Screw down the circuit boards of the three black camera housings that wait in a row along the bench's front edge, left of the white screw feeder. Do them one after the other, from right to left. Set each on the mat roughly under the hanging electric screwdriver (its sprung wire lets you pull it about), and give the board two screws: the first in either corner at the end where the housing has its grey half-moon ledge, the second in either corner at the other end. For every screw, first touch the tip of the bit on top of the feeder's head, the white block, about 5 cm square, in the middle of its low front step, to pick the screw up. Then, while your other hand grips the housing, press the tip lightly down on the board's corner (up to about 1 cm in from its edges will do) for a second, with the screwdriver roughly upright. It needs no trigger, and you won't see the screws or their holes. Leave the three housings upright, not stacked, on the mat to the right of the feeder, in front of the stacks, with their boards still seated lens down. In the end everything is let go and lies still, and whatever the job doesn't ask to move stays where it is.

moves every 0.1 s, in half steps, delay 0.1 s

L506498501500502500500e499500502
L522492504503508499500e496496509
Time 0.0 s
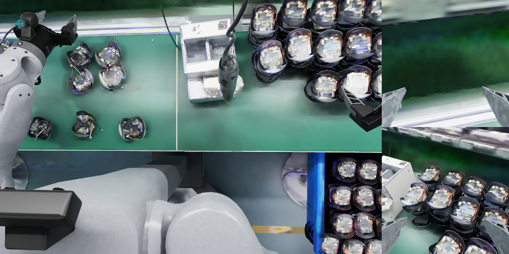C585 R571648280459559570587502549082e554600171 L395677329509557582599504486083e357662209

L548484507506516501500e490492517
L569476508510522502500e483488527
L591470504513528501500e479484536
L605466498514536504500e476478542
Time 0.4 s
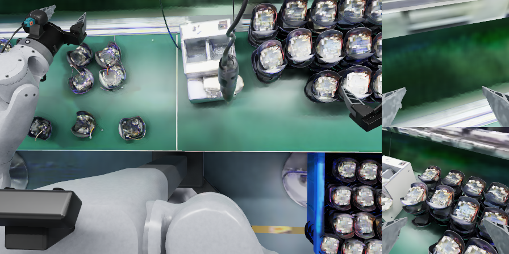C585 R571648280459559570587502549082e554600171 L406674331519553583597505475083e355660214

L614468487513542506500e472472547
L619472476513544506500e468464549
L617482461512546508500e467458548
L609496445511550509500e464452545
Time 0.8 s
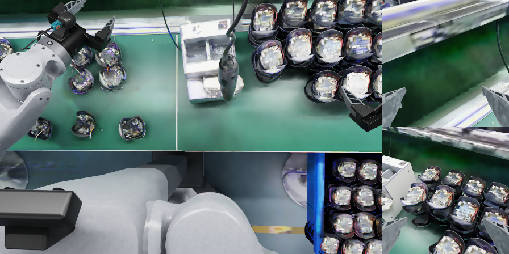C585 R571648280459559570587502549082e554600171 L429669327541547578585512449083e349654222

L594510431508550512500e463444542
L574526420504550515500e463440538
L555536413501548516500e463436532
L531548409499546517500e465432523
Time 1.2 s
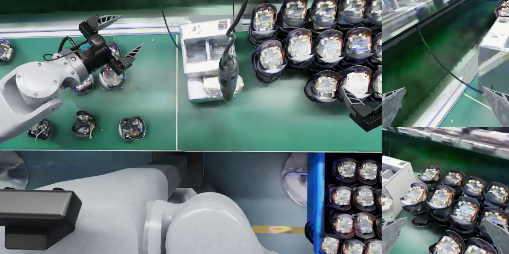C585 R571648280459559570587502549082e554600171 L447672313562549561560520423083e342643230

L511554404496544518500e466430515
L489560405492538518500e468432507
L474558404490534517500e470434497
L459556406489530515500e474436490
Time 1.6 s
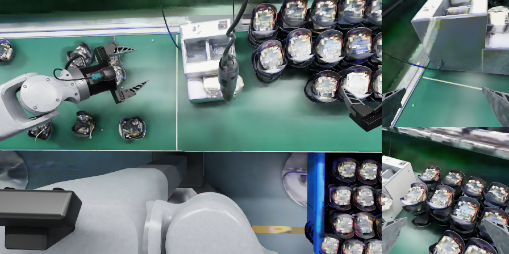C585 R571648280459559570587502549082e554600171 L450682296571557541535522409083e336631233

L452550409485526513500e475440482
L445544413483522512500e480446477
L447534418485520509500e482452472
L451526425486516507500e485458471
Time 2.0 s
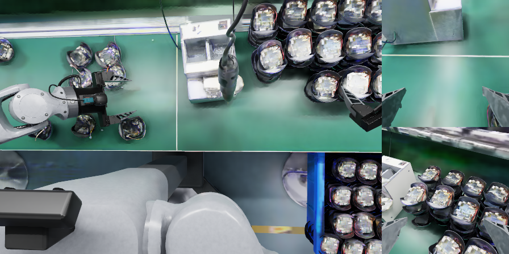C585 R571648280459559570587502549082e554600171 L440693277571567520514515402083e331619230

L457518432487512505500e487466470
L465512438488510501500e491472472
L471508447489508499500e492478474
L478504457491506500500e495484478
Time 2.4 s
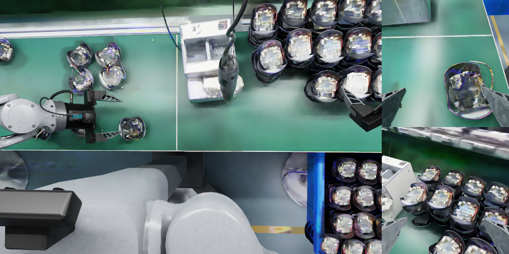C585 R571648280459559570587502549082e554600171 L431698261570571505503504400083e328611224

L486502469494504499500e497490483
L496500480e498494490
L500498491e499498497
L502496496
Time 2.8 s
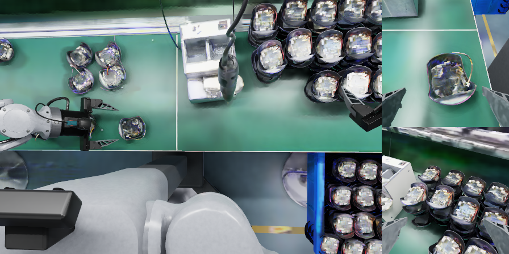C585 R571648280459559570587502549082e554600171 L428699256570571501501500400083e328609221

L503496497
L504498495
L504498495
L503498497
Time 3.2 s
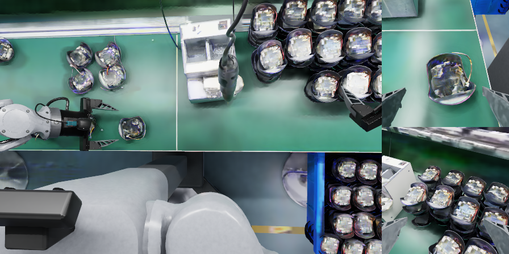C585 R571648280459559570587502549082e554600171 L428699256571571501501501400083e328609221

hold
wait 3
R488500497502494501500 L501502498500494500500
R477500494503488503500 L503506495500486500500
R470500493503486503500 L501508489497484501500
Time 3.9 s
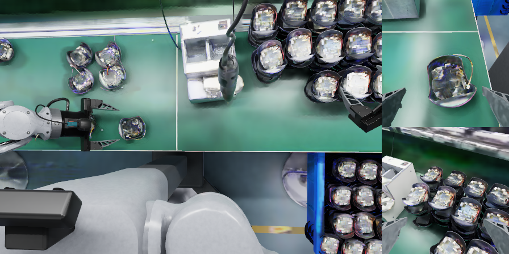C585 R569648279457558569586502551082e554600171 L428699256571571504504501400083e328609220

R469498495503486503500 L501508487497484501500
R476500495504488502500 L502506492498488499500
R478500496504488502500 L501506489498488499500
R472500494503488503500 L502506492498486499500
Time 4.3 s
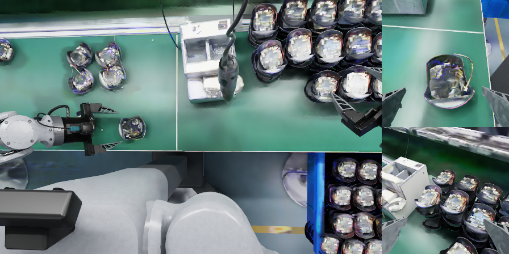C585 R564648278450555567581503559082e554601171 L429700255570571511514501401083e327609218

R469500495503486503500 L503506488497484501500
R468498494503484503500 L501508489497484501500
R478498496501488503500 L501506489498488499500
R478500496504490502500 L506514496
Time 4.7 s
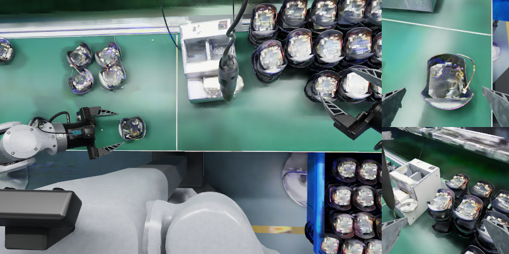C585 R558648277443553562575503566082e555601172 L429701254569571518525501403083e327609218

R476500495504488502500 L513522500
R478500494501490503500 L510524502
R478498496503490503500 L505528504
R474498495503488503500 L506530505
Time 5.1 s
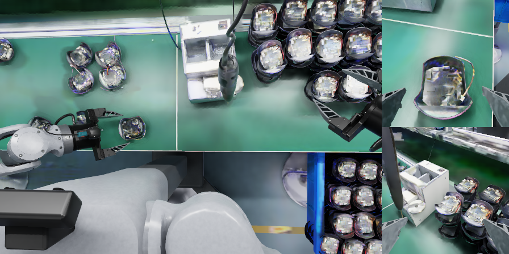C585 R555648276438552559571503571082e555601173 L432703253569570519526500403083e328611221

R478500496501490503500e504486506 L505528504
R476500495504488502500e505484509 L501520503
R473502492502486501500 L497514503
R468500492503486503500 L496512505
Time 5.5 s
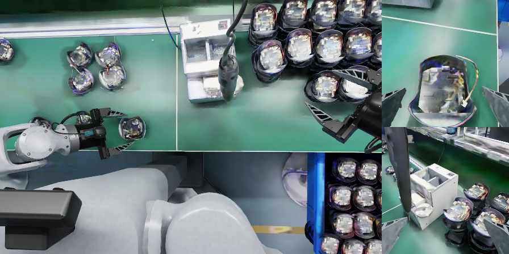C585 R550647275433549556565502576082e556600174 L434707254569570519526500403083e329615225

R468500492503486503500 L494512504
R477500494501488503500 L494512504
R478500496503488503500 L494510504499500502460
R476500495503488503500e506488511 L492508503499500502460
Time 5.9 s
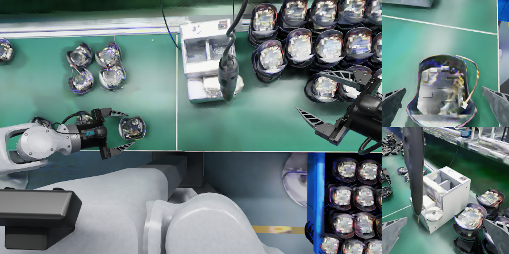C585 R545647273427547550557502582082e557600175 L435708254569570519526500403083e329615226

R478500496503490503500e506484511 L491508505499500502460
R478502494502490501500 L492508507501498503460
R480500495502490501500 L493506506501498503460
R480500495501490503500 L493506506501498503460
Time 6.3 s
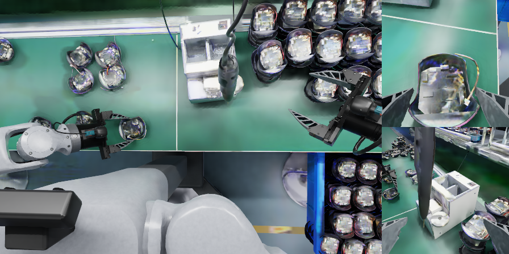C585 R540647272422544545551501586082e558598176 L435708254569570518525500403066e329615226

R486500496499494502500 L493506506
R486500496500494500500 L494506504
R486500496502494501500e503484508 L494506504
R487500499502494501500e504482511 L494506504
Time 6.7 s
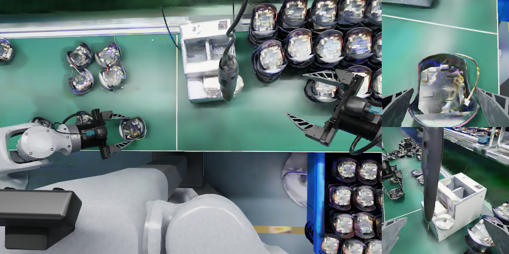C585 R537647271420543542547501588082e558598177 L435708254569570518526500403066e329615226

R488504497500494500500 L494506504
R488500497502494501500 L494506504
R490500498 L494506504
R490500498499496502500 L494504504
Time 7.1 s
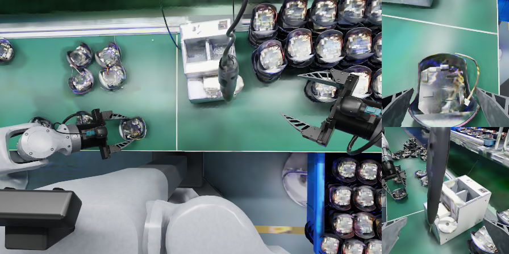C585 R535647271419543539544500590082e558596178 L435708254569570518526500403066e329615227

R490500498499494502500e504486511 L494504504
R488500497501494503500e504484511 L494506504
R491504496500494500500 L494506504
R490502498 L494504504
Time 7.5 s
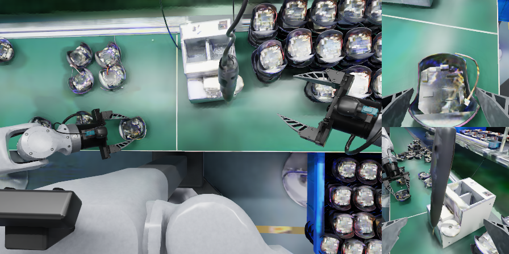C585 R533647270417541537541500591082e559595180 L435708254569570518526500403066e329615227

R490500498502496501500 L494504504
R490500498502496501500 L494506504
R492500498499496502500 L494506504
R494500499e503490508 L494504504
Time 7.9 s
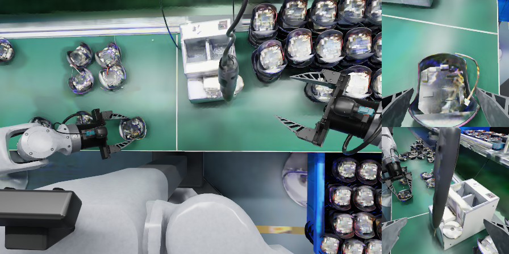C585 R532647270416541535538500592082e559594180 L435708254569570518526500403066e329615227

Re501488507 L494504504
L494506504
L494506504
L494504504
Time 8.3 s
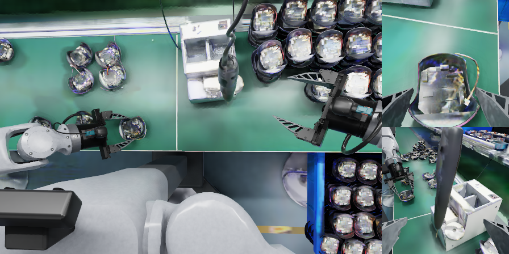C585 R531647269415541534537501593082e560593181 L435708254569570518526500403066e329615227

L494504504
L494506504
L494506504
R489498504499496502500 L494500504
R479498508498494504500 L494496504
R471498511496492505500 L497494503
R469498510496494505500 L501490503
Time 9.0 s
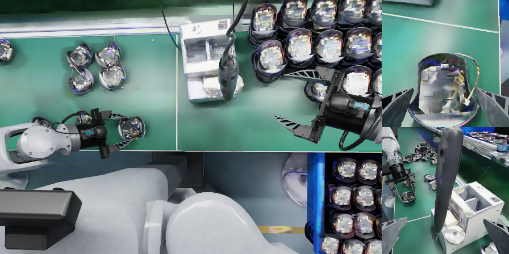C585 R529647271414540531535502594082e560594183 L434708254568571519526500404066e329615226

R476500509497494503500 L504488502
R477500507497494503500 L513486500
R473498510497494503500 L519484498
R471498511496494505500e509494524 L523482497
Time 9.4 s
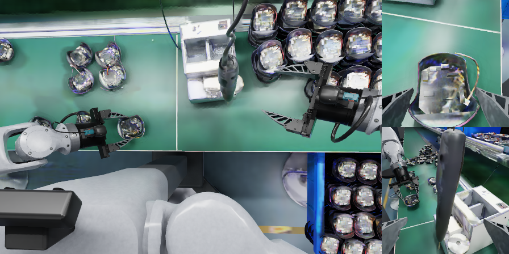C585 R524647273412538527531505595082e562594186 L434707255568571519527500404066e329615226

R471498511496492505500e510494527 L523482497
R475502506495494502500 L521484498
R477500507496494505500 L527488499
R474500508496494505500 L533492500
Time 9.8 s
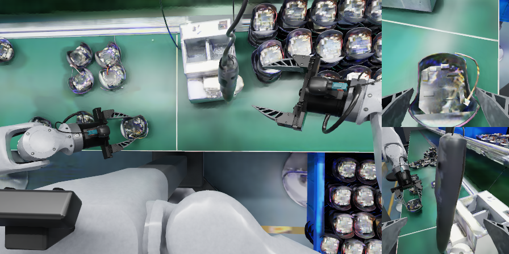C585 R519646275410537523528508596082e563594190 L437705255567571519527501404066e330616228

R473500510496494505500 L538492498
R473498510497494503500 L537492495
R474500508497494503500 L535492496
R473500510496494505500 L535492496
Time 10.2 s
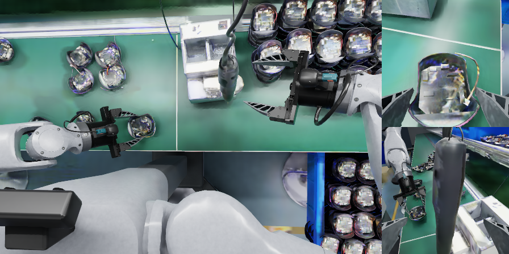C585 R514646277408535519524511596082e565595194 L443705255567571520527501404066e332620234

R473498510496494505500 L537492497
R473498510497492503500 L537494497
R473498510497492503500 L535494496
R475498511496494505500 L531496499
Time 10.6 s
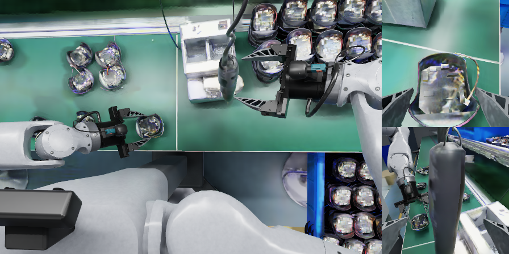C585 R509646279407533514519514597082e566597198 L449704255568571519527501404066e335624239

R474504508 L527498499498504499490
R472508504 L522500501
R470510499 L518500504
R472510498 L518500504
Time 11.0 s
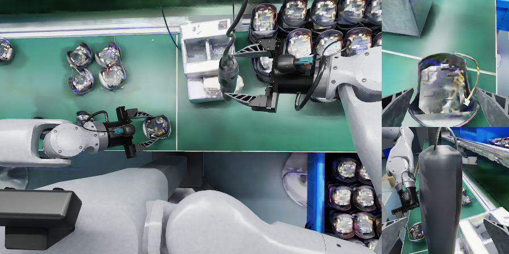C585 R504646281406531512518516597082e567598202 L454704255569571518525500403066e338627243

R472512498 L519500502
R471512500 L519500502
R470512499 L518500504
R470510499 L516500503
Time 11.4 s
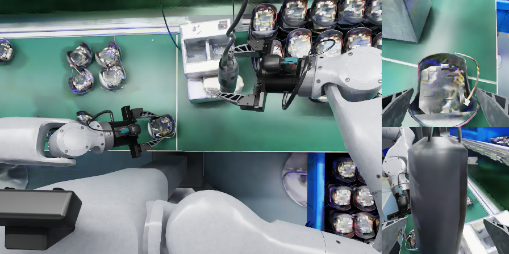C585 R498648282406531512518516597082e567599203 L458704255569571518525500403066e341629246

R479508497 L522500504
R488506497 L528502502
R492504498 L531500503
R490504498 L530500503
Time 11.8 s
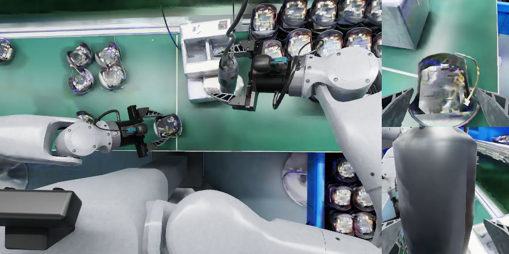C585 R495649282406531512517516597082e567599204 L463704256568571518525500403066e344633249

R490504498 L530500503
R495504497500500500460 L530500503
R496502498500500500460 L530500503
R499502497500500500460 L530500503
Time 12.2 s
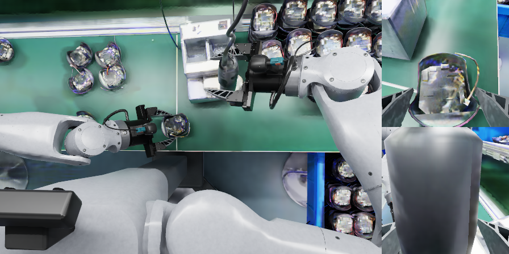C585 R493650282406531512517516597059e567600205 L469704256568571518525500403066e349636252

R499502497498500499460 L530500503
R501502498498500499463 L530498503
R501502498500498500471 L529498504
R501500498500498500471 L531500503
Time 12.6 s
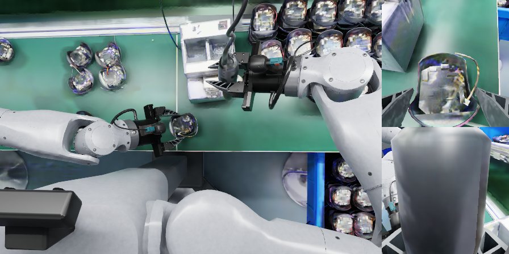C585 R493650282406531512517516597030e567600205 L474703256568571518525500403066e354640255

R500500500500500500471 L531500505
L531500503
L529500504
L529500504500498500490
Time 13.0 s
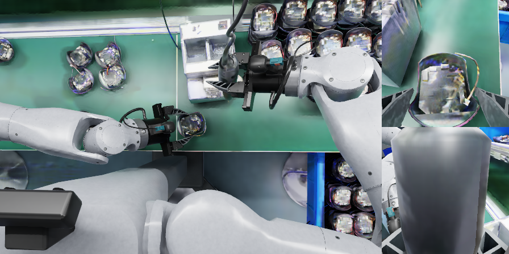C585 R493650282406531511517516597030e567600205 L480703257569571518525500403066e360643257

L531502505500496500490
L531502503500496500490
L531502505500496500490
L529500504
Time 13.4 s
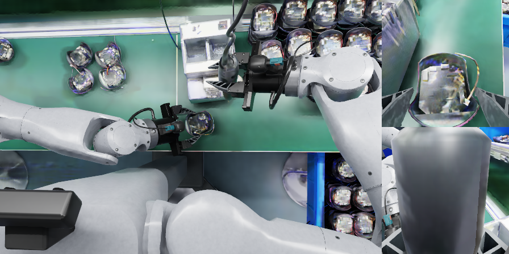C585 R493650282406531511517516597030e567600205 L485704257568571519527500404066e365647258

R500488500 L529500504500496500490
R497476501 L528502506
R497468503 L529502504500496500490
R497468503 L528502506
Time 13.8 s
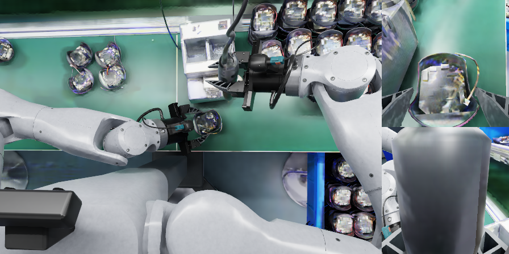C585 R493647282406532511517516597030e567599204 L491704258567571522530500405066e371650259

R499468502 L531502503498496499490
R499478502 L520502505
R497480503503500503490 L518504504
R496476505 L521506507500496500490
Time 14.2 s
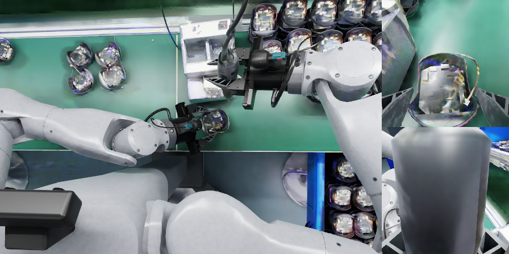C585 R493642282406531512517516597030e567599203 L496704259567571523532500405066e376653259

R495474506504500502490 L525506507
R495476506 L522506504
R496480505504500502490 L519504507500496500490
R496482505 L517504506
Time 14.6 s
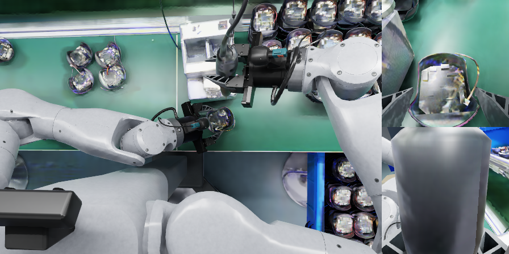C585 R492639283405530512517515597030e567599202 L500705260567571524534500406066e380654259

R496484505 L517504501
R494488508504500502490 L512504503
R493494510505500504490 L505504503
R492496512505500504490 L504504502
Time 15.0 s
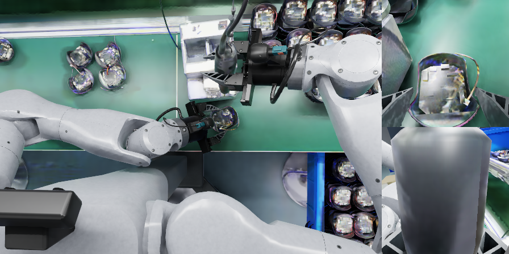C585 R491636284405529513517514598030e567599203 L503706261566571525535500406066e383656259

R493498510505500504490 L504502502
R493498510 L504502502
R494498508504500502490 L504502502
R493498510 L504502502
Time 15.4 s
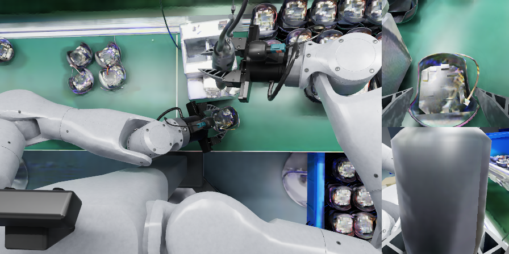C585 R490636286404526513517511598030e567600204 L503706261566571525535500406066e384656259

R494498508504500502490 L504502500
R493498510 L504504500
R493500510503500503490 L504504500
R494498508505500504490 L504504502
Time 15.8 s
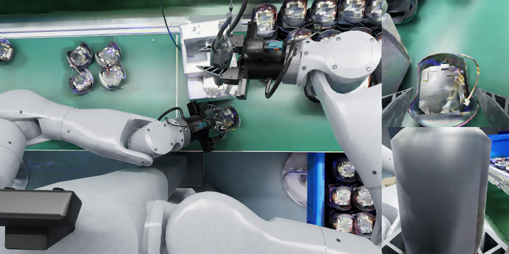C585 R489636287404525514517510598030e567600205 L504707261566571525535500406066e384656259

R497500505 L502506501
L502508501
L503510499
L503508499
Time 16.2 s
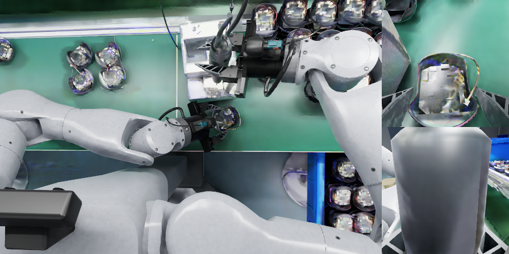C585 R488636288404523514517508598030e567601206 L504708261566571525535500406066e384656259

L501506498
L498506499
L498504499
L498504499
L498504499
L498504499
L498504499
L498504499
R499502502 L498504499
R498504504 L498504499
R499504502 L498504499
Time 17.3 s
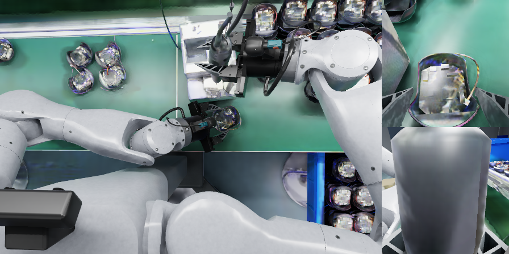C585 R488636288404523514517508598030e567601207 L504708261566570525535500406066e385656259

R500506500 L498504499
R500506500 L500504500
R500508500 L500504500
R500508500 L498504499
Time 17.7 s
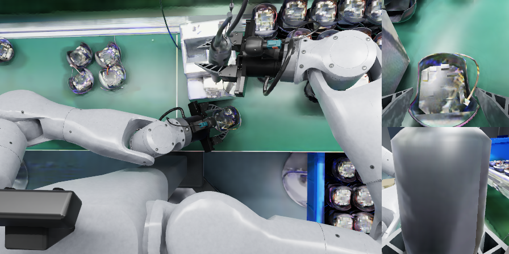C585 R488637288404523514517508598030e567601207 L504708261566570525535500406066e385656259

R500508500 L498504499
R500506500 L498504499
R500506500 L498504499
R500508500 L498504499
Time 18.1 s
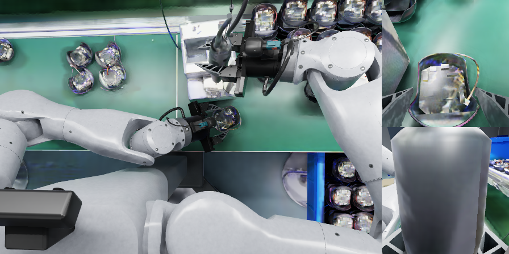C585 R488638289404523515517508598030e568601208 L504708261566570525535500406066e385656259

R500500500 L498504499
L498504499
L498504499
L498504499
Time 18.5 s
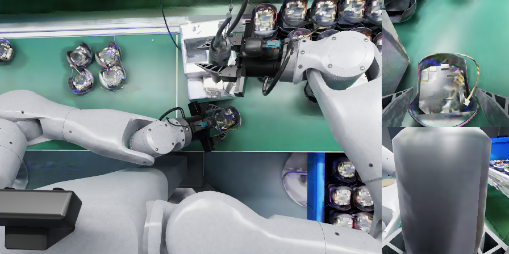C585 R488638289404523514517508598030e568601208 L504708261566570525535500406066e385656259

L498504499
R500502500 L498504499
L498504499
L498504499
L498504499
L498504499
L498504499
L498504499
L498504499
L498504499
R501492498 L498504499
R500482496 L498504499
R500484485497500501490 L498504499
R501490474493500501490 L498504499
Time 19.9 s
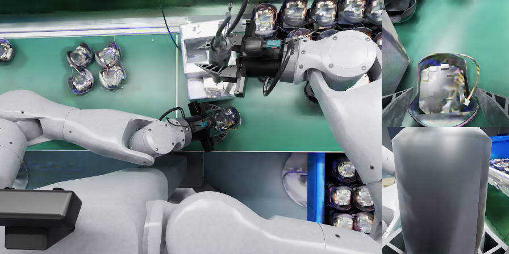C585 R488637288404524514517509598030e567601207 L504708261566570525535500406066e385656259

R502494468488500501490 L498504499
R500496480493500501490 L498504499
R500506485496500500490 L498504499
R499514482 L498504499
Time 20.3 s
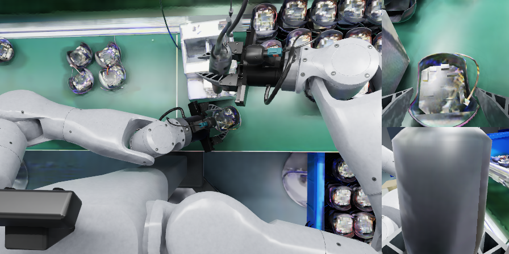C585 R489636283404525513517514598030e567599203 L504708261566570525535500406066e385656259

R499520478496500500490 L498504499
R499520478 L498504499
R500512487 L498504499
R500512485497500501490 L498504499
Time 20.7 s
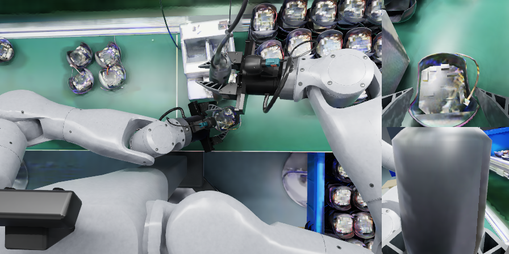C585 R489640280404526513517516597030e567598201 L504708261566570525535500406066e385656259

R499516482496500500490 L498504499
R499520478 L498504499
R500516480496500500490 L498504499
R500512485 L498504499
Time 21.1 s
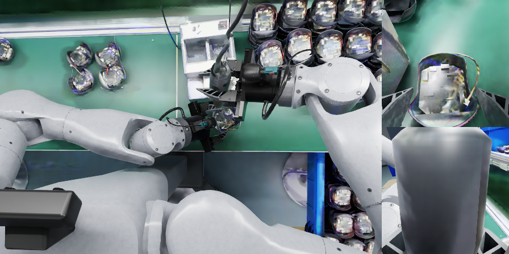C585 R489643276404526512517518597030e566597199 L504708261566570525535500406066e385656259

R500514491 L498504499
R498516495 L498504499
R498518499 L498504499
R498516499 L498504499
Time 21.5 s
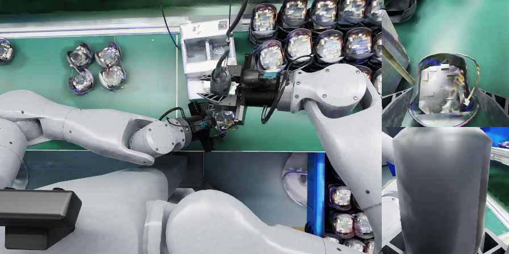C585 R489647275404527512517519597030e566597199 L504708261566570525535500406066e385656259

R498514499 L498504499
R499512497 L498504499
R499512497 L498504499
R498512499 L498504499
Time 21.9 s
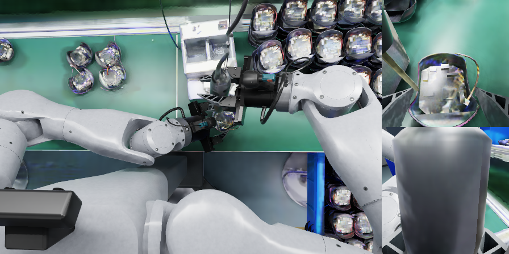C585 R489649275404527512517519597030e566598200 L504708261566570525535500406066e385656259

R498510499 L498504499
R498508499 L498504499
R498508499 L498504499
R498508499 L498504499
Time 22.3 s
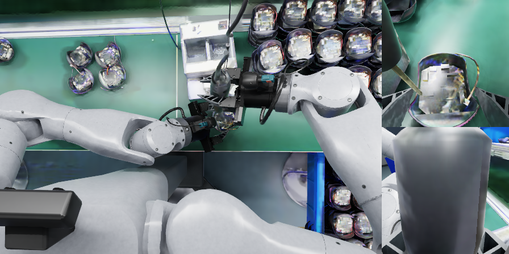C585 R489651275404527512517519597030e567598201 L504708261566570525535500406066e385656259

R498510499 L498504499
R498510499 L498504499
R499510497 L498504499
R499508497 L498504499
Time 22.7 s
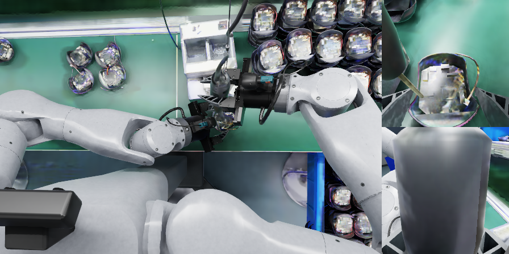C585 R489653275404527512517519597030e567598202 L504708261566570525535500406066e385656259

R498508499 L498504499
R498508499 L498504499
R498506499 L498504499
L498504499
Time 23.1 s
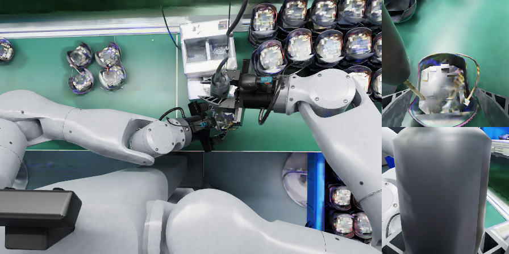C585 R489655275404527512517519597030e567599203 L504708261566570525535500406066e385656259

L498504499
L498504499
L498504499
L498504499
L498504499
L498504499
L498504499
R496502498 L498504499
R495502497 L498504499
R495504497 L498504499
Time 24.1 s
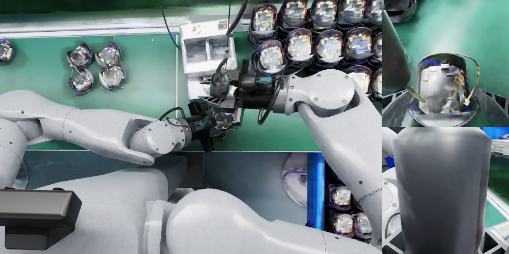C585 R488655275404526512517519597030e567599203 L504708261566570525535500406066e385656259

R496506498 L498504499
R498508499 L498504499
R500506500 L498504499
R500508500 L498504499
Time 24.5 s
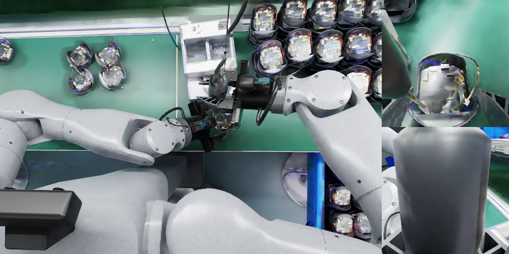C585 R488656274404526512517519597030e567599204 L504708261566570525535500406066e385656259

R501508498 L498504499
R501506498 L498504499
R500506500 L498504499
R500508500 L498504499
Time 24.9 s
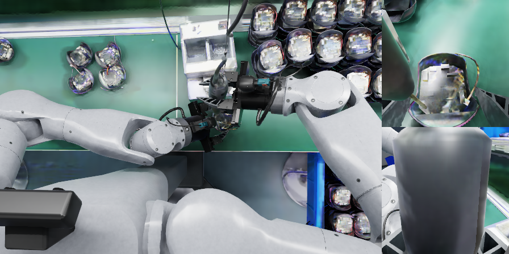C585 R488657274404526512517519597030e567599204 L504708261566570525535500406066e385656259

R500508500 L498504499
R500506500 L498504499
R500506500 L498504499
R500500500 L498504499
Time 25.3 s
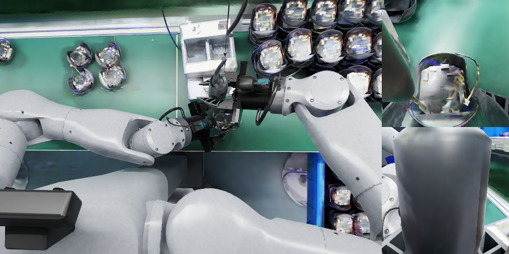C585 R488658274404526512517519597030e567600205 L504708261566570525535500406066e385656259

L498504499
L498504499
L498504499
R500502500 L498504499
L498504499
L498504499
L498504499
L498504499
L498504499
L498504499
L498504499
L498504499
L498504499
L498504499
L498504499
L498504499
L498504499
L498504499
L498504499
L498504499
L498504499
R497488507499500502490 L498504499
R494476513 L498504499
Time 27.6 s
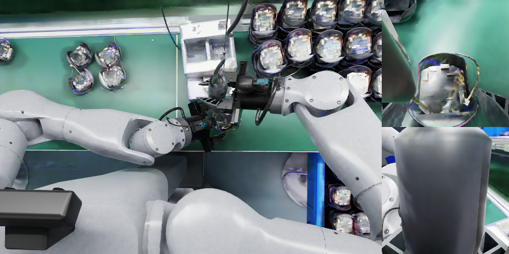C585 R488658275404526512517520596030e567600205 L504708261566570525535500406066e385656259

R496452514 L498504499
R499436511 L498504499
R504432515504498500490 L498504499
R502434519506498501490 L498504499
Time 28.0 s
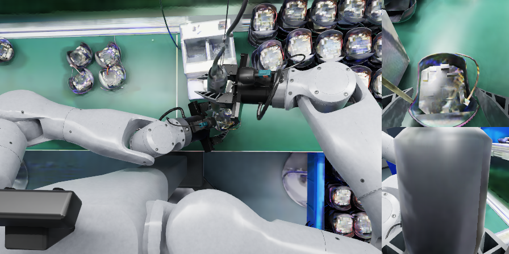C585 R487651277404526511517521596030e567599203 L504708261566570525535500406066e385656259

R499436530510500502490 L498504499
R498440537513500501490 L498504499
R498462537513500501490 L498504499
R496482533513500501490 L498504499
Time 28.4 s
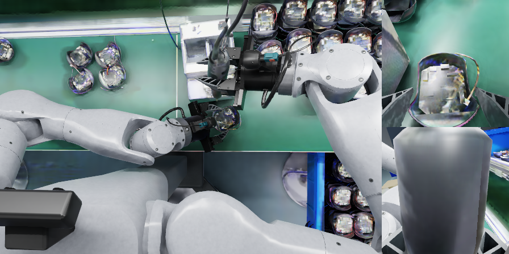C585 R488639283404525513517515597030e567599203 L504708261566570525535500406066e385656259

R497492531513500501490 L498504499
R496492522510498502490 L498504499
R496500514505498503490 L498504499
R497508505 L498504499
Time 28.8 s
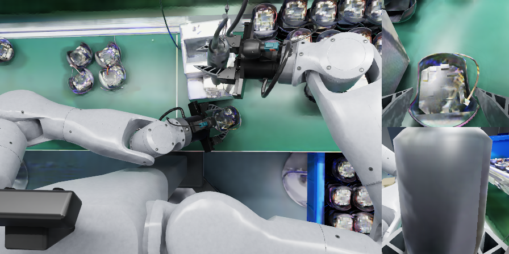C585 R488638288404524514517509598030e567601207 L504708261566570525535500406066e385656259

R499508502 L498504499
R500504500 L498504499
R500504500 L498504499
R500504500 L498504499
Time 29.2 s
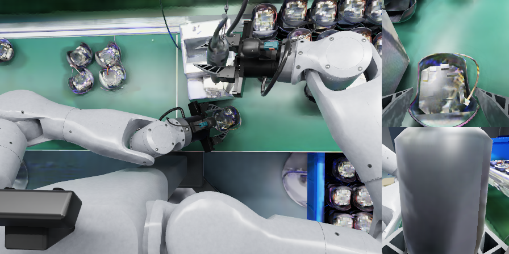C585 R487638288404523514516507598030e568601208 L504708261566570525535500406066e385656259

R500494500 L498504499
R499484497 L498504499
R506484487495500497490 L498504499
R510488478493500497490 L498504499
R514494475493500497490 L498504499
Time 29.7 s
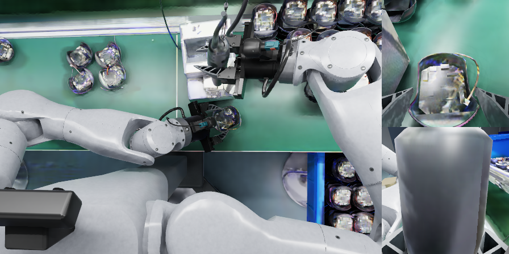C585 R488637287404525514516510598030e567601206 L504708261566570525535500406066e385656259

R510496478495500497490 L498504499
R509506486495500497490 L498504499
R509516489497498497490 L498504499
R511524490497500497490 L498504499
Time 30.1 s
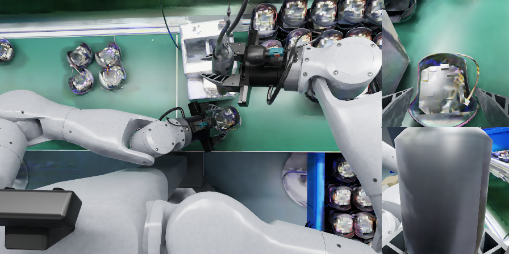C585 R490638283405529512517514598030e567599203 L504708261566570525535500406066e385656259

R512524488495500497490 L498504499
R510524487495500497490 L498504499
R509522489496500498490 L498504499
R509522491496500498490 L498504499
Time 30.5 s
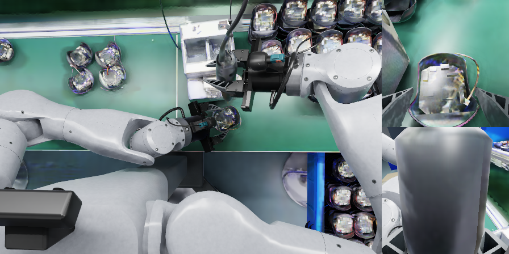C585 R492643281406532511517517597030e567599202 L504708261566570525535500406066e385656259

R508514493 L498504499
R504514495 L498504499
R501516498 L498504499
R498518499 L498504499
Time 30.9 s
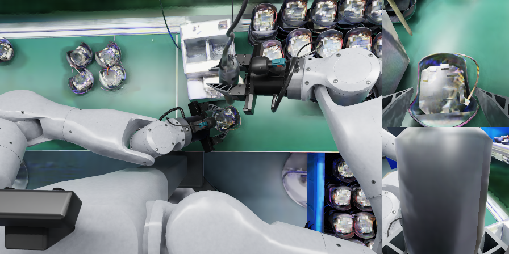C585 R494647280406533511517518597030e567599202 L504708261566570525535500406066e385656259

R498516499 L498504499
R498514499 L498504499
R498512499 L498504499
R498512499 L498504499
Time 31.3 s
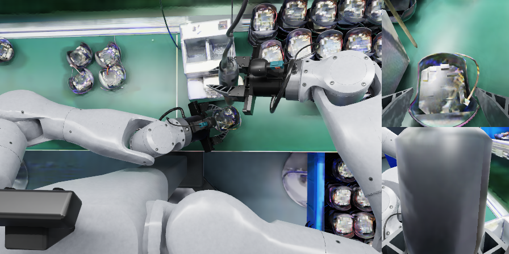C585 R494650280406533511517518597030e567599203 L504708261566570525535500406066e385656259

R498512499 L498504499
R498510499 L498504499
R498508499 L498504499
R500508500 L498504499
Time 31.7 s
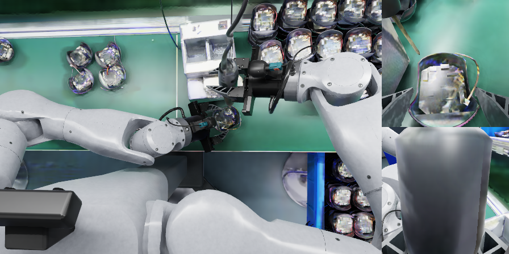C585 R494652280406533511517518597030e567599204 L504708261566570525535500406066e385656259

R500508500 L498504499
R498508499 L498504499
R498510499 L498504499
R499510497 L498504499
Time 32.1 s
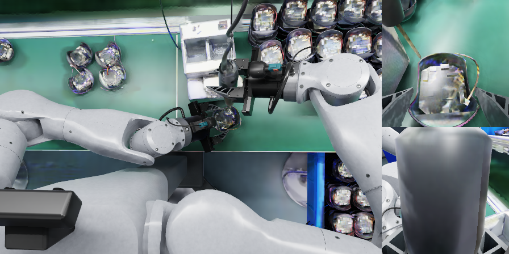C585 R494654280406533511517518597030e567599204 L504708261566570525535500406066e385656259

R498508499 L498504499
R498508499 L498504499
R500510500 L498504499
R500506500 L498504499
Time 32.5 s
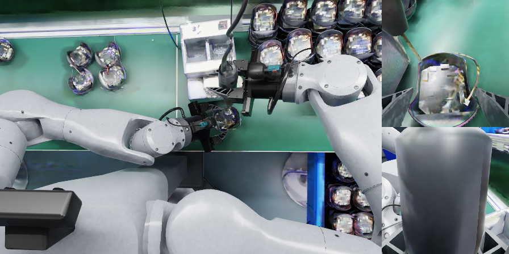C585 R494656279406533511517518597030e567600205 L504708261566570525535500406066e385656259

L498504499
L498504499
L498504499
L498504499
L498504499
L498504499
L498504499
L498504499
R500504500 L498504499
R498508499 L498504499
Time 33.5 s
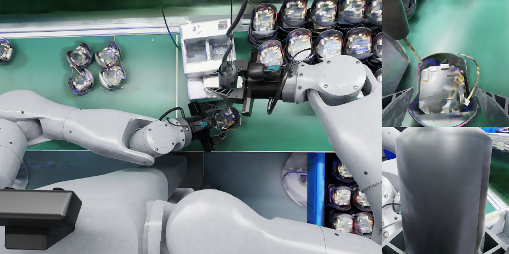C585 R494656279406532511517518597030e567600205 L504708261566570525535500406066e385656259

R498510499 L498504499
R499508497 L498504499
R502508496 L498504499
R502508496 L498504499
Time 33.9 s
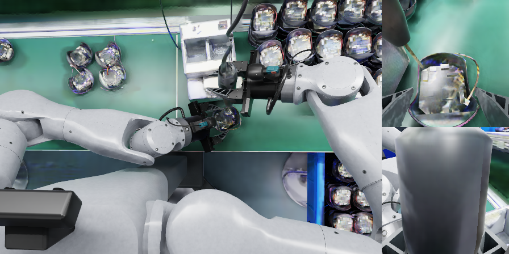C585 R493658279406532511517518597030e567600206 L504708261566570525535500406066e385656259

R502508496 L498504499
R501508498 L498504499
R501508498 L498504499
R501508498 L498504499
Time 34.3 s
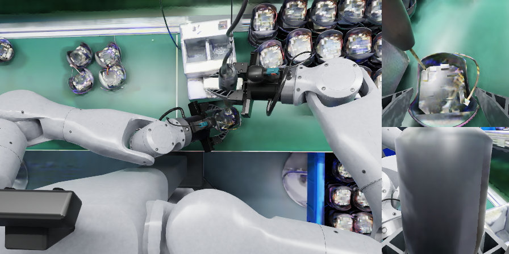C585 R494659279406532511517518597030e567600206 L504708261566570525535500406066e385656259

R500506500 L498504499
R500500500 L498504499
L498504499
L498504499
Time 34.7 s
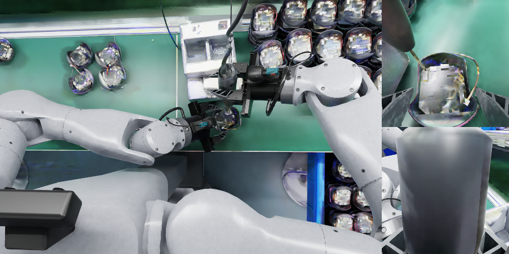C585 R493659279406532511517518597030e567600207 L504708261566570525535500406066e385656259

L498504499
R500502500 L498504499
L498504499
L498504499
L498504499
L498504499
L498504499
L498504499
L498504499
L498504499
L498504499
L498504499
L498504499
L498504499
L498504499
L498504499
L498504499
L498504499
L498504499
R497490507 L498504499
R494476513 L498504499
R491456511 L498504499
R492442507504498502490 L498504499
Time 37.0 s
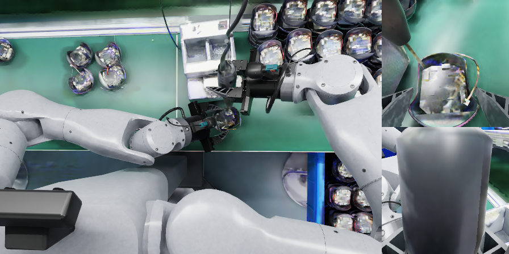C585 R493657280406533511518519597030e567600206 L504708261566570525535500406066e385656259

R496438505505500503490 L498504499
R496438505505500504490 L498504499
R485424517507500508490 L498504499
R474408532515500511490 L498504499
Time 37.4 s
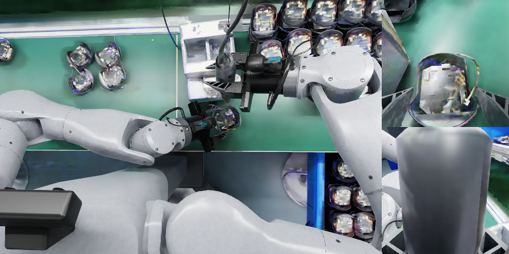C585 R492645282406531511517517597030e567599204 L504708261566570525535500406066e385656259

R479438521512500508490 L498504499
R491476505 L498504499
R498494499 L498504499
R498494499 L498504499
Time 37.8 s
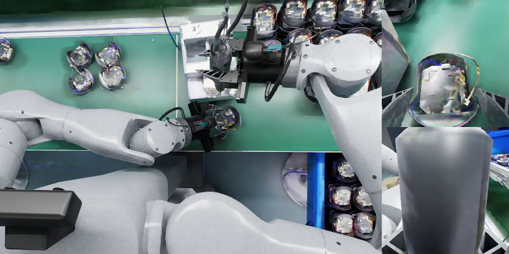C585 R489636285405527513517513598030e567600204 L504708261566570525535500406066e385656259

R498494499 L498504499
R498494499 L498504499
R500496500 L498504499
L498504499
L498504499
L498504499
L508486497
L520470496
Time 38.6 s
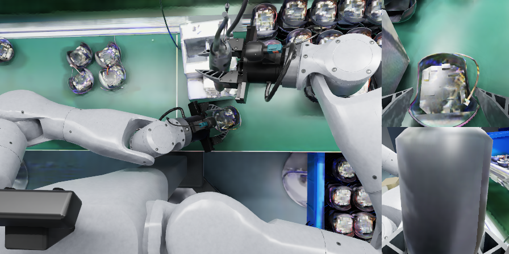C585 R489636285404526513517513598030e567600204 L504708261566570525535500406066e385656259

L547472499501494498490
L569480503502490496490
L573494503499490497490
L574494506499490497490
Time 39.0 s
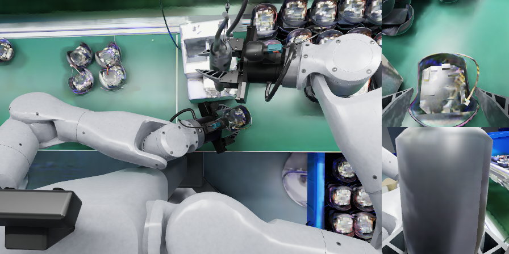C585 R489636285404526513517513598030e567600204 L512705261565571528539501408066e393659257

L574494508500488500490
L574492508500488500490
L569494517499488497490
L560498528499488497490
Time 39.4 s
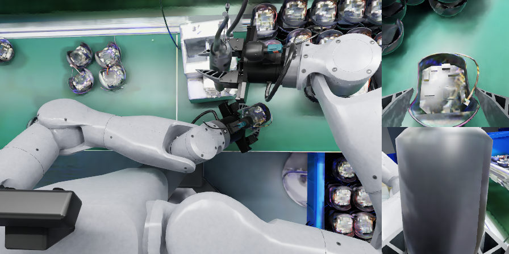C585 R489636285404526513517513598030e567600204 L527705263562571533547500412066e409660254

L537498524501492498490
L530496521501494498490
L530498521500494500490
L530496521501494498490
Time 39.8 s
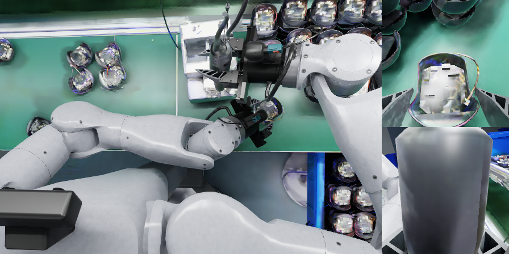C585 R489636285404526513517513598030e567600204 L535706267560571536552500414066e418659252

L526494516
L519496516500496500490
L512494512
L510498507
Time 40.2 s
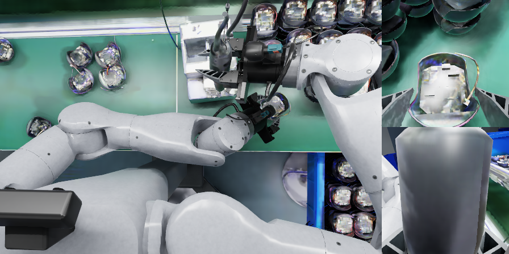C585 R489636285404526513517513598030e567600204 L539706270559571538554500416066e423658251

L508504506
L510504507
L506502505
L505502504
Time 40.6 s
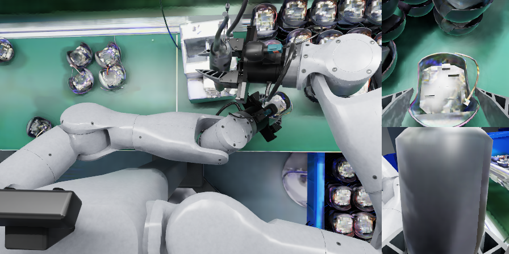C585 R489636285404526513517513598030e567600204 L540708271559571538554500416066e424658251

L503504503
L501504503503500499517
L501504503502500501517
L498502504500500500514
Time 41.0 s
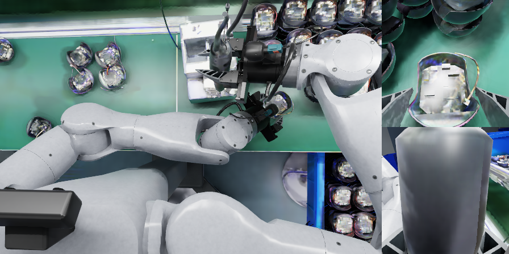C585 R489636285404526513517513598030e567600204 L541708271560571538554500416067e424657251

hold
L501496503
L504492500
L503494499
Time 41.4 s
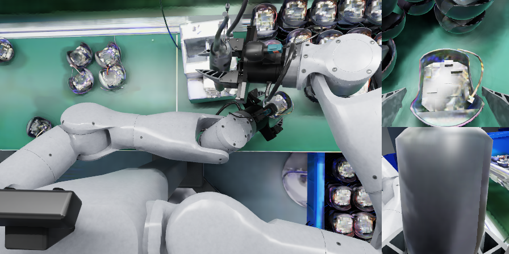C585 R489636285404526513517513598030e567600204 L541709271559571538554500416081e424658251

L502494501
L502496501
hold
hold
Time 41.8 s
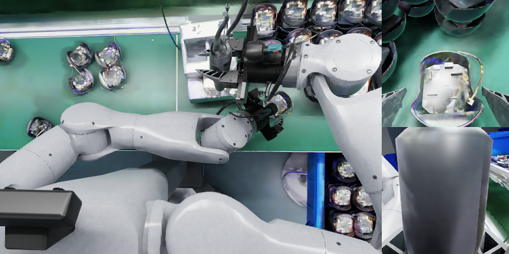C585 R489636285404526513517513598030e567600204 L541709271559571538554500416081e424657251

hold
L493482492
L482464487
L479456484
L479458484
L464476472500512500500
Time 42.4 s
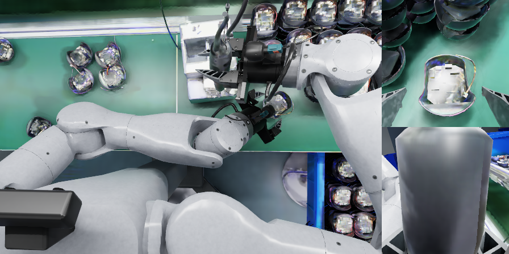C585 R489636285404526513517513598030e567600204 L537701269559570539554500416081e420658252

L447494462500524500500
L435506464499528502500
L435504464499530502500
L434502467501526503500e426472545
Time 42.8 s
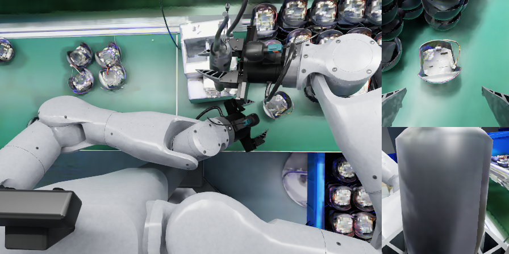C585 R489636285404526513517513598030e567600204 L528699262565570528540499408081e408659256

L431502473502524501500e429466544
L430502485502514501500
L425504501
L426504499
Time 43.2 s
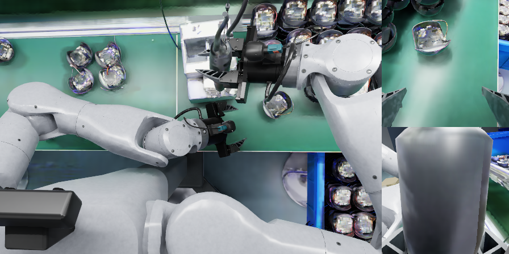C585 R489636285404526513517513598030e567600204 L514699257568570519528500404081e394654263

L426504499
L426504499e429474505
L426504499e428470502
L425504501
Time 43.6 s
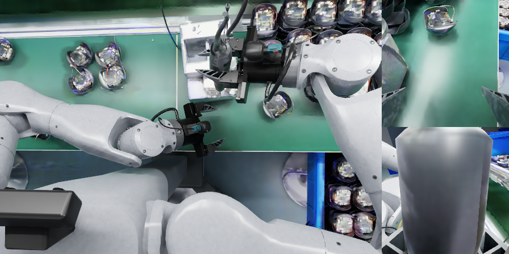C585 R489636285404526513517513598030e567600204 L502699257568570520528500404081e381651263

L425504501
L425504501
L424504498
L424502498
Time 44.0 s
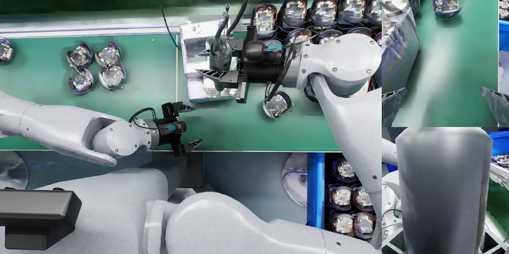C585 R489636285404526513517513598030e567600204 L487699257568570520528500404081e367645261

L424504498
L423504500
L423504500
L423504500499494502500
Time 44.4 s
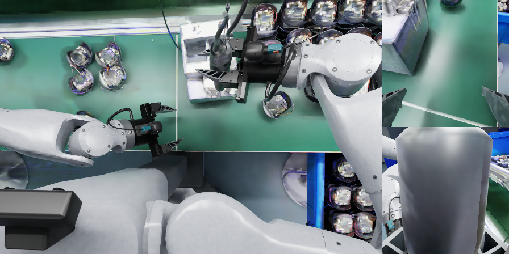C585 R489636285404526513517513598030e567600204 L471699257569570519527500404081e351636254

L424504498499490502500
L424504493499488502500
L424504493499486502500
L425504492499484502500
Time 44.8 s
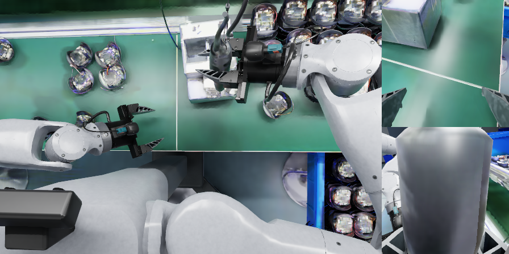C585 R489636285404526513517513598030e567600204 L458699257567570524532501405081e340628245

L425504492497484501500
L424506489497484501500
L422506493499484502500
L424506489497484503500
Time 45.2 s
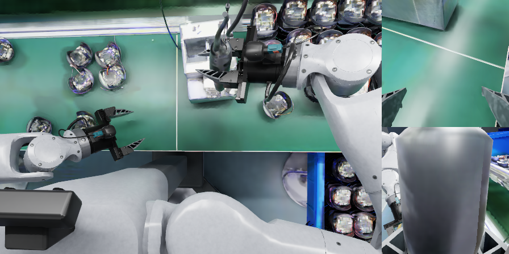C585 R489636285404526513517513598030e567600204 L441699256564570532543501410081e331617228

L423504491497484503500
L425504492497484501500
L422504493498484504500
L423504491498484504500
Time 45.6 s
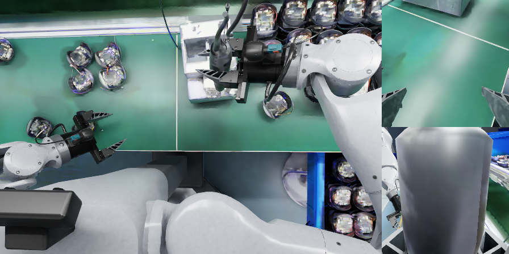C585 R489636285404526513517513598030e567600204 L427699255561570538552500415081e327606212

L423504491499484502500
L420508492497484501500
L413514493497482505500
L418512495497484505500
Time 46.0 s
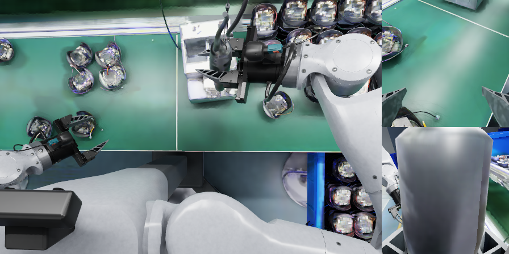C585 R489636285404526513517513598030e567600204 L413698253558569544561500420081e329596199

L433510493498488504500
L440510497498488504500
L460510495498494504500
L466508497498494504500
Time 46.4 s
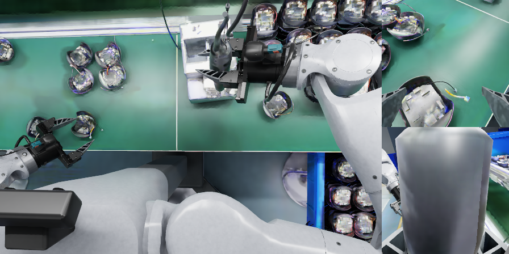C585 R489636285404526513517513598030e567600204 L403698253554570547567500425081e331590192

L468508498499494502500
L466508497499494502500
L469508495
L473508496498496504500
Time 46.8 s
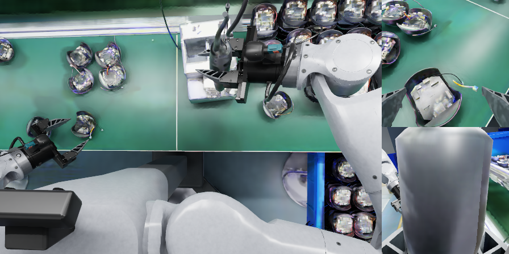C585 R489636285404526513517513598030e567600204 L399698253552570549569500427081e332589190

L474508499
L475508497499496502500
L473508496
L478508494497496503500
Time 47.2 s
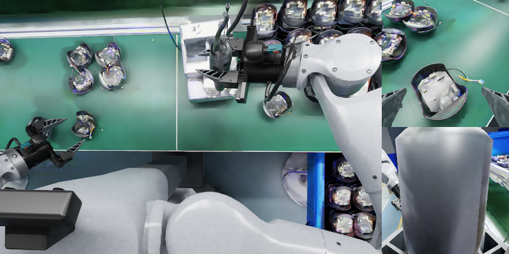C585 R489636285404526513517513598030e567600204 L396698252551570550570500428081e333587189

L484508497
L489506499
L492506498
L492506498
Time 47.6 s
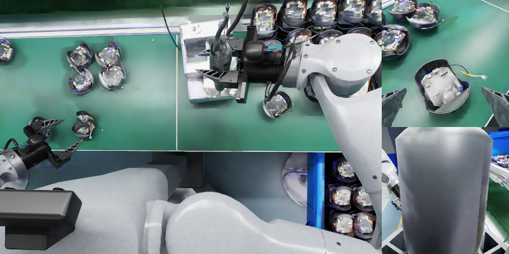C585 R489636285404526513517513598030e567600204 L394699252550570550571500429081e333587189

L493506497
L493506497
L495504497
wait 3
L503502499500486500500
L505504498500472500500
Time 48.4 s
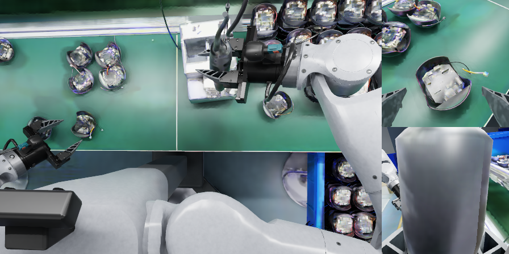C585 R489636285404526513517513598030e567600204 L392700252548571551573501431081e333587189

L519500493500470496500
L523498493500470496500
L521498497500470496500
L523496497501470494500
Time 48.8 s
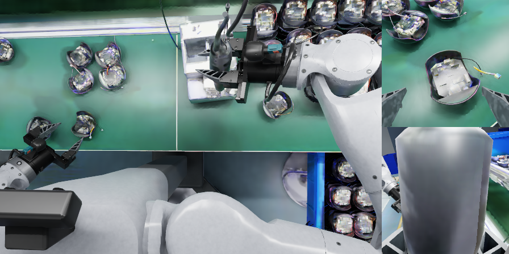C585 R489636285404526513517513598030e567600204 L392701251534572561586502450081e332589191

L523496497502470496500
L524496496500470496500
L526496497501470494500
L525498498501470494500
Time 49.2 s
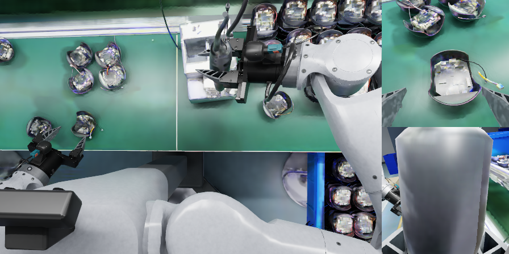C585 R489636285404526513517513598030e567600204 L393702251518571568596503472081e329597198

L527508504498486495500
L526514510
L514510517
L506512516
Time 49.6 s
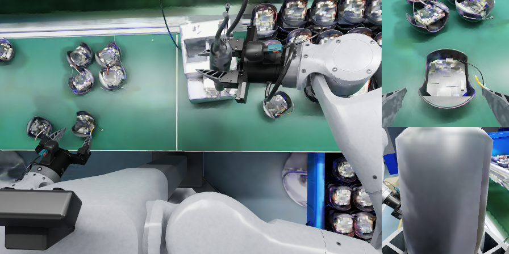C585 R489636285404526513517513598030e567600204 L396704251513571569598500481081e327606209

L504512515
L503510512
L503508512
L503508512
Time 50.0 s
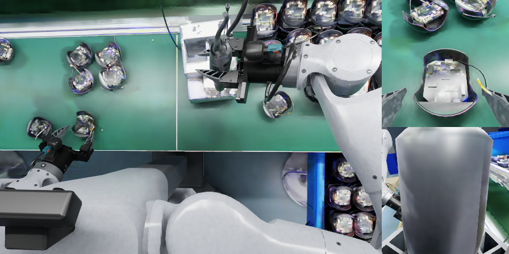C585 R489636285404526513517513598030e567600204 L396707253513571569598500481081e327610214

L503508512
L503508512
L500504509503498499460
L502498505503498499460
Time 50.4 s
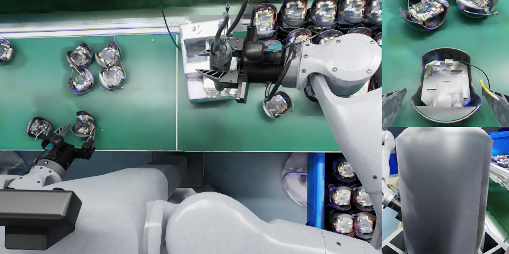C585 R489636285404526513517513598030e567600204 L396709255513571569598500481074e328612217

L501498503500500500460
L503498503500500500460
L503498503501500498460
L504498502501500498460
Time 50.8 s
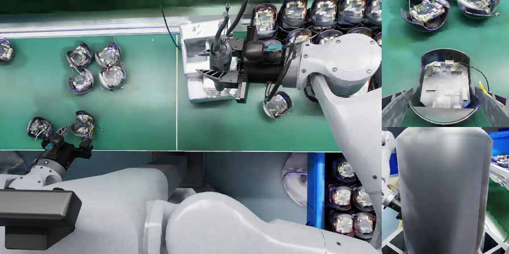C585 R489636285404526513517513598030e567600204 L396709255513571569598500481066e328612218

hold
hold
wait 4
L502490501
L504482500
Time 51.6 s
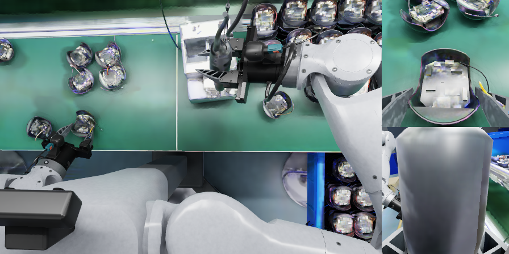C585 R489636285404526513517513598030e567600204 L396709255513571570598500481066e328612218

L522474501
L537472502
L550482501499512497490
L553492500499522497490
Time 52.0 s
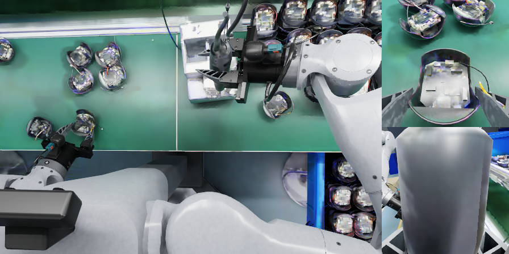C585 R489636285404526513517513598030e567600204 L399706256512571570598501482066e328613218

L548494505501524498490
L548492505501524498490
L548492505501526498490
L548492505501526498490
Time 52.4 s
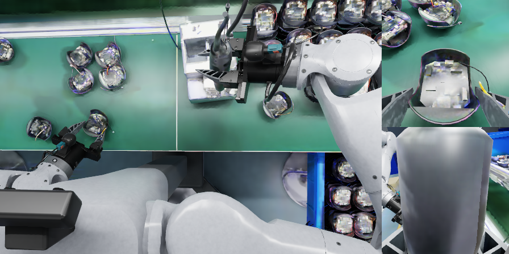C585 R489636285404526513517513598030e567600204 L409705256525571566593501464066e328614221

L548492507501524498490
L548492505501524498490
L548492505501524498490
L547494504499524497490
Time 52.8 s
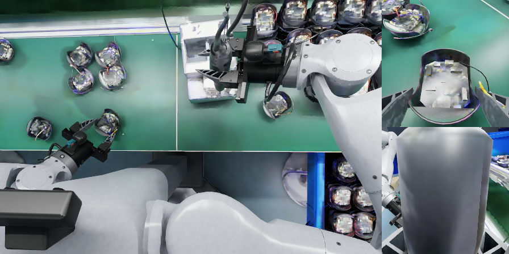C585 R489636285404526513517513598030e567600204 L417705256535571561586501449066e329615224

L547494504499524497490
L546494506501524498490
L547494504503526499490
L542498504502526501490
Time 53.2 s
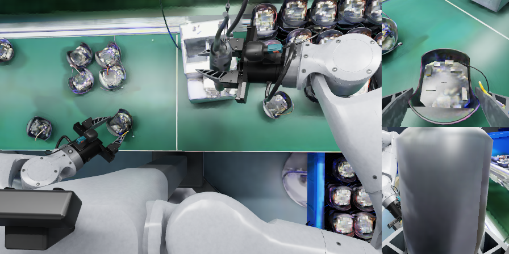C585 R489636285404526513517513598030e567600204 L427704256548571552574499433066e330616230

L540500505500524500490
L541500508502524501490
L541500508502524501490
L541500506500524500490
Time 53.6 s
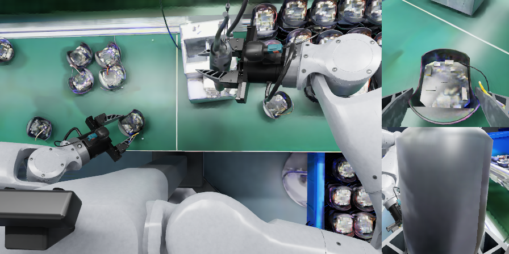C585 R489636285404526513517513598030e567600204 L436704257556571543561500421066e333618237

L550500506502522501490
L561498506502518501490
L570498501500518500490
L572500498500518500490
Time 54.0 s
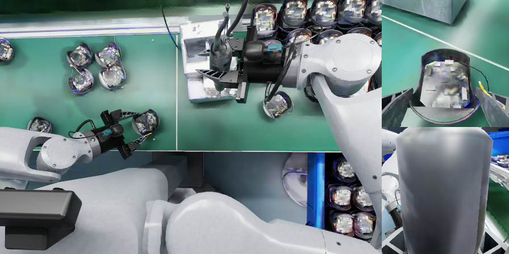C585 R489636285404526513517513598030e567600204 L447704257561571534549500413066e339621247

L571500500503516499490
L571500500503516499490
L570502497500516500490
L571500500500516500490
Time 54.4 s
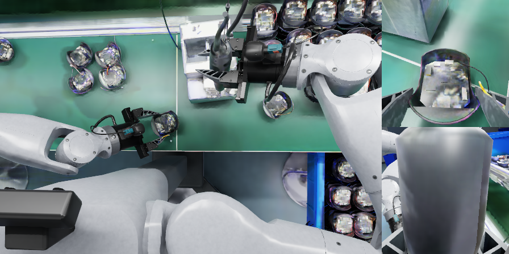C585 R489636285404526513517513598030e567600204 L461704257565571528539500408066e350627259

L571500500500518500490
L571500500500516500490
L569500503502512501490
L570500501500508500490
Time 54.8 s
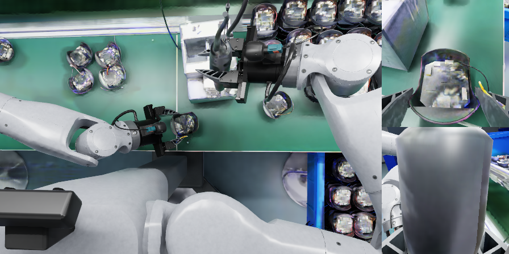C585 R489636285404526513517513598030e567600204 L475704257568571520529500404066e361631267

L570502506501500498490
L568502509501494498490
L569504508500492500490
L565504508500492500490
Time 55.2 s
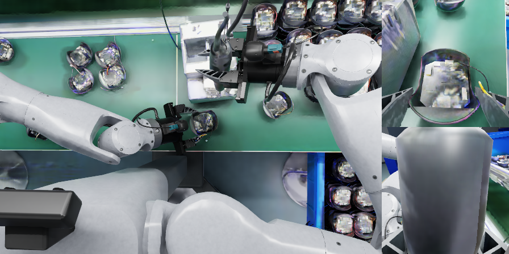C585 R489636285404526513517513598030e567600204 L489704259568570521530500405066e374637270

L542504504
L531508503499496502490
L530510507
L531508505500496500490
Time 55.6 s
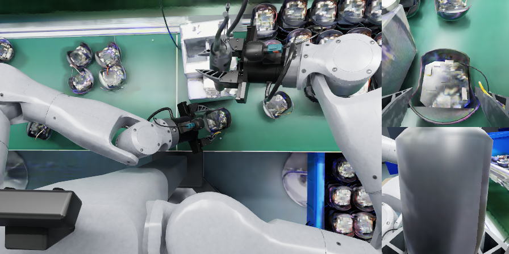C585 R489636285404526513517513598030e567600204 L498705260567571524534500406066e383642271

L523508506e521518492
L519506502
L510504502
L506506501
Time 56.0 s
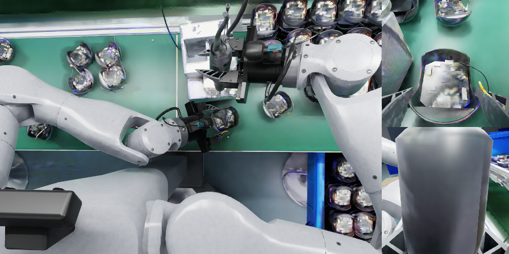C585 R489636285404526513517513598030e567600204 L503706261566570525535500406066e387644270

L506510501
L509510500
L504514500
L503516499
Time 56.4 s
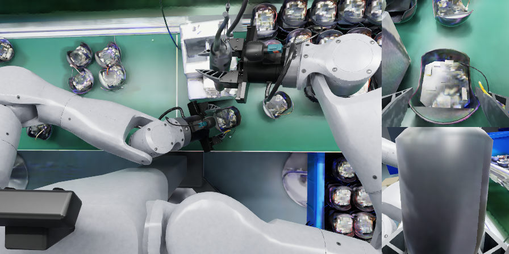C585 R489636285404526513517513598030e567600204 L504707261566571525535500406066e388645270

L498512499
L499506497
L498504499
L498504499
L498504499
L498504499
L498504499
L498504499
L498504499
R493504510504500502490 L498504499
R488508521507500503490 L498504499
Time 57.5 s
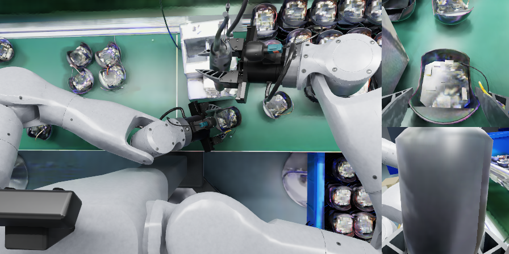C585 R489636285404526513517512598030e567600204 L505709261566570525535500406066e389645269

R487512523509500504490 L498504499
R492516512 L498504499
R497520503 L498504499
R497514501 L498504499
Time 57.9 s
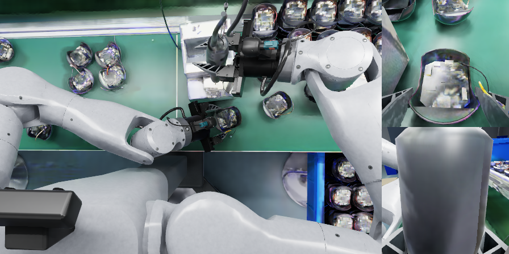C585 R487637289404523515517507598030e568601207 L505709261566570525535500406066e389645269

R498506499 L498504499
R500504500 L498504499
R500504500 L498504499
R499494497 L498504499
R499484497 L498504499
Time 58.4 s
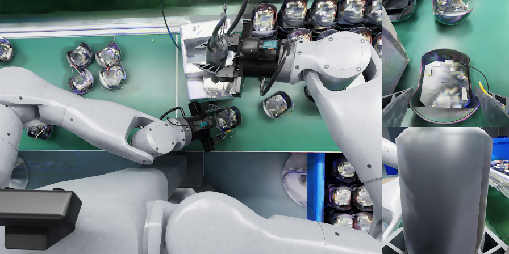C585 R487638289404523515517508598030e568601208 L505709261567570525535500406066e389645269

R501484487494500499490 L498504499
R505492476491498500490 L498504499
R504498471489498499490 L498504499
R502498481494500499490 L498504499
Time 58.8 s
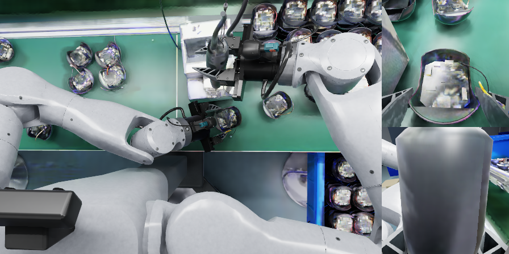C585 R487636285404524513516513598030e567600205 L505709261567570525535500406066e389645269

R501508483496500498490 L498504499
R502516481 L498504499
R501522478496500498490 L498504499
R502522477494500499490 L498504499
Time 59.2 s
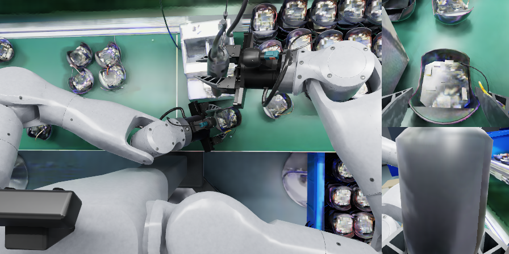C585 R488638282404525512516515598030e567599203 L505709261567570525535500406066e389645269

R502514486 L498504499
R502514486 L498504499
R502518481496500498490 L498504499
R501522478 L498504499
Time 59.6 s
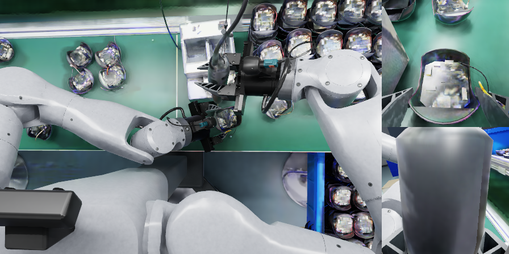C585 R488641279404526512516517597030e567598201 L505709261567570525535500406066e389645269

R502522481496500498490 L498504499
R500516485 L498504499
R500516491 L498504499
R500518496 L498504499
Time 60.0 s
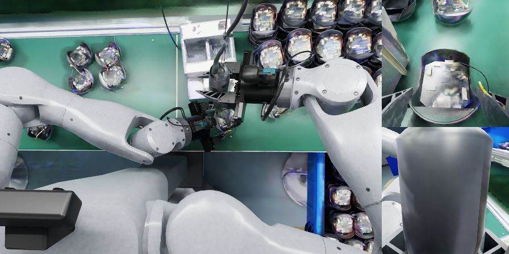C585 R488645276404527511517519597030e566598200 L505709261567570525535500406066e389645269

R499520497 L498504499
R499518497 L498504499
R499516497 L498504499
R499514497 L498504499
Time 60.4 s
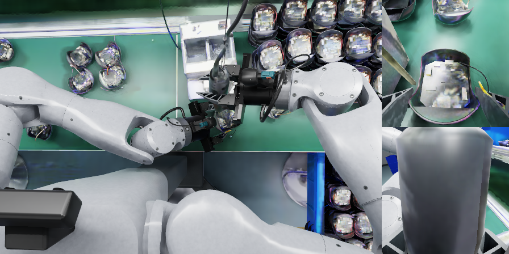C585 R488648275404527511517519597030e567598201 L505709261567570525535500406066e389645269

R499514497 L498504499
R499514497 L498504499
R500512500 L498504499
R500510500 L498504499
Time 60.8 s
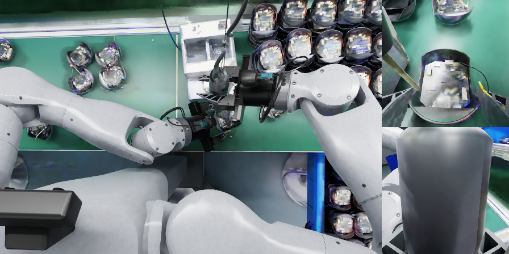C585 R488651275404527511517519597030e567598202 L505709261567570525535500406066e389645269

R499512497 L498504499
R499512497 L498504499
R499512497 L498504499
R498510499 L498504499
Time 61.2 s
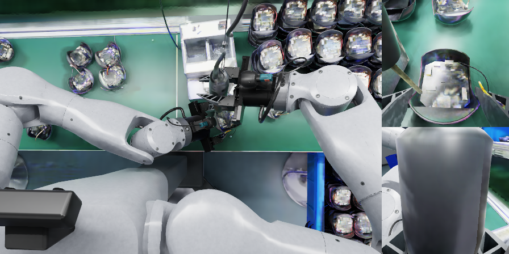C585 R488652275404527511517519597030e567599202 L505709261567570525535500406066e389645269

R499510497 L498504499
R501512498 L498504499
R501512498 L498504499
R499512497 L498504499
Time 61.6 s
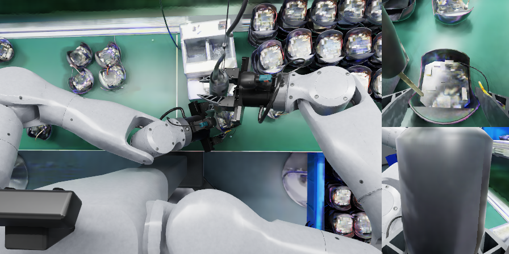C585 R488654275404527511517519597030e567599203 L505709261567570525535500406066e389645269

R499508497 L498504499
R499504497 L498504499
L498504499
L498504499
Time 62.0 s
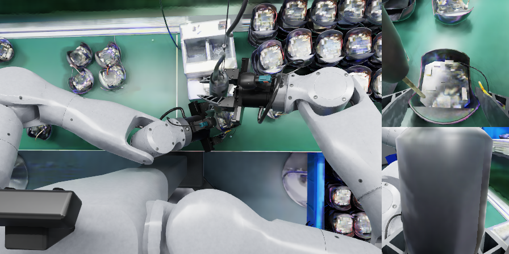C585 R488655275404527511517519597030e567599204 L505709261567570525535500406066e389645269

L498504499
L498504499
L498504499
L498504499
L498504499
R500504500 L498504499
R500508500 L498504499
R500510500 L498504499
R500506500 L498504499
R500504500 L498504499
R500506500 L498504499
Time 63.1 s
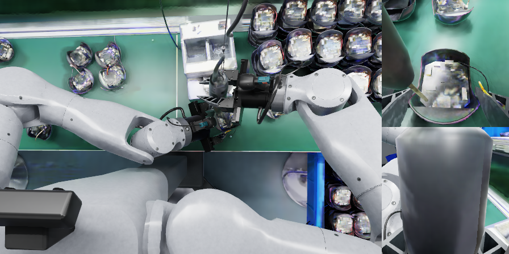C585 R488657275404527511516519597030e567599204 L505709261567570525535500406066e389645269

R500506500 L498504499
R502506501 L498504499
R502508501 L498504499
R502508501 L498504499
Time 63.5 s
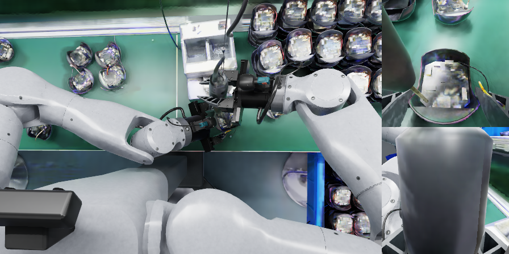C585 R488658275404527511516519597030e567600205 L505709261567570525535500406066e389645269

R500506500 L498504499
R500500500 L498504499
L498504499
L498504499
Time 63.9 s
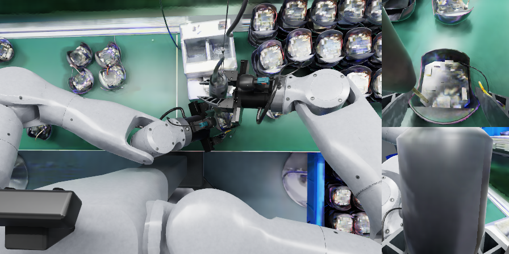C585 R488658275404527511516519597030e567600205 L505709261567570525535500406066e389645269

L498504499
R500502500 L498504499
L498504499
L498504499
L498504499
L498504499
L498504499
L498504499
L498504499
L498504499
L498504499
L498504499
L498504499
L498504499
L498504499
L498504499
L498504499
L498504499
L498504499
R497488507 L498504499
R493476515499500502490 L498504499
R497450516 L498504499
R499436511 L498504499
R501430516 L498504499
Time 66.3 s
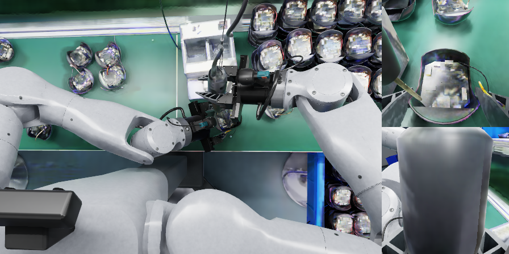C585 R488653277404527511517521596030e567600205 L505709261567570525535500406066e389645269

R500432520506500501490 L498504499
R497434530511498501490 L498504499
R495438535514498502490 L498504499
R494460537514500504490 L498504499
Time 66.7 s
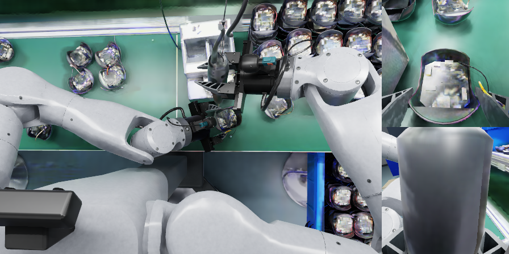C585 R488641281404527512517517597030e567599203 L505709261567570525535500406066e389645269

R494480532514500504490 L498504499
R495490531512500503490 L498504499
R495492524510498502490 L498504499
R496500514506498501490 L498504499
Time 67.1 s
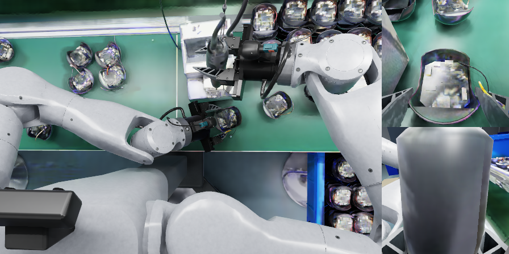C585 R487638287404524514517510598030e567601206 L505709261567570525535500406066e389645269

R497506505 L498504499
R497504503 L498504499
R497504501 L498504499
L498504499
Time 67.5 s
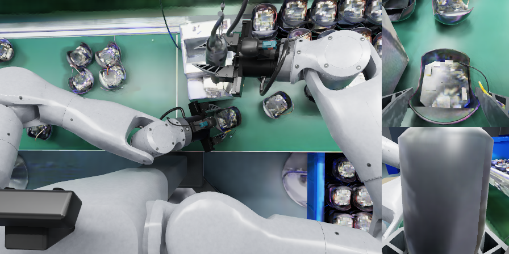C585 R487638288404524514516508598030e568601208 L505709261567570525535500406066e389645269

L498504499
R500492500 L498504499
R499482497 L498504499
R506484487496500498490 L498504499
R512488479493500497490 L498504499
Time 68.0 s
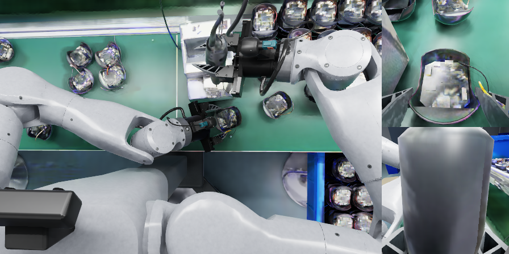C585 R487638288404525514516509598030e567601207 L505709261567570525535500406066e389645269

R515494476491500496490 L498504499
R513494482495500497490 L498504499
R511504485497498497490 L498504499
R510514487497498497490 L498504499
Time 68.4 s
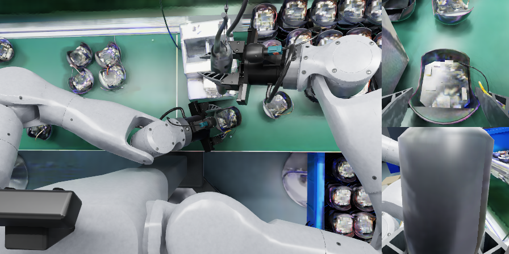C585 R490638284405528512517514598030e567600203 L505709261567570525535500406066e389645269

R511518490497500497490 L498504499
R512520488497500497490 L498504499
R512522488497500497490 L498504499
R512522488497500497490 L498504499
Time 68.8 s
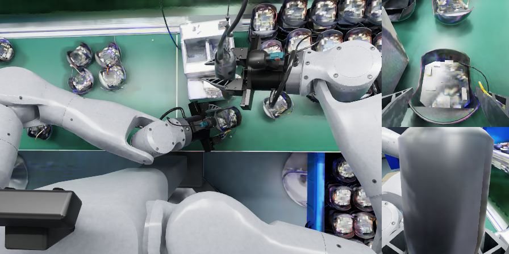C585 R492641282406532511517516597030e567599202 L505709261567570525535500406066e389645269

R511520490497500497490 L498504499
R509514491 L498504499
R505514494 L498504499
R502516496 L498504499
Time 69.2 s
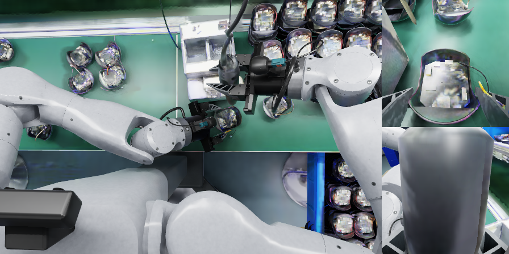C585 R494646280407534511518517597030e567598201 L505709261567570525535500406066e389645269

R500516500 L498504499
R498514499 L498504499
R498512499 L498504499
R498512499 L498504499
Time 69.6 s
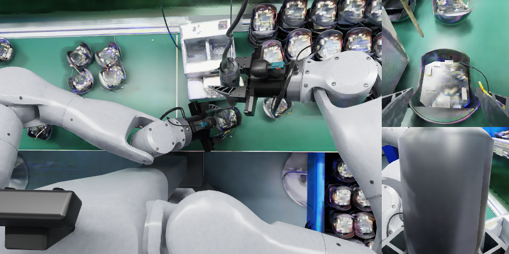C585 R494649279407534511518517597030e567599202 L505709261567570525535500406066e389645269

R497510501 L498504499
R497510501 L498504499
R498508499 L498504499
R498508499 L498504499
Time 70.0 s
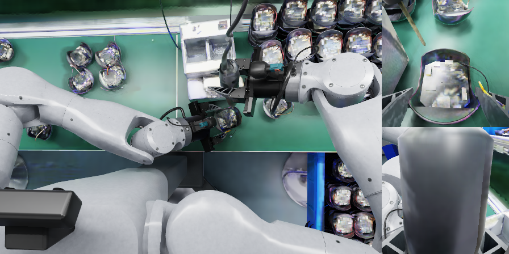C585 R494652279407534511518517597030e567599203 L505709261567570525535500406066e389645269

R497506501 L498504499
R497506501 L498504499
R500506500 L498504499
R500508500 L498504499
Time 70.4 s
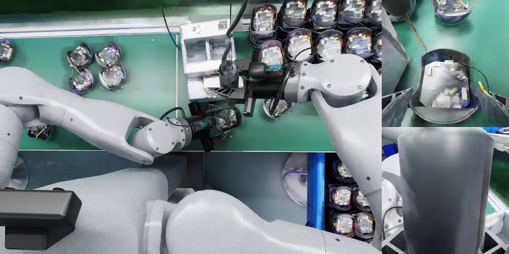C585 R494653279407534511518517597030e567599203 L505709261567570525535500406066e389645269

R498508499 L498504499
R497508501 L498504499
R497506501 L498504499
R498506499 L498504499
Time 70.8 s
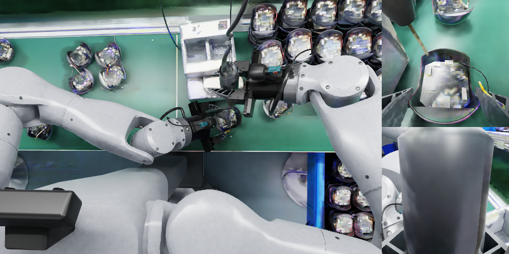C585 R494655279407534511518517597030e567599204 L505709261567570525535500406066e389645269

R498504499 L498504499
L498504499
L498504499
L498504499
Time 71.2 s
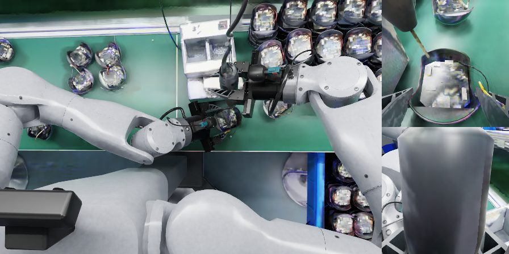C585 R494656279407534511517517597030e567600204 L505709261567570525535500406066e389645269

L498504499
L498504499
L498504499
L498504499
L498504499
R499500502 L498504499
L498504499
R499504502 L498504499
R501508503 L498504499
R500508500 L498504499
R501508498 L498504499
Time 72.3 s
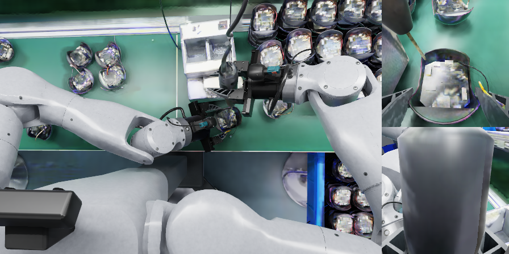C585 R494657279406534511517517597030e567600205 L505709261567570525535500406066e389645269

R502510496 L498504499
R502510496 L498504499
R502508496 L498504499
R501508498 L498504499
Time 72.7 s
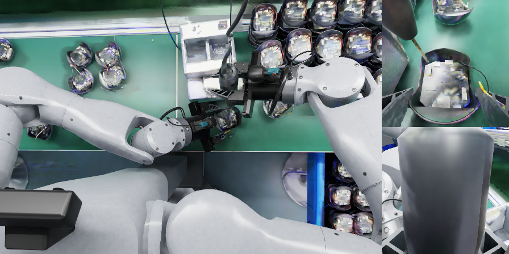C585 R494658279406534511517517597030e567600205 L505709261567570525535500406066e389645269

R501510498 L498504499
R501508498 L498504499
R500506500 L498504499
R500506500 L498504499
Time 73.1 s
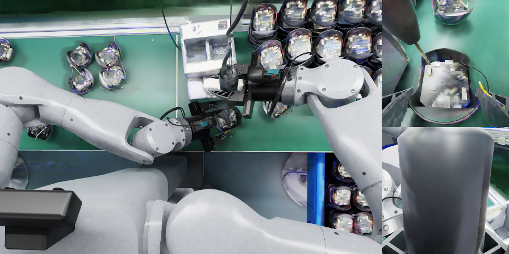C585 R494659278406534511517517597030e567600206 L505709261567570525535500406066e389645269

R500500500 L498504499
L498504499
L498504499
L498504499
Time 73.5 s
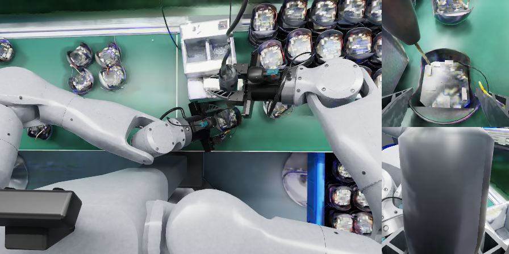C585 R494659278406534511517517597030e567600206 L505709261567570525535500406066e389645269

R500502500 L498504499
L498504499
L498504499
L498504499
L498504499
L498504499
L498504499
L498504499
L498504499
L498504499
L498504499
L498504499
L498504499
L498504499
L498504499
L498504499
L498504499
L498504499
R498490508 L498504499
R495476515 L498504499
R492456516 L498504499
R490442508503498503490 L498504499
R491438505 L498504499
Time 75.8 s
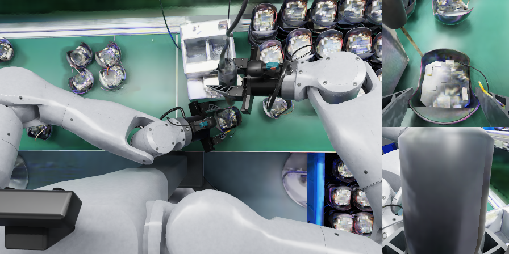C585 R493655281407534511518518597030e567600205 L505709261567570525535500406066e389645269

R494438504 L498504499
R483420518509500509490 L498504499
R470404532515500516490 L498504499
R477438522511500509490 L498504499
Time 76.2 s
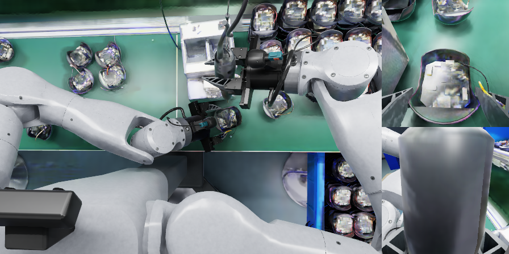C585 R492643282406531512517516597030e567599203 L505709261567570525535500406066e389645269

R489476506 L498504499
R496494500 L498504499
R497494501 L498504499
R498494499 L498504499
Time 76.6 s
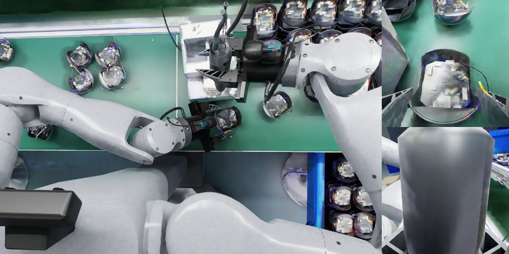C585 R489636285405527513517513598030e567600204 L505709261567570525535500406066e389645269

R498494499 L498504499
R498494499 L498504499
L498504499
L498504499
L498504499
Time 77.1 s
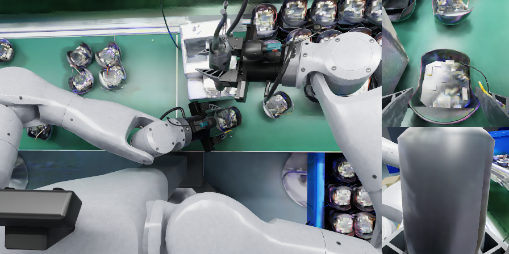C585 R489636285405527513517512598030e567600204 L505709261567570525535500406066e389646269

L508488497
L518470495
L543474487
L563484478499506497490
L567498478500508500490
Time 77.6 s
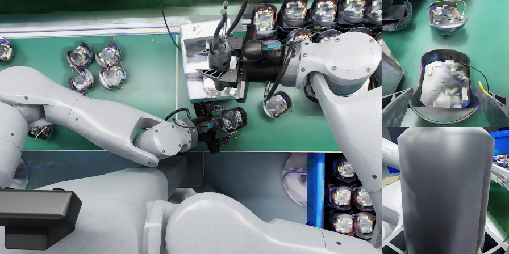C585 R489635285405527513517512598030e567600204 L508706260566571525535500406066e393646270

L567500484500508500490
L568500481500508500490
L565500484500506500490
L566500480500506500490
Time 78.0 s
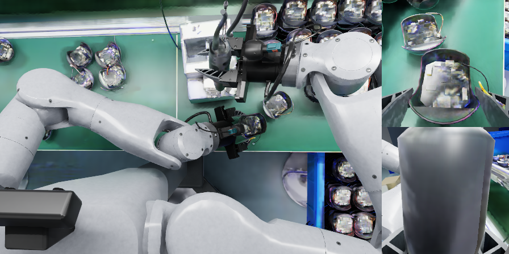C585 R489635285405527513517512598030e567600204 L523706256567571521529500404066e407647268

L566500482500506500490
L566500482500508500490
L560500484500508500490
L540500490e532508479
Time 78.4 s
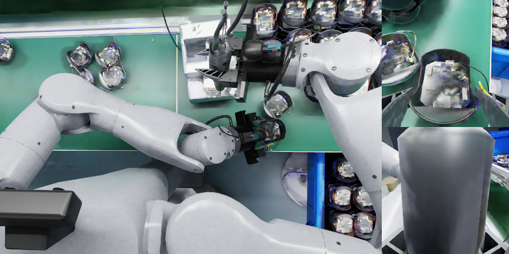C585 R489635285405527513517512598030e567600204 L537706252569571517524500403066e418647265

L530500492e523512480
L531500490498502499490
L531498490
L524500496500502500490
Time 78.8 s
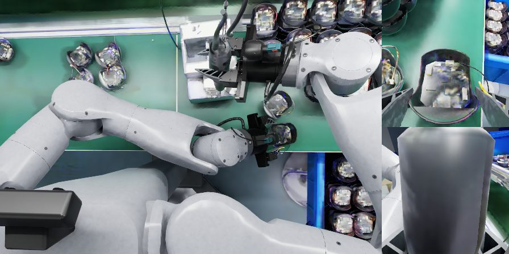C585 R489635285405527513517512598030e567600204 L543706250569571515522500402066e424648262

L520500496
L510500498e507512485
L506506496e501516483
L508510497
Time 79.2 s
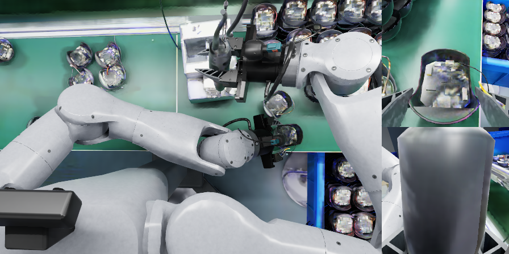C585 R489635285405527513517512598030e567600204 L547706249569570515521500402066e427648260

L509510500
L505506498
L501508498
L503508499e497514488
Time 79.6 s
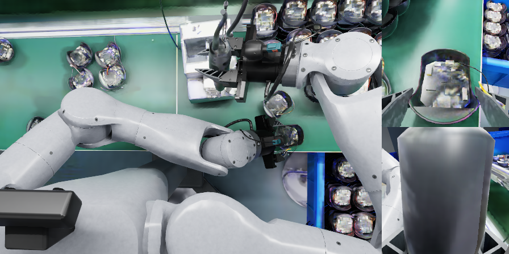C585 R489635285405527513517512598030e567600204 L548708249569571515521500402066e428649258

L502506501500502500517e497514488
L498504499497500501517
L497502503499500502514
hold
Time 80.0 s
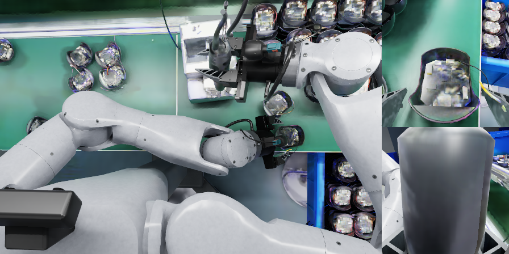C585 R489635285405527513517512598030e567600204 L548709248569571514520500402081e428651257

hold
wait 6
L490484498
L480466495
L479450488
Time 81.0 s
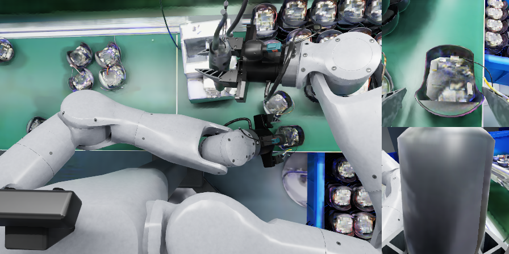C585 R489635285405527513517512598030e567600204 L546708249568572515521500402081e426651258

L477448487
L462466500502498496500
L445484514501496498500e444514512
L435494521498496499500
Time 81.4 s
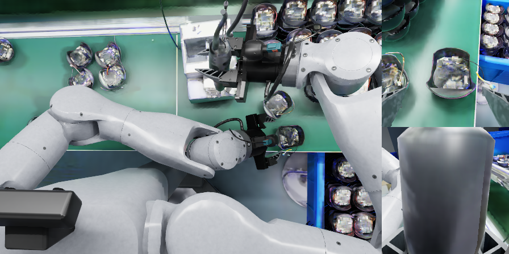C585 R489635285405527513517512598030e567600204 L541701249569571516522501402081e421651260

L437492522499496497500
L437492522501496498500
L439492522501494498500
L437492517
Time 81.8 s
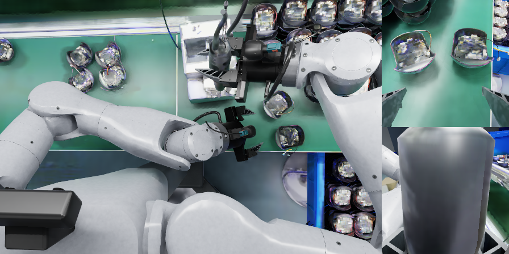C585 R489635285405527513517512598030e567600204 L526701255568571519526501403081e406653263

L435492512
L434492505
L433492498
L432496491
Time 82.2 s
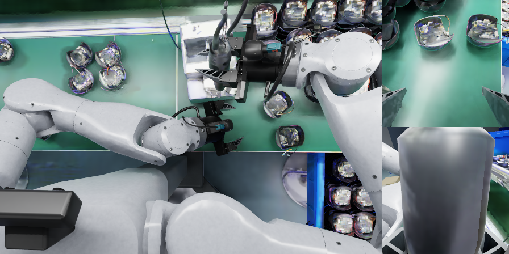C585 R489635285405527513517512598030e567600204 L513700258568571520528500404081e393652264

L431496492e432480504
L431496492e433476502
L431496492
L431496492
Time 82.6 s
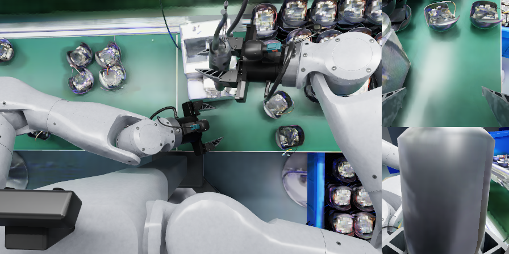C585 R489635285405527513517512598030e567600204 L498700258568571520527500404081e379648264

L431496492
L430496494
L431496492
L430496494500504500500
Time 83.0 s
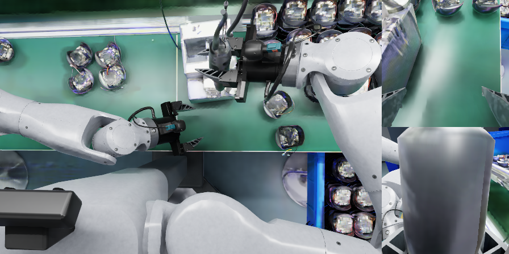C585 R489635285405527513517512598030e567600204 L484700258568571520527501404081e365642262

L430496494498508499500
L431496497500508500500
L430498499500508500500
L432496495500510500500
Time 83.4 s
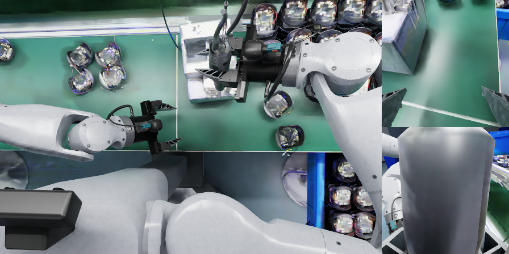C585 R489635285405527513517512598030e567600204 L470700258569571516522500402081e351633257

L430496499500510500500
L431496497501508498500
L430498499500508500500
L431498497498508499500
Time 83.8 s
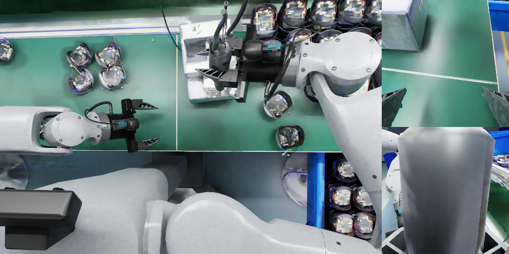C585 R489635285405527513517512598030e567600204 L456700258570571511515500401081e340622248

L431494501500508500500
L429498500500508500500
L433498502500508500500
L427504506501506503500
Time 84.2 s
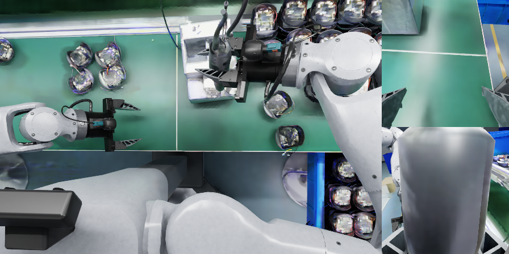C585 R489635285405527513517512598030e567600204 L442699257571570505507499400081e332614236

L427502506502506501500
L427502506500506500500
L427504506502506501500
L427504506502506501500
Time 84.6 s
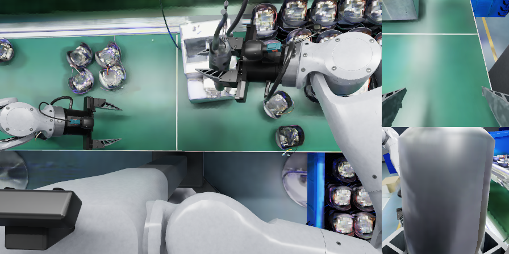C585 R489635285405527513517512598030e567600204 L428699257571570500500500400081e328609223

L427502506499508502500
L428502509501508503500
L428502509502506501500
L427502506502506501500
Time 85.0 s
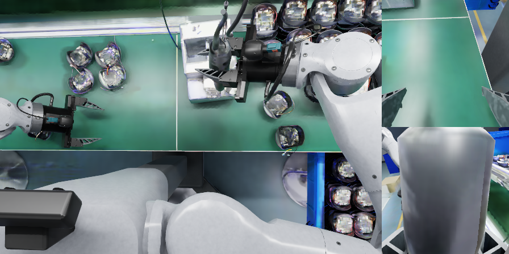C585 R489635285405527513517512598030e567600204 L414699257571570495494499400081e327606214

L426502508502508501500
L429502507502508501500
L427504506502508501500
L428502504502508501500
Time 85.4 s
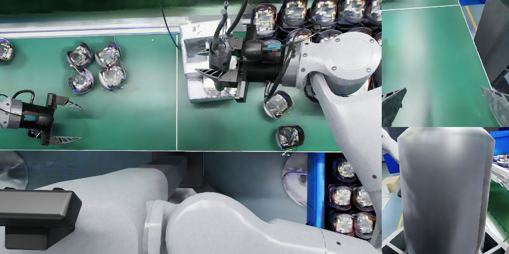C585 R489635285405527513517512598030e567600204 L400699257571570491487500401081e327605209

L427502506501508503500
L429502507501508503500
L429502507500508500500
L429502505500508500500
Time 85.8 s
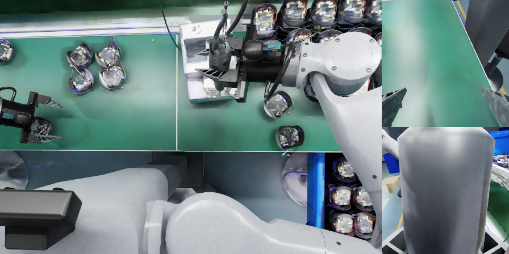C585 R489635285405527513517512598030e567600204 L385699257570570486480500402081e327605208

L429502505502508501500
L429502505502508501500
L429502505499508502500
L458502505
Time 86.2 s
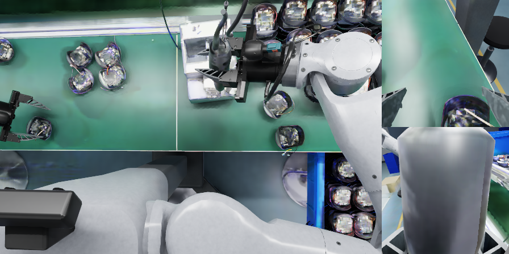C585 R489635285405527513517512598030e567600204 L373699258569570482474500403081e327605209

L464502506502504501500
L460500501501506498500
L455502501500504500500
L475502502
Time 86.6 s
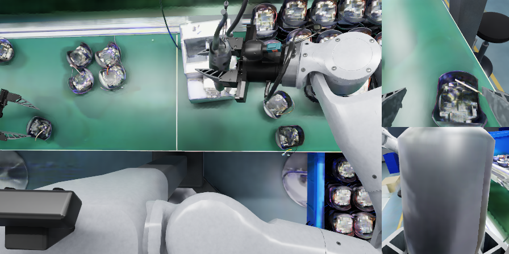C585 R489635285405527513517512598030e567600204 L363699258568570479470500405081e327605211

L480502500499502502500
L480502500500504500500
L478502501
L482502501
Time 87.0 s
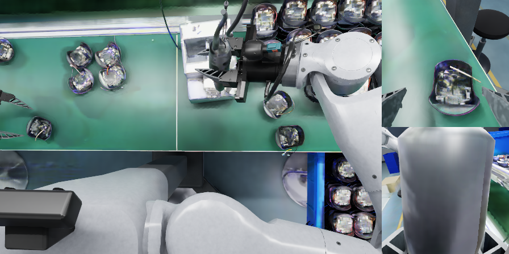C585 R489635285405527513517512598030e567600204 L359699258567571478469500405081e327605212

L485502500500502500500
L487502499
L487502499500504500500
L486500498
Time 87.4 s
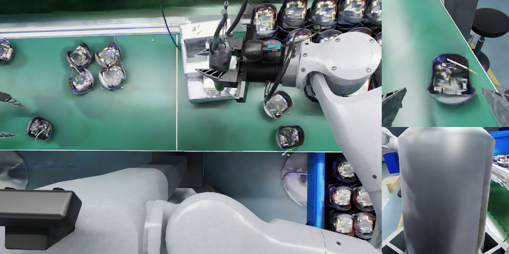C585 R489635285405527513517512598030e567600204 L355699258567571478468500405081e327606213

L491500500
L496502500
hold
hold
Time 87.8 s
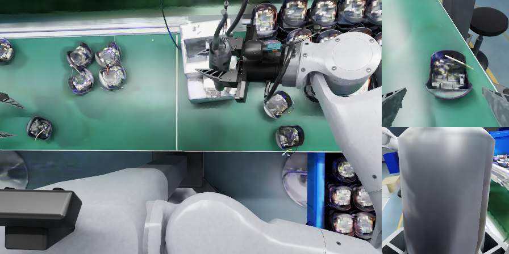C585 R489635285405527513517512598030e567600204 L353699258567571477467500406081e327606214

hold
L511510490
L520518481
L526524477
L523524484
L518518489
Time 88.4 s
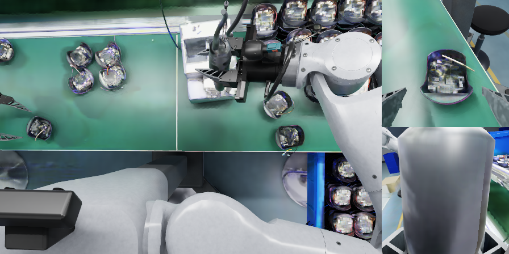C585 R489635285405527513517512598030e567600204 L356703256567571478468501405081e327606214

L518516490
L518514490
L518512490
L515512491
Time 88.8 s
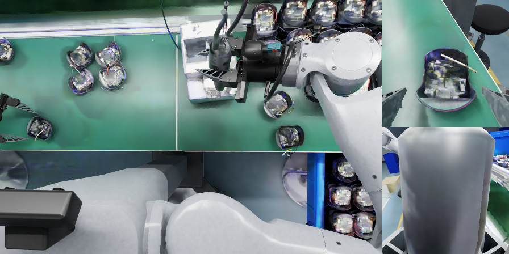C585 R489635285405527513517512598030e567600204 L358706256567571478467501405081e327606215

L514512493
L512510492
L512510492
L510506493498500499460
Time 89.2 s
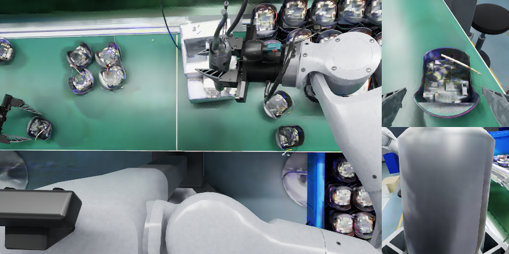C585 R489635285405527513517512598030e567600204 L359708255567571477467501405081e327607216

L508502493498502499460
L507500494498502499460
L507500494500502500460
L508500497500502500460
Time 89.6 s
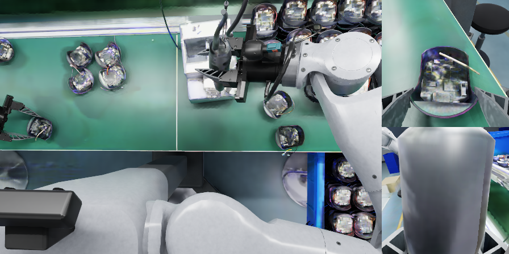C585 R489635285405527513517512598030e567600204 L359709255566571477467500405065e327607216

L508500497499502497460
L505500498
hold
hold
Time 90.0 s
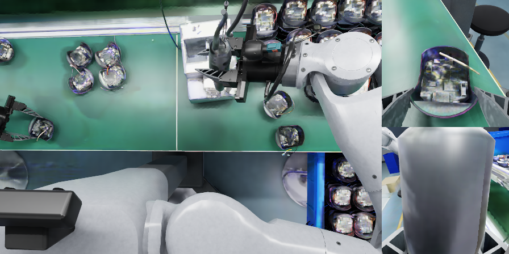C585 R489635285405527513517512598030e567600204 L361709254567570476466500406065e327607217

hold
L500492500
L503482499
L521476503
L537474506
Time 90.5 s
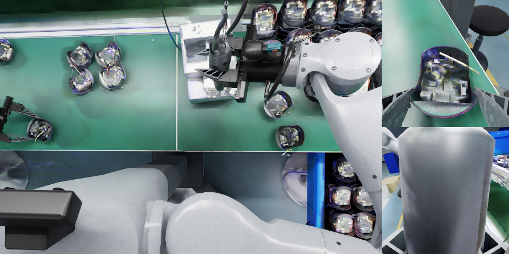C585 R489635285405527513517512598030e567600204 L360707254566571476467499406065e327606215

L557482504503498499490
L571492504503494499490
L579494501501494498490
L578494498501494498490
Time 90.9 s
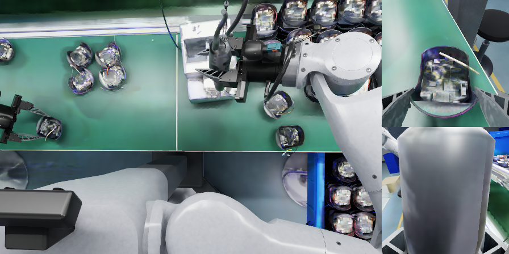C585 R489635285405527513517512598030e567600204 L369705255567571479470500405065e327605212

L580494497501496498490
L579496497499496497490
L579496497499496497490
L579496497499494497490
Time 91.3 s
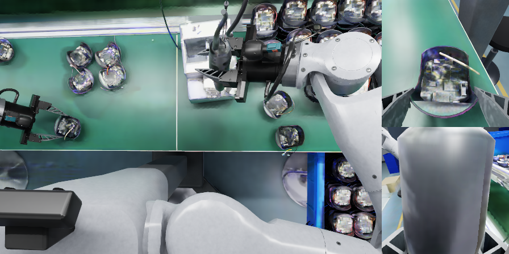C585 R489635285405527513517512598030e567600204 L386705256568571483476500403065e327605211

L579496495501494498490
L580496493501496498490
L580494493499496497490
L579494495499496497490
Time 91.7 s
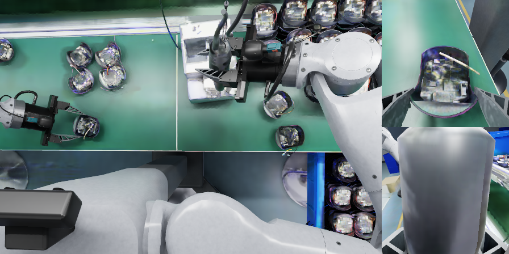C585 R489635285405527513517512598030e567600204 L400705256569572488482500402065e327606214

L580494493499496497490
L581494491499496497490
L581494491499496497490
L580494493499496497490
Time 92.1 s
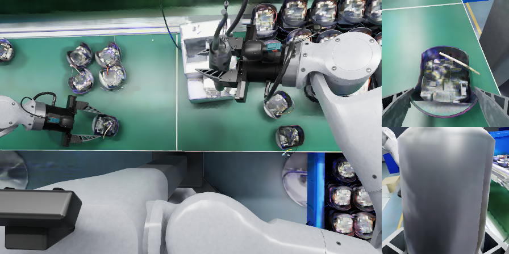C585 R489635285405527513517512598030e567600204 L415705257569572492488501401065e328608220

L581494491499496497490
L581494491499494497490
L582494489497496497490
L582494489497496497490
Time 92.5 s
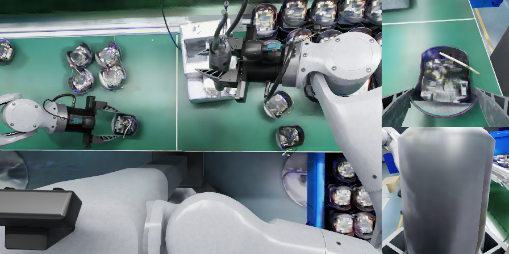C585 R489635285405527513517512598030e567600204 L429705257569572496494500400065e330612229

L580492493499496497490
L581492491499496497490
L580492493502496496490
L581490491500496496490
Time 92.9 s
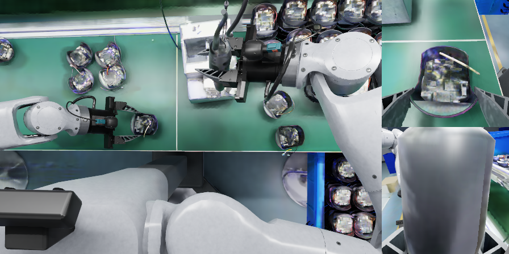C585 R489635285405527513517512598030e567600204 L444705257570572500500500400064e335618240

L579490490499496497490
L581492491499496497490
L582492489499496497490
L580494493499496497490
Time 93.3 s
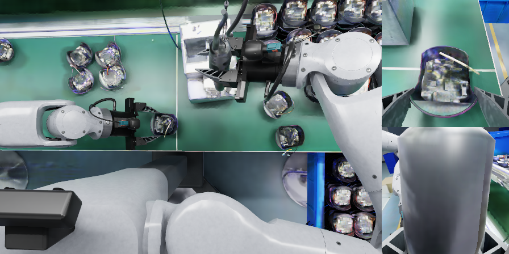C585 R489635285405527513517512598030e567600204 L459704257570571503505500400064e343626250

L575496499501494498490
L574498501501494498490
L577498500499492497490
L576498502500488500490
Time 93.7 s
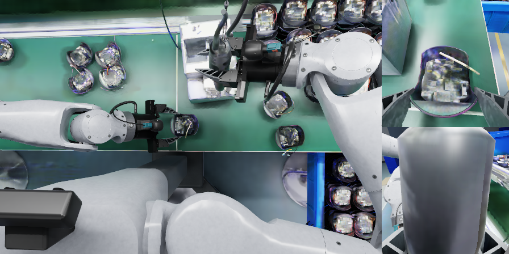C585 R489635285405527513517512598030e567600204 L474704257570571507510500400064e354636257

L575500504500482500490
L577498505499476497490
L576502507499474497490
L571502504499478497490
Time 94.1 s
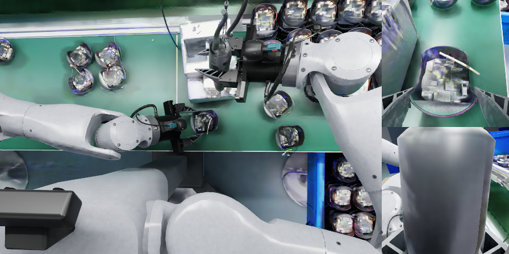C585 R489635285405527513517512598030e567600204 L488704259568571518525501403064e367647259

L546502501498488499490
L536504503498494499490
L535506510498494499490
L534506507
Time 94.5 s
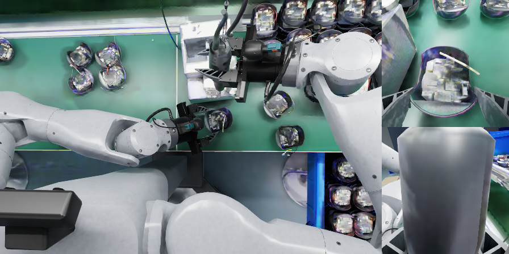C585 R489635285405527513517512598030e567600204 L497705260567571524533500406064e377655257

L527504508500496500490
L521504507
L514502502
L510506502
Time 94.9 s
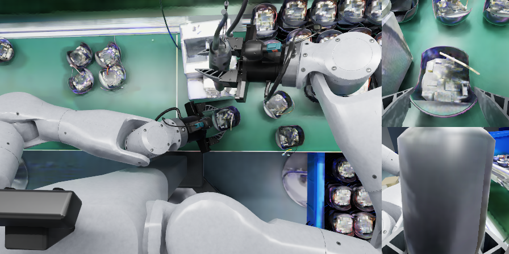C585 R489635285405527513517512598030e567600204 L502706260566571525535500406064e382657257

L510508502
L510508502
L506512501
L504514500
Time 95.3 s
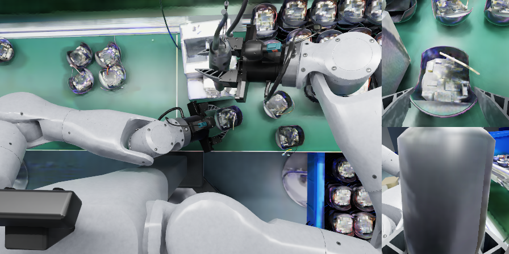C585 R489635285405527513517512598030e567600204 L504708261566571525535500406064e384657257

L503510499
L500506500
L498506499
L498504499
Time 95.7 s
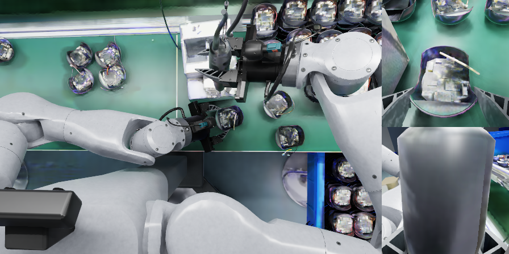C585 R489635285405527513517512598030e567600204 L505708261566570525535500406064e384657257

L498504499
L498504499
L498504499
L500504500
L500504500
R495504511504500502490 L498504499
R488508521506500505490 L498504499
R485512524508500506490 L498504499
R490516513 L498504499
R496520505 L498504499
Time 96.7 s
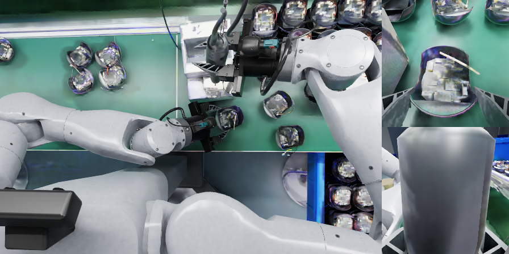C585 R487636289404523514517508598030e568601207 L505709261566570525535500406064e385657257

R499514502 L498504499
R498508499 L498504499
R498504499 L498504499
L498504499
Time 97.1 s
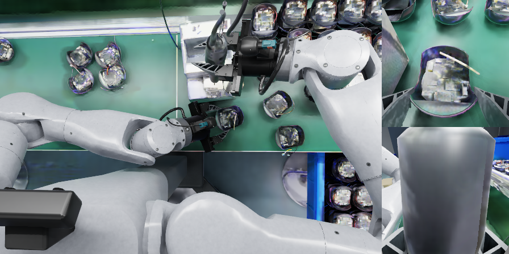C585 R487638289404523514517508598030e568601208 L505709261566570525535500406064e385657257

R498494499 L498504499
R499482497 L498504499
R502484486496500500490
R506492477492500498490
R507498470488500497490
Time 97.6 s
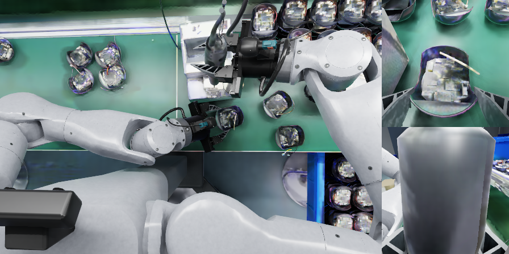C585 R487636287404524514517511598030e567601207 L505709261566570525535500406064e385657257

R504498482494500499490
R504506486498500499490
R504516482496498498490
R504522478
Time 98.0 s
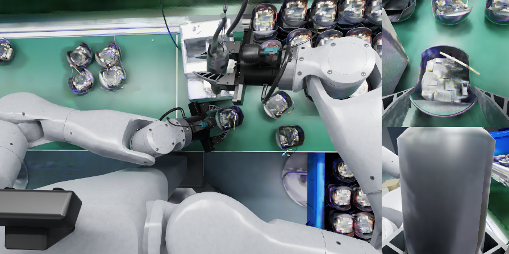C585 R488637283404526512517514598030e567600203 L505709261566570525535500406064e385657257

R504524478496500500490
R502516486
R502514486496500498490
R501518483496500498490
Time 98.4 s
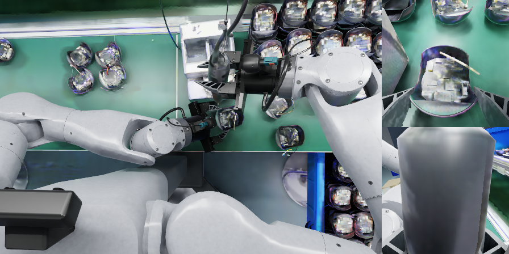C585 R488641280404526512516517597030e567599202 L505709261566570525535500406064e385657257

R503522479
R505522480496500498490
R504516486
R502514492
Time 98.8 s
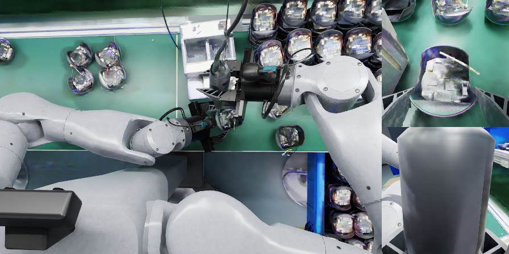C585 R489645277405528511517519597030e566598200 L505709261566570525535500406064e385657257

R500518496
R499520497
R498518499
R499516497
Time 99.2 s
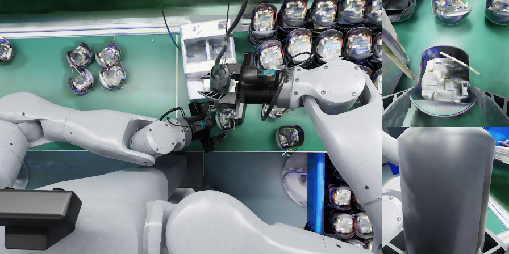C585 R489648276405528511517519597030e567598201 L505709261566570525535500406064e385657257

R499516497
R501514498
R500514500
R500512500
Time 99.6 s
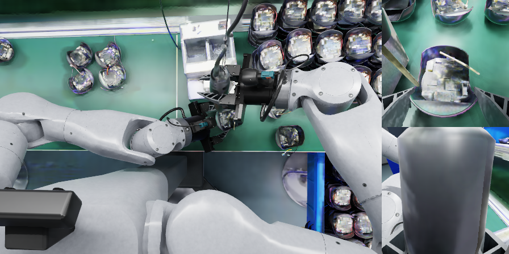C585 R489650276405528511517519597030e567598201 L505709261566570525535500406064e385657257

R499512497
R499512497
R499512497
R500510500
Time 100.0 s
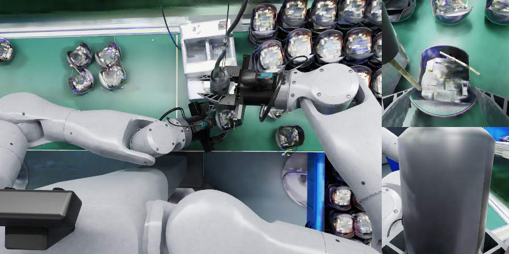C585 R489652276405528511517519597030e567599202 L505709261566570525535500406064e385657257

R500510500
R500512500
R499512497
R499512497
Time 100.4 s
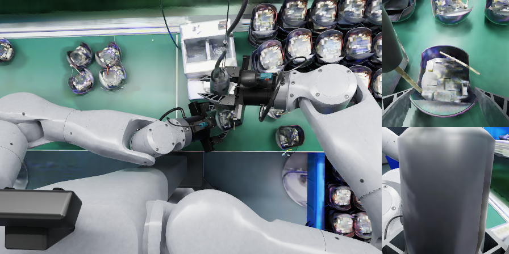C585 R489654276405528511517519597030e567599203 L505709261566570525535500406064e385657257

R499510497
R501508498
R501506498
hold
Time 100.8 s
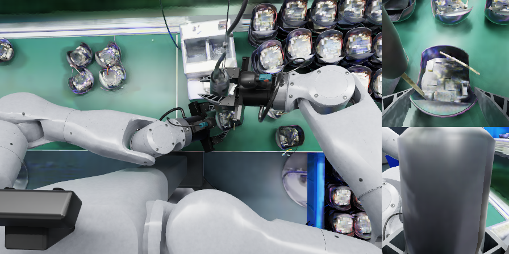C585 R489655276405528511517519597030e567599204 L505709261566570525535500406064e385657257

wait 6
R503500499
R504500500
R503504499
R503508499
R500508500
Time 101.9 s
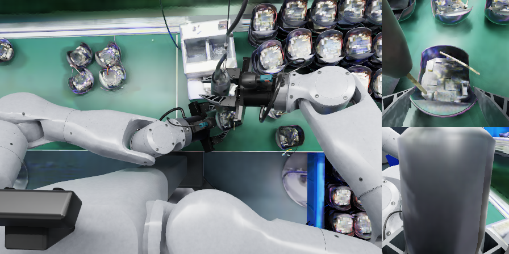C585 R489656275405528511516519597030e567599204 L505709261566570525535500406064e385657257

R500506500
R502506501
R502506501
R500506500
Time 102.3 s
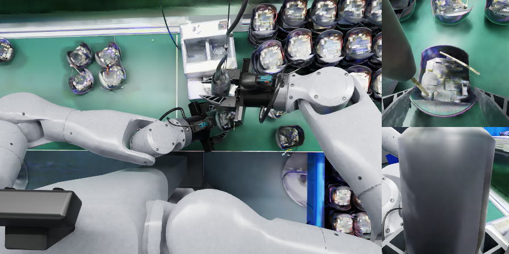C585 R489657275405528511516519597030e567600205 L505709261566570525535500406064e385657257

R500508500
R500508500
R500506500
R500500500
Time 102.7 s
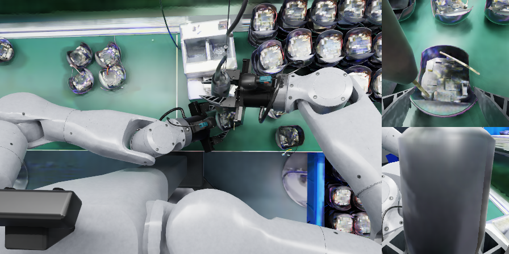C585 R489658275404528511516519597030e567600205 L505709261566570525535500406064e385657257

hold
hold
hold
R500502500
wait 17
R497490507
R492476516499500502490
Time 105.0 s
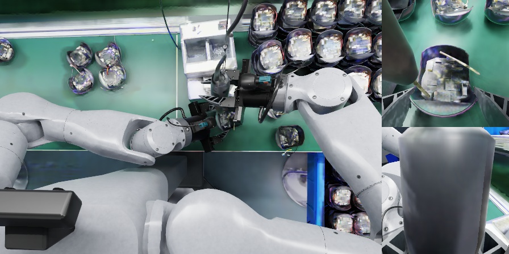C585 R489658275405528511517519597030e567600205 L505709261566570525535500406064e385657257

R494452517
R497436512
R500430515
R500430520506500501490
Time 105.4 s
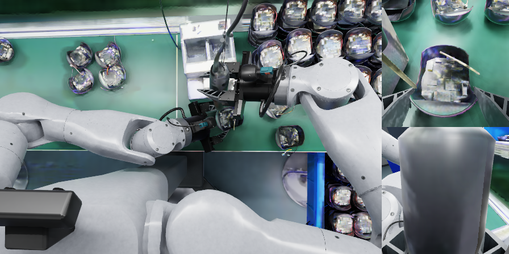C585 R489650278404528511517521596030e567600204 L505709261566570525535500406064e385657257

R496434527510500502490
R493438534514500504490
R491460533514498504490
R491480533514498502490
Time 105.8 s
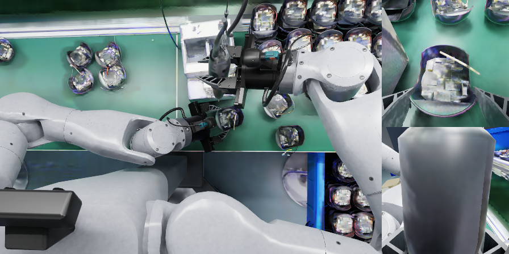C585 R488639283404526513517515597030e567600204 L505709261566570525535500406064e385657257

R492490532513500501490
R494490523510500502490
R494498513505498503490
R497506507
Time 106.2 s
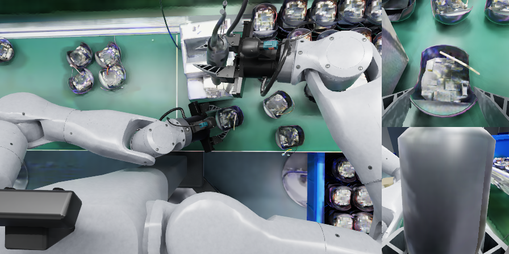C585 R487638288404524514517509598030e568601207 L505709261566570525535500406064e385657257

R497506503
hold
hold
hold
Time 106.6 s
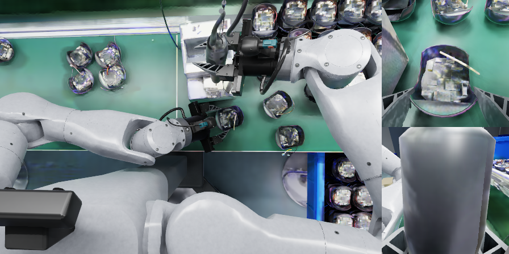C585 R487638289404524514516508598030e568601208 L505709261566570525535500406064e385657257

R499492497
R499482497
R506484487496500498490
R513488482493500497490
R517494477492500494490
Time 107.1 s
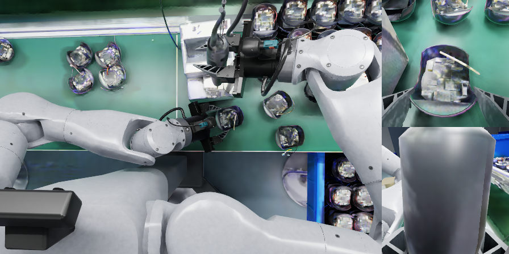C585 R488637287404526513516511598030e567601207 L505709261566570525535500406063e385657257

R516494481494500495490
R512504484
R512512488499498497490
R513520486497498497490
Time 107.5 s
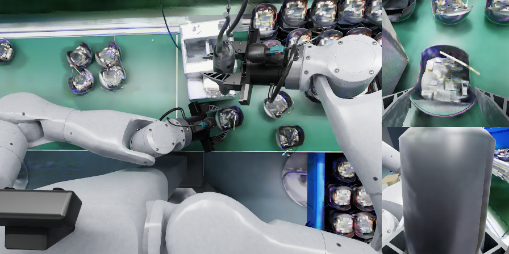C585 R491638284405530512517514598030e567600203 L505709261566570525535500406063e385657257

R511518490497500497490
R512520488497500497490
R512520488497498497490
R512520488497500497490
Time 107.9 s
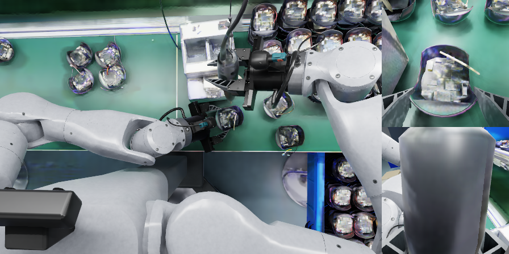C585 R493643281406533511517516597030e567599202 L505709261566570525535500406063e385657257

R511516490497500497490
R508510493
R502510496
R501514498
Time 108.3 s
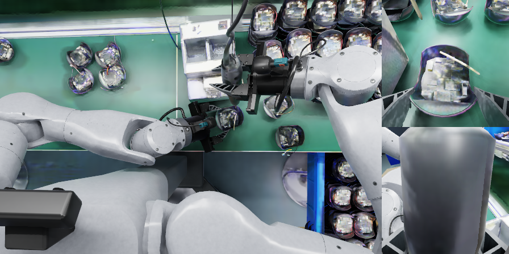C585 R495646280407536510517517597030e567599201 L505709261566570525535500406063e385657257

R498516499
R498514499
R498514499
R497512501
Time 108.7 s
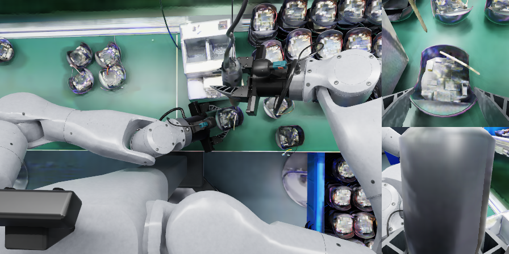C585 R496650279407536510517517597030e567599202 L505709261566570525535500406063e385657257

R497510501
R498508499
R498508499
R498508499
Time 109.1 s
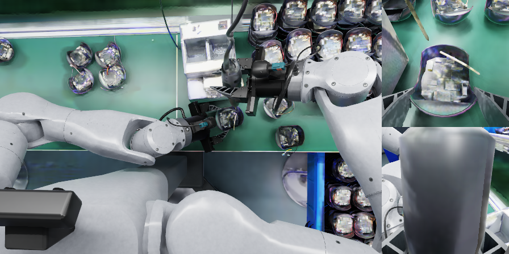C585 R496652279407536510517517597030e567599203 L505709261566570525535500406063e385657257

R497508501
R497508501
R498506499
R498506499
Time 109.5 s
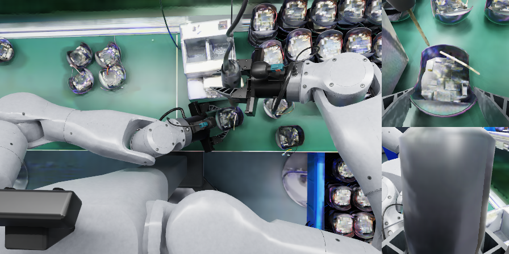C585 R495654279407536510517517597030e567599203 L505709261566570525535500406063e385657257

R500508500
R499508502
R497508501
R498506499
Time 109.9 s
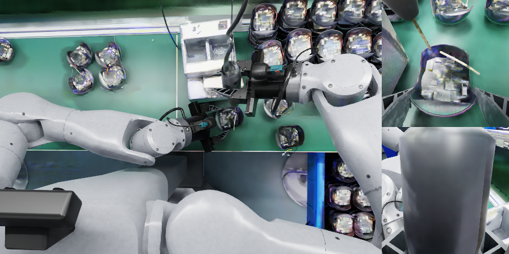C585 R496656279407536510517517597030e567600204 L505709261566570525535500406063e385657257

R498504499
hold
hold
hold
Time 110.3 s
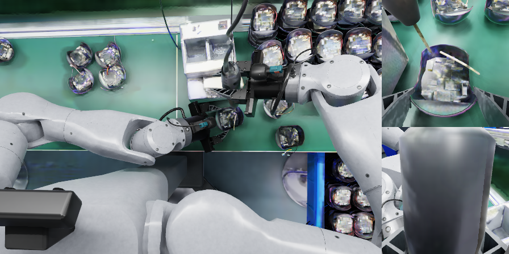C585 R495657279407535510517517597030e567600204 L505709261566570525535500406063e385657257

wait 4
R498500499
R496500500
R496504500
R498508499
R499506497
R501508498
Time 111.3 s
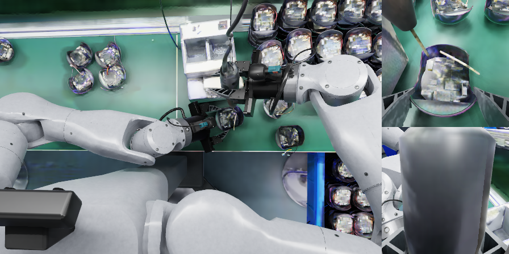C585 R495657279407535510517517597030e567600205 L505709261566570525535500406063e385657257

R502508496
R503508495
R502508496
R501508498
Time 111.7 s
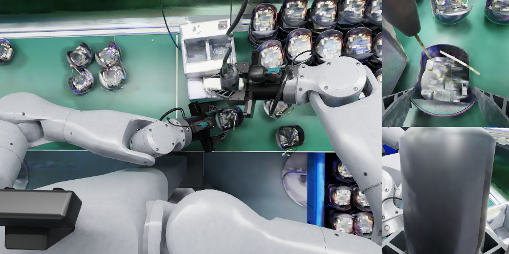C585 R495658278407535510517517597030e567600205 L505709261566570525535500406063e385657257

R501508498
R501508498
R500508500
R500500500
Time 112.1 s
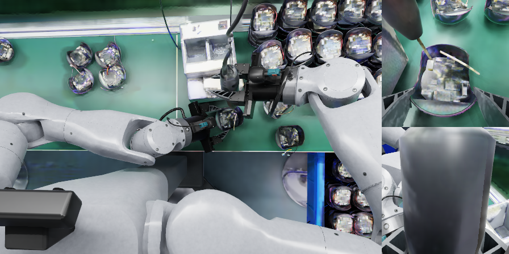C585 R495659278407535510517517597030e567600205 L505709261566570525535500406063e385657257

hold
hold
hold
R500502500
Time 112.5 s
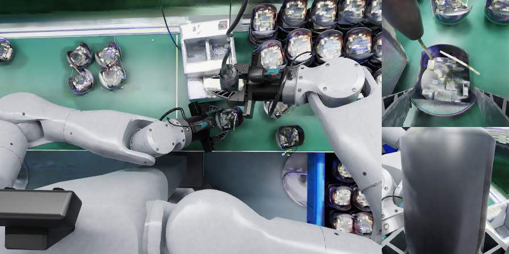C585 R495659278407535510517517597030e567600205 L505709261566570525535500406063e385657257

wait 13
R499492506
R499480513
R497478512
R491472511502500505490 L509486500
R484466510504500506490 L519470498
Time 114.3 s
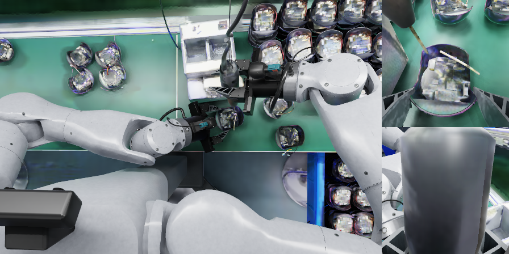C585 R495657280407536511518517597030e567600205 L505709261566570525535500406063e385657257

R485470509504498506490 L528472493
R490476508 L535480487500504496490
R490480507 L534492485499506497490
R490480507503500503490 L530494487
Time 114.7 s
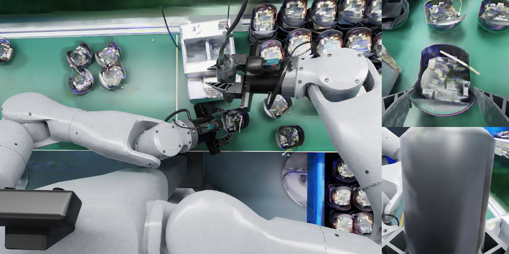C585 R492652282406533511517516597030e567600206 L509706259566571524534500406062e389658257

R492486503 L530494487501504498490
R497492501 L530494487501506498490e528494511
R497494501 L529494489e525492512
R497494501 L528492493502504496490
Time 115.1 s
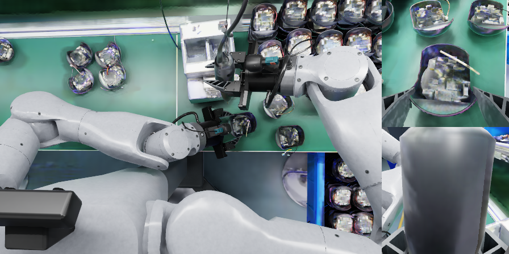C585 R492650282406532511517516597030e567600206 L514707256566572522531500405062e394658258

R499496502 L521492492
R499496502 L520494496503504499490
L520492494
L520492494
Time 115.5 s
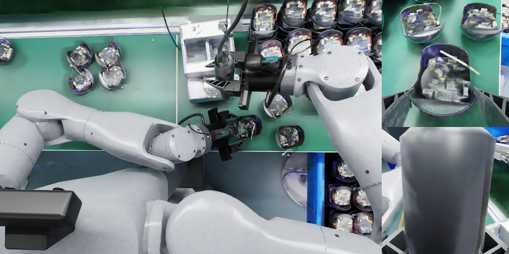C585 R492650283406531512517516597030e567600206 L518707254567571520529500404062e398658259

L518492495501502498490
L516494494
L513494495501502498490
L513494495e511492509
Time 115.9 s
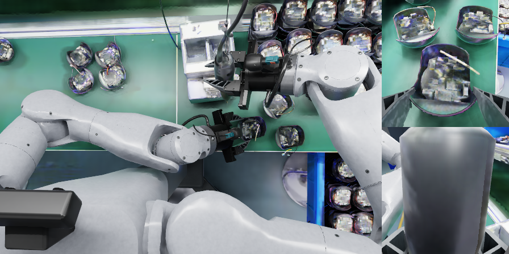C585 R491650283406531511517516597030e567600206 L520707253567571520528500404062e401658259

L513494495501504498490e511490509
L513492500
L511492501
L510494498
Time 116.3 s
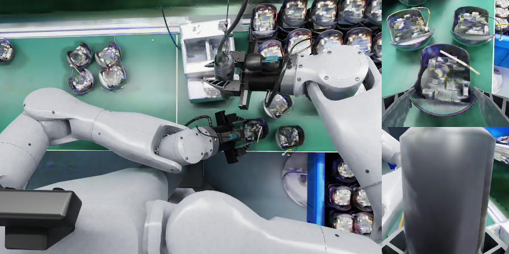C585 R491650283406531511517516597030e567600206 L522707252568571518526500404062e402657260

L510498498
L510500498
L510498498
L511498496
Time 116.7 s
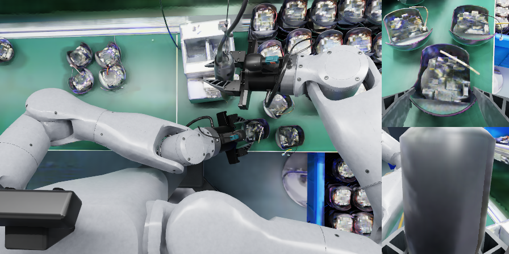C585 R491650283406531511517516597030e567600206 L523708252567571519526500404062e403657259

L508498497
L505502498
L504502500
R500500500500500500540 L503502499500500500521
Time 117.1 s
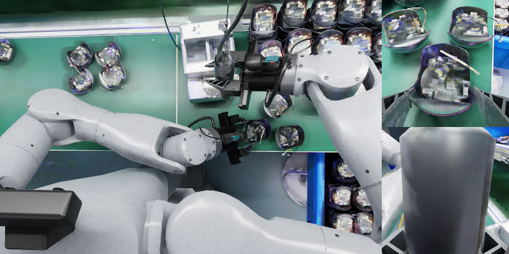C585 R491650283406531511517516597030e567600206 L524709252568571519526500404062e404657259

R500500500500500500540 L501502498500500500521
R501500498500500500540 L500500500500500500517
R501500498500500500526 L502494501
R500500500500500500512 L502494501
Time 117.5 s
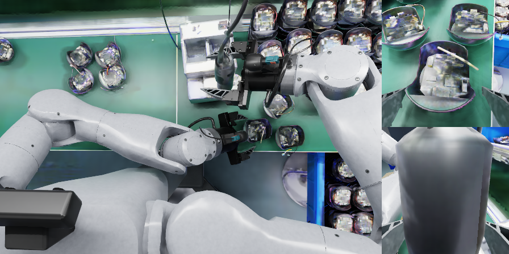C585 R491650283406531511517515597074e567600206 L524710252568571519526500403081e404657259

L502494501
L502494501
L503496499
L503496499
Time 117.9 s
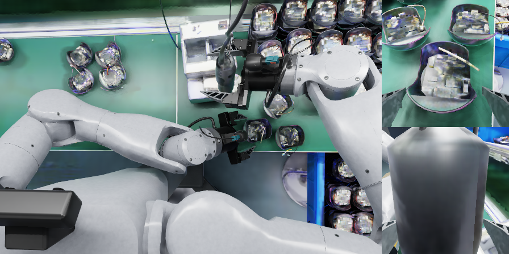C585 R491650283406531511517515597082e567600206 L524710252568571519526500404081e404657259

L501496498
L501496498
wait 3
R520486496 L496482500
R540474494 L491466500
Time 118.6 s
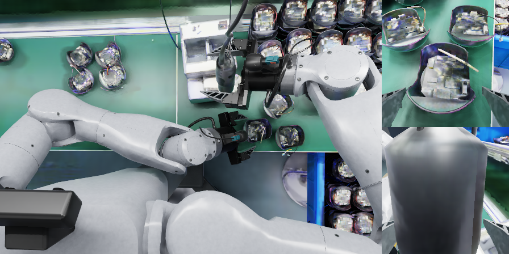C585 R492649282405531511516516597082e567600205 L524709252568571519526500404081e404657259

R551468499 L490458502
R551468499 L490458502
R547466498 L492458503
R545466499 L495460502
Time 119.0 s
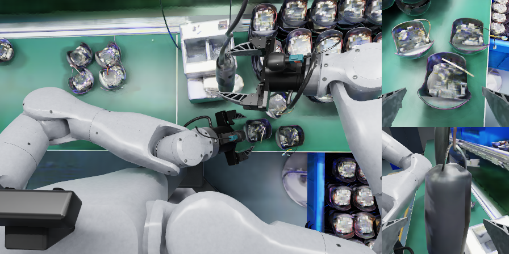C585 R501643281405531511516516597082e567599201 L522701252568571519526500404081e402656260

R543464498 L495462502e499480522
R541464497 L495462502e499474526
R524480500 L497476503
R510494502 L501490498
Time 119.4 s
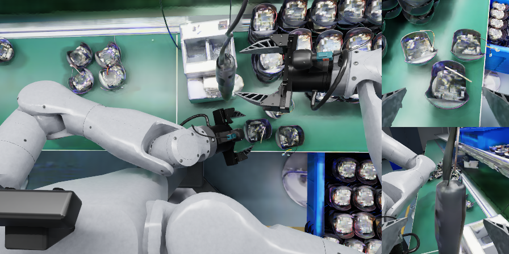C585 R509636280405531511516516597082e566598199 L520694253568571519527500404081e402653263

hold
hold
hold
hold
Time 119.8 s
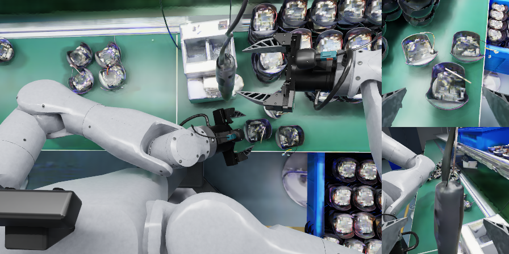C585 R509636280406531511517515597082e566598198 L520693253568571519526500404081e402653264

hold
hold
hold
hold
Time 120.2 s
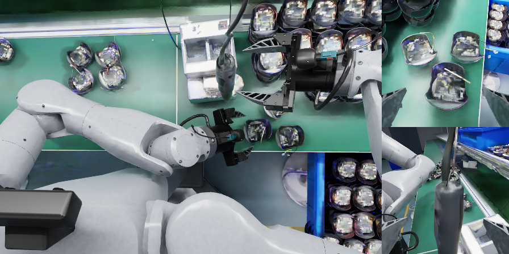C585 R509636280406531511517515597082e566598198 L520693252568571519526500404081e402653264

hold
hold
hold
hold
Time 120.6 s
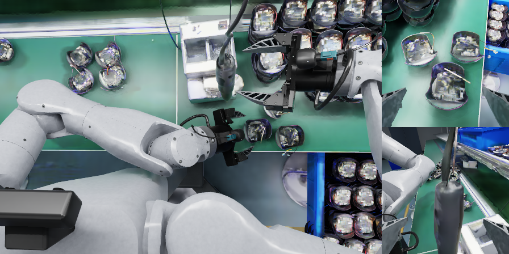C585 R509636280406531511517515597082e566598198 L521693252568571519526500404081e402653264

done
